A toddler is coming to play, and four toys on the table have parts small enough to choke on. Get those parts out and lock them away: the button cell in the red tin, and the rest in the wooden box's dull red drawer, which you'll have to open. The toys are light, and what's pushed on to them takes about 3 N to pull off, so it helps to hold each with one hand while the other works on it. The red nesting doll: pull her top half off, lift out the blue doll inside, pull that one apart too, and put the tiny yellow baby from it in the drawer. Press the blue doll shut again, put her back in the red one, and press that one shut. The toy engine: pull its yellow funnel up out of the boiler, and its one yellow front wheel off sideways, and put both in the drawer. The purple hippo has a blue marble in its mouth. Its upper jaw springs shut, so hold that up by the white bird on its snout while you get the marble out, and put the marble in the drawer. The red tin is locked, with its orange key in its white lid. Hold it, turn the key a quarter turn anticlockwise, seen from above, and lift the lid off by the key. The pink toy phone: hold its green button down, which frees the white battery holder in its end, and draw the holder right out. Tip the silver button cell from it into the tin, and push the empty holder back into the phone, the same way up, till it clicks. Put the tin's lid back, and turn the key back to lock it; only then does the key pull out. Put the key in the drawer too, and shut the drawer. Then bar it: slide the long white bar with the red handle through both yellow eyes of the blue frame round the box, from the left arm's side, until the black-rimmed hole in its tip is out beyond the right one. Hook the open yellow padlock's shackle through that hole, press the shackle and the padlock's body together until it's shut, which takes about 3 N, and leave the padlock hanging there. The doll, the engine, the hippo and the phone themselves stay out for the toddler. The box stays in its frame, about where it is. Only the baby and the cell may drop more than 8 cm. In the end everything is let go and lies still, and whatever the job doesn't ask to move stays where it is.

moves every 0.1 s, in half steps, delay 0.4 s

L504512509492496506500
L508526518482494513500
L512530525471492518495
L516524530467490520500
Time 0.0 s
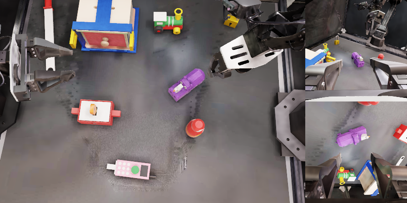C574 R539633307462592506414467460053 L459623305596521518477522595053

L517520527466488522495
L518520525467488524500
L516518525468486526500
L516516525468482526500
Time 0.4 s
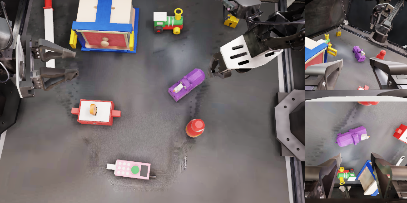C574 R539633307462592506414467460053 L459628308593532518472532590050

L515516528473480528500
L515518528481480531500
L516516530486480531500
L517514532486478531500
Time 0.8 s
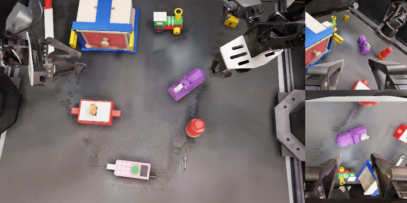C574 R539633307462592506414467460053 L461633311587548516461544581047

L514514531488474532500
L514514531492472530500
L515512528498472529500
L515512526500470529500
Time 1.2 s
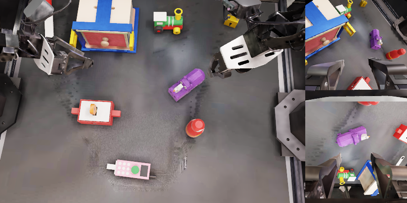C574 R539633307462592506414467460053 L463639316571568517439547564047

L516510525506470526500
L515510526510468526500
L516508525516468524500
L515508526519468522500
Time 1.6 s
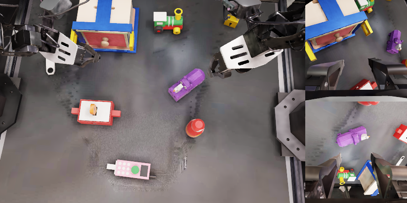C574 R539633307462592506414467460053 L464644321551583524420536548047

L514506525524468518500
L514506525527470516500
L512508525531472514500
L513506527532474512500
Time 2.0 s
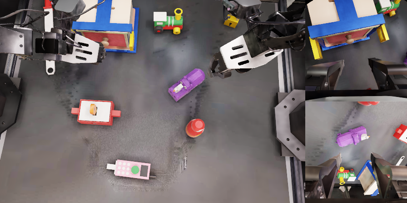C574 R539633307462592506414467460053 L466650326529589536406518530047

L511498519523482507500
L510496517513492500500
L511496515508496498500
L512496516505498496500
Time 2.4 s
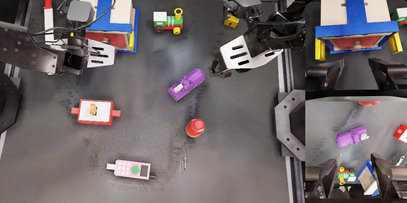C574 R539633307462592506414467460053 L466655331509584553401503513047

L509498515505498496500
L508498518505496496500
L508496516505496496500
L506496517503496496500
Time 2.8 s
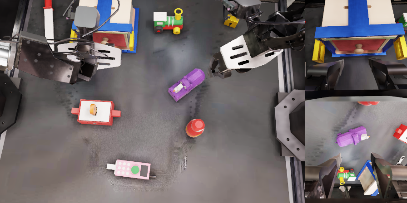C574 R539633307462592506414467460053 L467658333503580560400498508047

L509492514502498495500
L508488512502498495500
L508484507502498495500
L507484506502498495500
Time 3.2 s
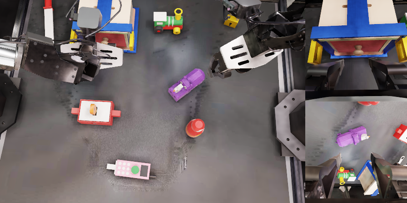C574 R539633307462592506414467460053 L467660334502580560400497507047

L507484506502498495500
L507484506502498495500
L505486506
L504488503
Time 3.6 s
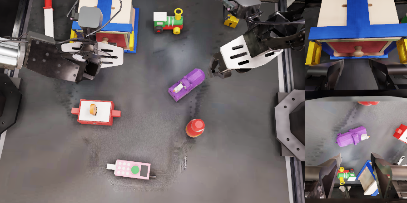C574 R539633307462592506414467460053 L467661335502580560400497507047

L504490503
L503494501
hold
hold
hold
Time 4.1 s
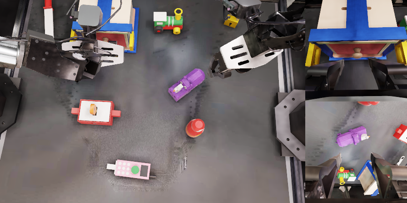C574 R539633307462592506414467460053 L468659336503579561400499506047

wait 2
R506518480497494495500 L502510508
R513536456497486488500 L502522514502502499500
R515550438495480485500 L501526517
R517554432494476483500 L497528512
R517554437495478485500 L492530511
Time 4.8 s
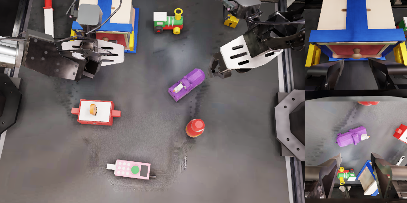C574 R540634306462592506414467460053 L468659336503579561400500506047

R512546446493484503500 L489532510499502507500
R507540453491490524500 L490534511499502507500
R503526463492498539500 L487528506499502507500
R500518471494502545500 L489522501
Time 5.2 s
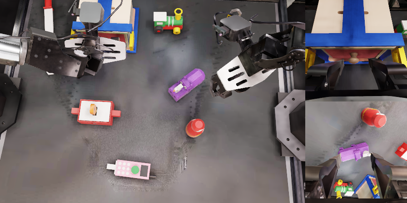C574 R542641298469595500416473453053 L470660339506578562400502506047

R499514474497502546500 L488518499500500504489
R498516477500504547500 L488516499500500504489
R499520474502502546500 L488516497498500505470
R498522472504502547500 L488516497499502507475
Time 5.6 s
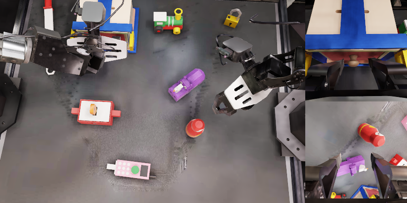C574 R544649289459591493423461449053 L470662341506579562400502506047

R499524470511500541500 L494512496500502504485
R501528469518498538500 L496510497499502503489
R500532467526492527500 L495510498500502504489
R499532470532490520500 L495510498500502504489
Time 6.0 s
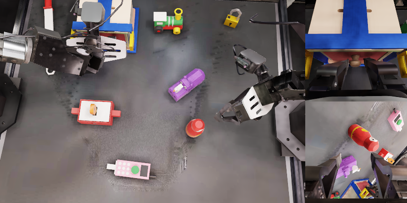C574 R544653285436577493436442449053 L469663341505579562400502505026

R500532476538492511500 L495510498
R502534481540494505500 L496508497
R501530488541496503500 L494508472
R498526492544494499500 L492508446
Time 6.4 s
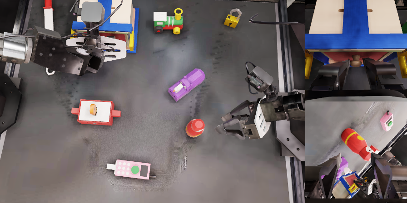C574 R543658279421561498452436440053 L469663341505579562400502505024

R497522493546494498500 L492508422
R492518493544494499500 L491508414
R487512491543496502500 L490508412
R483510492543498502500 L490508412
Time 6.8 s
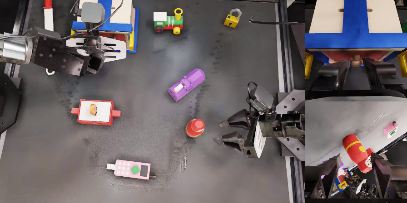C574 R543663275419558509457452424053 L469663340504578562400501505024

R480510496543500502500 L490508417
R479512499543502502500 L490508418
R473514504534504502500 L491508447
R466516507525504502500 L491506471
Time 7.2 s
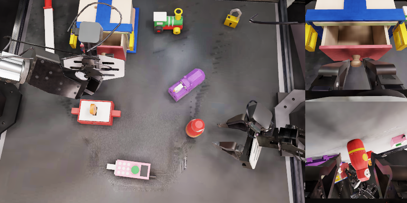C574 R543667275420556522459475412053 L468663327504578563400501506024

R474510506512502503500 L493506490498498501515
R485502505505502502500 L493506494498498501515
R492496502 L496502495498498501512
R494494501 L498500496
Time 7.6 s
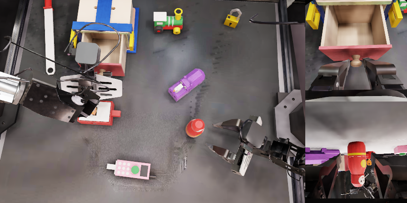C574 R539670275420549535458497409053 L468664316506578562400501508024

R496494502
R496494500
R497496499
R497496499 L500474491
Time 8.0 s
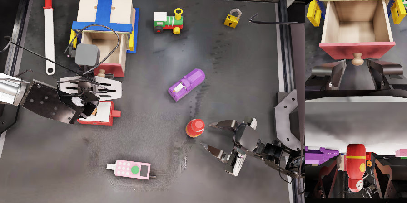C574 R537671276421548537458501409053 L467665315504579562400500507038

R497496499 L499450485
L514440474489512492500
L527440468482522484500
L538454467476530482500
L537466470474534483500
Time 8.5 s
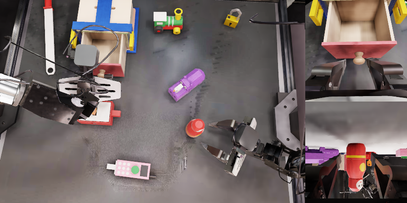C574 R537671276420548538458501409053 L466664315503579562400499506039

L537478471476536487500
L535486477479536488500
L538488478482536486500
L538488478483538483500
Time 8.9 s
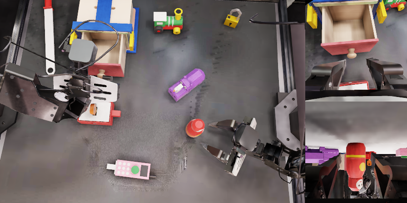C574 R537671276420547538458501409053 L469656310513583554401505516039

L542488476485538483500
L542488476488538484500
L545488474492540482505
L545490474493540481505
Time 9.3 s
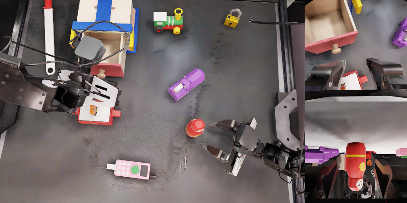C574 R537671276420547538458500409053 L475653303530588537409515537039

L547490473496538478505
L548490475498536477500
L548494475501536478500
L551496476502536477500
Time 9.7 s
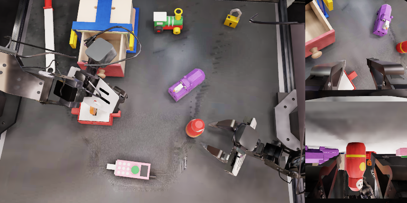C574 R537671276420547538458500409053 L482652297546586520424527560042

L552498478506534475500
L552496478509532472500
L551498476511532473505
L553496477515530471505
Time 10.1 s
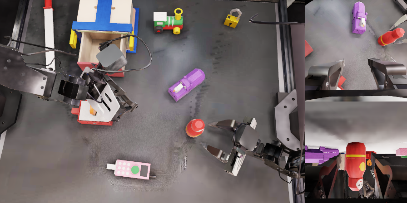C574 R537671276420547538458500409053 L490650291560580507445535576045

L552498480517526470500
L554498479519526469500
L553496477522524467500
L556492478524520467500
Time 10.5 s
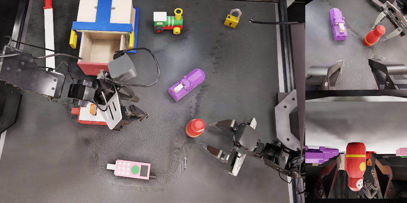C574 R537671276420547538458500409053 L497651286570571498465537586047

L558490477524516467500
L560486476524516467500
L563484479526512466500
L560482483526510466500
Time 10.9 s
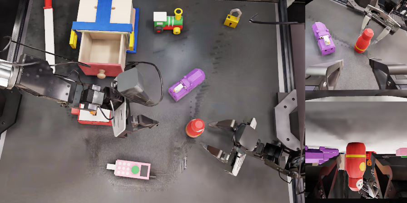C574 R537671276420547538458500409053 L505653282581559492489528595049

L547480487519506474500
L540482492511502481500
L538482496508500485500
L536480496507500486500
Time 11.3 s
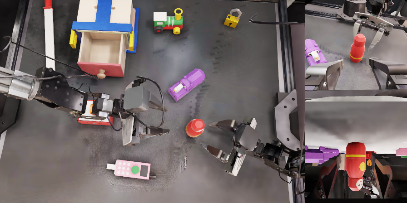C574 R537671276420547538458500409053 L512655279587548492501515599049

L531480496505500487500
L530480497503500488500
L530478497503500488500
L528480498504502489500
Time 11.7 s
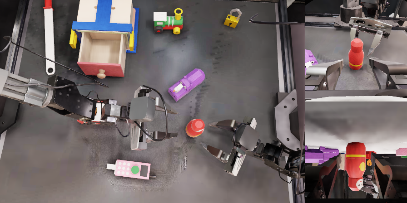C574 R537671276420547538458500409053 L518657277591541494505504600049

L525480497504502489500
L522476499502500490500
L516474501502500490500
L513474500500500491500
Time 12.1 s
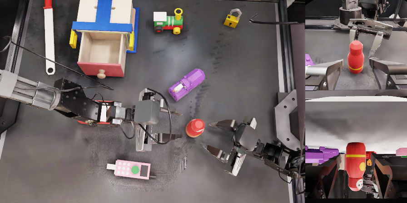C574 R537671276420547538458500409053 L521657276592539494506502600049

L513474500500500491500
L512474501500498491500
L512474503500498491500
L509480500501500493500
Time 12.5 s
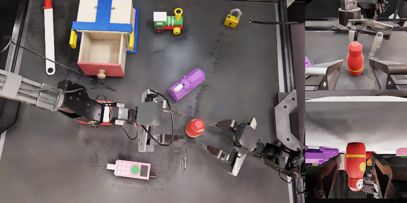C574 R537671276420547538458500409053 L522658276592538494506501600049

L507486501
L504490500
L503494501
L500496500
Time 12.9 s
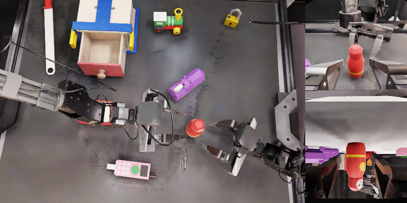C574 R537671276420547538458500409053 L523656276593536494506501600049

hold
hold
R487508510 L515502499
R472516520501502502500 L532506498
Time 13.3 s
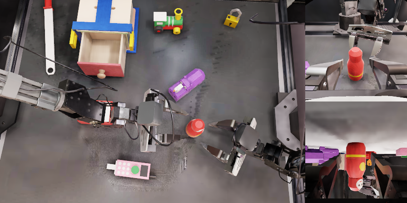C574 R537671276420547538458500409053 L524655276594534494506500600049

R469520523 L535514499
R471520518 L531518501
R473518513 L528518502
R475516512 L527518505
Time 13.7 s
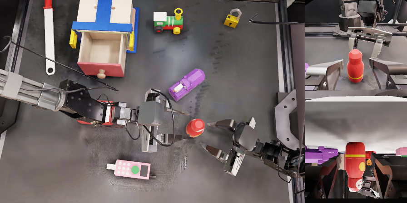C574 R535671276420547537458500409053 L526654275594533494506500600049

R484512508500500500478 L516516506
R493508503499500498478 L506512508
R498504501501500497488 L501510506
R500504500501500497488 L501510506
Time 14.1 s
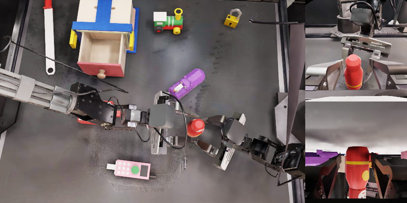C574 R530674280420546538457500410053 L531656274594533493507501600049

R500504500502500499488 L501508506
R500504500 L501508506499498503470
R500504500 L500506504501498502470
R502504499 L499506503501498502481
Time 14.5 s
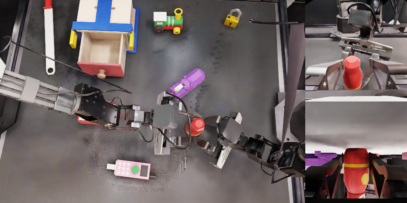C574 R529675280420546538457500410044 L532656274594533493507500600049

R502504499 L500504496500500500488
L500504496498500501488
R503504501 L499506498498500501488
R503504501 L501496497
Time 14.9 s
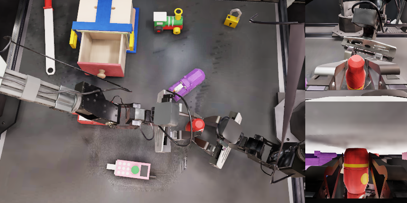C574 R529675280420546538457500410044 L533657276594534495506500600032

R503504501 L501486497
R502504499 L503472496
R502504499 L502456495
R501504502 L501438497
R503504501 L501428497
R506504504 L502422499501500493490
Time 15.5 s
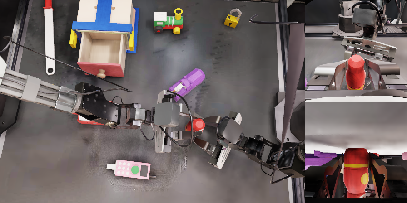C574 R529675280420546539457500410044 L533657276594534495505500600032

R506504504 L504432498500500491490
R505504502 L501450497
R504504503 L502452499
R504502503 L502452499
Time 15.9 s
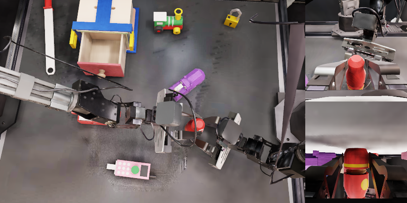C574 R528675280420546538457500410044 L532655275592538495505501600032

R504502503 L502450499
L502452499
L502450499
L502456499
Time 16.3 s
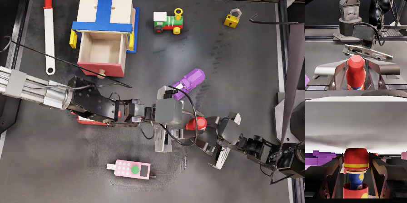C574 R528675280420546538457500410044 L532648275593537495505500600032

R504502503 L502464499
R504502503 L502468499
R504502503 L504470498
R504502503 L502470499
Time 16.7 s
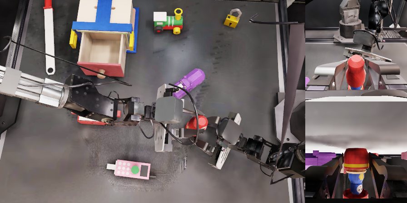C574 R528675280420546538457500410044 L532645275593536495505500600032

R504502503 L502476499
R504502503 L501484497
L501492497
R504502503
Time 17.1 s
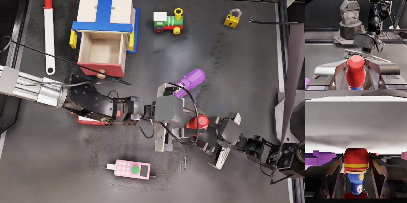C574 R528675280420546538457500410044 L532643275593536495505501600032

R504502503
R504502503
hold
R504502503
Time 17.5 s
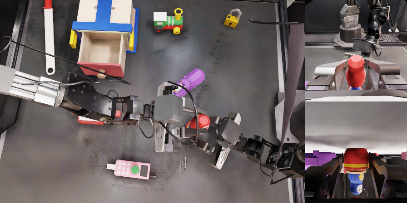C574 R528675280420546538457500410044 L533641275594534495506501600032

R504502503
R503502501499500498514 L476502509
R504502503499500498510 L451504518
R514492496500500500507 L430520526
R518480487 L421540530
R520476482 L429544531
R520470477498496505500 L443564529
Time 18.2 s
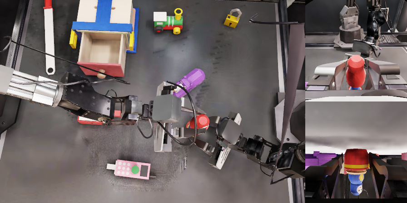C574 R529675280420546538457500410045 L532640275594533494506500600032

R521466479499498507500 L452580525
R519468480499498507500 L461586520
R510460484505498515496 L469596519499498507490
R501454488508498523500 L478598515499498507490
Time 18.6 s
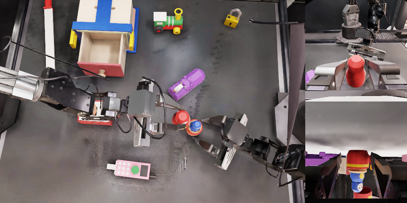C574 R533675279422548540456502410052 L520642278595532494507500600032

R494446492513496532491 L484586512499498507490
R489444496514496535493 L485574511499498507490
R489452496514496531493 L485562511497496508490
R490458493513496527500 L485560511498496510490
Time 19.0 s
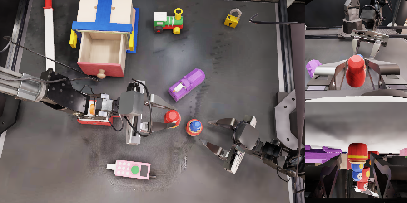C574 R537671278421546540455501410051 L516650280595530494507500600032

R492472493506496517500 L485550511498498510490
R494484492502496510500 L485540509499498507490
R497492493 L485534511499498507490
R497492493 L485536511500498509490
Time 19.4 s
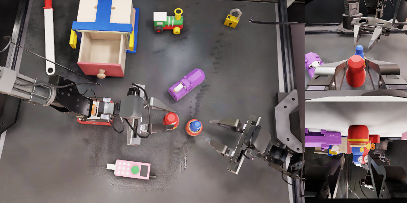C574 R536663278414526543455501411040 L515658280595530494507500600032

R496492491 L485536509500498509490
R496494491 L485536511500498509490
R497494493 L489526510499498507516
R498496496 L494514507499498503516
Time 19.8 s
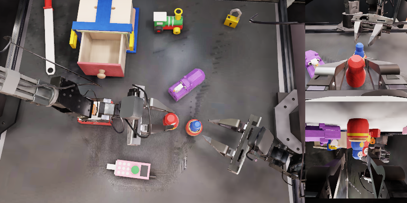C574 R536661278413521544456501410039 L515660280595529494507500600032

R498498496 L496508502499500503513
L497504499
hold
hold
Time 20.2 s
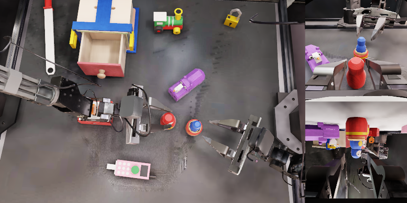C574 R535660277412521543457501410039 L514663281594532494506500600040

hold
L477494502
L455486503
L439462502500500491500
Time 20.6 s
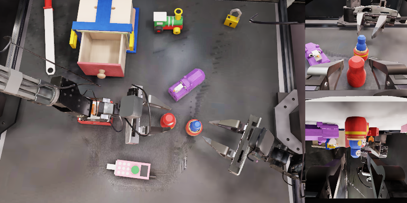C574 R535660277412520542457501410039 L514664281594533494506501600047

L435446497499500485500
L447452496499500485500
L452446478500502480500
L450442468499502478500
L449436462500502476500
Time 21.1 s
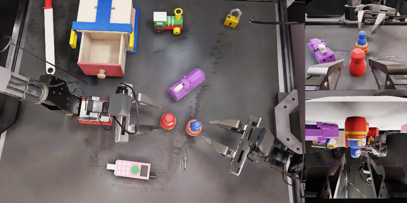C574 R535660277412520542457501410039 L506663283594533495505501600047

L450452459501502478500
L454466459501502479500
L459478460500502482500
L465484468500502487500
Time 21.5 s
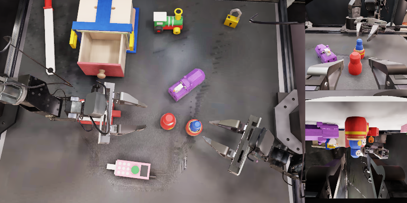C574 R535660277412520542457501410039 L497654280597523495505502600047

L473490475502502490500
L478498482502500495500
L481502483502500495500
L483504482
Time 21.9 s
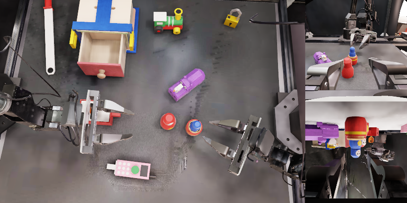C574 R535660277412520542457501410039 L489648274599512494505502600047

L483504483
L483504483504502498500
L483504483503502496500
L487504486
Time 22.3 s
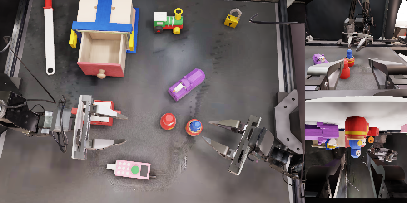C574 R535660277412520542457501410039 L486647271600507495505502600047

L490504489
L493506494
L496506495
L496506497
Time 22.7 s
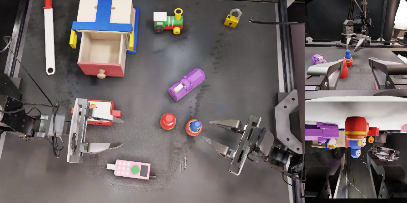C574 R535660277412520542457501410039 L483647269600505495505502600047

L496506497
L496506497
L498504496
L498502496
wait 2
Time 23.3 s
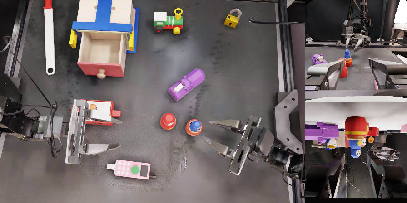C574 R535660277412520542457501410039 L483647269600505495505502600047

hold
R488500508
R477502517
R473504522
R474506519
R475508512
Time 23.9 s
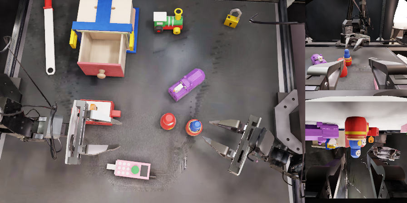C574 R535660277411520542457501410039 L482647269600505494506501600047

R475508512
R481506507
R488504503
R493502499498500501493
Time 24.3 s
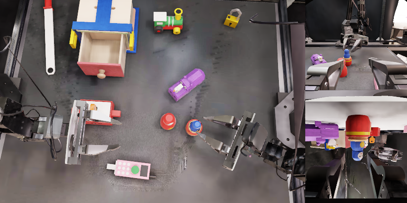C574 R532660280411520542457501410039 L482647268600505494506501600047

R494504501500502500493
R495502503
R496504502
R496502502
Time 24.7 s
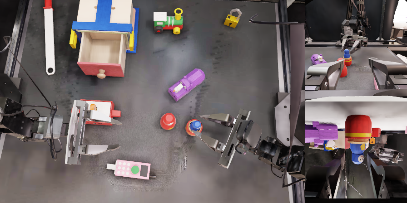C574 R529661281411520542458501409038 L482647268600505494506501600047

hold
R498500501500500500476
R500500500500500500476
R500500500500500500487
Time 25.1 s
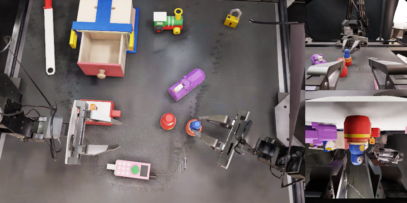C574 R529661281411520542457500410033 L482647268600505494506501600047

R501500502500500500490
R501500502500500500490
R501500502500500500490
R500486500
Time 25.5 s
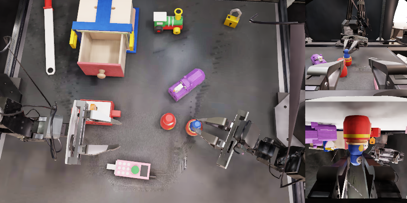C574 R528661281412520542457500410020 L482647268600505494506501600047

R500470500
R500456500
R503452501
R503452501
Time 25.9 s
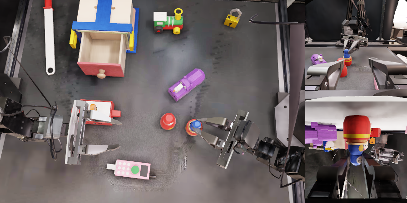C574 R528661281412520542457501410020 L482647268600505494506501600047

R503454501
R485444496498494501490
R468436493498486501490
R443442487497482504490
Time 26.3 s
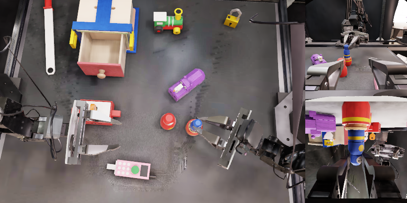C574 R528655281412520542457501410020 L482647268600505494506501600047

R426452479497478504490
R418458476499478503490
R415464474499476503490
R412466473500476504490
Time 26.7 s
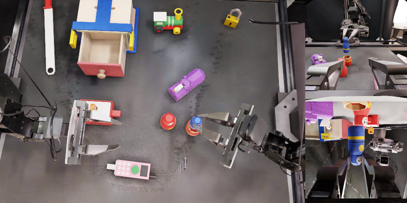C574 R526647281411521540460502408020 L482647268600505494506501600047

R410474474500476504490
R438482481500482504490
R441484482499484503490
R439484478499484503490
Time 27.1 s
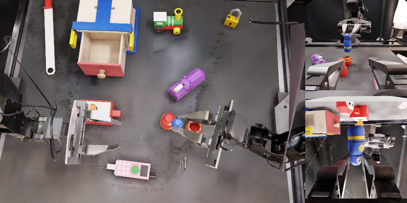C574 R514642279407522529471501404020 L482647268600505494506501600047

R438486481499484503490
R445484482500486504490
R456486485500488504490
R463486487499490503490
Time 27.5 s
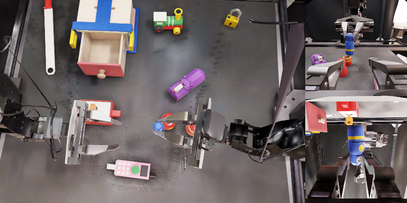C574 R501640276404522517483501402020 L482647268600505494506501600047

R469486490499494503490
R472486491
R473486490498496505490
R476486491498496505490
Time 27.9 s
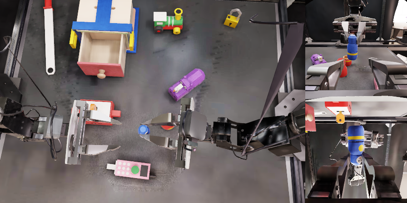C574 R493639274403522510490501401020 L482647268600505494506501600047

R476484491499496503490
R476484491
R481484493
R487484495
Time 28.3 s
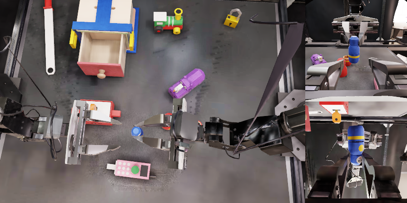C574 R489639273403522508492501400020 L482647268600505494506501600047

R492486497
R494486496
R494486496
R494488496
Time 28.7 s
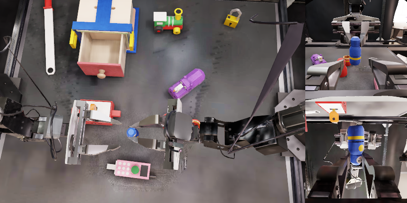C574 R487639272403522507493500400020 L482647268600505494506501600047

R496492497
R499494498
R499496498
R499496498
hold
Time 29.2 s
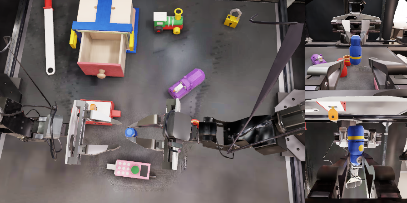C574 R486638272403521507493500400020 L482647268600505494506501600047

L516504501
L529508502501498497500
L538506500
L538498500
L535496499
L533496500
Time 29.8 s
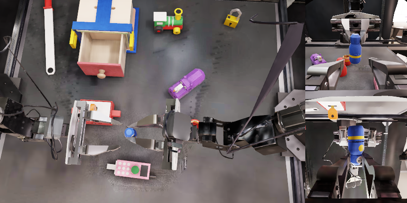C574 R486638272402521507493500400020 L483648268600506494506500600047

L524494500
L516494501
L509494500501500497492
L507494501501500497492
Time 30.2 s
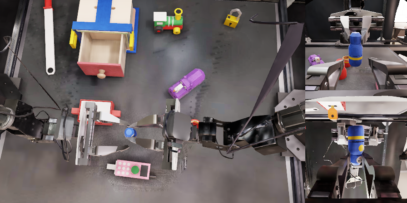C574 R486638272402521507493500400020 L488649268600505494506500600047

L507494501499500498495
L507492501
L507494501
L504496500
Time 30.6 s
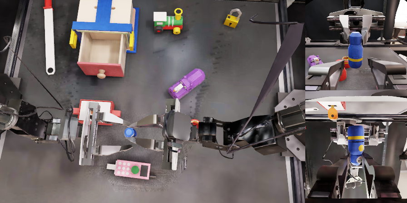C574 R486638272402521507493500400020 L490650268600505494506500600045

L502496499500500500476
L500498500500500500476
L500498500500500500485
L500496500500500500489
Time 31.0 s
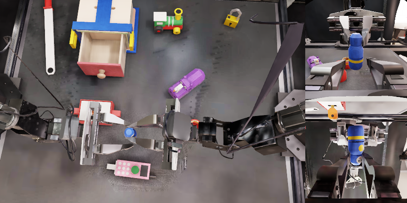C574 R486638272402521507493500400020 L490649268600504494506500600040

L500496500500500500489
L500498500500500500489
R498492501
R497486499
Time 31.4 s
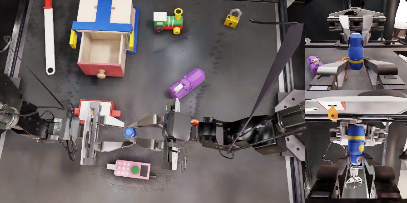C574 R486638272402521507493500400020 L491649268600505494506500600027

R496476500
R496470500
R496472500
R498470501 L498506501
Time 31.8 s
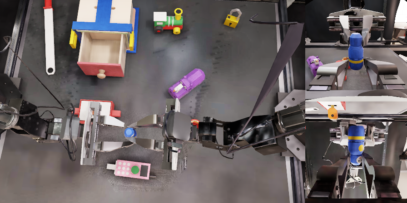C574 R486637272402521507493501400020 L491649268600505494506500600027

R501476502 L500506500
R503484501 L498504501
R502484499 L500504500
R502484499
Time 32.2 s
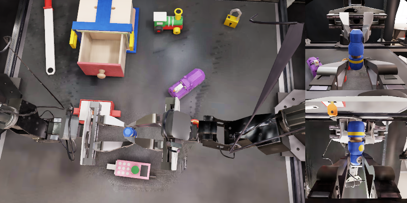C574 R485634272402521506494501400020 L491648268600504494506500600027

R501486497
R501494497
hold
hold
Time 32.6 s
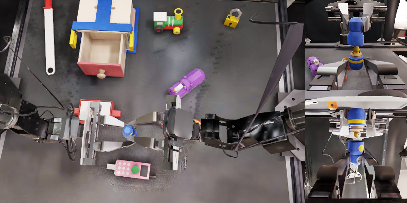C574 R485631272402520507493501400020 L491649268600504494506500600027

hold
hold
L473504504502500504490
L447508509502502508490
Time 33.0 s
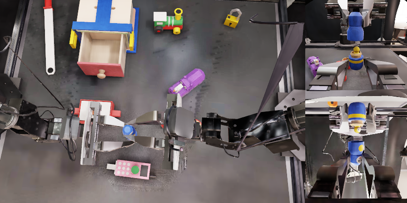C574 R486629272402520507493500400020 L491649268600505494506500600027

L435506526504502522490
L438500538503502534490
L445500552503500540490
L450504568504496542490
L454506572505494544490
L459506572505494544490
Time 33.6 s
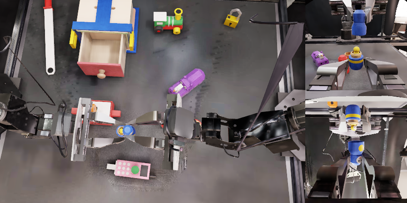C574 R486629272402521507493500400020 L484650271599513494506499600027

L463506572505494544490
L466504573508494545490
L475496569507496543490
L481492564506496541490
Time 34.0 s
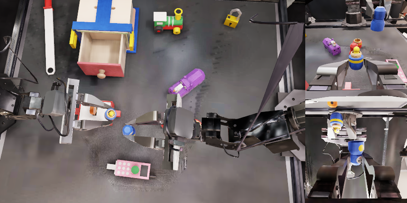C574 R486629272402521507493500400020 L476649282593537497504498600027

L484492560506498541490
L488492559506498541490
L489490556504498542490
L489490556504498542490
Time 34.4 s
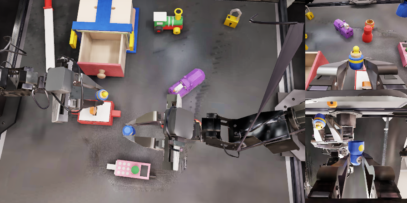C574 R486629272402521506493500400020 L470651295579561501502495600027

L489492552503500543490
L491492551500500542490
L492490550500500542490
L493490547498500543490
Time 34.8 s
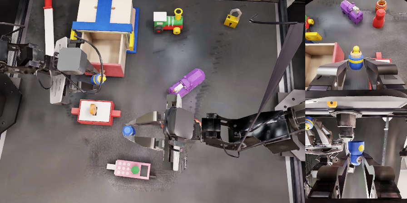C574 R486629272402521506494500400020 L467650304564577504503492600027

L493492545498502543490
L494492545495502542490
L493490545495500540490
L493488547495498540490
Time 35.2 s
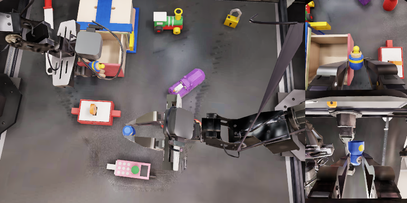C574 R486629272402521506494500400020 L463650314538593505505493600027

L493488547496496533490
L495488546496494524490
L499490531498496514490
L501496515499498516490
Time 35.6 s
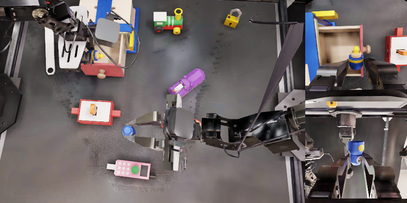C574 R486629272402521506494500400020 L461649320515599502508497600027

L504498505501500522490
L505502497501500530490
L506504495504500536490
L506506493503500540490
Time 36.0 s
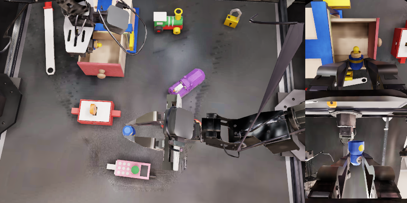C574 R486629272402521506494500400020 L459648328497600500505501600027

L504504494503500540490
L505504496503500540490
L505502496503500540490
L504504494503500540490
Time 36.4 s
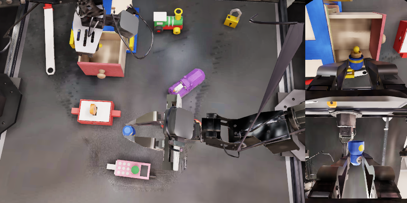C574 R486629272402521506494500400020 L459650329477597500505501600027

L504502494505500539490
L504500494505500535490
L505496496505500529490
L505494496503500516490
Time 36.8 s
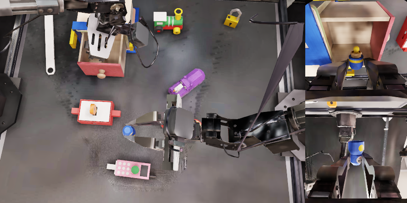C574 R486629272402521506494500400020 L458653329452588501506502600027

L505490496503500505490
L506488495
L506488495
L506488495
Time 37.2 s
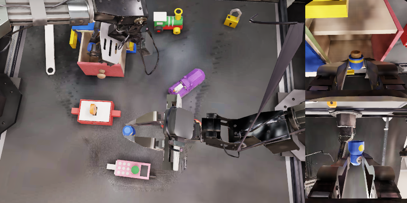C574 R486629272402521506494500400020 L458655329436577502506502600027

L506488495
L505490496
L503494496
L502494499
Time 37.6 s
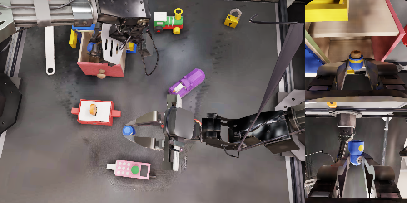C574 R486629272402521506494500400020 L458655329434575502506502600027

L502494499
L500496500
L500496500
hold
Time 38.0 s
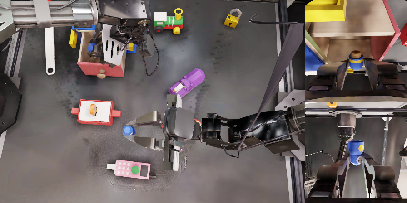C574 R486629272402521506494500400020 L459654329434575503506501600027

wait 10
L502478499501500493490
L504454498504500485490
L508446498504502471490
L511454495505502460490
L514468493506504455490
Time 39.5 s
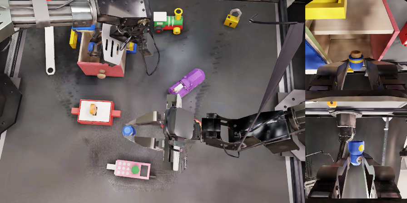C574 R486629272402521506494500400020 L459653329435576503506501600027

L516476492506504455490
L520484491504504456490
L525486488504504456490
L530492484504504456490
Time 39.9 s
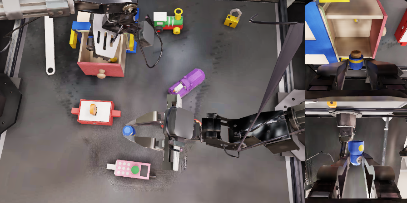C574 R486629272402521506494500400020 L461644328450587506506496600027

L532496483501504455490
L536500479501504455490
L537504476499502456490
L537506471499502456490
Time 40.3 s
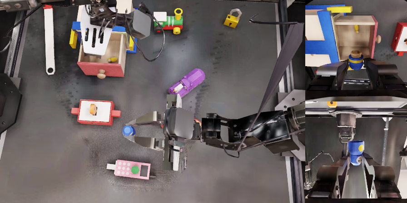C574 R486629272402521506494500400020 L465640327477597510506491599027

L538508469498504454490
L537510465498504454490
L536512463497502455490
L534514460495502456490
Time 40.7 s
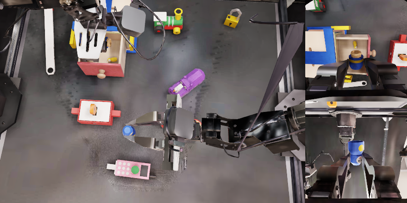C574 R486629272402521506494500400020 L471638323505599511505488599027

L532514456495502456490
L528514451495502456490
L526514448493502457490
L523516445493502457490
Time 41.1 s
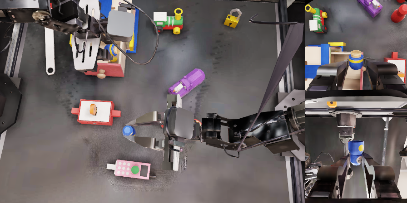C574 R486629272402521506494500400020 L476637318530595511504487599027

L520518444490502456490
L514520440490502456490
L511522438489502457490
L505526431489504459490
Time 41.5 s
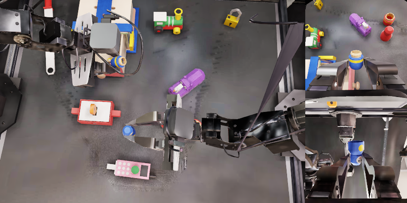C574 R486629272402521506494500400020 L481637309558581507501490599027

L500530429489504459490
L493536428490504460490
L486546427491504462490
L489540452493502477490
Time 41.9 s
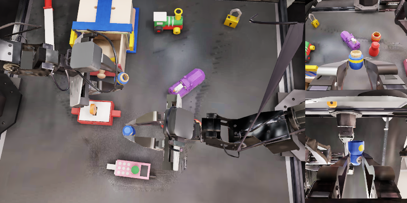C574 R486629272402521506494500400020 L484637300577564503501495600027

L485542454497502479490
L480552452498502477490
L481546460501502484490
L489544457504504480490
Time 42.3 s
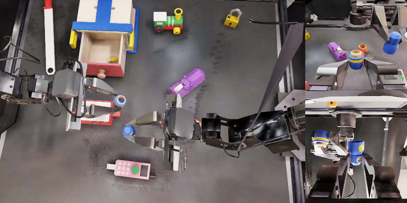C574 R486629272402521506494500400020 L483640285592539496504502600027

L496550458506502480490
L495544461505504482490
L507532472504500485490
L523524487503496488490
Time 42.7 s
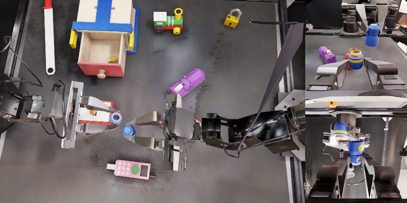C574 R486629272402521506494500400020 L481643277596526493506503600027

L531518490502496486490
L529514491501498488490
L518514496501498493490
L515514499
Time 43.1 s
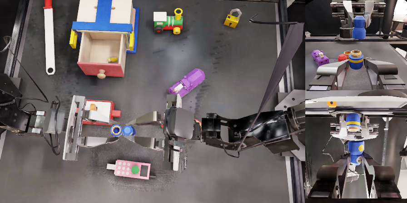C574 R486629272402521506494500400020 L481648270599514492508501600027

L515512499
L516510501
L517512503
L517514503
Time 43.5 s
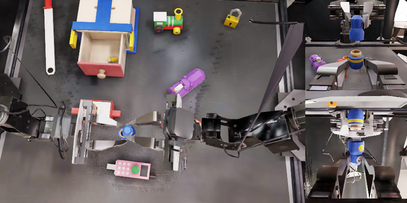C574 R486629272402521506494500400020 L486648269600506494506501600028

L515514508
L511516508
L504516509
L503518507
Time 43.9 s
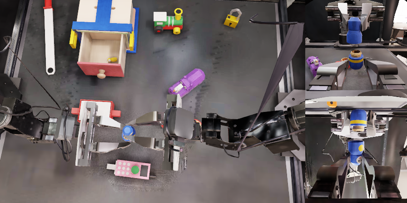C574 R486629272402521506494500400020 L489647267600505493507502600028

L502518508
L502516508
L502510508
L501506506
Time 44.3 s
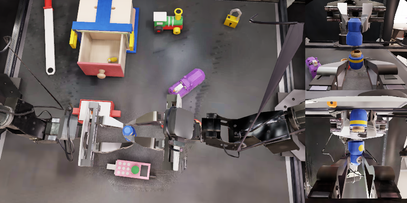C574 R486629272402521506494500400020 L490647267600505493507502600028

hold
hold
hold
hold
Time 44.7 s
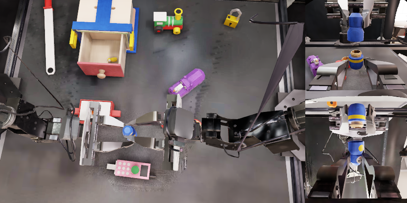C574 R486629272402521506494500400020 L490649268600507494506500600028

R501508502499498503490
R502514499500498504490
R505524502500500504490
R504528505
R506528504502500499490
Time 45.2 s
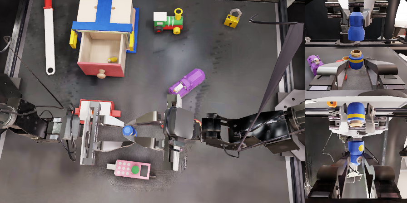C574 R486629272402521506494500400020 L490649268600506494506500600028

R506530504502500499490
R506534504500500500490
R506532504
R506526504
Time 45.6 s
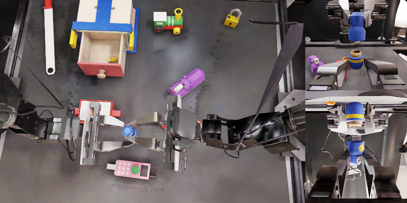C574 R486629271401516506494500400020 L490649268600506494506500600028

R504522505
R504520505
R504518505
R504520505
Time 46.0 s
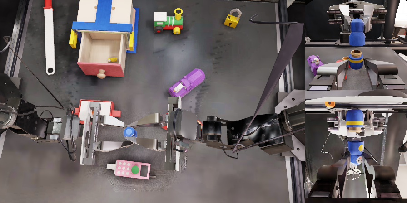C574 R486631271401514505495500400020 L490649268600506494506500600028

R504518505
R504514505
R501508502
hold
hold
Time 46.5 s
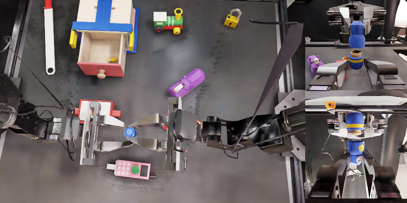C574 R486633271401515505495500400020 L490649268600506494506500600028

hold
hold
R500504500
R500510500
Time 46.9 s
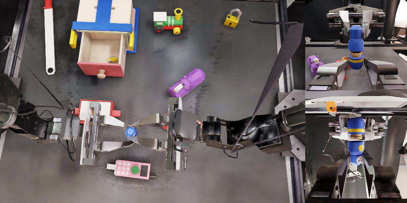C574 R487634272401516505494500400020 L490649268600506494506500600028

R500516500
R500518500
R502516499
R503520501
R504522500
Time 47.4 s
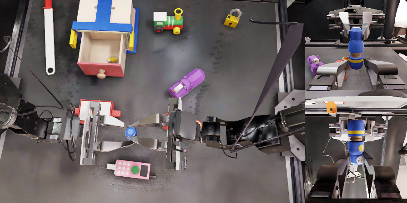C574 R486635272401516506494500400020 L490649268600506494506500600028

R506524499
R504516500
R504516500
R504514498
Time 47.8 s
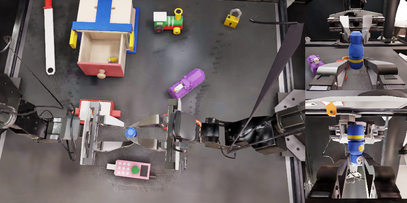C574 R486637272401515506494500400020 L490649268600507494506500600028

R504514498 L502496499
R504516498 L502496499
R504516498
R504514498 L500496500
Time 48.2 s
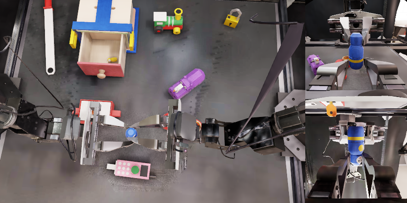C574 R486638272401514506494500400020 L490649268600507494506500600028

R504512498 L500496500
R503510501
R503510501
R504510498
R504510498
R504510498
R503510501
R503510501
R503510501
R504510498
R504506498
R503502501
L500498500499500498518
R503502501 L500498500499500498518
L500504500501498502513
R497484499503500505490 L499514498
R497482499503500505490 L499512498
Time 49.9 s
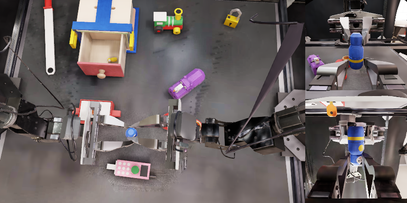C574 R487638272401515506494500400020 L490649268600506494506500600029

R496482500501500506490 L500510500
R495484498501500506490 L502506499
R522484496 L501504497
R548488495 L502504499
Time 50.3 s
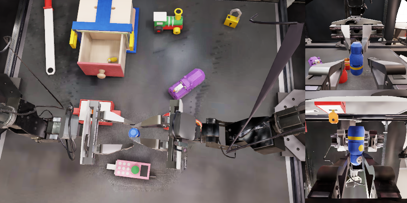C574 R488641272402518506494500400020 L490648269600505495505500600044

R573490496499506503490
R583492503499514503490
R585492507499520503490
R584498514498522501490 L491506504499500503500
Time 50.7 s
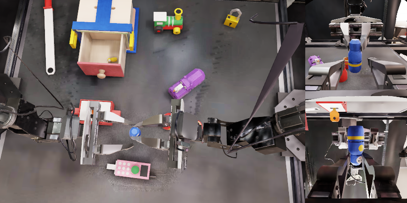C574 R490640273402516507493500400020 L490649269600506495505500600044

R584504520497524499490 L481506507500502504500
R584508524499526498490 L471510514499500507500
R559504517500518500490 L475508512499500507500
R558512515500518500490 L491510518498500510500
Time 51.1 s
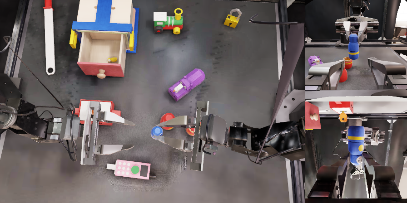C574 R503640273402516515485501401020 L491649268600506495505500600044

R566524522500522500490 L503518525500500513500
R575530524499524498490 L510522535500498518500
R554526517499516498490 L507514530500496513500
R536540512501512497490 L524516533498498519505
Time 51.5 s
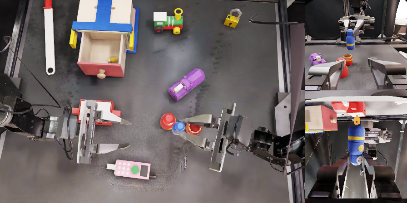C574 R515640276405516527473500404020 L488650269599509495506499600044

R527558510501510497490 L542524538498498528505
R519546507503506496490 L553528548498496525500
R510524502 L551522542498496514500
R504510500 L544518528499500507500
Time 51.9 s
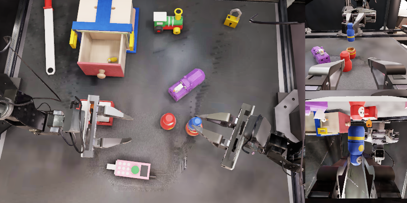C574 R525643280409516538461499408020 L489654273598518495506499600044

R504506498 L535518523498500505500
R504506498 L524512518
R504506498 L520510515
R503506501 L522506510
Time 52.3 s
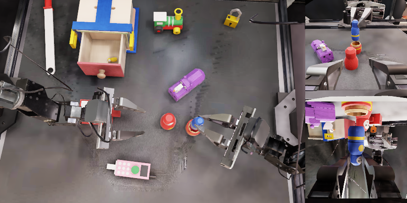C574 R528650281411517543456500410020 L497659278595531495506500600049

R503504501 L522504510
L520504510
L518504509
L519502511
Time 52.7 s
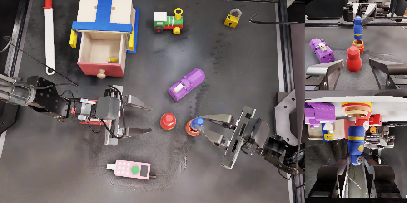C574 R528650281411517543457500410020 L501661280594533494506500600049

L519502511
L513500509
L507498510
L503496507
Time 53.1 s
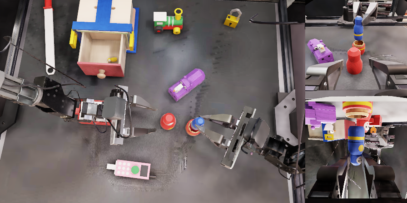C574 R529650281411517543457500410020 L505663280594533494506500600049

L504496509
L504496509
L504496509
L501498506
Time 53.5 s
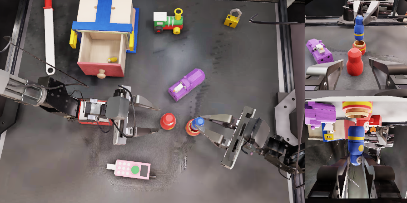C574 R529650281411517543457500410020 L506664281594533494506500600049

L502498504
hold
hold
hold
hold
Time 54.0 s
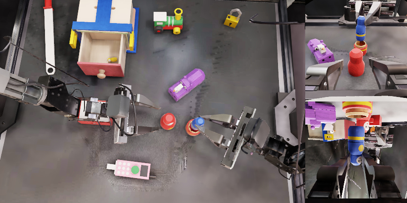C574 R529650281411517543457500410020 L506663282594533495505500600049

R500506500
R501514497
R501516497
R501514497
R499506498
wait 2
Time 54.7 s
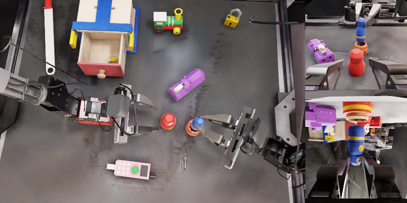C574 R529652281411517543456500410020 L507663282594533495505501600049

hold
R500506500
R499514498
R499520498
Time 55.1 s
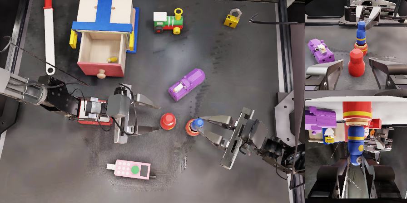C574 R529654281411517543457501410020 L507663282594533495505501600049

R499520498
R499518498
R499516498
R499512498
R496512497
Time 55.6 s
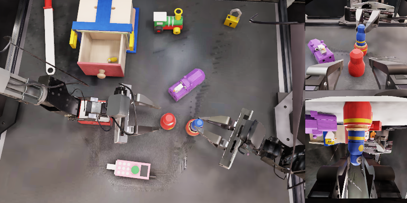C574 R529656281411517543457501410020 L507663282594533495505501600049

R496514497
R496512495
R496506497
R496502495
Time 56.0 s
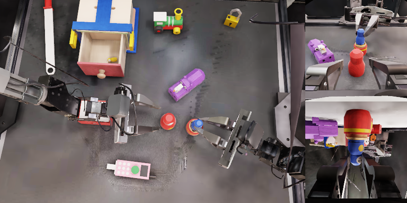C574 R529659281411517543457501410020 L507663282594533495505501600049

R496500497
R496500497
R496500497
R496500497
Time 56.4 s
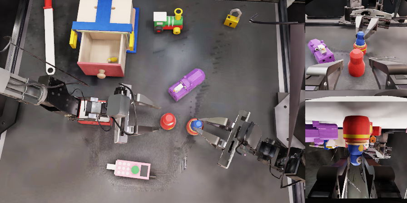C574 R529661281411517543457501410020 L507663282594533495505501600049

hold
hold
hold
hold
hold
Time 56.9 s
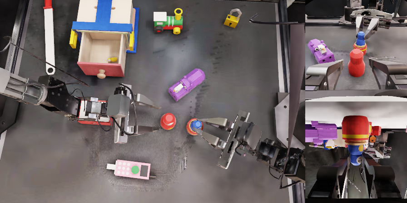C574 R529661281411517543457501410020 L507663282594533495505501600049

R500500500497500499520 L514504498
R500500500497500499520 L530508497
R500498500500500500514 L532516498
R501494502 L528516498
R522490490 L524516500
R545486479 L522516501
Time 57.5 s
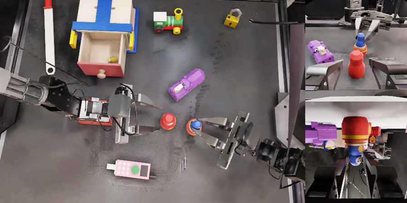C574 R529661281411517543457501410024 L507663282594532495505501600049

R555476472493488499500 L514514502
R557470480487478495500 L506510504
R527468505474490497500 L502506504501500502495
R499472522466502498500 L502506504501500502495
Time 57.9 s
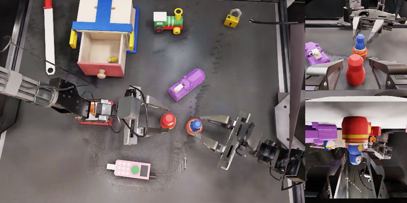C574 R530661280411517543456500410038 L513664281595532495505501600049

R474474539461510496500 L499506503501500502472
R461476549460514495500 L499506503501498502475
R453478555465512492500 L499504503501500502485
R443476553471508489500 L500504500501500502488
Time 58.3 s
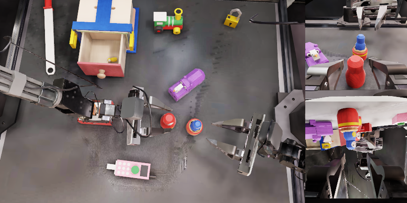C574 R537656275408521533464491407038 L515665281595532495506501600047

R458482537483504492500 L498504501501500502488
R458484537487500491500 L498504501501500502488
R451484541490494487500 L498504501
R457484545493498490500 L498504501
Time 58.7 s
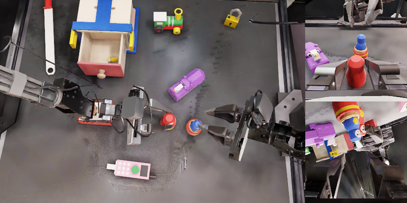C574 R530651284412533534456468416038 L515665281594532495505501600032

R458486553496496486500 L498504501
R452488553497490484500 L498504501
R455486559497492484500
R457488564500488480506
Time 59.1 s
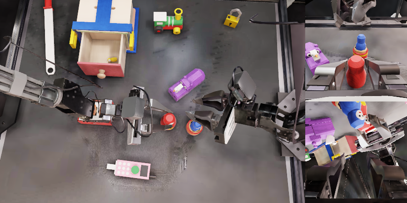C574 R523649292415542531453462420038 L515665281594532495505501600032

R455492565502484475506
R457496569501484473500
R461498573502482471500
R460496574503478470500
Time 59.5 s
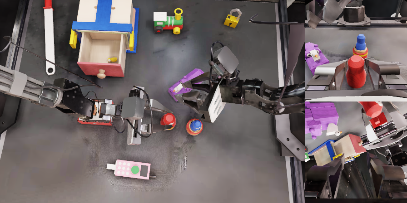C574 R516647301418550526453464420040 L515665281594533495506500600032

R472498562504482476500
R473496566503480474500 L501474502
R471496571503476470500 L503444501
R478496557503482479500 L504446498
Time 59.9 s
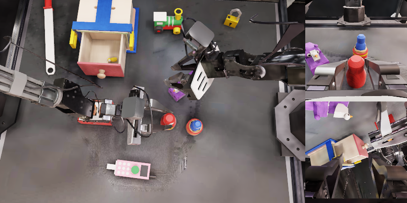C574 R510646311424563517457471415044 L515665281594533495506500600032

R484496550503486483500 L517428494
R484496545503484483500 L531416490499500494490
R483496552503482479500 L546394485498500492490
R487494544504488485500 L537410485499502489490
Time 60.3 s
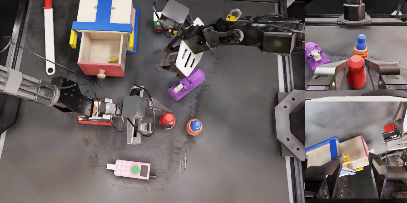C574 R505647322434575509464479409044 L514664281593536495505501600032

R491494542504488485500 L540414481499502489490
R488494545505484482500 L550408474499504489490
R488494554506482480500 L558396473499504489490
R492492544504488485500 L544412477499502489490
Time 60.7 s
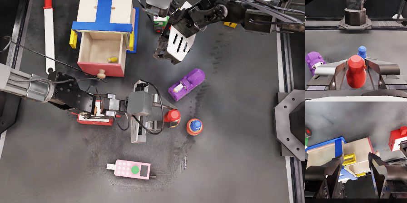C574 R503647329443582504470484406044 L518655282593538496504501600032

R494494554504486480500 L546426476499502489490
R493492565505480473500 L553438473498502490490
R498494580508478465500 L542470476498502490490
R501494588509480463500 L524504480498502492490
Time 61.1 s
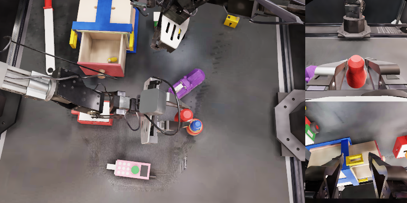C574 R502648335452588501477489403044 L525647280592538495505500600032

R505498586508482461500 L513500485498502492490
R510502583505482460500 L510482489498502492490
R516512576505486463500 L507472488498502492490
R519518564504492467500 L507470488498502492490
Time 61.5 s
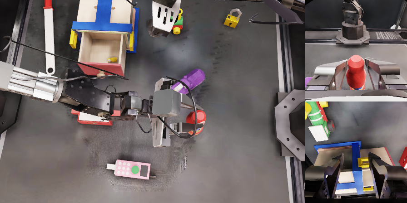C574 R501648344466594499486494401044 L531643278593537495505501600032

R516518552502494472500 L508470489498502492490
R509506533501496484500 L507472488498502492490
R505506520500498491500 L507474490498502492490
R504506514 L506480493
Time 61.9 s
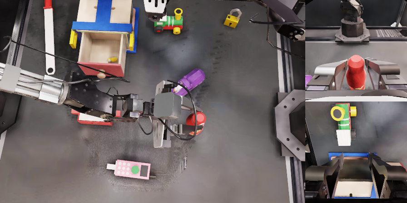C574 R502651357491600499497499400044 L532646278593537495505500600032

R505510511500500496500 L503484496
R505506511 L502488499
R505504511499498498500 L500490500
R502500510 L500490500
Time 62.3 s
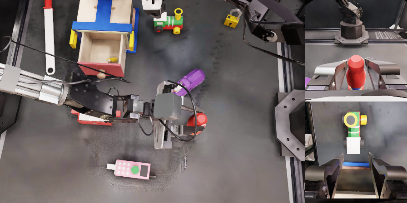C574 R504657363505600500499500400044 L532645277594535494506501600032

R502502510499500498500 L500494500
R503500512 L500496500
R502496510502500499500
R502490508
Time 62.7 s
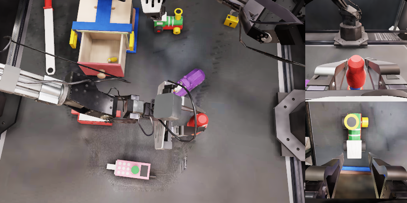C574 R505661364508600499499499400044 L533644276594534494506501600032

R502486508
R499484507
R499484507
R501484506
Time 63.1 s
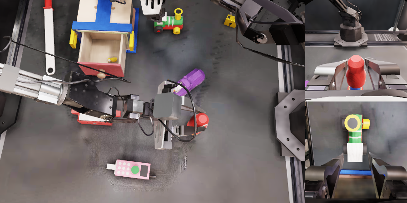C574 R506663364511599498499498400044 L533643276594533494506501600032

R501486506
R500488504
R499488503
R498490501
R500492500
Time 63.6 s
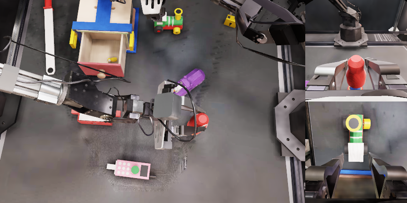C574 R505663364510599499499499400044 L533643276594533494506501600032

R500494500
R500494500
R499494498
R499494498
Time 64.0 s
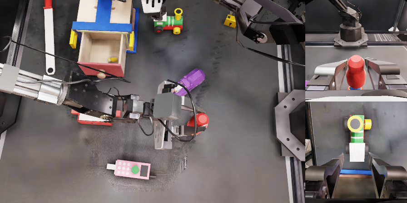C574 R506662365510599499499499400044 L533643276594533494506501600032

hold
hold
hold
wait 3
L501514502
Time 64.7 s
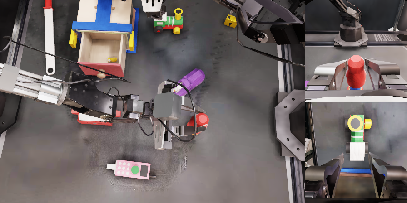C574 R505662365509600499499499400044 L533643276594533494506501600032

L504526503
L502538504
L500550504
L497550504
L497542504
L495542504
L495544504
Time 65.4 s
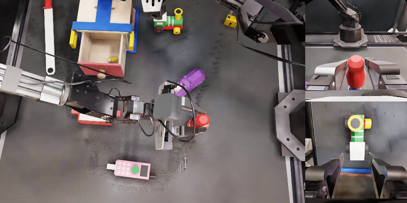C574 R505661365509600499499499400044 L533643276595532493507501600032

L494546505
L494548505
L493546503
L493544503
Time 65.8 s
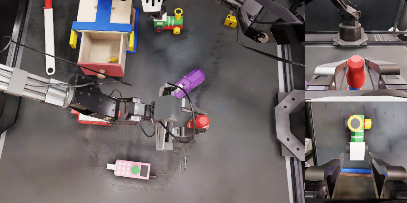C574 R505661365509600499499499400044 L534646276595531493507501600032

L493538503
L492534506
L491530504
L491532504
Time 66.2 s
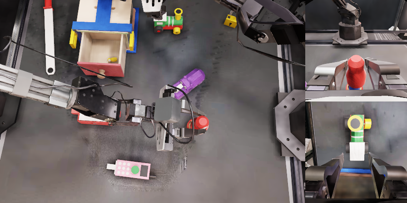C574 R506662365510600499499499400044 L534649276595531493507501600032

L492532506
L495524504
L497512504
L497506504
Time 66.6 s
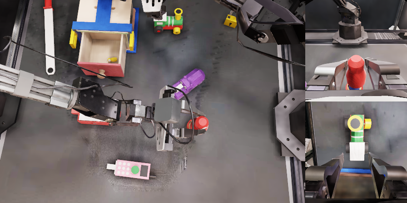C574 R506662365510600499499499400044 L534650276595531493507501600032

L500502504
hold
hold
hold
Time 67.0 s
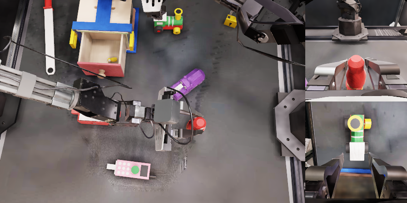C574 R506662365509600499499499400044 L533653276594533493507501600032

hold
hold
L499504498
L500510500
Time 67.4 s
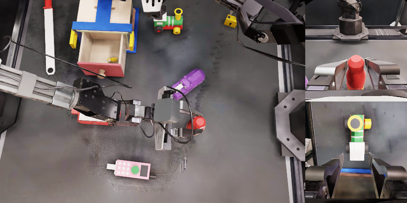C574 R505662365509600499499499400044 L533653276594533494506501600032

L501516502
L501518502
L500516500
L501520502
L500520500
L500524500
L498516501
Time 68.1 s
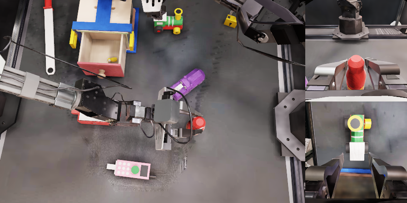C574 R505662365509600499499499400044 L533655277594533494506501600032

L498516501
L497516499
L498518501
L498516501
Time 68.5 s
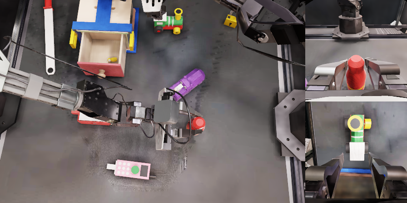C574 R506662365509600499499499400044 L533657277595532494507501600032

L497516499
L498516501
L498516501
L498516501
L498514501
L498512501
L498512501
L498512501
L498512501
L498512501
L498512501
L498512501
L498512501
L498512501
L498512501
L498512501
L498512501
L498512501
L498512501
L498514501
L498512501
L498506501
L498500501
L498504501501498502518
L498502501501498502518
L499500498501500502514
L500494496
L500492496
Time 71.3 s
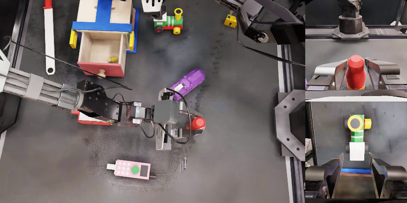C574 R506662365509600499499499400044 L533657277595532494506501600033

L501490497
L501490497
L477480498
L450474501
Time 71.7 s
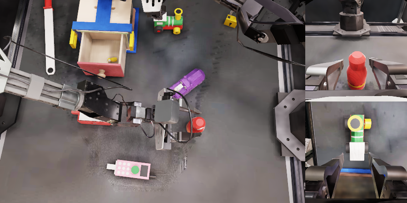C574 R506662365509600499499499400044 L533659277594534494506501600049

L433464507495500504500
L425460509488500512500
L442468507488500512500
L454478524484494518500
L459486544480488527500
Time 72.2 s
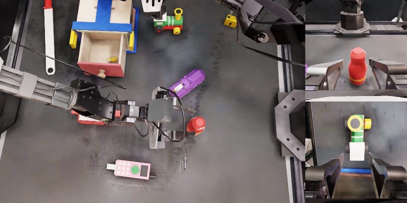C574 R506662365509600499499499400044 L528657278594535495505501600049

L472488564478480533495
L486492575480476534495
L502496579486472531495
L512488578489470527500
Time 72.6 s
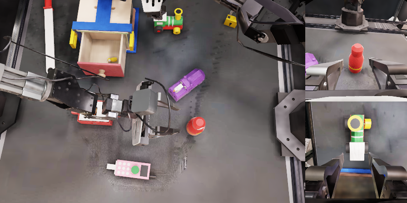C574 R506662365509600499499499400044 L518653280590543492504510599049

L518486576491466524500
L518486576493462523500
L518492576501462522500
L516500572504462522500
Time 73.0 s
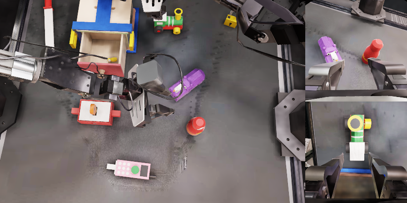C574 R506662365509600499499499400044 L515653292580561499485521597044

L516502572505460520500
L515504570507460519500
L514504568509458515500
L514504567510456513500
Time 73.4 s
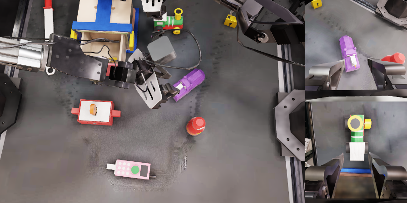C574 R506662365509600499499499400044 L517652303570571511463523590043

L515508564512456512500
L513510560514458511500
L511512557517458508500
L510512555518458505500
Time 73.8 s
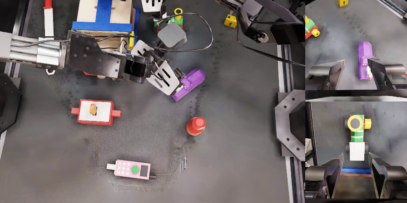C574 R506662365509600499499499400044 L519654316554578531437513577043

L512514550521458503500
L511514543522458501500
L512512539523460498500
L511512537525460497500
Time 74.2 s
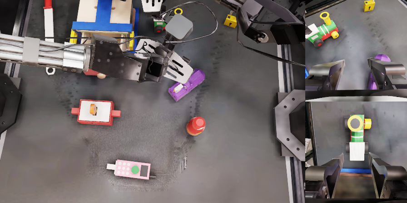C574 R506662365509600499499499400044 L520658327538579549418503558043

L509510538526462494500
L508508536527462492500
L507510539526464490500
L507510539524468489500
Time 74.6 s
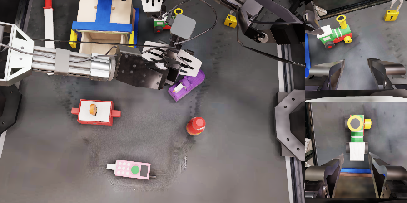C574 R506662365509600499499499400044 L521663335522572566406496535043

L506504532519474489500
L505500531514484491500
L503496530508490494500
L503496530506494495500
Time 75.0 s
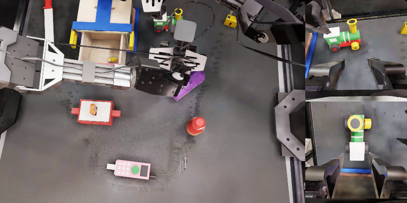C574 R506662365509600499499499400044 L522668342507562578401496513043

L503494525505494496500
L504494522505494496500
L503492521505494496500
L505492520505496496500
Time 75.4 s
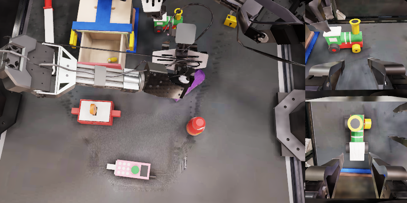C574 R506662365509600499499499400044 L522671346502557582400498504043

L502492519505496496500
L504488514505496496500
L504486509505496496500
L504482509505498496500
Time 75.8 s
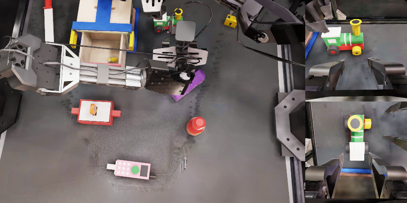C574 R506662365509600499499499400044 L523672349501557582400498503043

L505482506505498496500
L503484505
L502486504
L502490504
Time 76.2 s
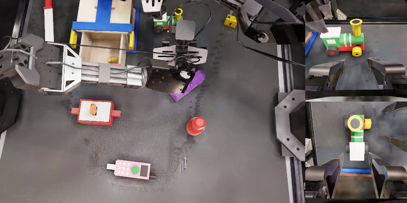C574 R506662365509600499499499400044 L523673350501556583400498502043

L501494502
L501496502
L501496502
hold
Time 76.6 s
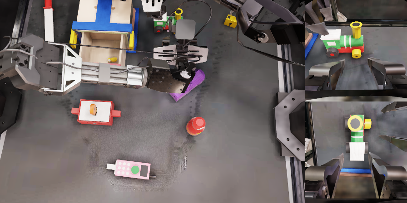C574 R506662365509600499499499400044 L523672351501555584400499501043

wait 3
R500516500 L501504511
R505532502 L499512522
R504534500 L500516529
R505530502500502500500 L499520527
R503524501 L499522521
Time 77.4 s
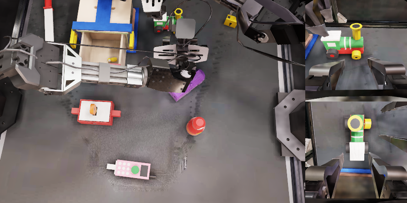C574 R506662365509600499499499400044 L523671351501555584400500501043

R504522503 L501520513
R503514501 L501520513
R501506502 L500520513
L498518510
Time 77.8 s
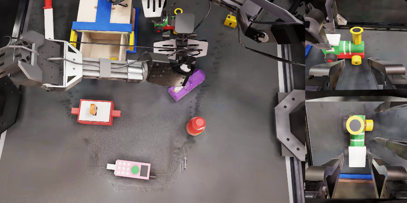C574 R506667365510599499500499400044 L523672355501554584400501500043

L498514505
L500512500
L499512498
L499512498
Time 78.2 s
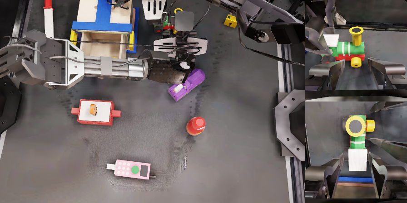C574 R506670365510600499500499400044 L523674358501554584400501500043

R500498500500502500473 L499510498
R500498500500500500473 L499508498
R500498500500500500484 L499506498
R500498500500500500488
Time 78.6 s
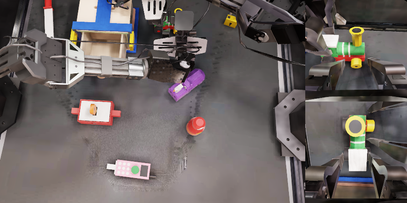C574 R506670365510600499499499400044 L523674358501554584400501500043

R501498502500500500488
R500498500500500500488
L500502500500500500467
L500502500500500500467
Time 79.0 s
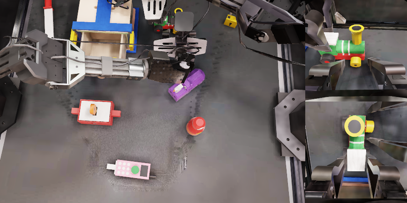C574 R507670365510600499499499400030 L523675358501554584400501500043

L500500500500500500479
L498500501500500500490
L499500498500500500490
L500498500500500500490
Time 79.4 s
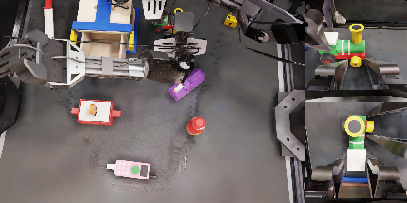C574 R507670365510600499499499400030 L523675358501555584400501500026

L500498496
L499498489
L499498483
L500498476
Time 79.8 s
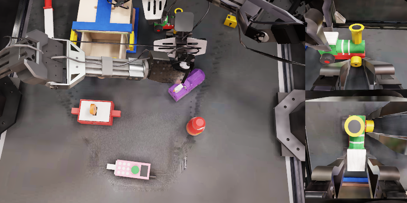C574 R507670365510599499499499400030 L523675358501554584400501500021

L500500476
L501498473
R502500504 L501498469
R502500504 L501498464
R503500505 L502496462
R505502506 L503496463
R506500508 L505496464
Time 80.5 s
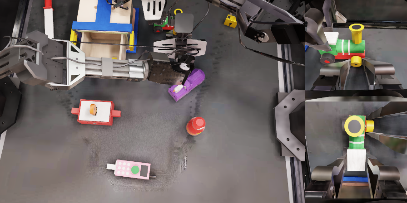C574 R506670364510600498499498400030 L523675358500554584400500500021

R506502508 L506496466
R506502508 L506496466
R506502508 L506496466
R506502508 L506496466
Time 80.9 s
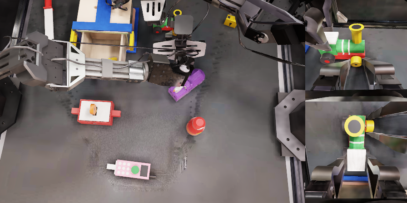C574 R506670364510600498499498400030 L522675357499554584400500499021

R506500508 L505496473
R502500504 L503496488
R491500486 L497494512
R482502475496494502490 L494496520
R482502475 L494496520
R487502482 L497496517
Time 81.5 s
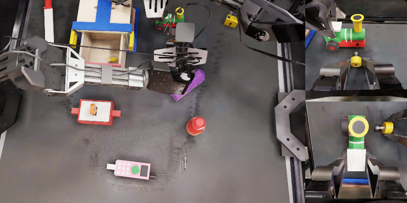C574 R508670368510599500497500400029 L523675350501555584400500502021

R496502491 L498496510
L500498504
L503496501
L504496498
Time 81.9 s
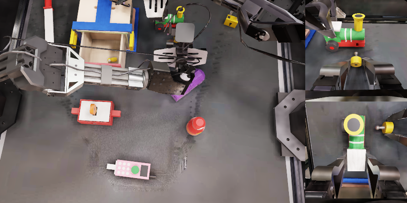C574 R507670366510600499498499400029 L523675351501555584400500501021

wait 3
R500500500500500500517 L500482476
R500500500500500500517 L499468450497500499490
R502500499500502500513 L495458427491502500490
L492460413486504502490
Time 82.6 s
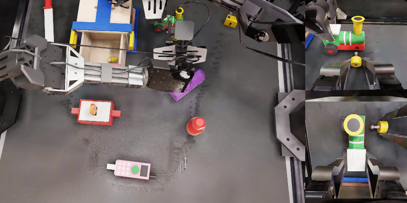C574 R507670366510600499499499400029 L523675352500555584400500501021

L488462413484504503490
R496480502 L474464422482502504490
R496464502 L464468428479502503490
R495452503 L460468428479502503490
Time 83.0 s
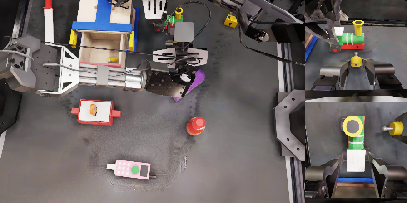C574 R507670365510600498499498400045 L522669346501557582400501500021

R495442503501500513500 L443462430478504504490
R495434503503500525500 L423454430473504504490
R506448504502500532495 L420452447475504503490
R519470509499500531495 L423460463478504504490
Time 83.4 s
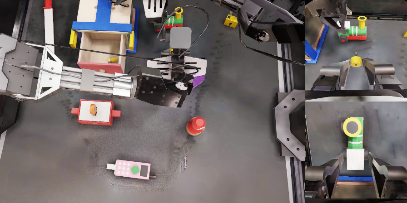C574 R507667365510599498499498400045 L518662333501565576400501500021

R527486510498502529500 L426470475478504506490
R529494506500502529500 L425474486478504506490
R529500504500502529500 L424472494478502506490
R529504504498500529500 L426476502480502505490
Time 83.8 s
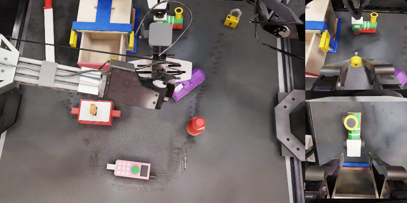C574 R506657364496600499500499400043 L506652324502575566400502501021

R529506504498500529495 L426480512480500505490
R531506505498502529495 L427482519480502505490
R530508503498504529500 L427482523478502506490
R530508503497504530500 L429490533478502506490
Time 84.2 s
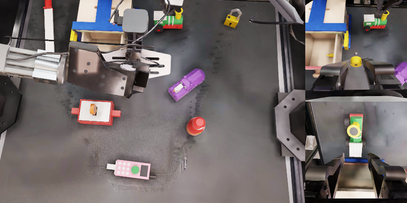C574 R511655365478598499501499400041 L494643321503583556400502503021

R530510503497502530500 L432498539478500506490
R530510503496504529500 L435504541478500506490
R535512504496504533500 L444532540481500507490
R537512505495504540500 L451556536481502507490
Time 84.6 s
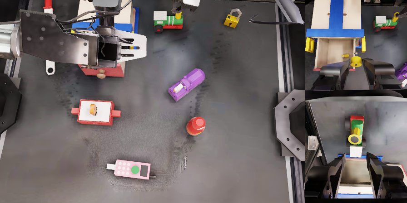C574 R515654365461592499502500400037 L481636325504589546400502504021

R542514505494504543500 L469582523486502507490
R545516506492506544500 L485596509489502505490
R544516504492506544500 L497598499494502505490
R543518502491506546500 L500600496494502507490
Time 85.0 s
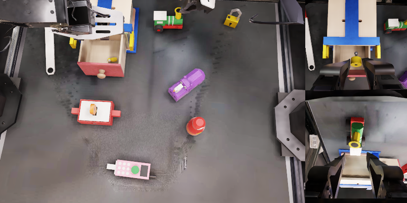C574 R520654365443582498505501400037 L470635332504593536400503504021

R531526501490504544500 L498600496495500509490
R520538500487504544500 L496600497497500508490
R488552497487504533500 L495596498497498508490
R464556495486504522500 L495594498497498508490
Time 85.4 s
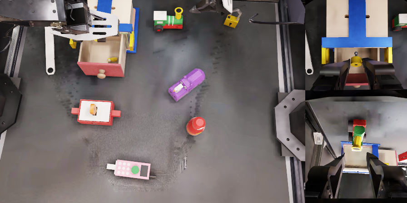C574 R528653366423564498505504400037 L468646335505595532400504506021

R468544493488502512500 L495570498497500508490
R480536490489498505500 L492548497497500508490
R492528493489498501500 L492534497496500506514
R497526495491500500500 L489532496497498508508
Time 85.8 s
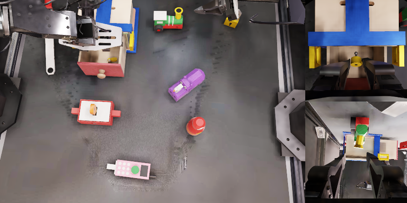C574 R530655368410544500503505400037 L468658335505595532400503505021

R497524495491500500500 L490530498497498508505
R496524497491500500500 L491530495497498508500
R498518496 L492524497498500505500
R497510499 L495514498
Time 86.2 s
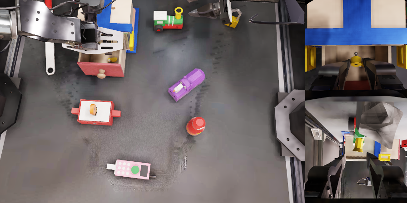C574 R527657367409541499503504400037 L468661335505595532400503506027

L497506499
L500476500
L500448500
L504422500
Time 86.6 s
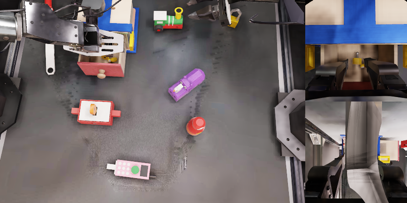C574 R527660367409541498503501400037 L467664335502595531400501505029

L512408501
L514402502502506495500
L514400502502512495500
L513424500502510495500
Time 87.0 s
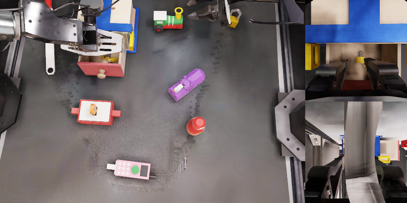C574 R527660367409541497503500400037 L465662334499595530400498505029

L519430507503522492500
L524430513503536492500
L537434527504542489500
L545444539506544489500
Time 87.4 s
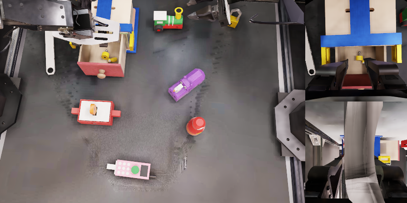C574 R527660367409541497503500400037 L466648335501595531400498508029

L552462544506544489506
L557474546506544489506
L560484547505544491508
L561486549505544491505
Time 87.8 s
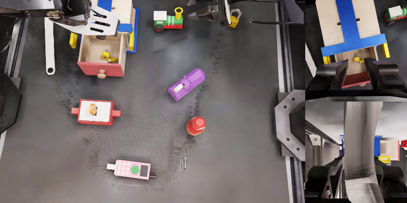C574 R527660367409541497503500400037 L469640337509595530404499529029

L561486549506544489508
L561488549506544489505
L562490548506544489507
L560494547506544489505
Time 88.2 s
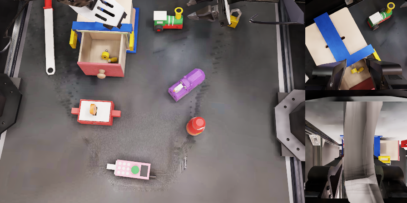C574 R527660367409541497503500400037 L476638343519594528415501552036

L559498545506544489500
L557502546504542489500
L557508542506542489500
L555512538505544487500
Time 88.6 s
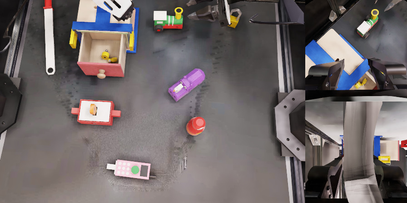C574 R527660367409541497503500400037 L485639351530593522436502576046

L553520533505544487500
L550524527505542487500
L549526519506540489500
L546522514506534489500
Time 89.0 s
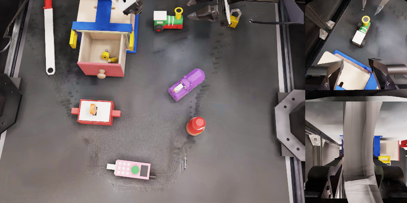C574 R527660367409541497503500400037 L491643357536592516456502590048

L540512510504528489500
L537506507504518489500
L532500507502508490500
L528496507503504492500
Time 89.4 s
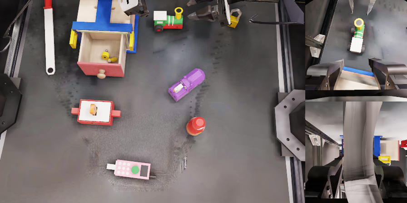C574 R527660367409541497503500400037 L497653361542590505486502599048

L526492508503502492500
L525488506505504491500
L524488504505504491500
L527486505505502491500
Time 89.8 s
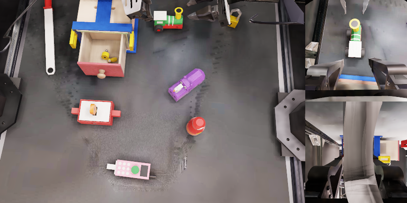C574 R527660367409541497503500400037 L500659361544590500496502600048

L527484505503502492500
L522482505503502492500
L521476501503502492500
L518472500503502492500
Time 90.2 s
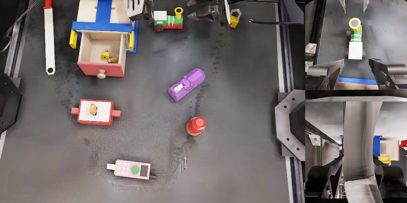C574 R527660367409541497503500400037 L502662362544590500497502600048

L516472501503502492500
L517472503504502494500
L517472503504502494500
L513478500504502494500
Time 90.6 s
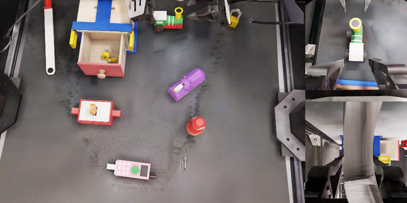C574 R527660367409541497503500400037 L503663362544590500497502600048

L508484498
L506486499
L504488498
L504490498
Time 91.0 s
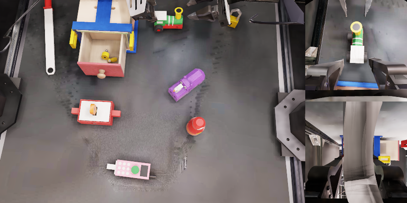C574 R527660367409541497503500400037 L504662363546589500497501600048

L502490499
L502494499
hold
hold
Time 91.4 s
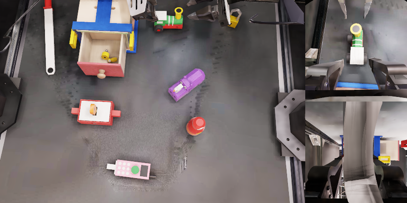C574 R527660367409541497503500400037 L504661362547588500498501600048

hold
R488504497 L505516497
R474510492500502500500 L513528499500504500500
R468512493 L516536497
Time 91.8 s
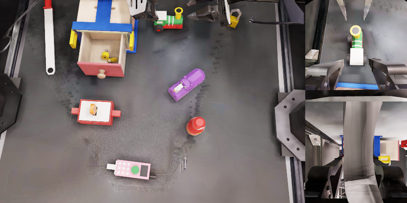C574 R527660367409541497503500400037 L505660362547588501498500600048

R471512494 L514544498
R478510501 L512544497
R481508502 L513542499
R484506503 L508534498
R483506501 L504524498
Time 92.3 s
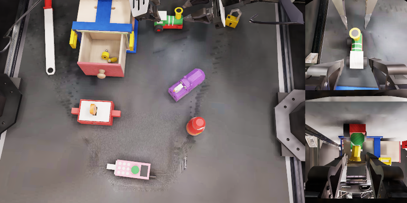C574 R523662366409541498502499400037 L506661362549587501500499600048

R487504501 L499520498497500504494
R494502501 L499520498497500504494
L499520498
L499520498
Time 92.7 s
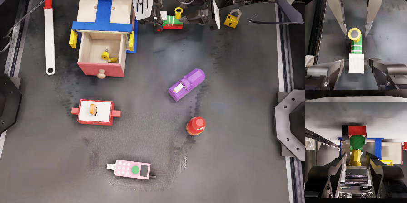C574 R520663366409541498502499400037 L509665362549587501500499600048

R499498503 L497514499
L497510499
L497506499498500501476
L499502498500500500476
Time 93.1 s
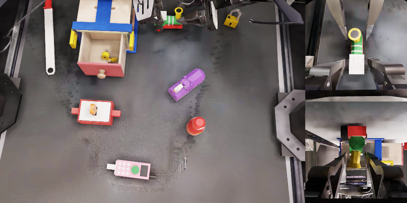C574 R519664365409541498502499400036 L509666362548588500500500600042

L498502501500500500485
L498502501500500500489
L498502501500500500489
L498502501500500500489
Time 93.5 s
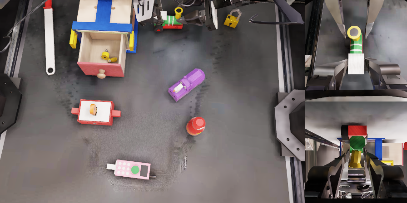C574 R519664366409541498502499400036 L509667362547588500500500600031

R501500502500502500470
R500500500500502500471
R500500500500500500483
R502500499500500500492
R502500499500500500492
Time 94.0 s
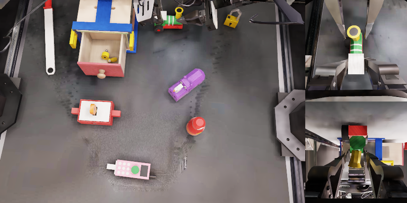C574 R518664366409541498502499400030 L509667362548588500500500600030

R502500499500500500492
R502494499
R502488499
R502480499
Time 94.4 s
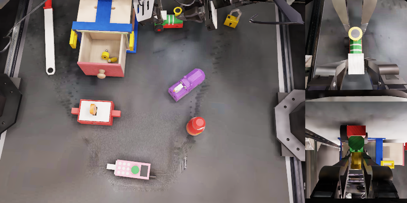C574 R518664366409541499501500400016 L509667362548588500500500600030

R502474499
R500472500
R499466503 L496502502
R499462503 L496502502
R497458504
R497458504
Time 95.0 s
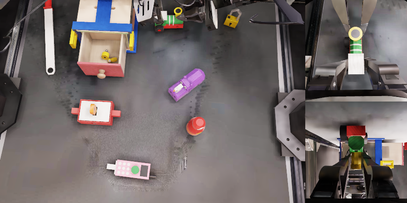C574 R519664365409542498502499400016 L509667362548588499500501600030

R500466504
R500476504
R500482504
R499482503
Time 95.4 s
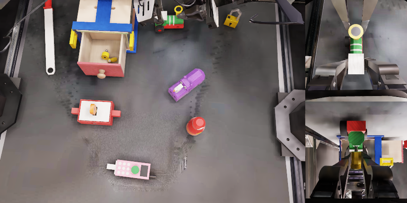C574 R519661365409542498502498400016 L509667362548588499500501600030

R500484504
R500484504
R500486504
R499490503
R499494503
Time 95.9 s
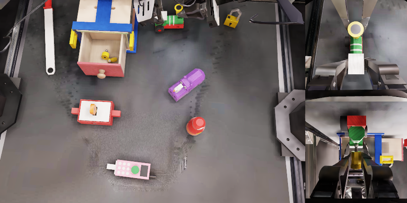C574 R519660365409542498502499400016 L509667362548588500500500600030

hold
hold
hold
L500500500500500500517
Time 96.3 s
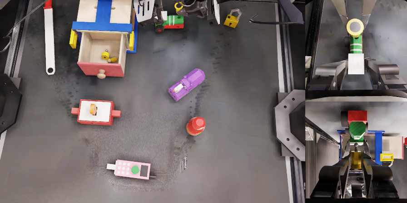C574 R518658365409541498502500400016 L509667362548588500500500600030

L500500500500500500517
L503498501500498500513
L504496500
L504496500
L506496499
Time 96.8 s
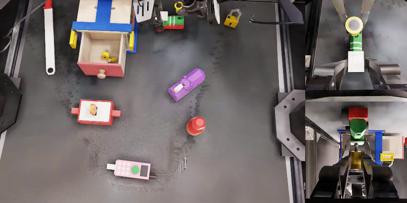C574 R518657366409541498502500400016 L508668362547588499501501600039

L506496499
L491476500
L478454501
L469428495504494498500
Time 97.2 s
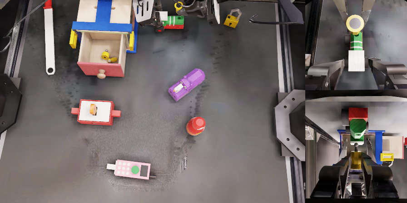C574 R518657366409541498502500400016 L508668362547588499500501600046

L463414493505486497500
L467426491504486498500
R514492498 L469436472504482500495
R529482495 L473440453504476505495
R534480493 L481444445506478504500
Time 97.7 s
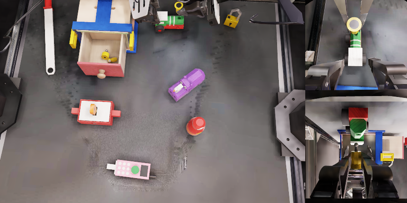C574 R518657366409541498502500400016 L506663361547589500499501600046

R517484485497502493490 L486454432506480504500
R495486476497502488490 L483466426506480504500
R480486467497500488490 L485468421509478505500
R460486457499498483490 L488474417510480502493
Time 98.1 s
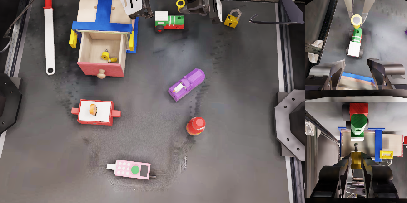C574 R520654366409540499502501400016 L500651358545589509482499598042

R447486452498500477490 L489480415511482499493
R435480451501500473490 L487484416511484499500
R433480456502498475490 L488488417512484497500
R436482464504498476490 L488494417511486495500
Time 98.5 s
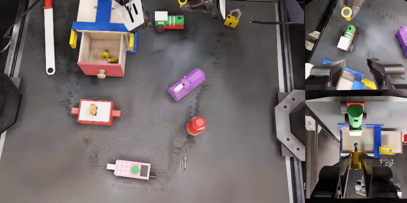C574 R521650364410544500500501400016 L498645347541590517468497595041

R438484467504500476490 L488496417512486492500
R459488479506500484490 L491498447509494496500
R459488479506498484490 L492504446509496496500
R456488481503500483490 L491510443509492491500
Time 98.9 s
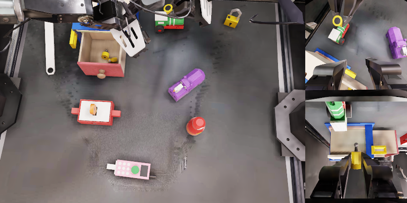C574 R511647356418557499499497400016 L497642333539588526455494589035

R444488475503500479490 L488512424510490489500
R433494465504496476490 L492514413512494488500
R429502462502496472490 L490522417512496488500
R428504463502498472490 L488524422511496486500
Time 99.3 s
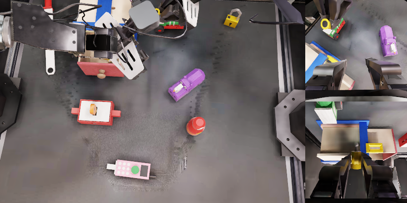C574 R502644351426567500498497400016 L495642320541585534446493584035

R429504467503498474490 L489532425511498486500
R431506466503498474490 L491540429511500486500
R433504470502498475490 L490550432511500486500
R438506472502498477490 L491558434509502487500
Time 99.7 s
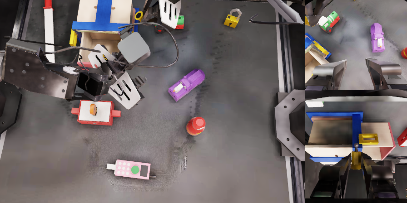C574 R492641345436577500496497400016 L494644306546579540439495579035

R441508473501498479490 L490564436510504489500
R446510474502498481490 L491564443511504490500
R443514474502500481490 L490562451511506495500
R440518471501500479490 L491560458510508502500
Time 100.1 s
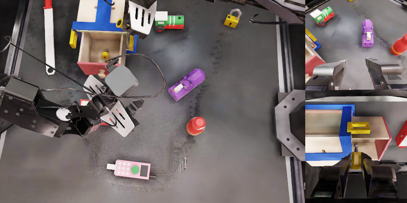C574 R481640340448586500495497400016 L493649293553572544435501576035

R448534474501498484490 L492542479509508505500
R458546476501498488490 L493524494508504503500
R472560487 L495514503506502504500
R485570496 L495512503506502504500
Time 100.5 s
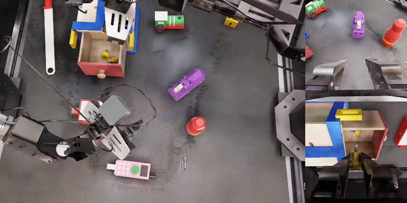C574 R472640336459591500495498400016 L492658282559567545436505577035

R491576500 L495512503506502504500
R496584497 L496512502506504504500
R498582496 L496508502
R497580495 L496506502
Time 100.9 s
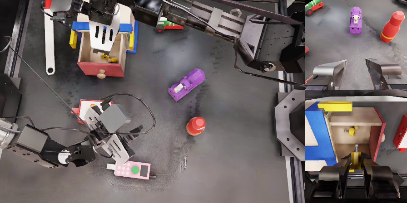C574 R466647332465594500495498400016 L492661280559567545437504577035

R497558495
R497538495
R497522495500498500514
R499518494502498499509
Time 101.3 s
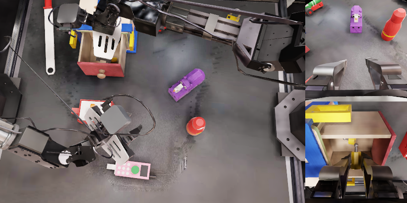C574 R465657332465594501494499400016 L492662280559567546437502578035

R499518494502498499506
R500514496
R498510496
R500508496
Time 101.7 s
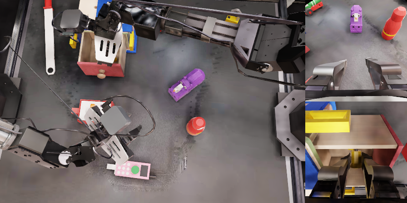C574 R465663332465593501494499400022 L491662280558567546438501578035

R499482498
R499454498
R498430501
R496414500
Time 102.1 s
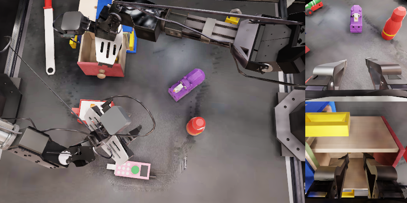C574 R465664332464593501494499400025 L491662280558567546438500578035

R502410499501498502500
R507404497
R531414486503488501500
R552420478504480500500
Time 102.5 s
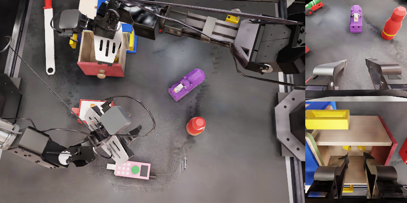C574 R466661332467594501495499400025 L491662280558567546438500578035

R547438478503482501500
R554458475501482497500
R565470469502478495500
R571470467505476496500
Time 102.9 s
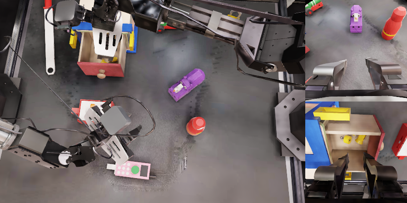C574 R469650330469595499500499400025 L491662280558567546438500578035

R572474466505476496506
R576484464504474494506
R572488466502474495500
R573492468502476495500
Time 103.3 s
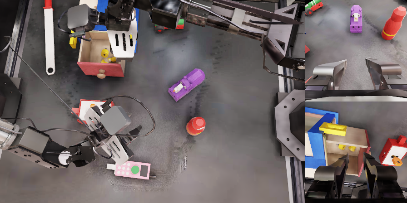C574 R478646327473596497512500401025 L491662280558567546438500578035

R575498467503476492500
R572500464503476492500
R572506466503474492500
R574510465503474492500
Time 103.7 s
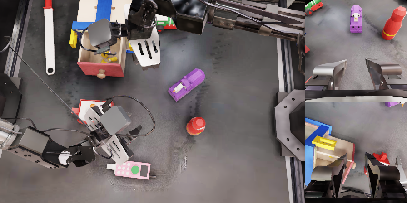C574 R492645320479598494530501405030 L491662280558567546438500578035

R571512469503476492500
R563522470503478492500
R554528475502480495500
R545528479502482495500
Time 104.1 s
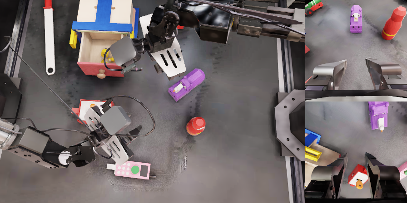C574 R504646314485599493545500411030 L491662280558567546438500578035

R537522485502486495500
R527514487501492497500
R516516492
R509518496500498500500
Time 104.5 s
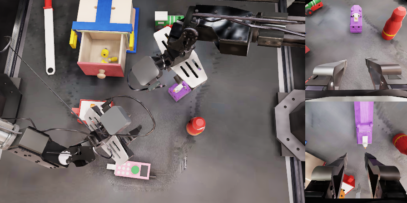C574 R515650309490599493557500418030 L491662280558567546438500578035

R505520497
R503518496
R505520496
R505522496
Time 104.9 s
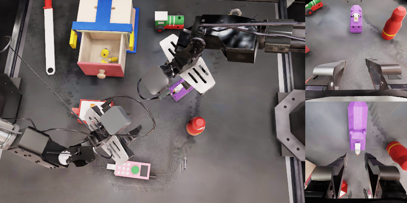C574 R518653307492599493561500421030 L491662280558567546438500578035

R505526497498500496500
R505520497
R505518497
R505514497
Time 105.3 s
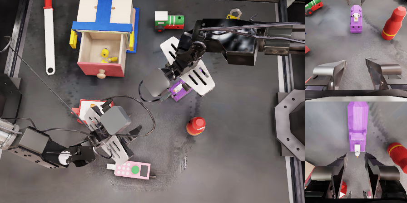C574 R519656307491599494561501421030 L491662280558567546438500578035

R505514497
R505512497
R505512497
R504508498
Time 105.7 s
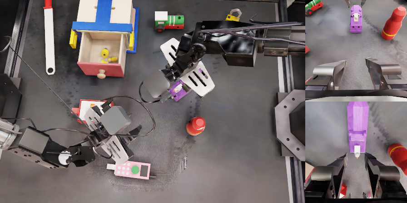C574 R519657307491599494562501421030 L491662280558567546438500578035

R504506498
R502504499
hold
hold
hold
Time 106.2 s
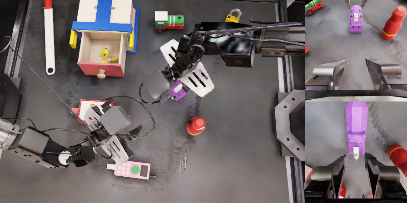C574 R519658307492599493562500421030 L491662280558567546438500578035

hold
R500512500
R497526499500502500500
R497532499
R497528499
R499524498
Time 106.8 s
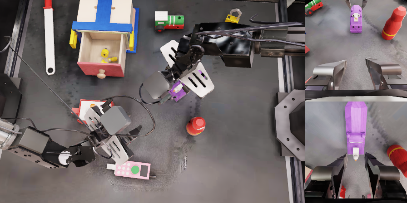C574 R519659306492599493562499421030 L491662280558567546438500578035

R498524496
R499516498500502500470
R499508498500500500470
R499502498500500500483
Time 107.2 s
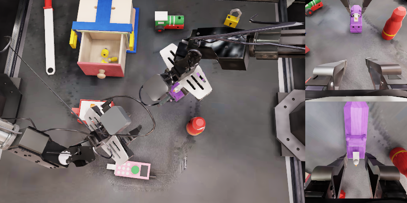C574 R519664306493599493561499421030 L491662280558567546438500578035

R499502498500500500489
R499502498500500500489
R499502498500500500489
R502498499493500510490
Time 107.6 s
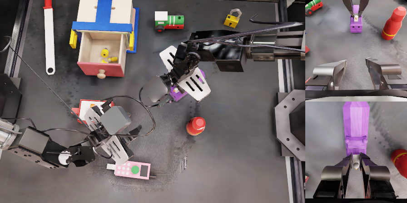C574 R519666306493599493561499421011 L491662280558567546438500578035

R504496503485500520490
R507490506478502528490
R507488506477504531490
R510488507476506529490
R510490507476506529490
R509490509474506530490
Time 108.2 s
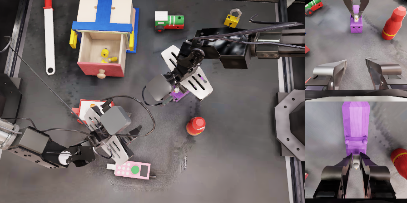C574 R519666306486598488563500422011 L491662280558567546438500578035

R511490508474506530490
R511492508474506530490
R511492508476506529490
R511494508474504530490
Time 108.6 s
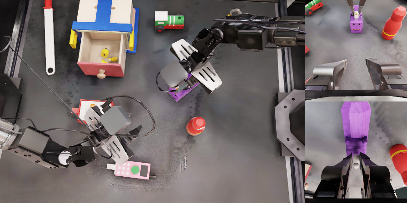C574 R520664307468591474563500422011 L491662280558567546438500578035

R511494508474504530490
R511496510473506528490
R511496510473506528490
R512498512473504528490
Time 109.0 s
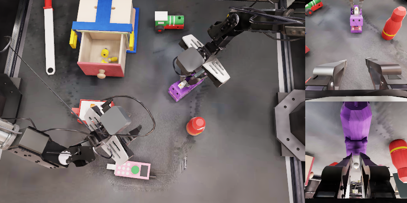C574 R521663308452579462563501422011 L491662280558567546438500578035

R514498511472504531490
R512500512474504530490
R514502511473504528490
R514502511473502528490
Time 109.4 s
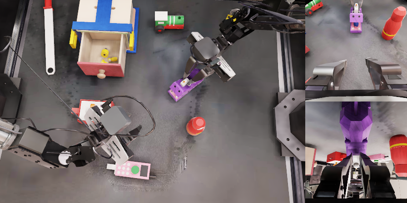C574 R523662309439564453562501422011 L491662280558567546438500578035

R514504511474502530490
R512504507483502519490
R509502505491502509490
R506502504
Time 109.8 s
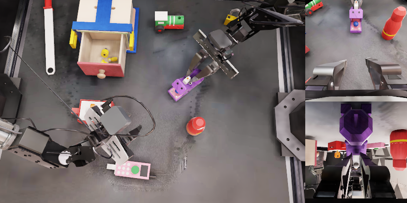C574 R524661311429544445562501421011 L491662280558567546438500578035

R506502504
R505504502
R505504502
R505502502
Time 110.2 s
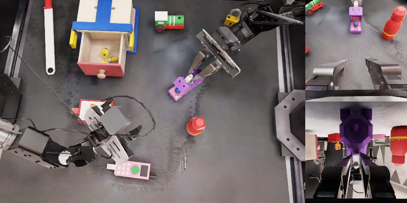C574 R525661312425531442561501421011 L491662280558567546438500578035

R504502505
R504502503
R502502504
hold
hold
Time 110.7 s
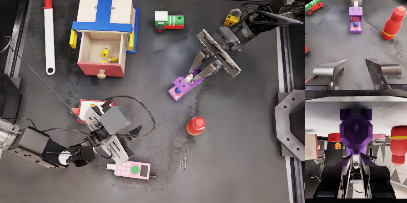C574 R525661312425530442561501421011 L491662280558567546438500578035

L519496517
L538494533
L559494550
L570490555
L569490549498502496500
L571492548
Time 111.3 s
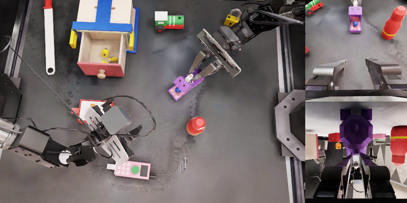C574 R525661312424530442561501421011 L492662282558567546438500579035

L572498550
L571500548
L570510547
L571520544500502496500
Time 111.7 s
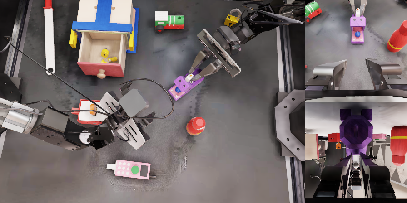C574 R525661312424530442561501421011 L500662290558568546438499579035

L558524535
L548518526
L538510515
L532506512
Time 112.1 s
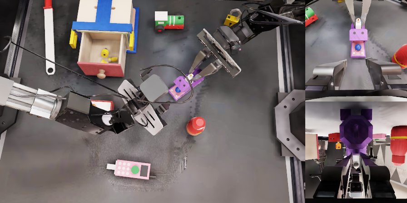C574 R525661312424530442561501421011 L512665299558568545439499579035

L527502511
L525500510
L525502510
R498502496 L524506513
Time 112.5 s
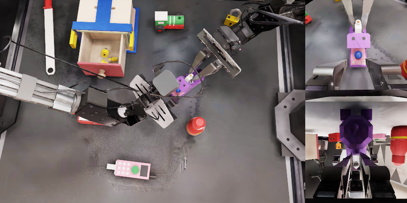C574 R525661312424530442561501421011 L518671304558567545440499580035

R498502496 L521500512
R496502497 L513498509
R496502495 L508498507497498499495
R496502495 L506498508497498499495
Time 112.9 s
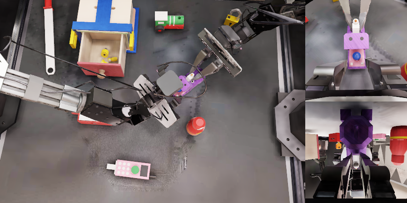C574 R526661312424530442561500421011 L520672304559567545440498580034

R496502495 L505498506
R496502495 L504500509
R496502495 L504498509
R496500495 L503498507
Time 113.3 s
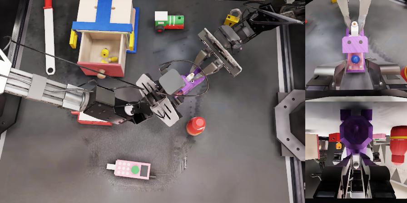C574 R526661313424530442561500421011 L522672305560567544441500580031

R496502495 L502498504499498498478
R496502495 L500500500500500500478
R497500495 L500500500500500500488
R497502495 L500498500499498498492
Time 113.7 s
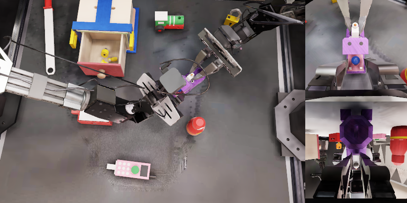C574 R526661313424530442561500421011 L522672305560567544440500580030

R496502495 L500498500500500500492
R496502495 L500498500500500500492
R496500495 L496490497
R497502495 L493482494
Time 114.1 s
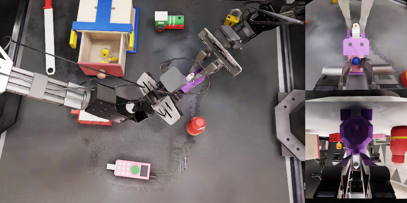C574 R526661313424530442561500420011 L523672306560567545440500580017

R497502495 L479470483
R496502495 L468462473
R496502495 L468462469
R497502495 L477468465
R497500495 L482476471
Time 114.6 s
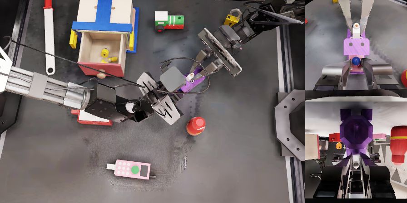C574 R526661313424530442561500420011 L522671306559567545439500579017

R497502495 L485478474
R497502495 L484480476
R497502495 L484480476
R497502495 L489480476
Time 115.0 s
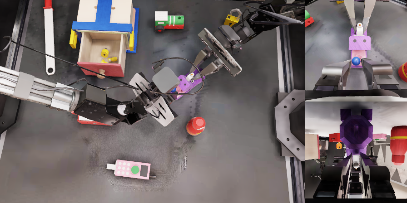C574 R526661313424530442561500420011 L518668304558567546438500579017

R497502495 L492484479
R497502495 L494486483
R497502495 L495488485
R497502495 L497488484
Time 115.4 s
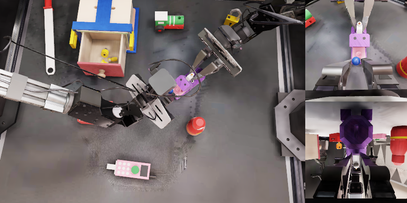C574 R526661313424530442561500420011 L516666302558567546439500579017

R497502495 L497486484
R497500495 L497490488
R497502495 L499496494
R497502495 L499498498
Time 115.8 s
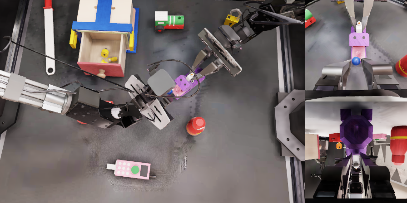C574 R526661313424530442561500420011 L515666302558567546439500579017

R497502495
R497502495
R497502495
R497502495
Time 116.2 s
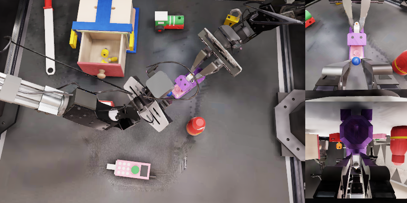C574 R526661313424530442561500420011 L515665300559567545439500580017

R497502495
R497500495 L479500483501502502490
R497500495 L455500466502504504490
R494500492511500486490 L440494471506510513490
R489500490520500473490 L435488484509514520490
R486498489527498468490 L450482530510508526490
R488500488527498468490 L466478560509504529490
R490500489519498475490 L480484560504498522490
R490502489518496478490 L486480569500496520490
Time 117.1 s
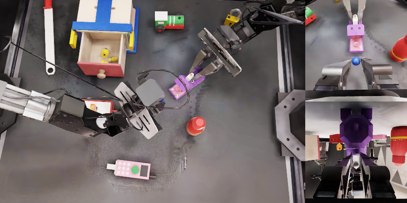C574 R526661312425535444560500420011 L507664295558568544443496582017

R491500491520496477490 L492470568498500519490
R490502489521496475490 L495464573497502521490
R490502489521496475490 L487460577493504519490
R492504488521496475490 L479460572491506518490
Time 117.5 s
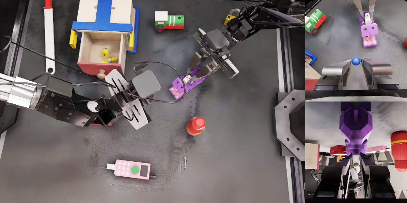C574 R524662311432553449559499419011 L500661302549574545448483584017

R492504488519494475490 L476458567490508516490
R492504488519494475490 L471456560488512512490
R492504488519496475490 L465454556485516511490
R492504488519496475490 L463454553485516509490
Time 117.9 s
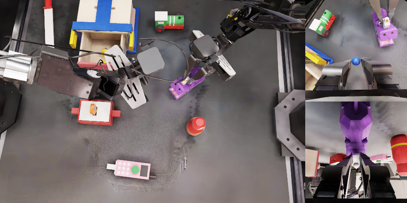C574 R523662310442569457559499419011 L496656314539582543456476586017

R492504488519496475490 L454458544486518507490
R492504488520494473490 L448456535484520503490
R494504487519494475490 L447462527485520501490
R494506487520494473490 L436478515483524501490
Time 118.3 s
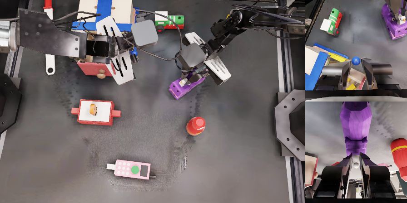C574 R521663309453581465559499419011 L489649324534588533468478592017

R491506486521494470490 L427490505483528501490
R490504489519494475490 L443496500485522501490
R490506489520494473490 L454526497483520506490
R490508487523496469490 L461556492479522512490
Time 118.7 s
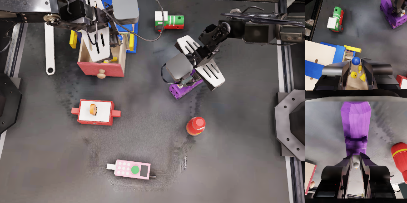C574 R521664308466591475559500419011 L479640329536591521483484597017

R493504490516496477490 L475578494480516514490
R496500491508496489490 L488588499483506510490
R497500493503498496522 L498592501490502507490
R497498493501498497522 L501590502495500503490
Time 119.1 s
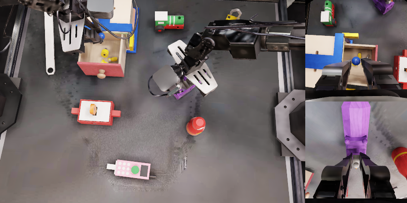C574 R520666308482597486559499419011 L468640329537593508500492600017

R496496491499498498517 L502584504
R493490490 L502582504
R490490493 L502558504
R489490494 L500534504
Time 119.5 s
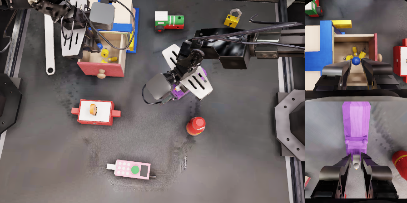C574 R520667307490599492561500421015 L465650328532595500506498600017

R492464497 L500520504497498504514
R497440499500500504500 L499516503497498504508
R489436494504508518500 L499490503497498504506
R475442490508514532500 L502464504
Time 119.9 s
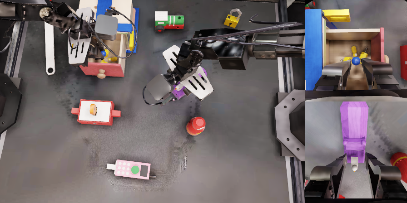C574 R521667307492599492561498421032 L466661328533595499506499600017

R463466478509518538500 L505438506
R462486471507520539500 L510422507
R460500470503522539500 L509422500500506496500
R458506471501522539500 L508426494501512497500
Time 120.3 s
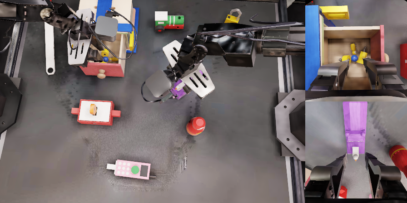C574 R519660307486599493558503419032 L465661327530595498507500600025

R456510472498524538500 L507444481501526497500
R455512470496524539500 L507462472502536499500
R456514472492522539500 L508474465502542499500
R454516473491520537500 L508482461500544500500
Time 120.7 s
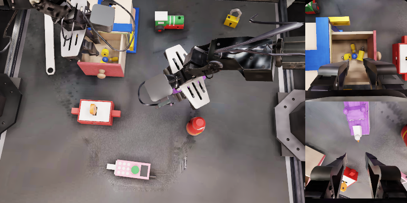C574 R512657303466594499547516413032 L464651327530595498507500600025

R455524475486522535500 L508486461499544498500
R457530474485520534500 L508488461499542498500
R455532475482518533500 L507490459501542497500
R456532477480520532500 L507492459501544497500
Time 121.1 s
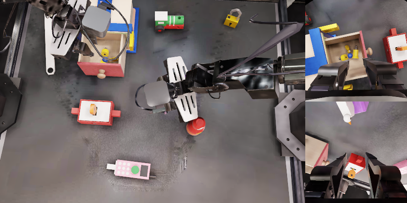C574 R502658297442582504525522406032 L463644323528596492530499595025

R456532477480516532500 L507496459500544500506
R458532480478516533500 L506498457500542500506
R451538485481512526500 L506500457500542500506
R448542489486508522500 L507504459500544500500
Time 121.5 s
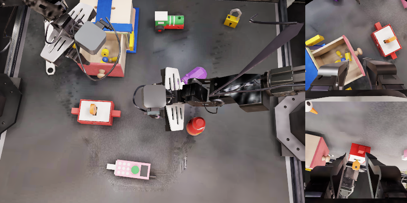C574 R494661294428570505509517402032 L461644317525596486551499586025

R463526493493504514500 L507506459498544501500
R481508498499500507500 L507508459499542503500
R493498499 L507508459499542503500
R496498500 L506508457500544500500
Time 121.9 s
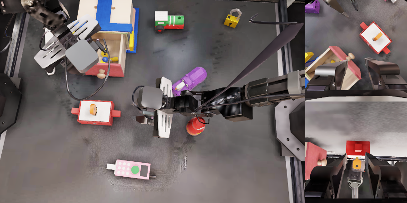C574 R486666291417556505496503400032 L460643310521596482572498569031

L505512460500544500500
L505512460500544500500
L506516462499544503500
L506516462499542503500
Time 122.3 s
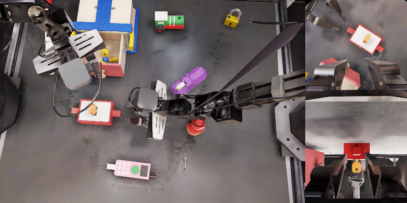C574 R481669290414552505494500400032 L459645304514597478588498548033

L505522463499542503500
L505524464501540502500
L508518474501528502500
L508520483498516501500
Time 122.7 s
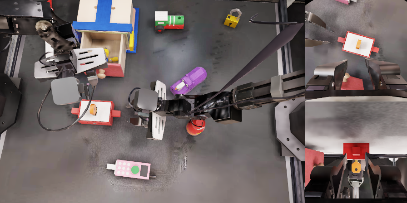C574 R481670290414551505494500400032 L458647298506597476598498519033

L508520489498508501500
L508520489
L505524487498504501500
L500524487
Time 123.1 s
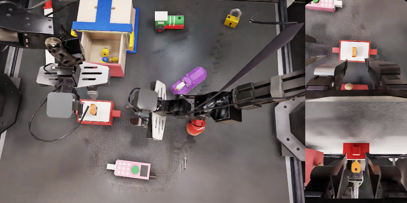C574 R481669290414551505495500400032 L457651293500597476600500498033

L499526489497504504500
L499526487497504504500
L499522487497504504500
L500514491
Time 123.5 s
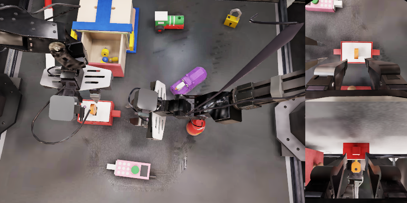C574 R481669290414551505495500400032 L458653293501597477600498496033

L498510492
L497510495
L497510495
L497510495
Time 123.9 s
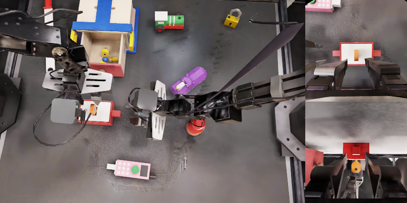C574 R481669290414551505495500400032 L458655292500597477600498494033

L499506494
L498504496
hold
hold
hold
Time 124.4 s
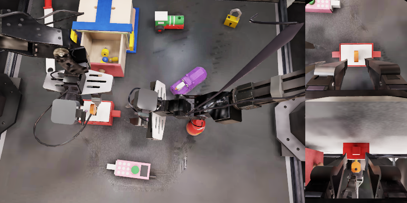C574 R481669290414551505495500400032 L458656292499597476600499494033

hold
R487508500 L501514497
R476514500 L501528493
R472518502 L501532493
R477518502 L498530492
R478516501 L499526494
R478516501 L501524493
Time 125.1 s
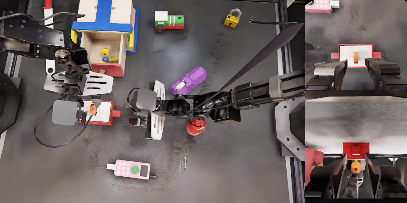C574 R480670290414551505495500400032 L458658291499597475600499493033

R487510500 L501516497
R496506500 L500506500
R498502501500502500495
R500504500500502500495
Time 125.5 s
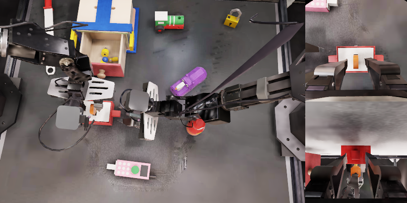C574 R475672290414551505495500400032 L458663290499597475600500493033

hold
hold
hold
hold
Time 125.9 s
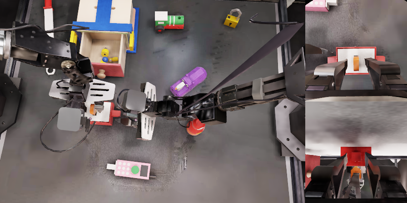C574 R474673290414551505494500400030 L458664289499597475600499493033

R500500500500500500479
R499500498500500500479
R499498498500500500490
R501500497500500500492
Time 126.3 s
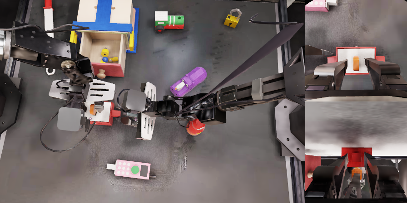C574 R474673290414551506493500400028 L458664289499597475600500493033

R501500497500498500492
R501502497500498500492
L500500500500500500468
L500500500500500500468
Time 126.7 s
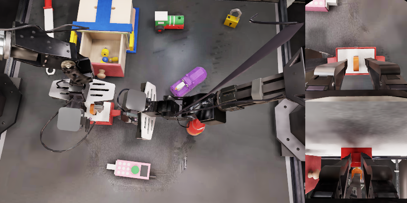C574 R474673291414551506493500400015 L458664289499597475600500493033

L500500500500500500481
L500500500500500500492
L500500500500500500492
L500500500500500500492
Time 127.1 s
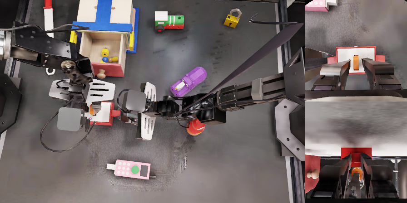C574 R474673290414551505494500400015 L458664289499597475600500493015

L500500500500484500492
L500500500500468500492
L502500499500458500492
L502500499500456500492
L502500499500456500492
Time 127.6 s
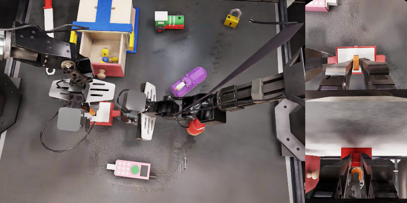C574 R474673290414551505494500400015 L458664289499597475600500493010

L500500500500456500492
L502500499499456498492
L500500500501456497492
L500500500502456499492
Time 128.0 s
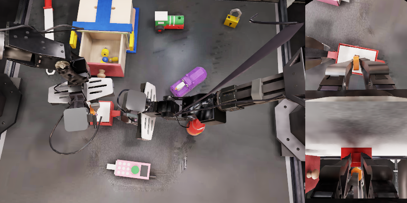C574 R474673290414551505494500400015 L458664289504597476599500515010

L501500502500456500492
L501500502500456500492
L501500502500456500492
L500500500502456499492
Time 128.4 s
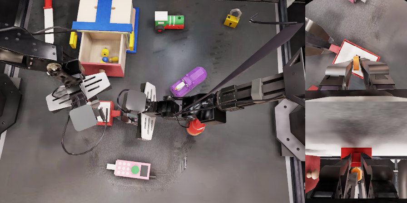C574 R474673290414550505494500400015 L459664288511597478589500545010

L500500500502458499492
L502500499502458499492
L503500501502458499492
L500500500502458499492
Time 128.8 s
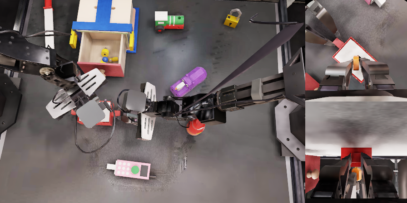C574 R474673290414550505494500400015 L459664288516597482573501568010

L501500502502458499492
L500502500502458499492
L500502500502458499492
L500502500502458499492
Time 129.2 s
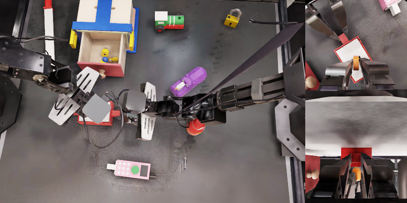C574 R474673290414550505494500400015 L460664287519597487555501584010

L501502502502458499492
L501500502502458499492
L499502503502458499492
L501502502502476499492
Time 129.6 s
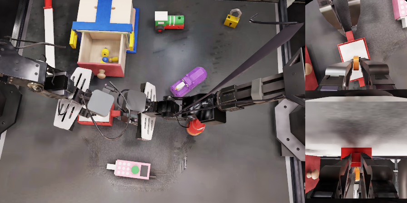C574 R474673290414550505494500400015 L461664287522597494526500596010

L500502500502492499492
L500492500
L500480500
L499480503
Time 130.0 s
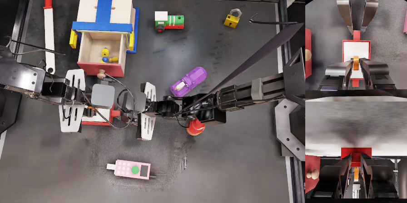C574 R474673290414550505494500400015 L461664287523597499502500600010

L503478501
L504480500
L506476499
L506476499
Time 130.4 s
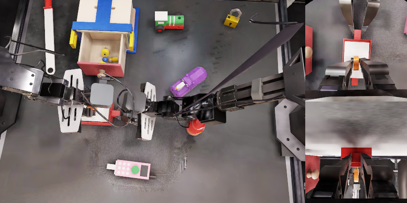C574 R474673290414550505494500400015 L461663287523597500499500600010

L506476499
L513472499
L515474499
L517480499
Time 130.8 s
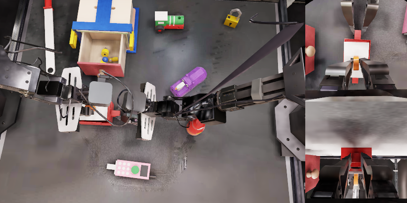C574 R474673290414550505494500400015 L460661288522597501499500600010

L515486499
L515486499
L515486499
L515486499
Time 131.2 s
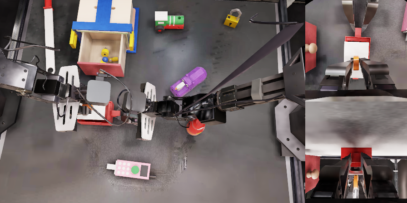C574 R474673290414550505494500400015 L459659288521598501498500600010

L513490499
L508494498
L505496497
L502500499
hold
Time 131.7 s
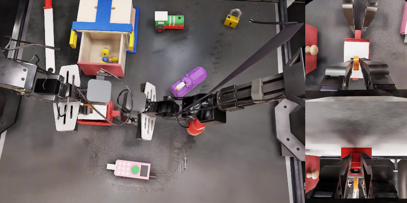C574 R474673290414550505494500400015 L460658288523597501498500600010

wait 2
R500500500499500498521 L476502516
R501500502500500500521 L454502533
R498496501500500500515 L430504548
R496494500 L421508553
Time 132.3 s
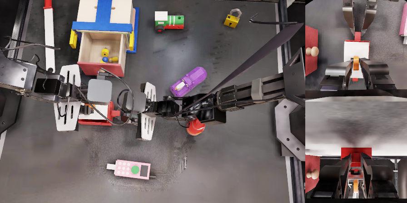C574 R474673290414550505494500400015 L461657288523597501498499600010

R498496501 L418510552
R497494499 L439512535
R497494499 L438518533502498504492
R497494499 L429522538
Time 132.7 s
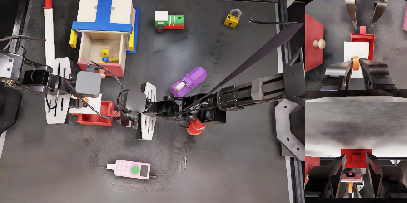C574 R475674290415552505494500400035 L455656292526597501499499600010

R496494502 L423522543
R518482500 L436546537
R539470497 L447570525499500507492
R553458482500496496488 L466570512
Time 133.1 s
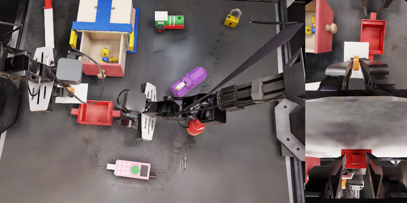C574 R475674290415552505494500400035 L445656299526596502499499600010

R555456467499492487488 L478562504
R544458444498486477478 L484550499
R535464424497482470484 L486544498
R523476436497486475492 L484536499
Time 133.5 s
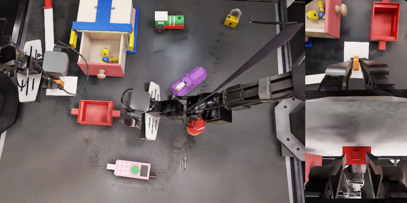C574 R478671290415552505494500400033 L437661305527596503499498600010

R511474433500484476492 L482528500
R505470431501484473493 L484520499
R501472442501486479500 L483516497
R501476436502484477500 L483516497
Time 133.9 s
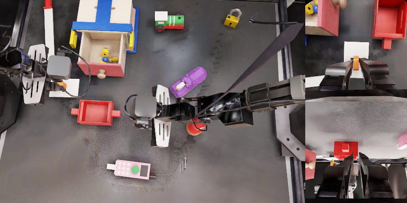C574 R486665282422563499501499400007 L437667306527596503499498600010

R498476430503482474500 L483516497
R498482444503486479500 L483516497
R498488435504484476500 L486512498
R498498430506484471500 L491506500
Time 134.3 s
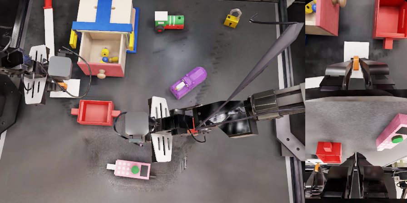C574 R487662272433574493509498400000 L437668306527596503499498600010

R499512423508482465500 L496504500500500500524
R500522425510482464500 L498502501500500500524
R501542451508490474500 L500500500500500500518
R498552472506494484500 L500500500
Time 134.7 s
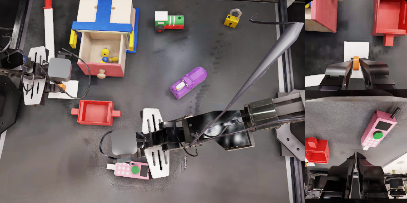C574 R487658263443581489516498401000 L435670306525597502499498600010

R497538488503498492500
R497520493
R497506493 L496476500
R498506492 L488452499
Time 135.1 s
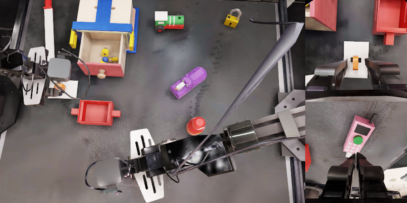C574 R488662251461591489525499403000 L435670306525597502499498600032

R498506492 L492442493502500486500
R498506492 L502442486502500471500
R497502495 L511456473500504462500
L512474459497506460500
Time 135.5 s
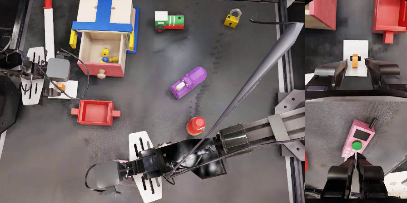C574 R487665251463592489526499403000 L434670305524597502499499600032

L518486449494508459500
L524490442491508458500
L528498432486510460500
L532500423482510462500
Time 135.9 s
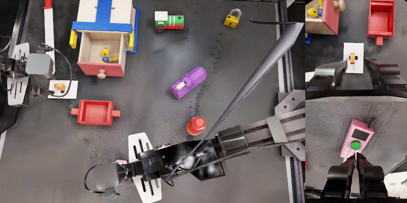C574 R487665250464593489526499403000 L433660303540592502499498600032

L535504419481510469500
L537508419483512477500
L532514427486512484500
L533516429491510486500
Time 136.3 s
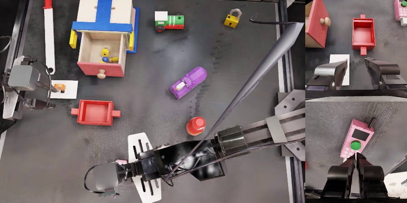C574 R487666250464593489526499403000 L437659294558581496504503600032

L535518428492508488500
L530518437496506491500
L534516436499504489500
L541512432501502484500
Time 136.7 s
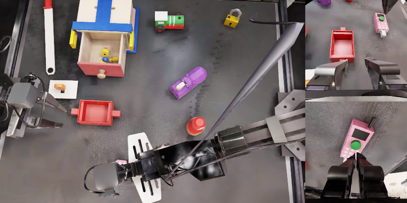C574 R487665250464593489526499403000 L443659279571569483512512599032

L539506442502502486500
L543506440505502482500
L547510440506498480500
L536504445504500480500
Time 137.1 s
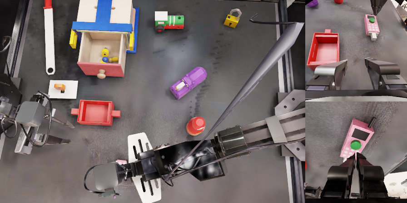C574 R487665250464593489526499403000 L448664269573565480515513598032

L537504452502498481500
L538504458502496481500
L538506458504496480500
L527500463501498484500
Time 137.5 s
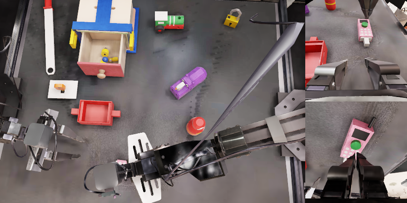C574 R487665250464593489526499403000 L454667260579559482517507598032

L525500473499498487500
L526498479498498492500
L523498483497498493500
L521496484497498495500
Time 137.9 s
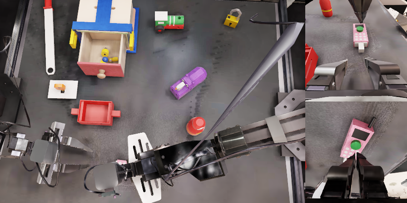C574 R487665250464593489526499403000 L460670255584552487515501599032

L519496484497500495500
L521496484497500495500
L520496486497500495500
L517494490497498495500
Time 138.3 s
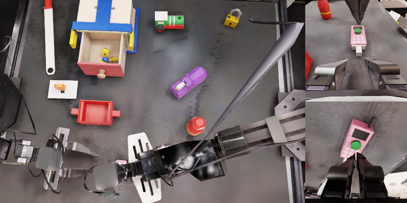C574 R487665250464593489526499403000 L463672253586550489513500599032

L512490492497498495500
L507488492496500495500
L507488490
L507488490
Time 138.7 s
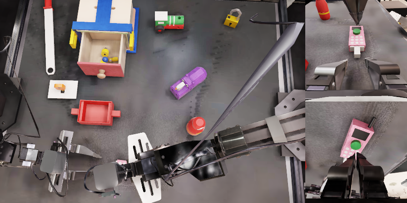C574 R487665250464593489526499403000 L465673251587549489513499599032

L506488493
L505490496
L505490496
L503492496
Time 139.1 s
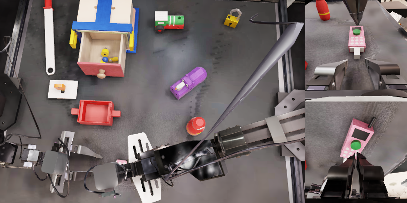C574 R487665250464593489526499403000 L466673251587548490512499599032

L501494497
hold
hold
hold
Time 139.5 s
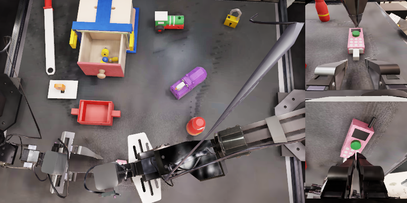C574 R487665250464593489526499403000 L466673250587547489512500599032

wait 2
R500514500 L513510499
R501530502 L526516499
R503530501 L529520500
R508524503 L526518499
R509518505 L520516495
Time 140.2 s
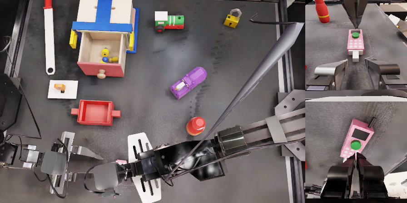C574 R487665250463592489526499403000 L467672250588547489513501599032

R509516505 L518516496
R511516504 L511514499501500502474
R509514505 L504508500501498502474
R506512504 L502506499501500502485
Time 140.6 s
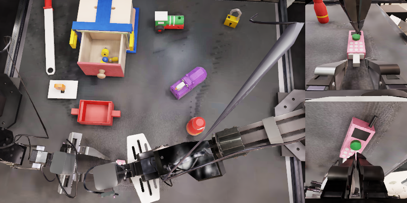C574 R486667250462592489526499403000 L471673250588546489512501599032

R504508503 L501506497501500502493
R503504501 L499506498503500501493
L497506499503500501493
R501506502 L497506499
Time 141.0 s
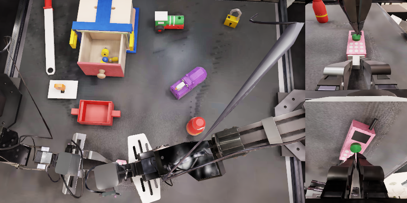C574 R487668250463592489526499403000 L474675250588547489512501599014

R501512502 L497504499
R500516500 L497504499
R500518500 L497504499
R500512500
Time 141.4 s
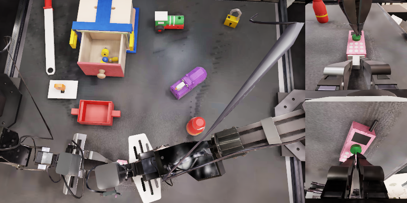C574 R487669250464593489526499403000 L474675250588546490511501599013

R500508500
R500506500 L492500502
R500506500 L486496502
R500504500 L475498503
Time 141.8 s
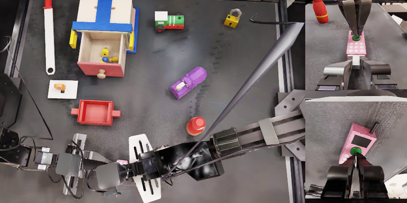C574 R487671250463592489526499403000 L474675250588546490511501599013

R503506501 L466498503
R500504500 L461498505
R500504500 L459498506
R503506501 L461498507
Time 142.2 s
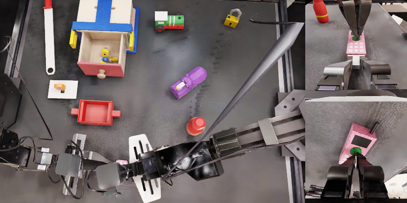C574 R487671250463592489526499403000 L473675249588547490511501599013

R503504501 L465498505
R503506501 L470498507
R503506501 L478498506
R503506501 L480498505
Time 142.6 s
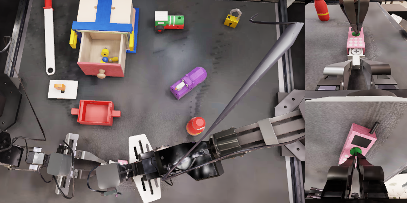C574 R487671250463592489526499403000 L468675250588547490511500599014

L481496507
R503506501 L479494508
L481492507
L487492506
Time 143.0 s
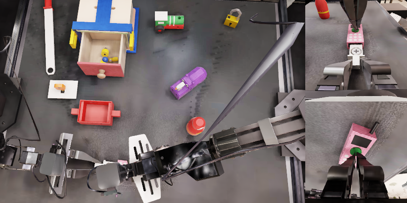C574 R487671250463592489526499403000 L464675250588547490512500599014

L494490507
L496490506
L496490506
R502504499 L498490505
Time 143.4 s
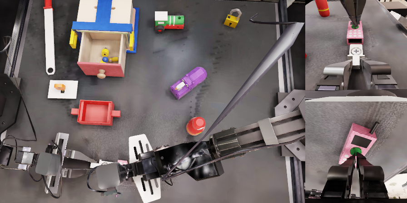C574 R487671250463592489526499403000 L462676250587548490512499599014

R502504499 L498490505
L498492505
L499494503
hold
hold
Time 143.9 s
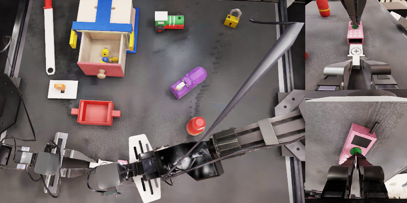C574 R487671250463592489526499403000 L461676250587548490512499599014

R502504499
R503504501
hold
hold
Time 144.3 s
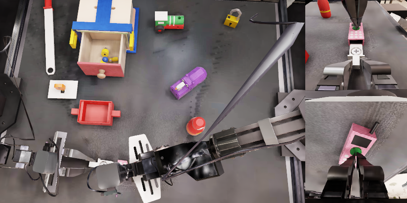C574 R487671250463592489526499403000 L461675251588547490511500599014

R503504501
R503504501 L490482507499492498490
R502504499 L482464513499484498490
L483460519501474497490
L489470527502464499490
L496480535504458498490
L505478531502458495490
L509478529499458494490
L510480531500458496490
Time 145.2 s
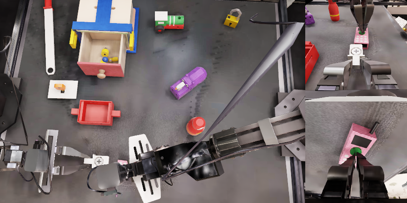C574 R487671250463592489526499403000 L459670253589545497503500600014

R502504499 L510484531502456495490
R502504499 L510486531502456495490
L513488532502458495490
R502504499 L514488535503456496490
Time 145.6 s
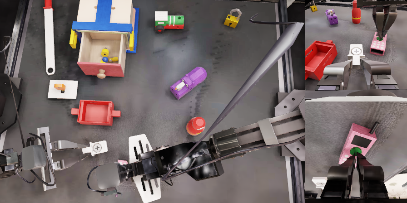C574 R487671250463592489526499403000 L459666261587544521477499597014

L515490537503456496490
R502504499 L514490535503456496490
L514490535503456496490
L514490535502458495490
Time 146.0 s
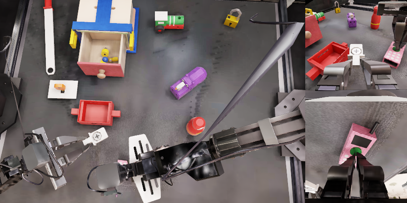C574 R487671250463592489526499403000 L460663267581541543453499588014

L515490533502460495490
R502506499 L515492526503466496490
L515492522501472497490
R502504499 L511496510500484500490
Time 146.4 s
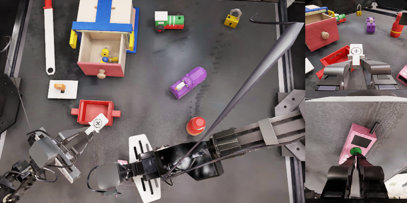C574 R487671250463592489526499403000 L462661275565538566429499571014

L512498507500490500490
L512498507500490500490
L514496511501490497490
L513496514501488497490
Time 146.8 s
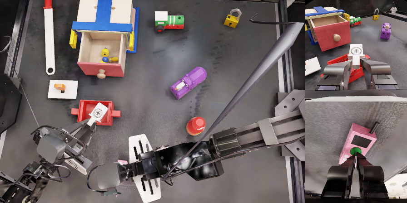C574 R487671250463592489526499403000 L464660281552536578417500555014

L512496512499490498490
L511496506482480466490
R502504499 L512498501464470433490
L509498496454464416490
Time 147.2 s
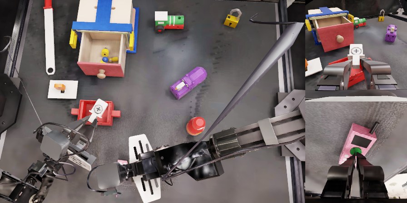C574 R487671250463592489526499403000 L464659283547535581413500550014

L509498496452464412490
L511500495451464410490
R502504499 L512498497451464410490
R502504499 L512498497452464412490
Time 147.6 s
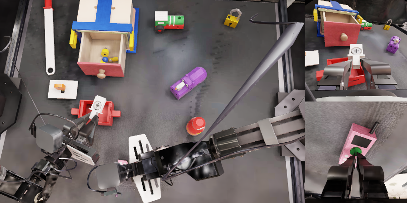C574 R487671250463592489526499403000 L465658285544535583411530534014

L512498497452464412490
R502504499 L511498495461470426490
R503504501 L511496495468476440490
R502504499 L511496495472480449490
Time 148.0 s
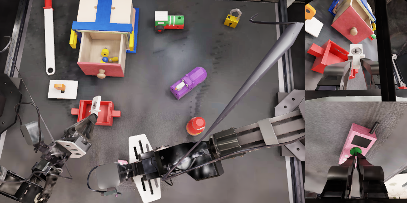C574 R487671250463592489526499403000 L464657286543535583440580497014

R503504501 L510498498474480450490
L510496498474480450490
L510496498473480451490
L510498498473480451490
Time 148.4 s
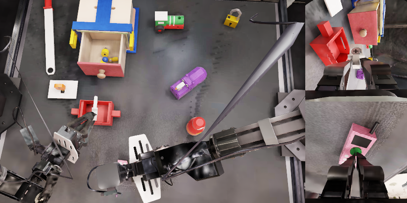C574 R487671250463592489526499403000 L463657286543535583480593471014

L511498495473482451490
L511496495472480449490
L511496495472480449490
R502504499 L511496495483488468490
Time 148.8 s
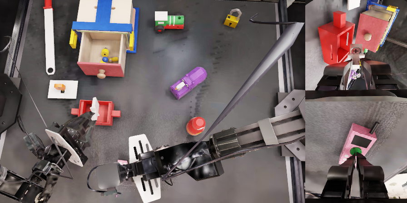C574 R487671250463592489526499403000 L462657287543535583514588455013

L509496496491496486490
L509496496
R502504499 L509496496
R503504501 L509496496
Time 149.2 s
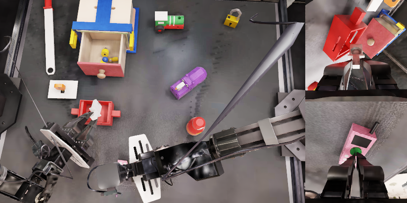C574 R487671250463592489526499403000 L461658287543535583548569446013

R502504499 L509496496
L509496496
L507498497
L505498497
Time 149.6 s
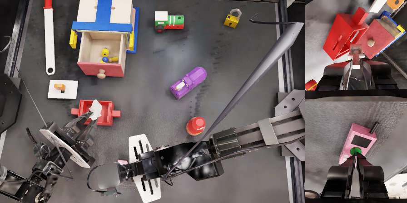C574 R487671250463592489526499403000 L461658287543535583551567445013

hold
hold
R502504499
hold
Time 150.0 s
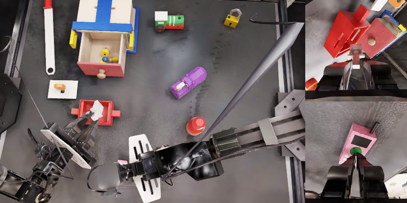C574 R487671250463592489526499403000 L462658286544535583551565445013

hold
R503504501
R502504499
R503504501
R502504499
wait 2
R502504499
R502504499
R503504501
hold
L500500500520516539490
L500500500540530576490
L500502500550538593490
L498502501552540597490
L498502501553540599490
R503504501 L498504501554542601490
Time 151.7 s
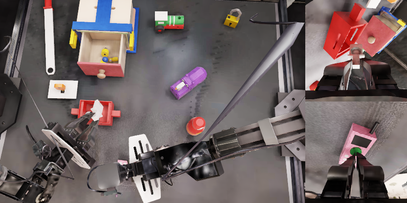C574 R487671250463592489526499403000 L463657286544536582537577447013

L498504501554542601490
L498504501554542601490
L498504501556540600490
L496506502555540598490
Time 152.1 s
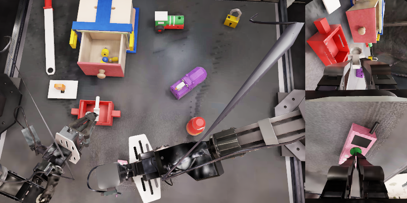C574 R487671250463592489526499403000 L464656286544536582470592476013

L496506502556540600490
R502504499 L496506500556542600490
L491510485537538564490
L485514472515532528490
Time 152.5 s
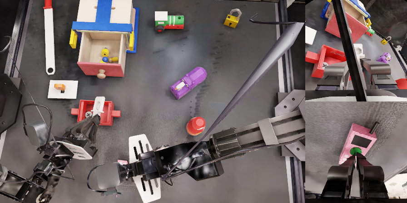C574 R487671250463592489526499403000 L466657285544536582423563514013

L480516461502536510490
R502504499 L480514458501542506490
R503504501 L481514460500544504490
R502504499 L482514462499544503490
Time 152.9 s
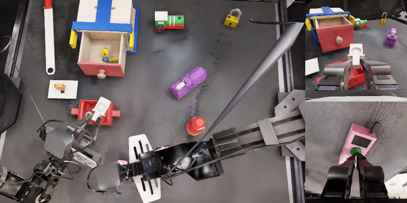C574 R487671250463592489526499403000 L467658283545536582412504547013

R502504499 L480514463498544505490
R503504501 L482516462498546505490
R503504501 L483518464498546505490
L482518462500544504490
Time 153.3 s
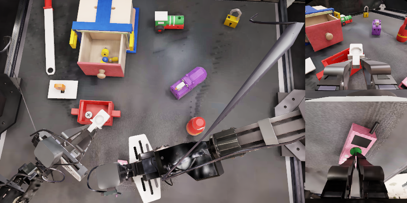C574 R487671250463592489526499403000 L464661276561537570425499566014

L481520465500544504490
R503504501 L483520464500544504490
R503504501 L483522464501544506490
L483522464501544506490
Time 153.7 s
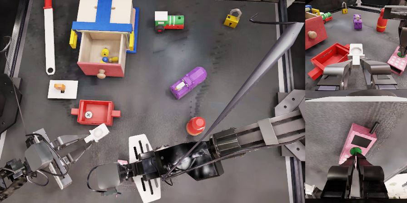C574 R487671250463592489526499403000 L461663267578540548448500585014

R503504501 L486526465501544506490
R503504501 L487528467501546506490
R502504499 L491530471501542506490
L496532482501536506490
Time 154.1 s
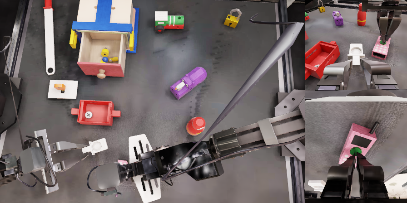C574 R487671250463592489526499403000 L459665260587542525472500596014

R503504501 L498530490501528506490
R502504499 L499530498503516505490
L500528504504508505490
R503504501 L502528508504504505490
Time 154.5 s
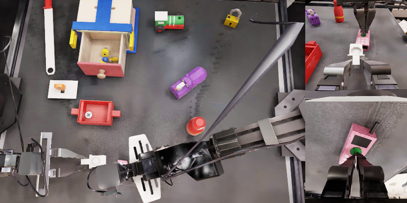C574 R487671250463592489526499403000 L458667253590544503496501600014

R502504499 L504528509
L506526508
R503504501 L505520506501500502490
R503504501 L504514505
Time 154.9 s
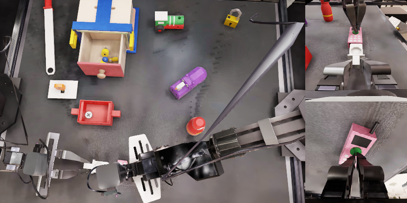C574 R487671250463592489526499403000 L458670250589545491509501600014

R502504499 L502510504
L500508504
R502504499 L498506505
R503504501 L498506505
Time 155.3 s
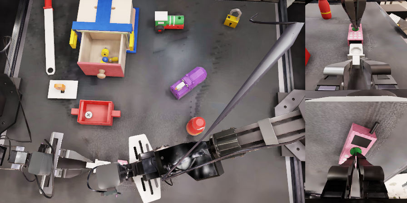C574 R487671250463592489526499403000 L460673250588546490511500599014

R503504501 L498506505
L500506504
R503504501 L499506503
R503504501
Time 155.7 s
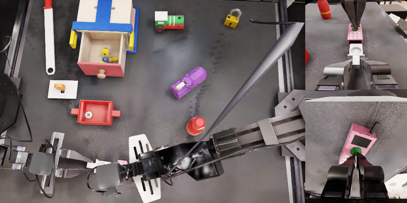C574 R487671250463592489526499403000 L460673250588546490511500599014

hold
hold
R503504501
R503504501
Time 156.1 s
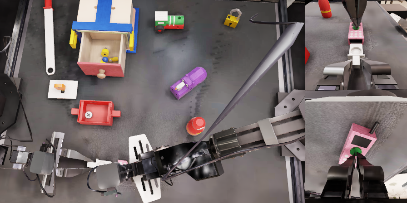C574 R487671250463592489526499403000 L460674251588546491511500599014

hold
R503504501
R503504501 L504500500
R502504499 L511500499
R503504501 L513502499499500503490
L513502499
R502504499 L514502496
L514500493
L515500495
R502504499 L514502496
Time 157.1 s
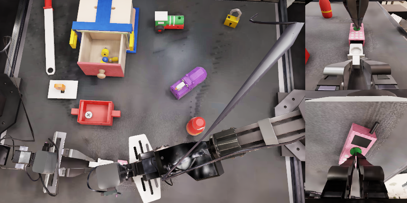C574 R487671250463592489526499403000 L461674251588547491510501600014

R502504499 L514500496
R502504499 L515500495
R503504501 L518502496
L524500495
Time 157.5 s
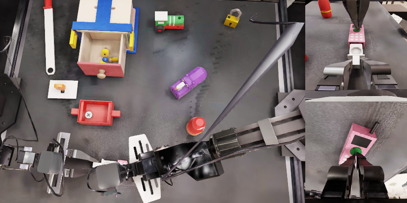C574 R487671250463592489526499403000 L464674251588547491509502600014

R503504501 L527500496
L525500497
R503504501 L516498497
R503504501 L514498498
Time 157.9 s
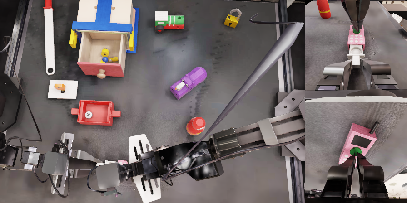C574 R487671250463592489526499403000 L466675250588547491510501600014

R503504501 L516498497
R503504501 L518498496
L519498498
L518500496
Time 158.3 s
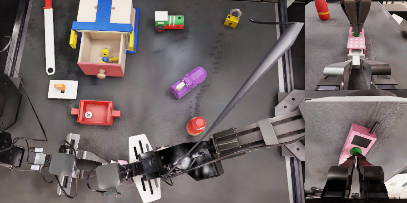C574 R487671250463592489526499403000 L470675250588547491510502600014

L518498496
L512498497
L506498499
L506498499
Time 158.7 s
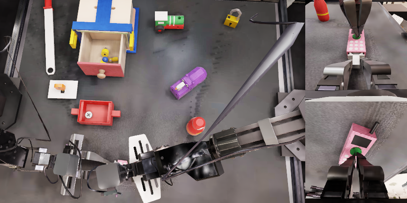C574 R487671250463592489526499403000 L472675250588548491510502600014

R503504501 L508498498
L505498497
R503504501 L505498497
R503504501 L505498497
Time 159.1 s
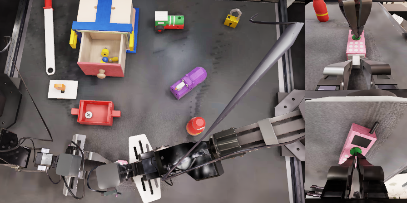C574 R487671250463592489526499403000 L474675249587548491510501599014

R503504501 L506498499
L505498497
L505498497
L505498497
L506498499
L506498499
L506498499
R503504501 L505498497
R503504501 L506498499
L506498499
R503494501 L506496499
R503486501 L504498500
R503478501 L504498500
R500470500 L504498500
R497470499 L502498499502500499518
R493470499 L500500500502500499518
R490472498498500505500 L497500499500500500514
R492472497498500505500
R491472495499500507500
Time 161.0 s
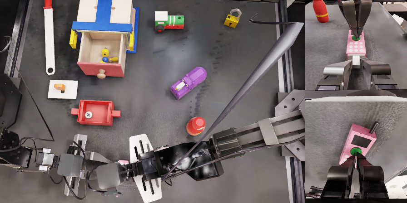C574 R488671250465593490526499403000 L475675249588547491510501600015

R489470496499500507500
R491476500498500505500
R493482499 L474486501
R493484499 L452474505
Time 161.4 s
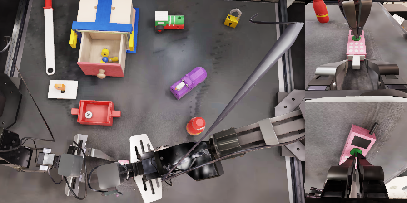C574 R488671250466594490526499403000 L475675249588547491510501600030

R495488498 L433466518497506508500
R499496498 L430466535495510518500
L444476540495508518500
L449484551494506520500
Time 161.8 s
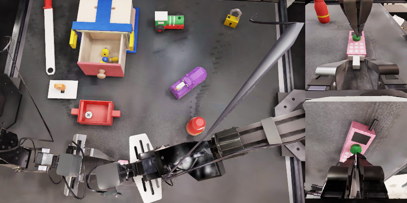C574 R488669250465593490526499403000 L474674250588547492509501600030

L446486559494508525500
L455490554495506522500
L455492559496504520500
L449492561498504519500
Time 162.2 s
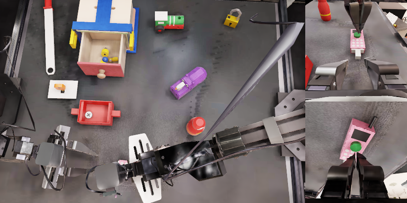C574 R487668250464593489526499403000 L463667253584553485514506599030

L454494561500502518500
L455496563501498517500
L454496566504498518500
L454498566504498518500
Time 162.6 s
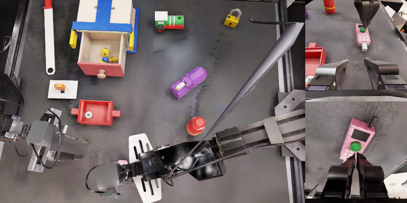C574 R487668250464593489526499403000 L456662262577560479516513598030

L451500569507494519500
L450500572511492519500
L450500577515492522500
L464506555515494517500
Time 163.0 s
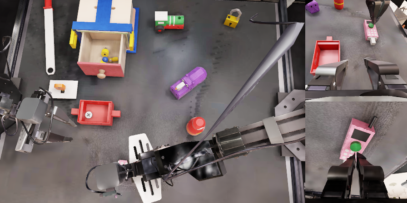C574 R487668250464593489526499403000 L450659271573565479515514598030

L466504556513492523500
L467498562515492528500
L473496561515490526500
L476498558513492532500
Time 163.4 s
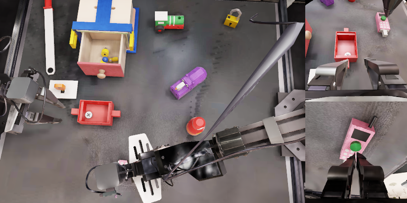C574 R487668250464593489526499403000 L443657283568571485510511599030

L478500552510494535500
L485502543507494530500
L488508536505494531500
L490512531504496531500
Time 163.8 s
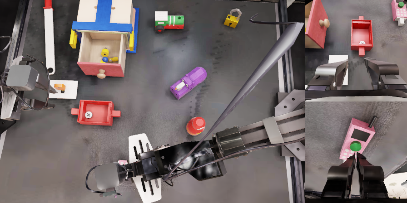C574 R487668250464593489526499403000 L436657294557582495504503600030

L490514531501494530500
L493510523501494522500
L499512516501496515500
L502516510499498512500
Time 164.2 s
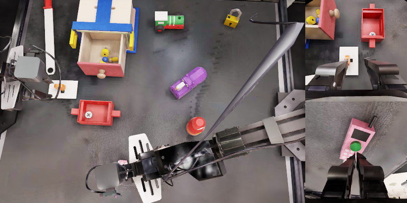C574 R487668250464593489526499403000 L433657301543590501502498600030

L504518509499496512500
L506518508499498512500
L508516507498498510500
L506516508498498510500
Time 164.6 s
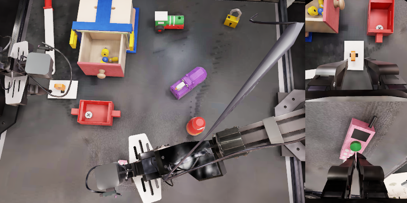C574 R487668250464593489526499403000 L432659304532595503500497600030

L505510506499498507500
L504506505
L505502502
L504502503
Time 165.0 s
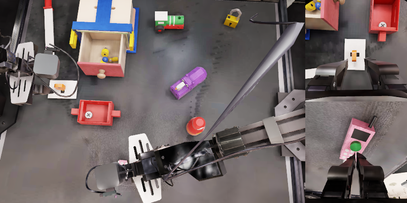C574 R487668250464593489526499403000 L432662305527596502499498600030

L504500503
L504500503
hold
hold
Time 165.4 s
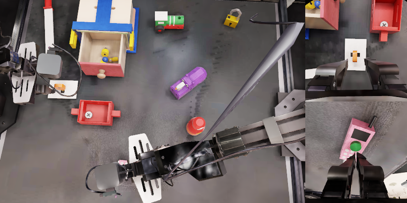C574 R487668250464593489526499403000 L432663305526597502499498600030

hold
hold
hold
hold
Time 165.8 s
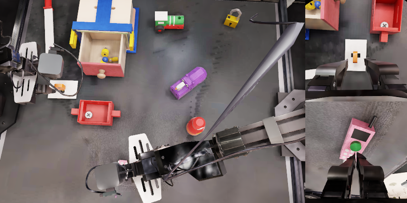C574 R487668250464593489526499403000 L433663305525597502499498600030

R500478509499502507500 L505514502500498500500
R501458517497502512500 L511526506500494500500
R503456540493508523514 L511530506
R507470561492514530506 L505530502
R508490578491518533514 L502530499
R508502583492520535510 L496532497
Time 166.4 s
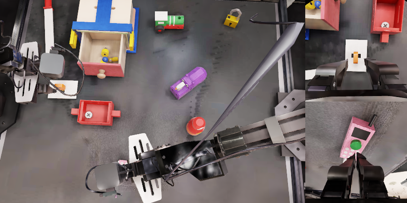C574 R487667250463592489526499403000 L433663306525597502499498600030

R508512587494522534523 L494524496
R505516586495522536516 L489516496
R502522585496522535512 L487510495499500503491
R501528586497522532505 L489510494499500503491
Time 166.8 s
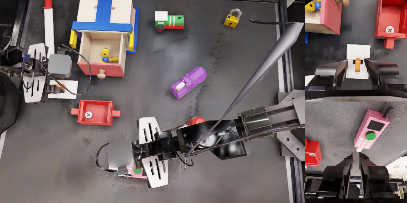C574 R487660258447584488520499402009 L436667307526597503496498600030

R504524560499516521500 L489508496499498503494
R500534557500514518500 L489508494499498503478
R494548562500516520500 L491506495498500501479
R495548551501514515500 L495504498500502500491
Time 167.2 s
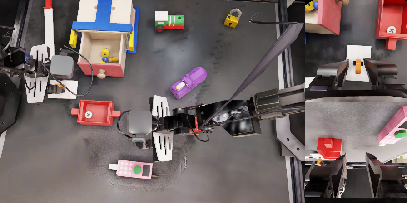C574 R486660275426567494507499400034 L437669307526597503496498600025

R486552540502510508500 L497502499500500500492
R475558527502506504500 L497502499498500501492
R481548516 L497502499
R490530511 L497502499
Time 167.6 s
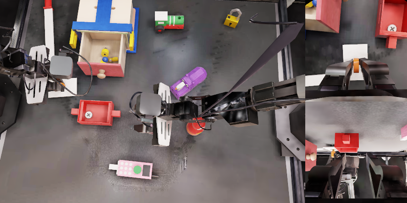C574 R484662285416554502498499400035 L436670307525597503495498600010

R498522505 L497502499
R501520502 L496502497
R501518502 L503474496
R501518502 L509444491
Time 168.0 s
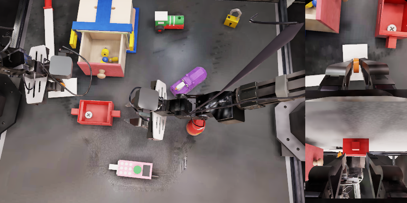C574 R481667289413550505495500400035 L436670307525597503496498600010

R501514502 L533432480502502499492
R501510502 L560428472502504495492
R501504502 L567436469504506494492
L572444466502504495492
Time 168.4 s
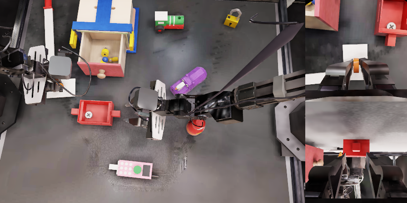C574 R481667290413550505494500400035 L435670306524597502496499600010

L579450461502504495492
L583452456501504493492
L565462469501502493492
L562470471501502493492
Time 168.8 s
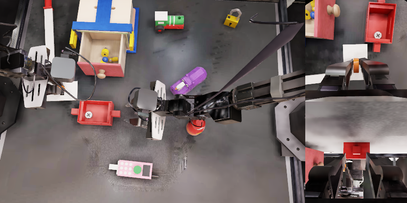C574 R481669290414551505494500400035 L441660301522598501497499600010

L560478472501502493492
L561480469501502493492
L556478474500502491492
L550478479500500491492
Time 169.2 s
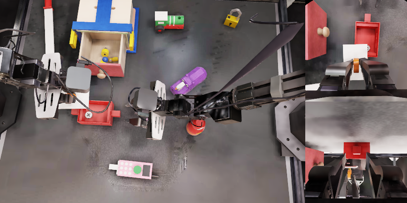C574 R481669290414551505494500400035 L450656294521598501499499600010

L539486488500500491492
L532494492500500491492
L527494496500500491492
L524496495501500493492
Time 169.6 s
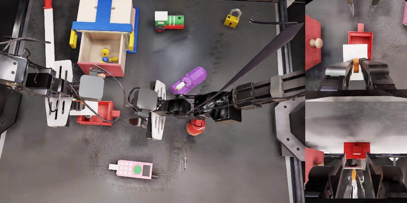C574 R481669290414551505494500400035 L456656290521598501500499600010

L522496496501500493492
L520498495501500493492
L519496498500500491492
L514492498501500493492
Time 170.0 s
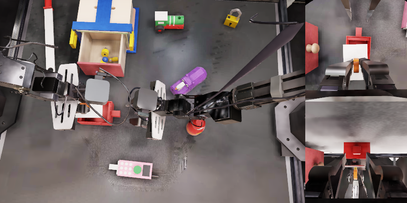C574 R481669290414551505494500400035 L459658288521598501501499600010

L511490499
L511488499
L511488499
L511488499
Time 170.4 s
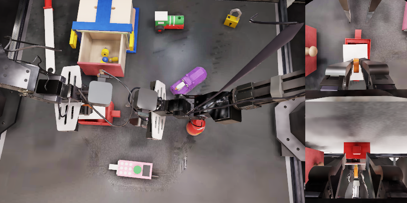C574 R481669290414551505494500400035 L460660288522597501501499600010

L508488498
L508488498
L510488498
L509492500
L506494499
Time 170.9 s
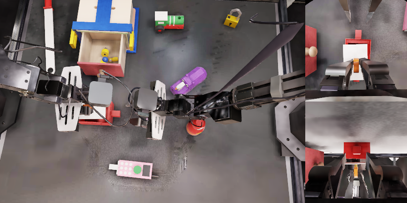C574 R481669290414551505494500400035 L460660288522597502500498600010

L504496500
hold
hold
hold
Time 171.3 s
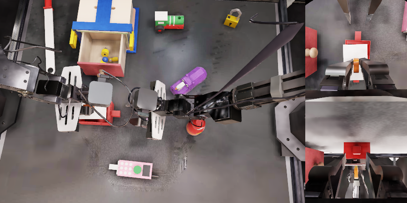C574 R481669290414551505494500400035 L461659288523597502501498600010

hold
R488508503 L506508499500504500492
R478514504 L513514500500508500492
R473518504 L510514502500508500492
R473514504 L503512501
R477512502 L500508504
R477512502 L497508504
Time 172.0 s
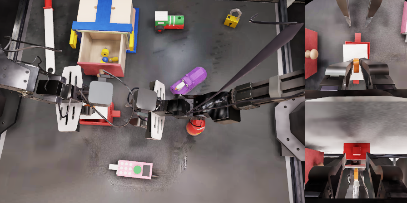C574 R480670290414551505494500400035 L462658288525597501501498600010

R485506501 L497508504
R492502502 L497508504
L497512504
L497516504
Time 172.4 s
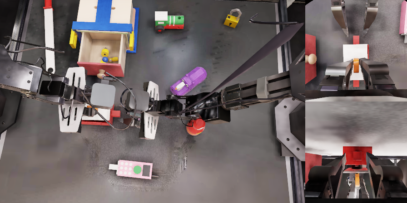C574 R476672291414551505494501400035 L463659287526597500504498600010

L496518502
L494522501
L491524500
L487526501
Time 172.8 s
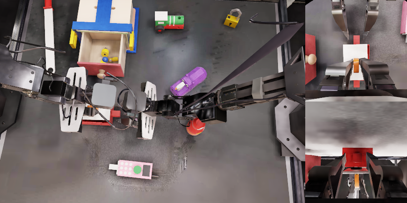C574 R475673291414551505494501400035 L464660287525597500504498600010

L487522501
L486520502501500506492
L483520501501500506492
L483518501501500506492
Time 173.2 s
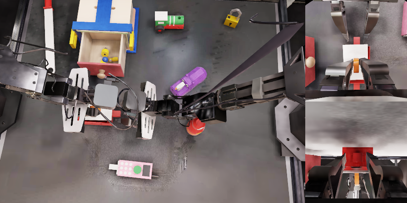C574 R474673291414551505494500400035 L465662287527596500504499600010

L481518502501500506492
L481520502502500508492
L486516502501500506492
L483518501501498506492
L486516502501500506492
L486516502501500506492
L486516502501498506492
L486516502501498506492
L486516502501500506492
L486516502501500506492
L486516502501498506492
L486516502501498506492
L486504502501500506492
L486492502501500506492
L485482501501498506492
L489470501
L500472500
L506476499
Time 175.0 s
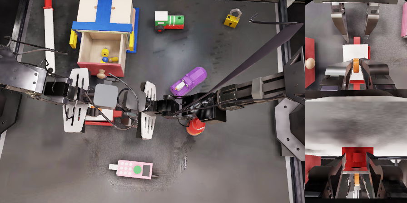C574 R474673291414551505494500400035 L465662287527596500505498600010

L508484498
L508484498
L508484498
L508484498
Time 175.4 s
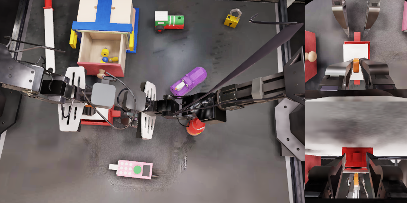C574 R474673291414551505494500400035 L462660288523597501504498600010

L505490497
L504494498
L502496499
hold
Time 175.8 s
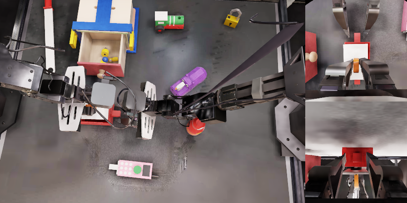C574 R474673291414551505494500400035 L462659288523597501504498600010

hold
hold
hold
L500510500
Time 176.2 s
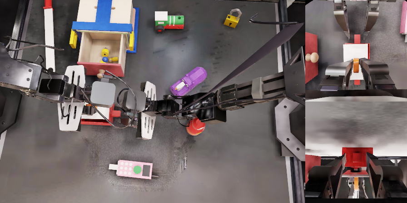C574 R474673291414551505494500400035 L463658288525597501504498600010

L500520500500502500492
L500518500
L494518501
L490516502
L489514501
L489514501
L489514501
L492512502
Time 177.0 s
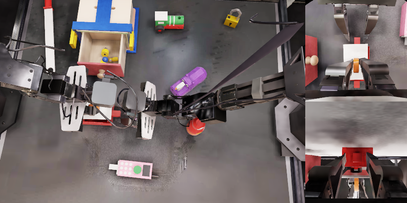C574 R474673291414551505494500400035 L464658288527596501504498600010

L496512500
L498516501
L500516500
L498516501
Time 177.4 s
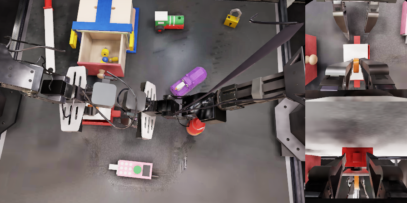C574 R474673291414551505494500400035 L464659288526597501504498600010

L498516501
L496520502
L495518503
L493518503
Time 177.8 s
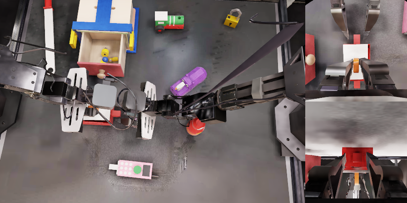C574 R474673291414551505494500400035 L463662288525597500505498600010

L490516502501500506492
L490516502501500506492
L490516502501500506492
L488518503501500506492
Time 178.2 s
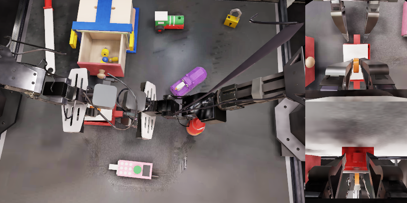C574 R474673291414551505494500400035 L465662287528596500505499600010

L488518503501500506492
L490516502501500506492
L490516502501500506492
L488516503501500506492
L488516503501500506492
L488516503501500506492
L490516502501500506492
L490504502501500506492
L488492503501500506492
L490480502501498506492
L496468502
L507468501
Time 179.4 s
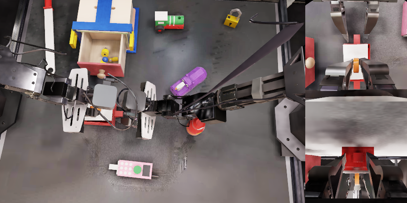C574 R474673291414551505494500400035 L465662287528596500505498600010

L511474499
L511482499
L511484499
L512484501
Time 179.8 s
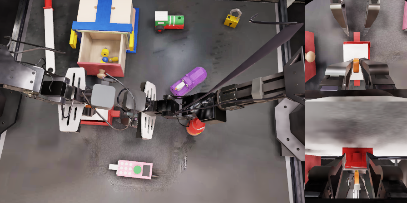C574 R474673291414551505494500400035 L462661288523597501505498600010

L512484501
L509488500
L506494499
L504496500
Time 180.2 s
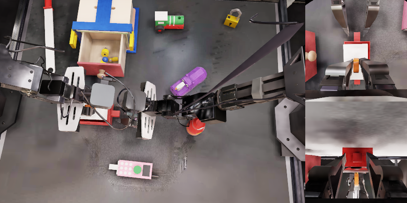C574 R474673291414551505494500400035 L462660288523597501505498600010

hold
hold
hold
hold
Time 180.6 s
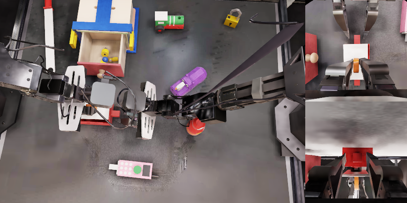C574 R474673291414551505494500400035 L463659288524597501505498600010

L498508501500502500492
L496516500
L496514500
L492516502
L489516501
L487516501
L487516501
L487516501
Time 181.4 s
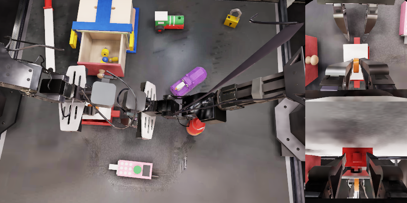C574 R474673291414551505494500400035 L464658288527596500505498600010

L492518502
L496518500
L498518501
L496520502
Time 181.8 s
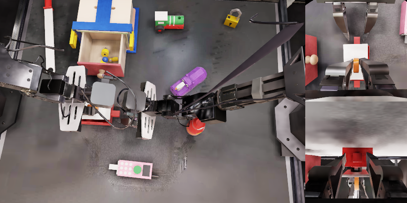C574 R474673291414551505494500400035 L463659288526597500505498600010

L496518502
L496520500
L494518501
L492516502
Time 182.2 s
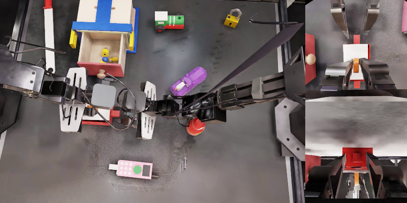C574 R474673291414551505494500400035 L463661288525597500505498600010

L489516501501500506492
L489516501501500506492
L489516501501500506492
L489516501501500506492
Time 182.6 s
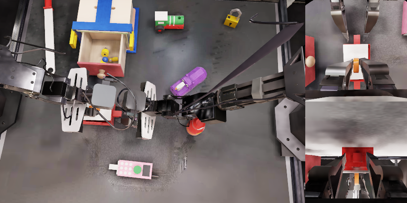C574 R474673291414551505494500400035 L464662288528596500505498600010

L489516501501500506492
L489516501501500506492
L489516501501500506492
L489516501501500506492
L489516501501500506492
L489516501501500506492
L489516501501500506492
L489504501501500506492
L489492501501500506492
L489480501501502506492
L497468499
L506468499
L509476500
L511484499
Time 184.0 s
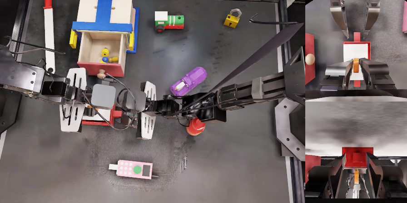C574 R474673291414551505494500400035 L463662288525597500505498600010

L511486499
L510486498
L510486498
L506490499
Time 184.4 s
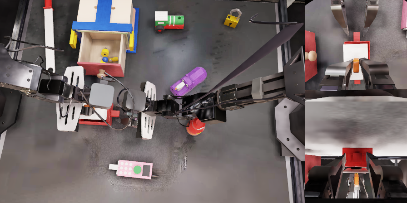C574 R474673291414551505494500400035 L461660288523597500506498600010

L504494500
L503496501
hold
hold
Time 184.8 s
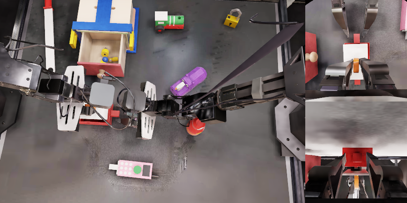C574 R474673291414551505494500400035 L462659288523597500506498600010

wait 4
R500500500500500500471 L497504499
R500500500500500500471 L496508500
R502502499500500500483 L494514501500502500492
R500500500500500500492 L489518501
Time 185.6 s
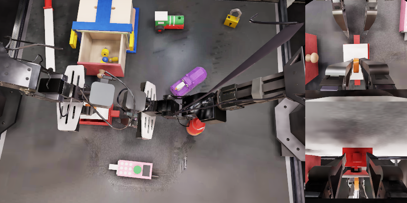C574 R474673291414551505494500400035 L462658288524597500506498600010

R500500500500500500492 L487518500
R500498500500500500492 L487514501
L489512501
L489512501
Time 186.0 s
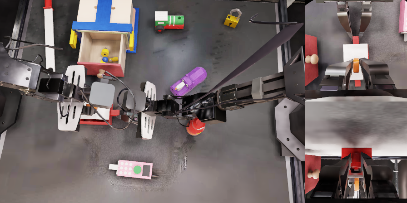C574 R474673291414551505494500400015 L463658288526597500507498600010

L489510501
L489510501
L492508502
L494506501
hold
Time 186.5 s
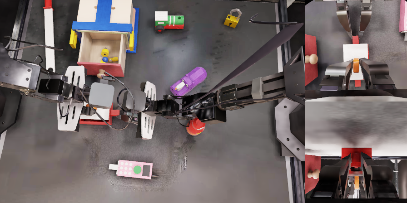C574 R474673291414551505494500400015 L462659288526597500507498600010

hold
hold
hold
L500504500
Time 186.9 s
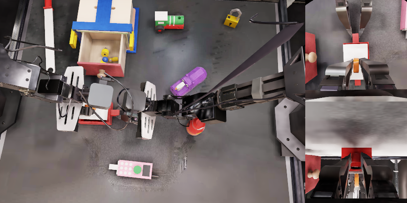C574 R474673291414551505494500400015 L461660288525597500507498600010

L500508500
L500512500
L500516500
L500516500
L499516498
L499514498
L499516498
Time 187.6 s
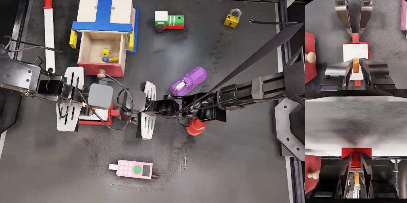C574 R474673291414551505494500400015 L461661288525597500507498600010

L497512499
L497508499
L500504500
L500504500
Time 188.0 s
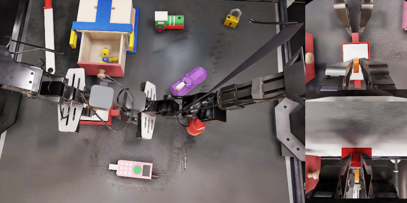C574 R474673291414551505494500400015 L461663288525597500508498600010

L500504500
L498504501
hold
hold
L499502498500516500492
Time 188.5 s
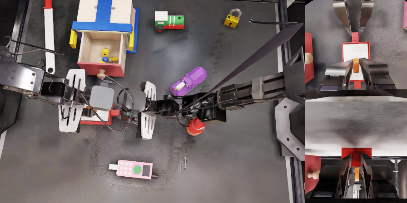C574 R474673291414551505494500400015 L461664288525597500508498600010

L499502498500532500492
L501502497498542501492
L499502498498542501492
L499500498498542501492
L501500497500542500492
L501500497499542503492
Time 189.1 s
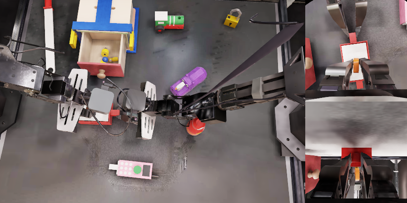C574 R474673291414551505494500400015 L461664287525597497521498598010

L501500497499542503492
L500500496499542503492
L500500496498542501492
L501500497498542501492
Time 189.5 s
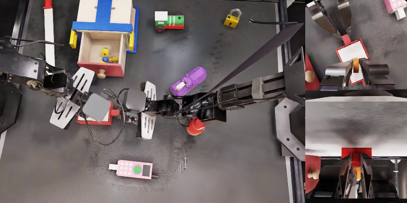C574 R474673291414551505494500400015 L460664287524597490547498588010

L500500496498542501492
L502500495498542501492
L503500496499544503492
L502500495499544503492
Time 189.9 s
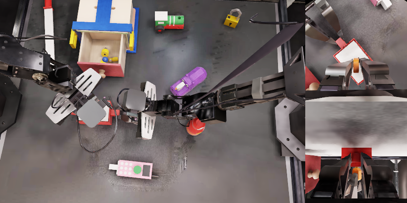C574 R474673291414551505494500400015 L460664287520597485566498575010

L503500496498544501492
L500500496498544501492
L502500495498544501492
L500500496498544501492
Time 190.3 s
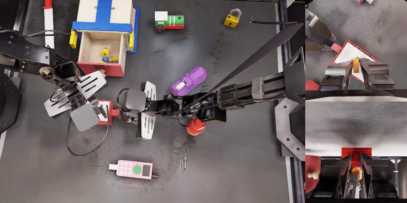C574 R474673291414551505494500400015 L459664287515597480584498554010

L502500495498544501492
L502498495498544501492
L502500495498544501492
L502500495498544501492
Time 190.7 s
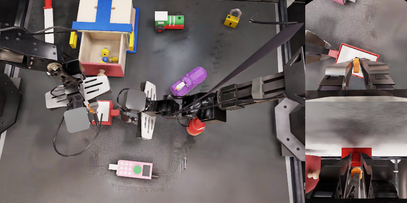C574 R474673291414551505494500400015 L458664288509597476596498529010

L502500495500544500492
L502498495500528500492
L504498494500514500492
L502498495500506500492
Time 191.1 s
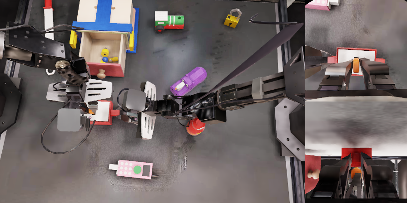C574 R474673291414551505494500400015 L457664288501597475600499499010

L504498494499506498492
L504494494499506498492
L502488495499506498492
L504478494
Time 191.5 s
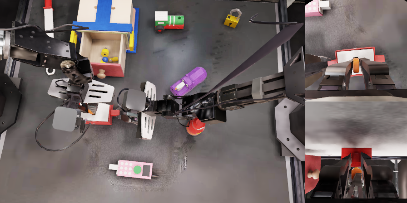C574 R474673291414551505494500400015 L457664289497597474599499486010

L505470496
L505460496
L504450494
R502504499 L506456493
R504510498 L507466492
R505514497 L509472491
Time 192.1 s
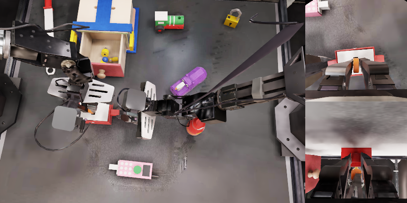C574 R474673291414550505494500400015 L457663289496597475599500485010

R505514497 L509472491497502495492
R505514497 L509472491497502495492
R504514500 L509474491497502495492
R504514500 L507478492
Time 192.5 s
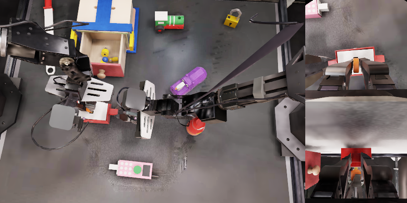C574 R473671291413549505494500400015 L457661289495597475599501484010

R504510500 L506486493
R504510503 L504490494
R504510503 L506492495
R504510503 L505494496
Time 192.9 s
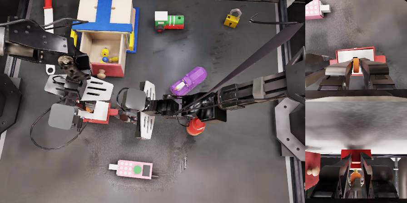C574 R474672291413549505494500400015 L457659289496597475599500484010

R504510503 L505494496
R506510504 L505496496
R506510504 L504498498
R504510505 L504498498
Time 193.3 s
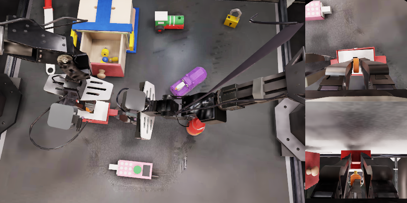C574 R473672290413549505494500400015 L457658289496597475599500484010

R504510505
R504510505
R504508505
R504508505 L502508499500496500492
R504510505 L502518499500494500492
R504510505 L502516499500494500492
R503506505 L500524500500492500491
R503506505 L496528500501490502491
R503502505 L496532500499490503491
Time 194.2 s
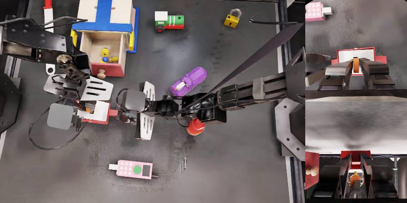C574 R473672290413549505495500400015 L457658289497597474599499483010

R501500506 L494534501500490504491
R498496505 L492536502500488504491
R497494508 L490538502501488506491
R495492509 L490536502501490506491
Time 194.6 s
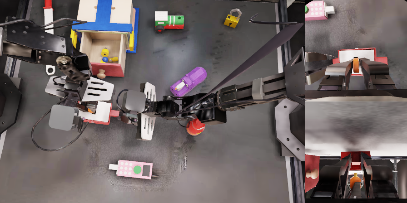C574 R474673290414551505495500400015 L459659288499597474599497486010

R495490509 L490532502500492509491
R494488507 L488530503500492509491
R493486508 L486528504500492509491
R493486508 L486528504500492509491
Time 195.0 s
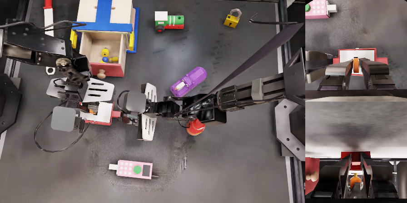C574 R475675290415552504495500400015 L459660288502597474599495488010

R494488507 L486528504500492509491
R494488507 L486528504500496509491
R494488507 L487526506500496509491
R495490504 L486526504500496509491
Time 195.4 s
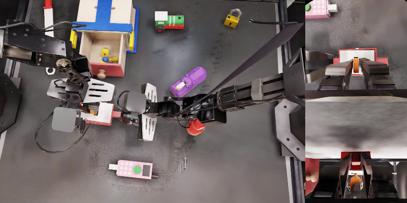C574 R475675290415553504495500400015 L459661288502597474599495489010

R494488505 L487524506501496506491
R495490504 L487524506501496506491
R494488505 L489522505501496506491
R495490504 L489522505501496506491
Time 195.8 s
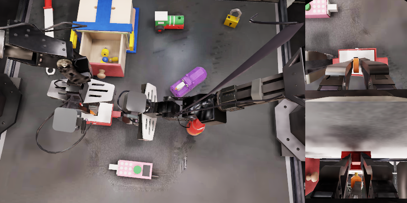C574 R475675290415552505495500400015 L459661288502597474599496490010

R495490503 L489522505501496506491
R495492503 L489522505501496506491
R495490503 L489522505501496506491
R495490503 L489522505501496506491
R495492503 L489522505501496506491
R495490503 L489522505501496506491
R495492503 L489522505501496506491
R495490503 L489522505501496506491
R495490503 L489522505501496506491
R495492503499500503514 L489522505501496506491
R496492502499500503512 L489522505501496506491
R497494499500500500509 L487522506501496506492
R503504483 L484520508502498508492
R500502482 L484518508502498508492
R502502486 L484516508502498508492
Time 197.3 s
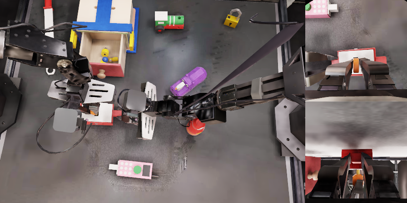C574 R475674291414551505494500400018 L459661287502596474599495490010

R499500485 L484516508502498508492
R502502486 L484518508502498508492
R502502490 L484518508502498508492
L484518508502498508492
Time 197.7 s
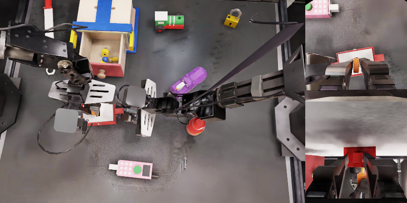C574 R474673293414551506492500400027 L460661287503596474599495491010

L484518508502498508492
L486514509501498506492
L488512508501498506492
L487512506501500506492
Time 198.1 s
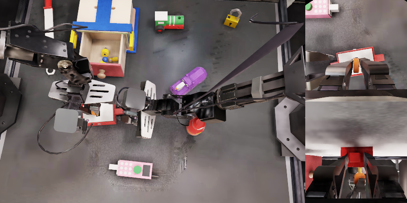C574 R474673291414551506493500400027 L460662287502596474599495491010

L487512506501500506492
L487512506
L489512505
L490512507
L489512505
L490512507
L487512506
L490512507
L490512507
L487512506
L487512506
L490512507
L490512507
L490512507
L490512507
R503498501 L492508506
R506498499 L495506504
R504500500 L497502504
L499500503
hold
L500500504
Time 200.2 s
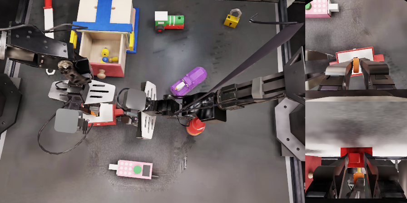C574 R475674291414551505494500400027 L460662287502596474600495491010

L500500504
L501500506
R500500500500500500480 L500500504
R500500500500500500480
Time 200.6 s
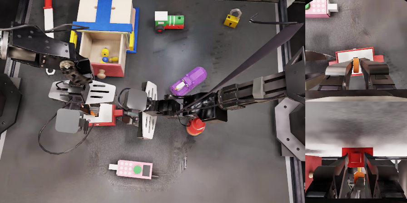C574 R475674291414551505494500400027 L459662287500596473600497492010

R500500500498500501489
R501500502500500500491
R501500502500500500491
R501500502500500500491
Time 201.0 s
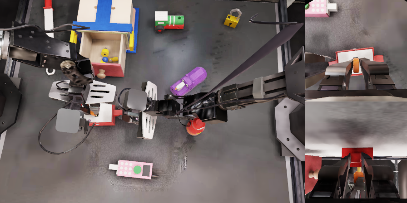C574 R475674291414551505494500400017 L459662287499596474600498491010

hold
hold
hold
hold
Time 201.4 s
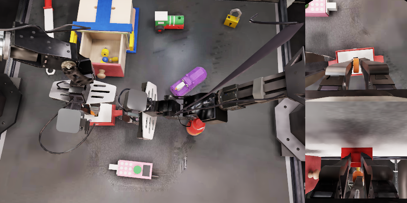C574 R475674290414551505494500400016 L459662287499597474600499491010

hold
L502494499500494500492
L503492501500490500492
L503490501499490498492
L504486500501492497492
L504480498
L504478498
L506476499
L508476498
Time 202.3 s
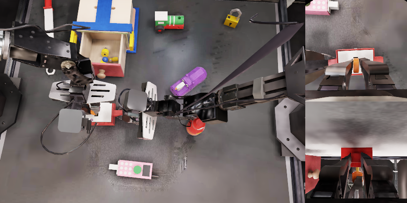C574 R475673290414551505494500400016 L459662288499597474600500496010

L508480498
L505486497
L506490499
L508490498
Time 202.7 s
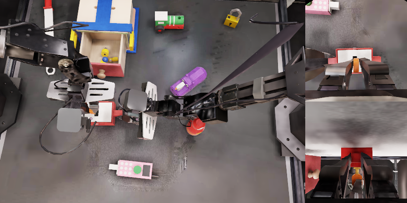C574 R475673290414551505494500400016 L459660288499597475600500497010

L508490498
L507490497
L504494498
L504496498
hold
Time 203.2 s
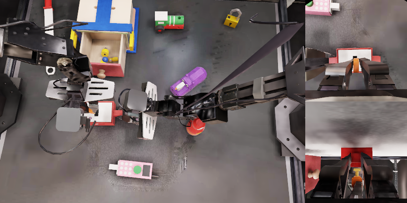C574 R475673290414551505494500400016 L459659288499597475600500497010

hold
hold
hold
hold
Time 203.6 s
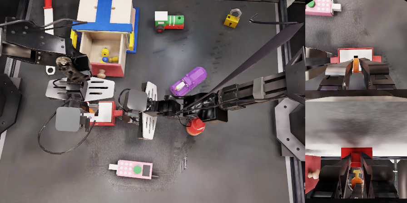C574 R475673290414551505494500400016 L459658288500597475600499497010

R501502502500500500521 L500474504498492501492
R500502500500500500521 L501448513498482501492
R500500500500500500515 L502442523497470499492
L503454534499460498492
L502466541499456498492
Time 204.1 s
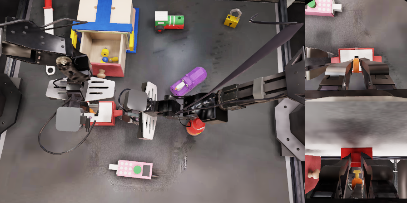C574 R475673290414551505494500400018 L460657288501597474600499498010

L503470543499456498492
R522488499 L502472547497456499492
R547476498 L503476549497456499492
R563460502 L503480545497460499492
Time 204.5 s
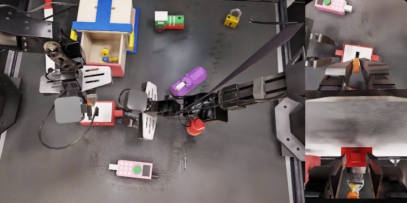C574 R475673290414551505495500400035 L460649290506596474598498517010

R569458505500502500500 L503484540499464498492
R568460508 L503486534499468498492
R568466517498506496500 L505488533499470498492
R568468528499508494500 L504490536500472500492
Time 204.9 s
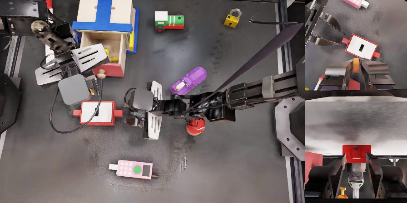C574 R480670290414551505495500400035 L461644297513596475590498543010

R571470533499508494500 L504490536500472500492
R551484525500506496500 L504492527500480500492
R549488528500506496500 L504492527502480499492
R556490534499506494500 L503492530500476500492
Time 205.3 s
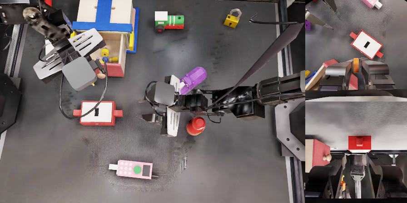C574 R491662292414551506493500400035 L462641302519596478580498560010

R565484545499508494500 L504490536499472498492
R547492535499504494500 L503494530501478497492
R547498533499504494500 L504496531502478499492
R555502538500504491500 L505494533500474500492
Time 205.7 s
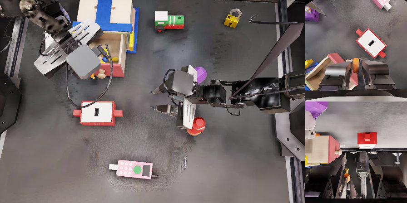C574 R501656297415551510488500401035 L462640306521596480571499570010

R564498547500506491500 L503494539500470500492
R568500552500506491500 L505494544499466498492
R568504552503504492500 L504494547501464497492
R554510539505502491500 L503494540501472497492
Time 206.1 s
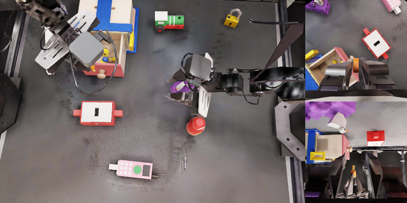C574 R510652304416552513484498401035 L463638310524595483560499580010

R554512539502502490505 L505496539502472499492
R558510539500502491505 L504496542502470499492
R557512542500504491500 L503500540500472500492
R558516544502504490500 L503504540499472498492
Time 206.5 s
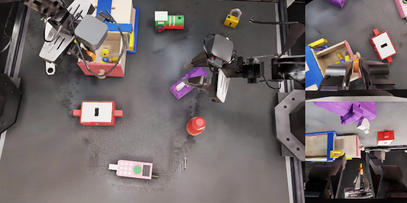C574 R521649313417553517479498402035 L464637315528595487542500591010

R561516544500504491500 L505510539500472500492
R568516552498506492500 L505514539500470500492
R569518554498506492500 L503528534501476502492
R570522551498506492500 L503538530502482499492
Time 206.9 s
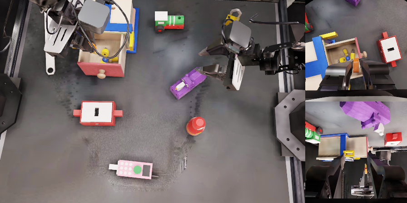C574 R530648320418554519476498403040 L465636320530595491528500596010

R564522547497506493500 L499546522501486502492
R564522547494506492500 L493556514500492504492
R565524549494506492500 L491562509500496504492
R567524553493508494500 L491566504
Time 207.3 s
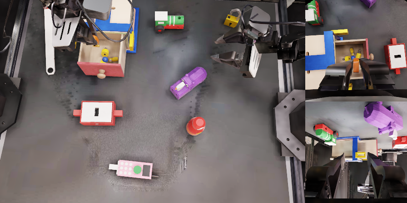C574 R542648329420556523473501404040 L466638326533594497510500599010

R565522558496508495500 L491566504
R563524559496508495500 L492564502
R563524559496508495500 L490564502
R543520544496506497500 L490550502
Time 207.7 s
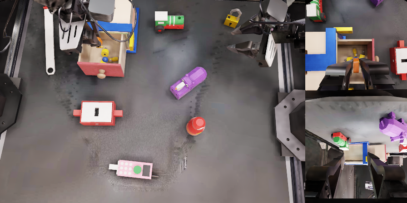C574 R554649337423559526469501405040 L467644328533594499505500600010

R542526547496506497500 L490548502
R544534552496506497500 L490550502
R556540562494508496500 L489558501
R540532548495506498500 L487546501
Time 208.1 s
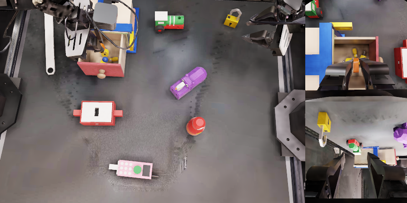C574 R565652346426560529464501407040 L467652328533594499505500600010

R519544546496504497500 L487532501
R505558553497504499500 L487520501
R501556550497506499500 L487518501
R481556544496506500500 L489518501500502504514
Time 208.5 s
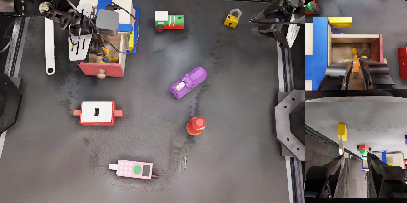C574 R573656353428562531461501408040 L467658328533594499505500600010

R461560538496504500500 L492512502500500504508
R465546523 L495478503499500503507
R479528512 L496448500
R495518509 L501420502
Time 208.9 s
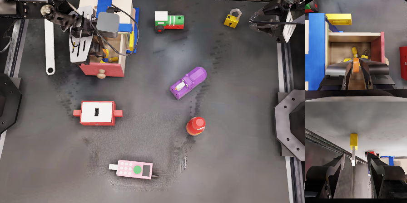C574 R575663360429562533459502409040 L467660328533594499505500600010

R497514508 L509402505
R498514505 L509414496504490494500
R497514504 L508428485504482489500
R497510504 L510452469507474486500
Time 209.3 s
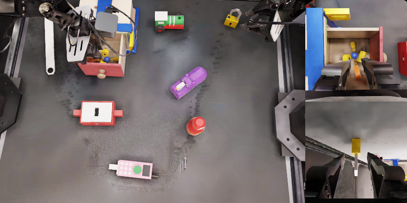C574 R571668363429563533458501409040 L465658328530595497506501600018

R499506503 L509472458506468484500
L504488452507466486495
L500494453507464486495
L500496453508464485494
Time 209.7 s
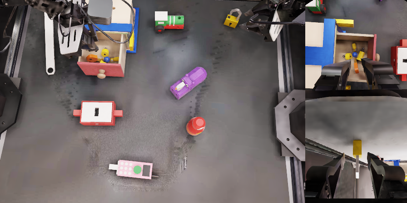C574 R571669364430563533458500409040 L465646327532595501497500600018

L500496453508464485500
L498496454508466485500
L498496454509466487500
L499496456509466487500
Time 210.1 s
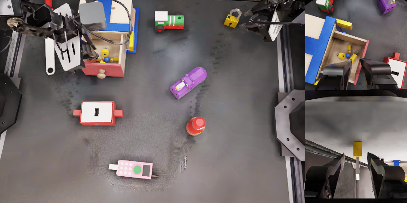C574 R571670364430563533458500409040 L466644320538592512472499596013

L499496456510466489500
L498502459510468489495
L498506463511468490495
L498532477508478494493
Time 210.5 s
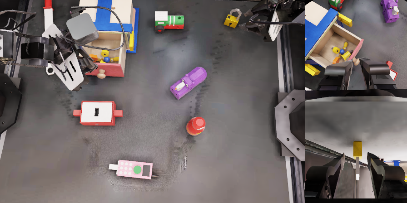C574 R571670364430563533458500409040 L466644312541588525448500585011

L499556487507486497500
L499544498506494499500
L501542502
L503540501
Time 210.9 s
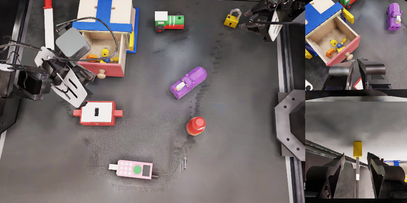C574 R571670364430563532458500409040 L466644306541584536431502573003

L502544504
L500532504
L500524504
L500524504
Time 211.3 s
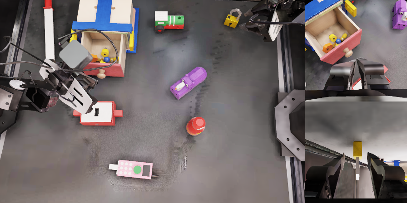C574 R571670364430563532458500409040 L466652305540582541427502568000

L501522506
L501520506
L499518507
L499518507
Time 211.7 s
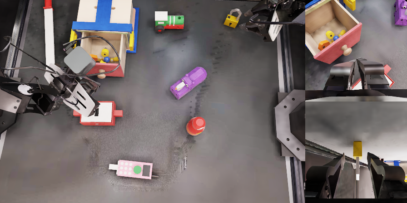C574 R571670364430563532458500409040 L466657305540582541427501569000

L499518507
L499514507
L500508504
L497504504
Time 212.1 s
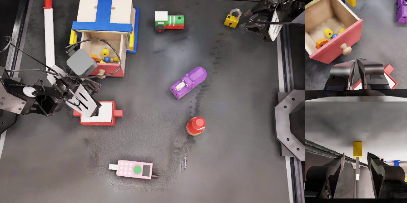C574 R571670364430563532458500409040 L466661305540582541427501569000

L497502504
L499502503
L497502504
hold
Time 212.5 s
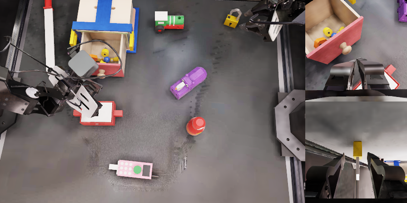C574 R571670364430563532458500409040 L466663305540582541427501569000

hold
hold
hold
L502500510
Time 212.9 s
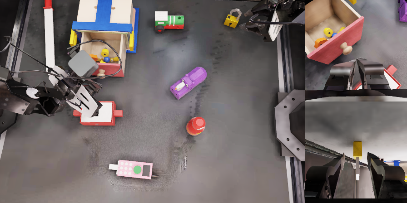C574 R571670364430563532458500409040 L466663306540582541427501569000

L504500522
L506500537
L507500543500498500500
L508500556
L509498566
L508498578
L509496580
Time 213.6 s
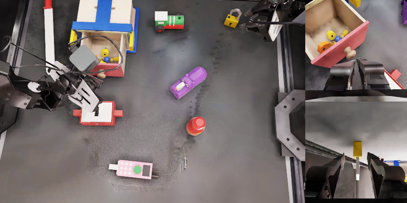C574 R571670364430563532458500409040 L466663310539582542427501568000

L512494576
L514490573
L517490556
L517488541
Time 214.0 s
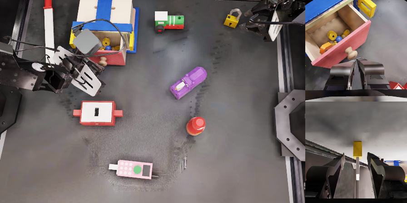C574 R571670364430563532458500409040 L467664321538582542427499568000

L515488528
L516488525
L516486519
L515486513
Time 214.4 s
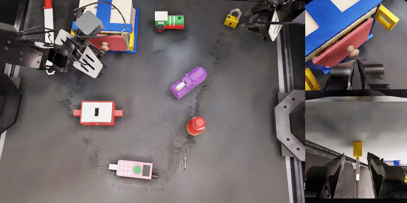C574 R571670364430563532458500409040 L466665332537583542426499568000

L516486506
L515486504
L511476477500504496500
L507468448501508497500
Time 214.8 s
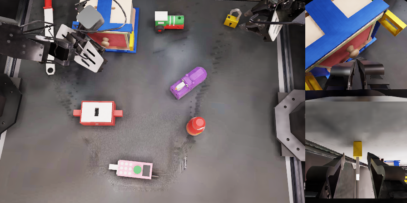C574 R571670364430563532458500409040 L467665335537583542426499568000

L504470452501506497500
L486466447504520503500
L464462446504530509500
L446460455504538514500
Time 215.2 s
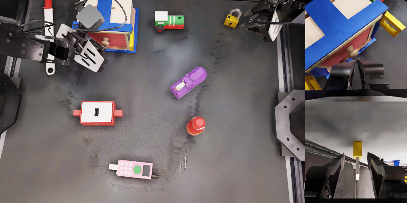C574 R571670364430563532458500409040 L467663334538583542426500568000

L440464466502542514500
L432472488501540515514
L430476502500538513506
L433482512500534513506
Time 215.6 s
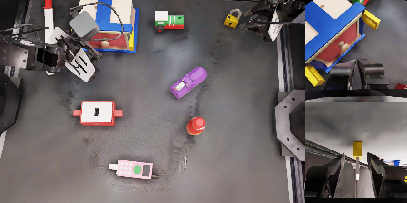C574 R571670364430563532458500409040 L466657326541582539434497575000

L437484516500534513500
L439488520500534513508
L440492524500534513507
L442496527498534514510
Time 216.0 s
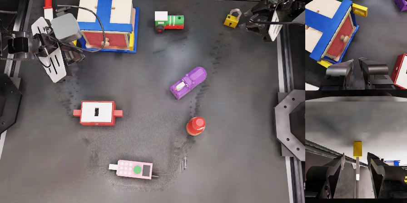C574 R571670364430563532458500409040 L454650323544585529463488592007

L444496531497536512507
L449492537499536512510
L454486544500536509507
L459490546501538511510
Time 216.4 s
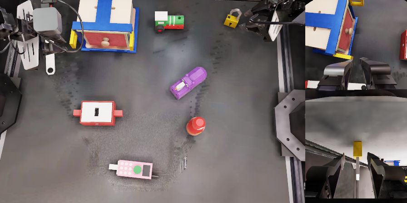C574 R571670364430563532458500409040 L443646327542588521488483598014

L461494549499538512506
L463498553499538512509
L466498554499538512507
L469502556501538511509
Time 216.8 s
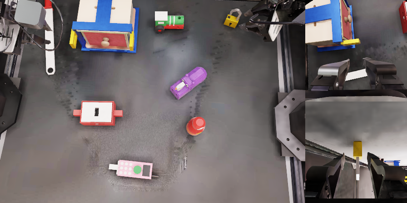C574 R571670364430563532458500409040 L432645334539591512516480597026

L472502557501538511506
L473506559501538511500
L473506561501540513500
L477510564501540513500
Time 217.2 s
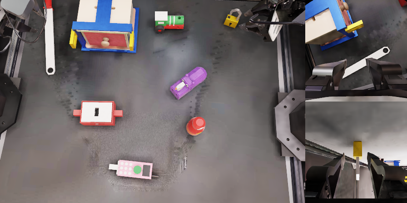C574 R571670364430563532458500409040 L425645343534594506539481590036

L481512564501540513500
L486512564503540512500
L488514563503540512500
L490520564503540512500
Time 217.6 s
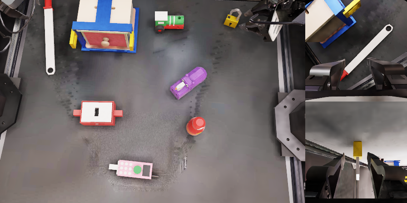C574 R571670364430563532458500409040 L418646355525597499565484574042

L493522565503540512500
L497530563503542512500
L499534558503542512500
L502542547505538511500
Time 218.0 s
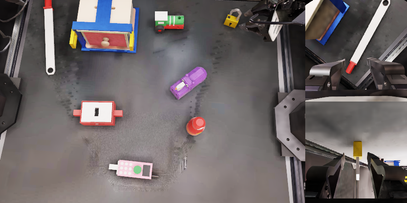C574 R571670364430563532458500409040 L415649365518598496581488557042

L504546538504532509500
L507542530503526507500
L508524518502516504500
L511520508503510501500
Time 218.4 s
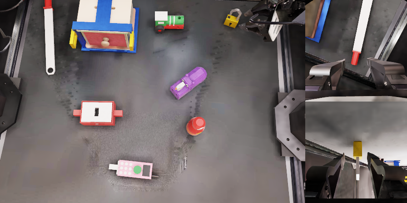C574 R571670364430563532458500409040 L412655378507600495595495530042

L511518504502506499500
L510522498502506499500
L508520494
L508520489498504501500
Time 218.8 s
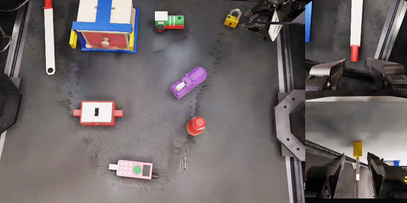C574 R571670364430563532458500409040 L411662384502600496598499518042

L508520489
L507520488497506499500
L507520488497506499500
L507516486
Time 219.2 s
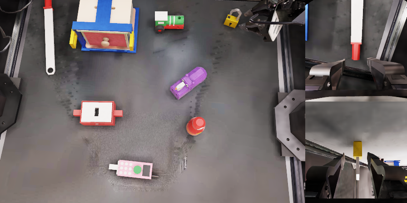C574 R571670364430563532458500409040 L412665386502600498599499516042

L505510487
L505504487
L505502487
L507502486
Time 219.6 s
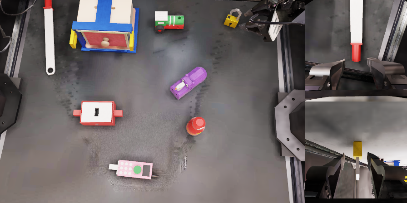C574 R571670364430563532458500409040 L412668386501600498599499513042

L505502487
L506502489
L503500492
L503498496
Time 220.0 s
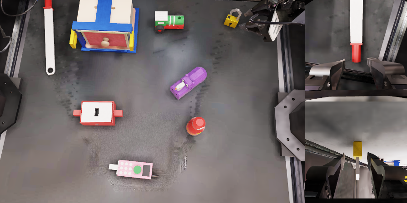C574 R571670364430563532458500409040 L412669386501600498599499513042

hold
hold
hold
hold
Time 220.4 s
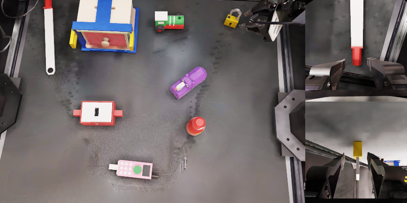C574 R571670364430563532458500409040 L413670384501600497599499513042

L499496503
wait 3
R487508506500498500500 L500514500
R477518508500494500500 L500530500
R475520512 L502538499
R479518512 L500540496
R484514512 L499536494
R486512513 L497534495
R487512510 L498526496496500502467
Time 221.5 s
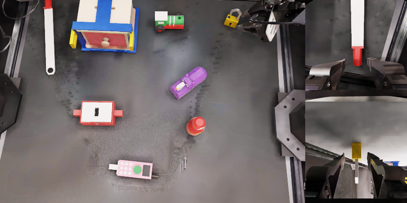C574 R569671364429563531460500409040 L413670384502600498599498513042

R487512510 L498518496496500502467
R493506508500500500468 L498514496496500502479
R496502506502500499468 L498512496498500501490
R500500504501500497480 L498512496498500501490
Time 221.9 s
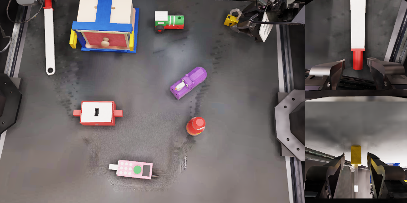C574 R565674366429563530461500408040 L413675384502600498599498513042

R499500503502500499491 L498512496498500501490
R500500504500500500491 L498510496
R502500504499500498491 L500510496
L500486496
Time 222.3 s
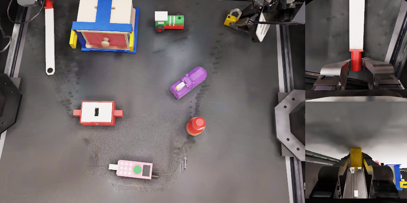C574 R564675367429563530461500408017 L413676384502600497599498513020

L500460496
R499474498 L487442486498490501490
R496446497 L476426487502478499490
R479430483 L466436483504468498490
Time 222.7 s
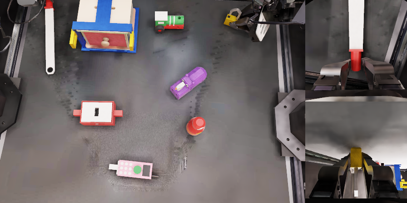C574 R564675367429563530461500408017 L413676384502600498599499513020

R461432470506496499490 L456454472502462499490
R463452469504494500490 L463472478502470499490
R458472458 L468478480502472499490
R453480451500496500490 L467482478501472497490
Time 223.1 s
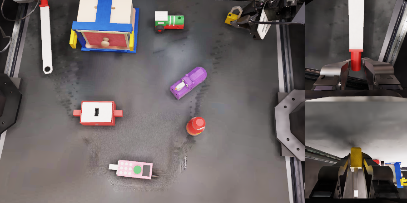C574 R564671366429564530460498408017 L411669381501600496598500519020

R440480442 L465480477501470497490
R436484439501496502490 L462482476502468499490
R438490438 L464484475500468500490
R441492439498498501490 L464486475500468500490
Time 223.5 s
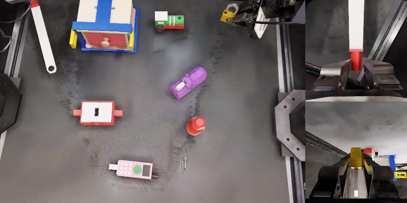C574 R556664362429564529462500407017 L406664376502600496593499536020

R441496439498496501490 L462486476500468500490
R439498440 L461486474501468497490
R440498442500498500490 L460488472499470498490
R439500440500496500490 L462490471499468498490
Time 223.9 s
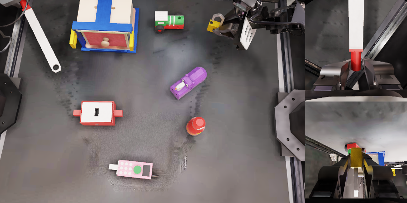C574 R545661352428564527465500406017 L400662372503600497586499552020

R442500441 L462490471500466500490
R443500445 L465490472500468500490
R449504453498498501490 L459490469499464498490
R452504459 L454490462499460498490
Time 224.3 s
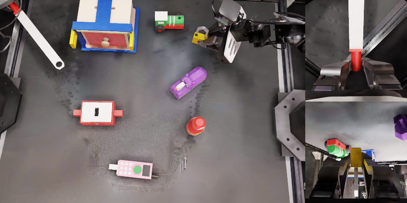C574 R533661342427564525467500405017 L395661367504600497575499566020

R467500478 L449492458499454498490
R482498491 L449492458499454498490
R495498503 L450494455499454498490
R497498504 L452494454499454498490
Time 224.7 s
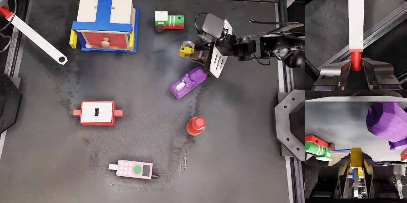C574 R524662332427564524470500405017 L389659361505600498561499579020

R497496504 L456496452499454498490
R497496504 L458496453497458499490
R497496504 L471498467497470499490
R497498504 L482500471497476499490
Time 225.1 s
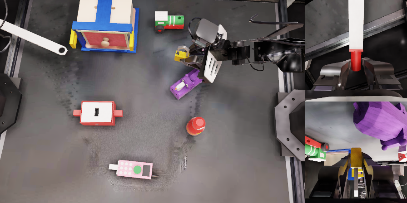C574 R521662329427564523469499405017 L381658353506600499538498593020

L488500470497478499490
L490500469497480499490
L492500477499484498490
L501502484499490498490
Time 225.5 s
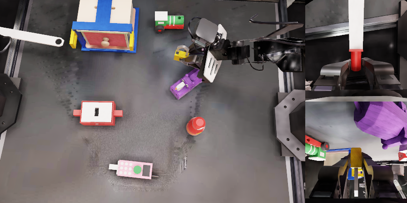C574 R521662329427564523470500405017 L375657346507600501518498598020

L509502491497492499490
L514502493497494499490
L517502494
L515502495
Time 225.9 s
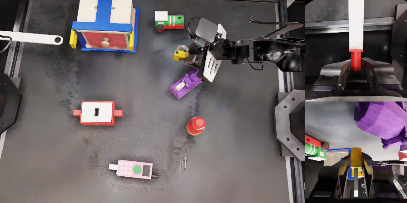C574 R521662330426564523470500405017 L374656342507600501509498600020

L510502498
L505504497
hold
hold
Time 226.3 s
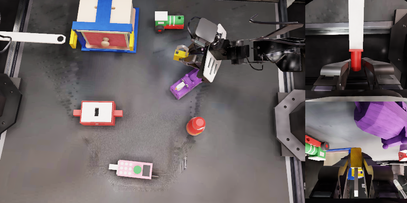C574 R521662330426564523470500405017 L377656341507600501507498600020

hold
L504498498499496503490
L507494497498494505490
L514494498
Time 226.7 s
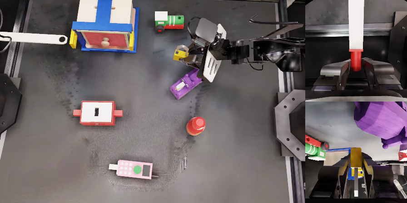C574 R521662330426564523470500405017 L378656341507600501507498600020

L516496501
L519496502
L519496502
L512498503
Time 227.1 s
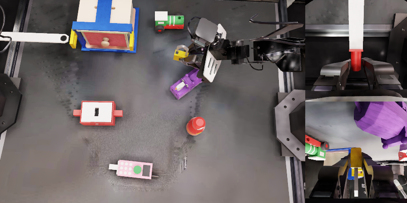C574 R521662330426564523470500405017 L378656340506600501504499600020

L510498502
L512498501
L512498501
L512500503
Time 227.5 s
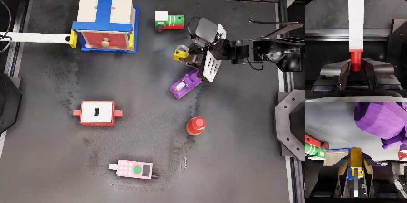C574 R521662330426564523470500405017 L381656340505600500504500600020

L514500502
L512500501
L505500502
hold
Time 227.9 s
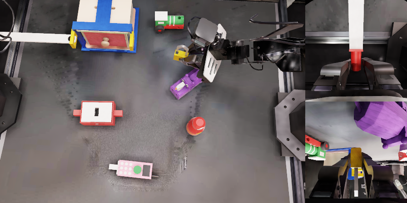C574 R521662330426564523470500405017 L384656340505600500504500600020

hold
hold
hold
L519500502
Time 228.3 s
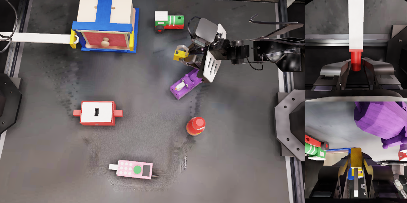C574 R521662330426564523470500405017 L385656340505600500504500600020

L538500500
L551498500
L554498501
L554498501
L555494505
L556492507
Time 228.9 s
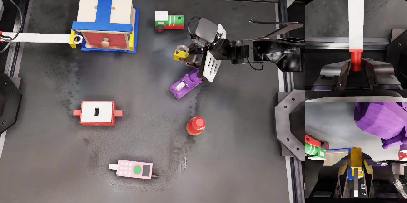C574 R521662330426564523470500405017 L389656339504600500503500600020

L556492507
L557492509
L556492507
L539494508
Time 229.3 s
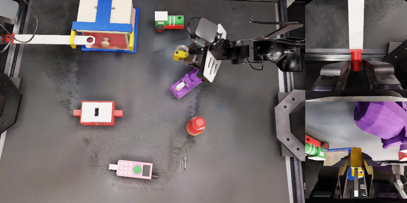C574 R521662330426564523470500405017 L397656338504600499503501600020

L537492507
L537492507
L538492506
L528492509
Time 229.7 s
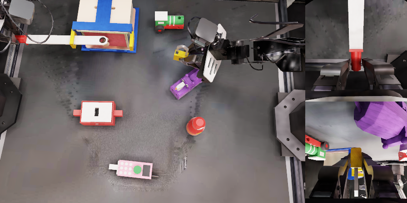C574 R521662330426564523470500405017 L407656337504600499503501600020

L524490509
L523492507
L525492506
L526490508
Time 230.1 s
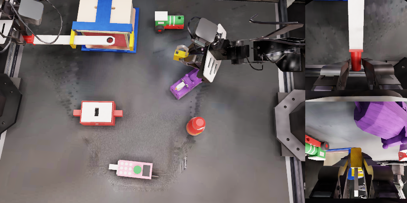C574 R521662330426564523470500405017 L411657337503600499503501600020

L526490508
L526492508
L519490509
L513490509
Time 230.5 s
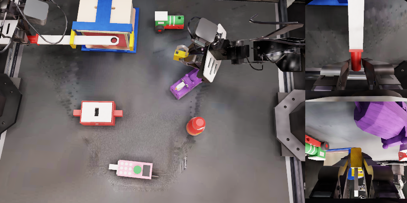C574 R521662330426564523470500405017 L414657337503600499503501600020

L511492508
L510492507
L508492507
L508492507
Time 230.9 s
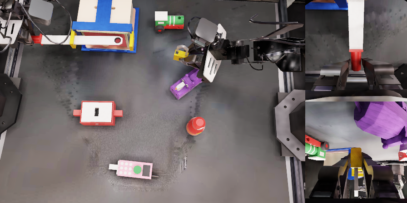C574 R521662330426564523470500405017 L416656337503600499503501600020

L508492507
L504494505
L504496503
L502496504
L501496502
hold
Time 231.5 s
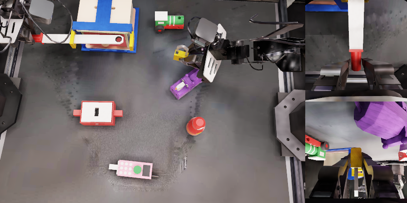C574 R521662330426564523470500405017 L417656338504600499503500600020

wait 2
L503498501
L507496501501502502490
L509496500500502504490
L509498500501502506490
L505502497
hold
L497504499
L497504499
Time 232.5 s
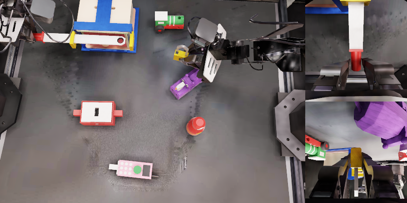C574 R521662330426564523470500405017 L418655338503600500505500600020

L497504499
L497504499
L506502499
L514502498
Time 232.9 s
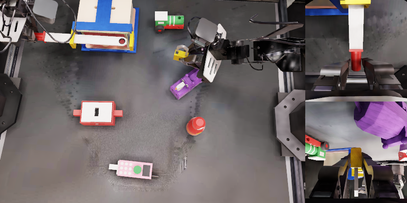C574 R521662330426564523470500405017 L419655338502600501505499600020

L519502498
L522500499
L522500499
L522500499
L517500499
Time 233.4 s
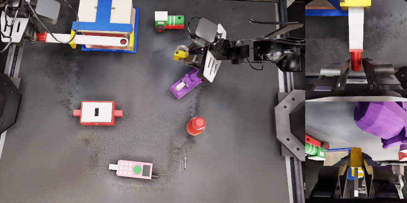C574 R521662330426564523470500405017 L421655338501600500505499600020

L516500497
L515500499
L515502499
L511500499
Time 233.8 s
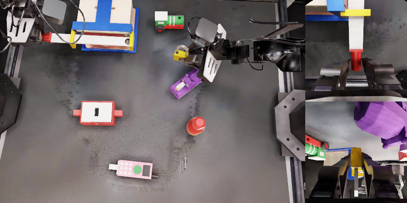C574 R521662330426564523470500405017 L424655338501600500505500600020

L504500500
hold
hold
hold
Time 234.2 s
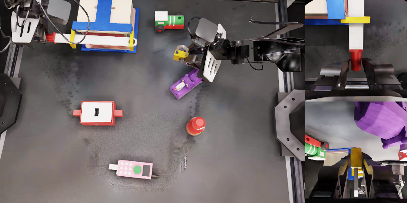C574 R521662330426564523470500405017 L426655338501600500505500600020

L514502498
L528502498
L539502497
L541500498
L540502497
L539502497
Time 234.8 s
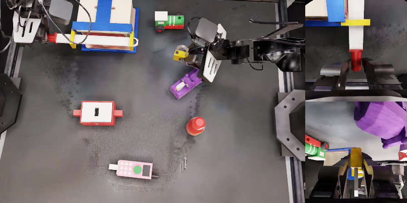C574 R521662330426564523470500405017 L427655338501600500505500600020

L526500499
L511500499
L504498500500500500517
L502500499500500500517
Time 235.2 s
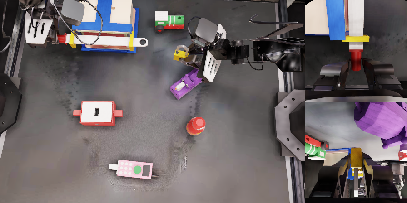C574 R521662330426564523470500405017 L435655337501600500505500600020

L500500500500500500513
hold
hold
hold
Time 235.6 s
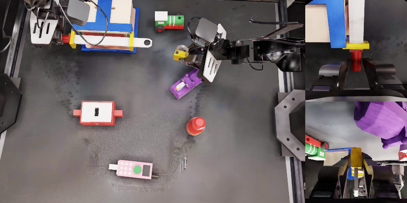C574 R521662330426564523470500405017 L437656337501600500505500600023

hold
R473502508 L499476498
R446502517 L499452498
R431502522 L514432498499502494500
R426500517499498498490 L530424499499504487500
R450498510 L526446499498506490500
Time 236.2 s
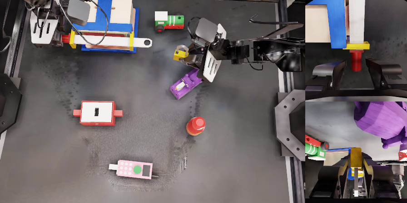C574 R520662330426564523470500405017 L437655337501600500505500600036

R473496504 L541456498498508486494
R488496499 L559458499497510479494
R492496497 L567460497496510478500
R492496497 L573464496496512478500
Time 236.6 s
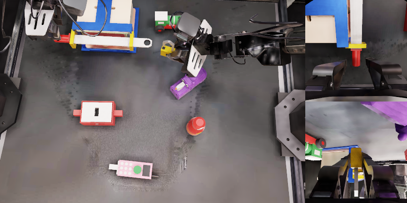C574 R512663334427564523469499405017 L439646337503600500505500600036

R494496496 L579468498495512476500
R496496495 L579472498495512476500
R496496497 L581474499497512475500
L585476498497512475500
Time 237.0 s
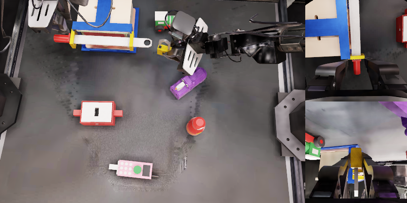C574 R509663335427565523469500405017 L449638337515599497510501599030

L582478497497512475500
L584480496495510476500
L586484495494510474500
L583486494494512474500
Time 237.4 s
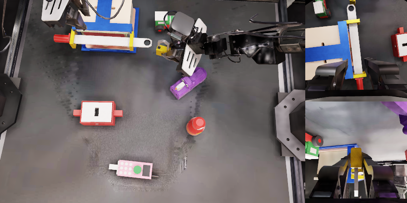C574 R508663334427565523470500405017 L460634337526596493516502599030

L582492495497510475500
L575496496498508477500
L565498494497508479500
L555498494497508484500
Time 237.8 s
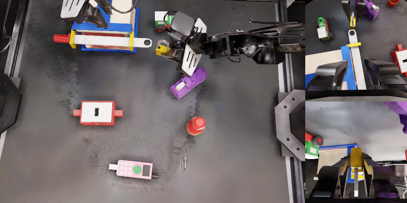C574 R508663334427565523470500405017 L476632336541591488524502597030

L537496498499504487500
L530500497500502491500
L523504498501502493500
L522506494
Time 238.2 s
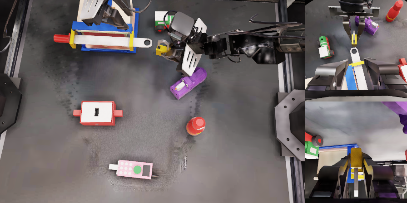C574 R508663334427565523470500405017 L487632335550585484528501596030

L518504496
L517504494
L518502496
L518502496500502496500
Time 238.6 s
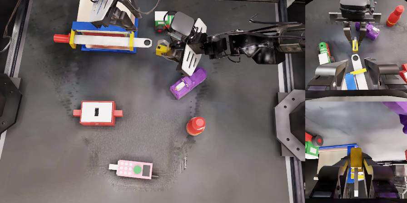C574 R508663334427565523470500405017 L492634335553583483530501595030

L514498498499502494500
L508494498
L506492499
L503494501
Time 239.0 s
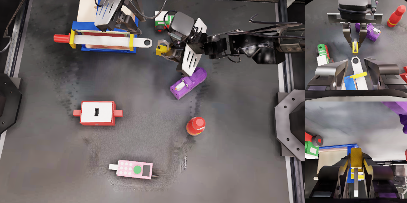C574 R508663334427565523470500405017 L494636334553583482530501595030

L503494501
L502492499
L501494502
L500494500
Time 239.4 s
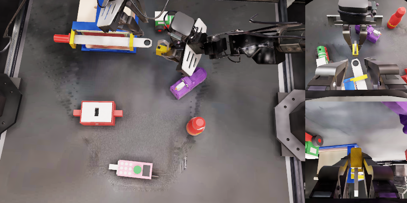C574 R508663334427565523470500405017 L496637334554582482531501595030

L501494502
L500496500
L500494500
L500496500
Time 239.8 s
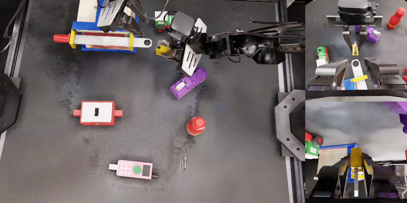C574 R508663334427565523470500405017 L496637334555582481531501595030

L500496500
L500496500
L500496500
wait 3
R496502502
R493502503
R491504504
R489506505
R495512503
R500516500
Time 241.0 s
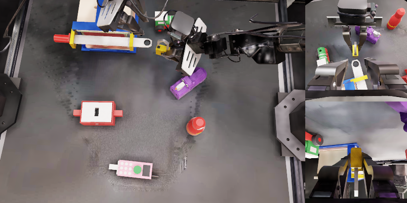C574 R508662334427564523470500405017 L496636334555581482531500595030

R502516499
R504518498
R504516498
R504516498
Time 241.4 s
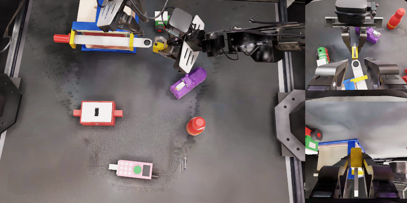C574 R506660335426563524469500405017 L496636334555581482531500595030

R496514500
R488508503
R484504503
R481500502
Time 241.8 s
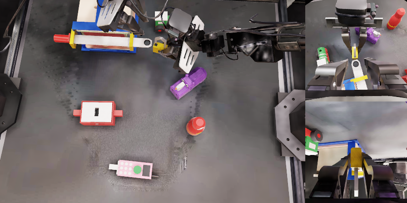C574 R506661335426563523470500405017 L496636334555581482531500595030

R480502500
R478500501
R481502502
R478500501
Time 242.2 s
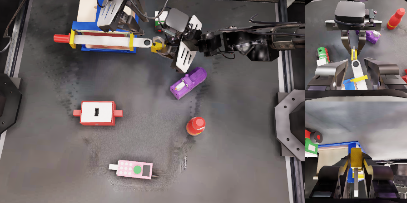C574 R504662336427564523469500405017 L496636334555581482531500595030

R489502496
R497500495
R502500495
R502500495
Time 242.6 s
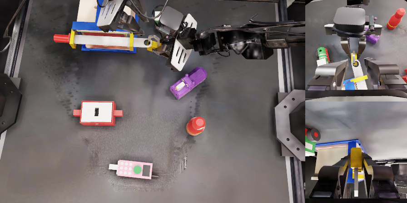C574 R501662337427564523469499405017 L496636334555581482531500595030

R502506495 L502512499
R502512495 L505524497
R501518493 L506534499
R501520493 L505548496
R503518492 L500542496
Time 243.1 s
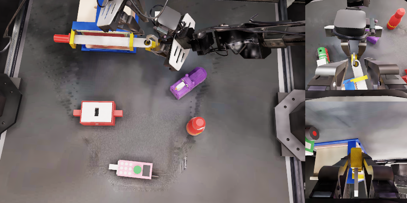C574 R500662338427564523469500405017 L496636334555581482531500595030

R505518491 L499540494
R505516491 L497540495
R507518492 L497542495
R507518492 L496536495
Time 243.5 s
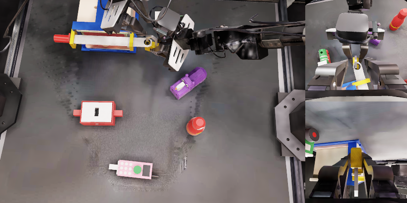C574 R500664338427564524469500405017 L498638334557580483531499595030

R507514492 L496534495
R507510492 L497534493
R507510492 L497536493
R507510492 L497538493
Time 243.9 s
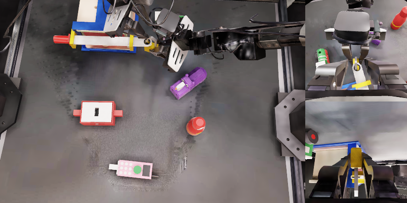C574 R500665338427563524469500405017 L499641334557580483531499595030

R507510492 L496534495
R506508493 L493528494
R502504495 L491522495
R503502496 L491520495
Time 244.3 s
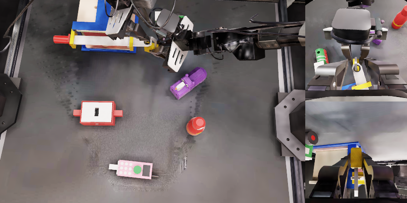C574 R500666338427564524469500405017 L500644334557580483531499595030

R501502497 L491520495
L491520495
L494518496
L496510497
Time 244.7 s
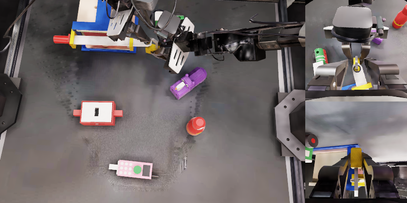C574 R501667337427564523469500405017 L500645334557580483531499595030

L497504499
L500502500
hold
hold
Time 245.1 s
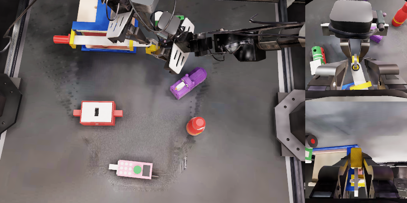C574 R501667337427564523470500405017 L499647333556581482531500595030

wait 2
L508510498
L514520496
L515518495
L514514496
L514512496
L513506499
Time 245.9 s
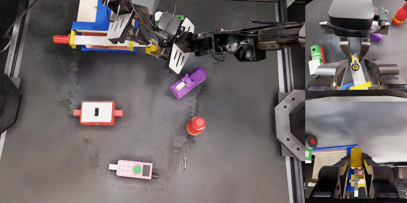C574 R501667337427565523470500405017 L499648333555581482531500595030

L509500500
L506494499502500499487
L507492501502500499487
L505492502501500497493
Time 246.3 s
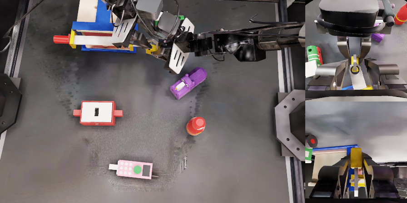C574 R501667337427565523470500405017 L501652332555582482531501595030

L506490504
L505492502
L504492503
L503496501502500499483
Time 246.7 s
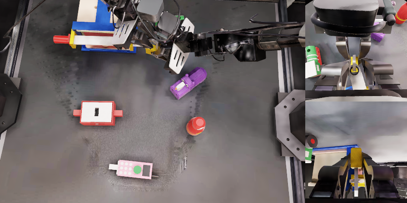C574 R501667337427564523470500405017 L501653332554582482531501595018

L501496502502500499483
L500498500500500500493
L501498497500500500495
L502498499500500500495
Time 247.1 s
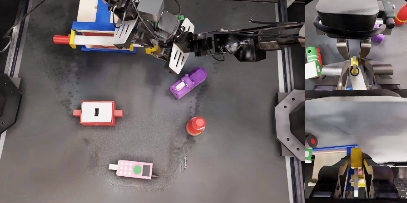C574 R501667337427564523470500405017 L502652332555582482531500595013

L500498500500500500495
R501494502 L502500499
R500490500 L502502499
R501484502 L502504499
R499478503 L502508499
R497474504 L500510500
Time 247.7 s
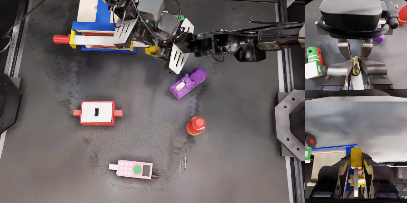C574 R500667336427564523470500405017 L502652332555582482531500595006

R495470504 L498514501
R495472504 L496516502
R494472505 L496516502
R492472506 L494516501
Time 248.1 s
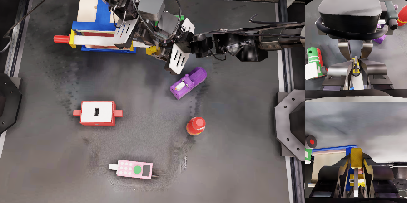C574 R501667336428566522470499405017 L502652332556581482530500595006

R492472506 L494518501
R492474506 L494518501
R492474506 L494518501
R492474506 L494514501
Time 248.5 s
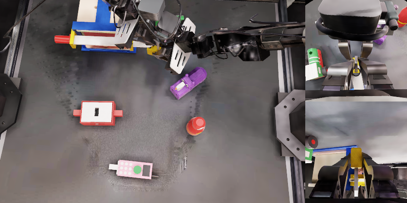C574 R502666336429567522470499405017 L503652332556581482530500595006

R491480504 L494512501
R493488503 L496510500
R494492501 L495508498
R496494500 L496506495
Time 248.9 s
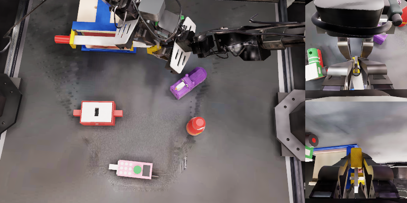C574 R502665336429566522470499405017 L503652332556581482530500595006

R496496500 L498504496
R497496499 L498504496
R497496499 L496504497
R497496499 L496504497
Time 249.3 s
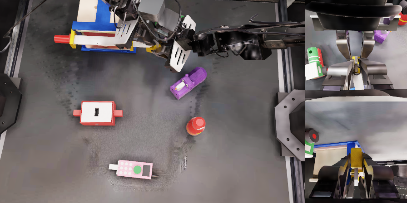C574 R501664337428565523469500405017 L502653333556581483531499595006

R497496499 L496504497
R497496499 L498504496
R497496499 L498504496
R497496499 L498504496
R497496499 L498504496
L498504496
R498496501 L498504496
L498504496
R497494499 L498504496
R497490499 L498504496
R499490498 L498504496
R497486499 L498506496
R497486499 L498506496
R498488501 L498508496
R498490501 L498508496
R497490499 L498510496
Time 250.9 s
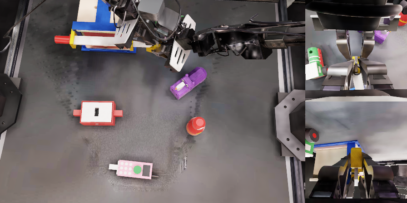C574 R501663337428565523469500405017 L502653333556581482530500595006

R497490499 L498510496
R497490499 L498510496
R498490501 L498510496
R498494501 L498510496
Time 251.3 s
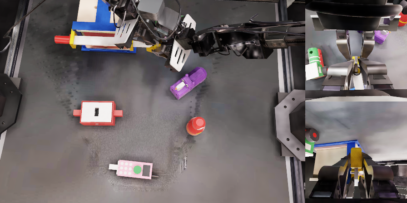C574 R501663337428566523470500405017 L502652333556581482530500595006

R498494501 L498512496
R498494501 L498512496
R498494501 L498512496
R497496499 L498512496
L496514497
L498512496
L498512496
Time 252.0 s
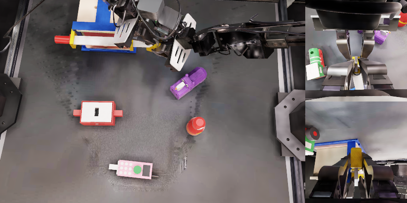C574 R501662337428565523470500405017 L502652333557581483530499595006

L498512496
L498512496
L498512496
L498514496
L498512496
L498512496
L498514496
L496514497
L498514496
L498506496
L498498496
L498500496499502503521
R503504501 L500504496499502503521
R506512499 L503500496501500502516
R509512505 L502502495
R510512507 L502502495
R510512507 L502500495
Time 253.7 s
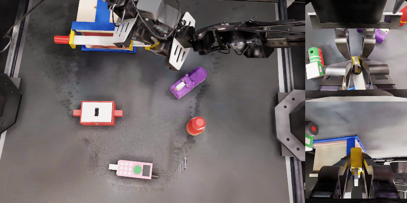C574 R500660337426564523470500405017 L502652333556581482531500595016

R509510505 L503500492
R508510503 L493486494
R508510503 L482472500
R506510504 L469444505
R506510504 L464416513
R508510503 L458392520
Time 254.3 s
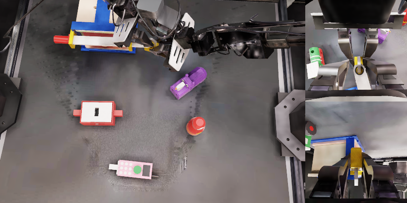C574 R500660336426564522471500404017 L502652333556581483531499595025

R507510501 L456378523500496496500
R505508502 L465382523501496493500
R503506501 L472394520503498492500
R502506499 L485428516502498495500
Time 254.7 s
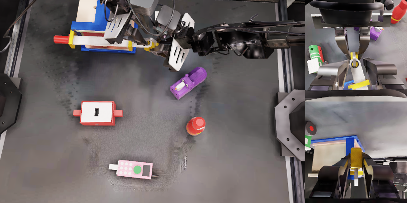C574 R500660336426564523470500404017 L498647332553583481533501594026

R502506499 L496452511502496495500
R502504499 L502468508502496495500
R502504499 L504470509502496495500
R501504497 L504472509502496495500
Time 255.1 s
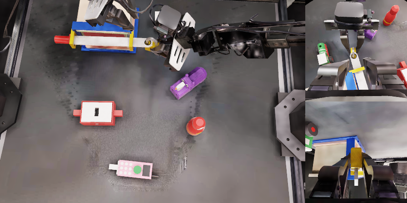C574 R500660337427564523470500405017 L490631335553583480533501594026

R501504497 L506472508502496495500
L503476507502498495500
R501504497 L503486505
L501492502
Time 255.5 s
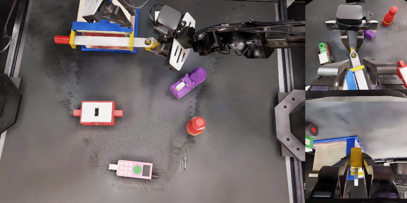C574 R500660337427564523470500405017 L489629335553583480533502594026

hold
hold
hold
hold
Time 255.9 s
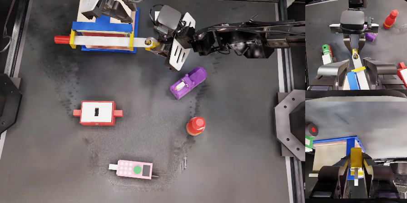C574 R500660337427564523470500405017 L490627336555582482532500595026

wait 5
R500510500
R500516500
R500524500
R499530498
R504536498
R504536498
R504530498
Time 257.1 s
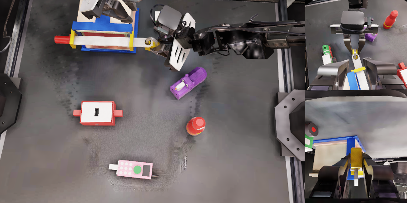C574 R500660337426563523470500405017 L490626336555581482532500595026

R503526496
R503520496498500496527
R503518496498500496527
R505518497498498496520
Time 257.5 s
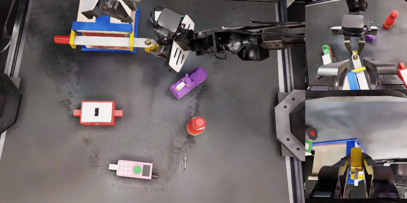C574 R500663337426563523470500405017 L490626336555581482532500595026

R505518496
R503516496
R502510499
R502506499
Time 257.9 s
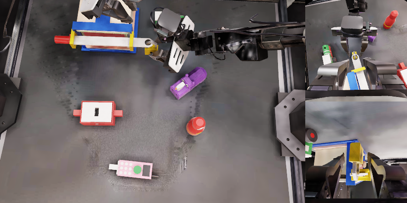C574 R500664337426563524469499405042 L490626336555581482532500595026

R514490496
R523480492
R532458492
R534440493
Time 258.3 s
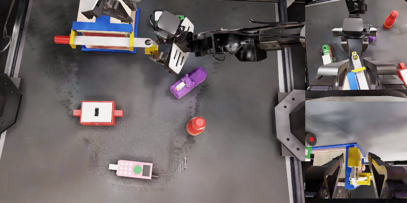C574 R500666337427564523470499405043 L490626336555581482532500595026

R531434495
R525432497
R521434497506498499500
R522434499508498498500
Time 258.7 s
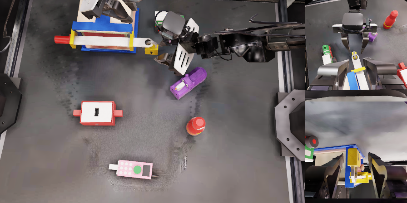C574 R504664335427565521470498405043 L490626336555581482532500595026

R524424500511496499500
R525416497511494499500
R528412498509496500500
R527410501509496500500
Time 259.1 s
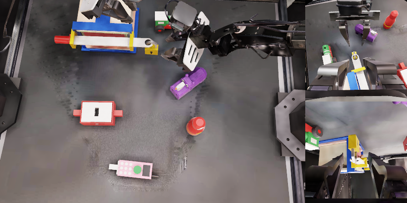C574 R509654333427565521468495405043 L490626336555581482532500595026

R514432507510498502500
R502454510509498505500
R494472511507500506500
R492476511504502505500
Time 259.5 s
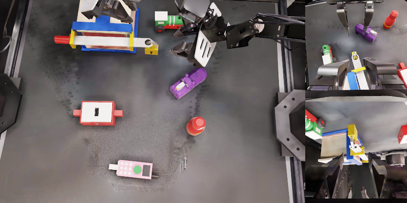C574 R514643331428566520469496405043 L490626336555581482532500595026

R492478511504502505500
R491478509505502506500
R492480506504500505500
R494486505
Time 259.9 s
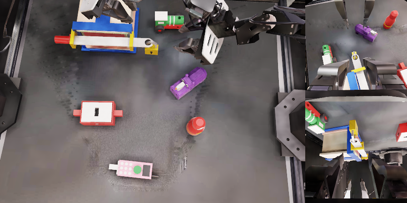C574 R516638331428566521471498404043 L490626336555581482532500595026

R496492502
hold
hold
hold
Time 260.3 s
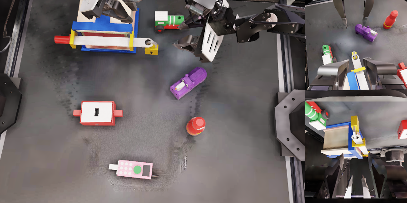C574 R515636332427565522470499405043 L490626336555581482532500595026

hold
hold
hold
hold
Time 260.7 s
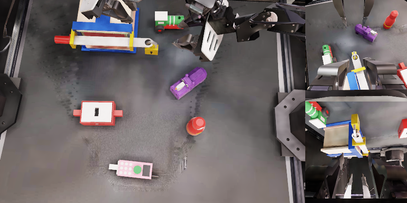C574 R515635332427564522470499405043 L490626336555581482532500595026

hold
hold
hold
hold
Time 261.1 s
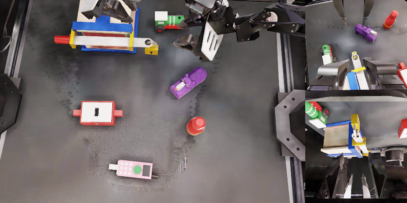C574 R515635332427564522470499405043 L490626336555581482532500595026

hold
hold
hold
hold
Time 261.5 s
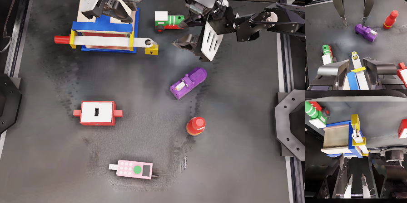C574 R515635332427564522470499405043 L490626336555581482532500595026

done
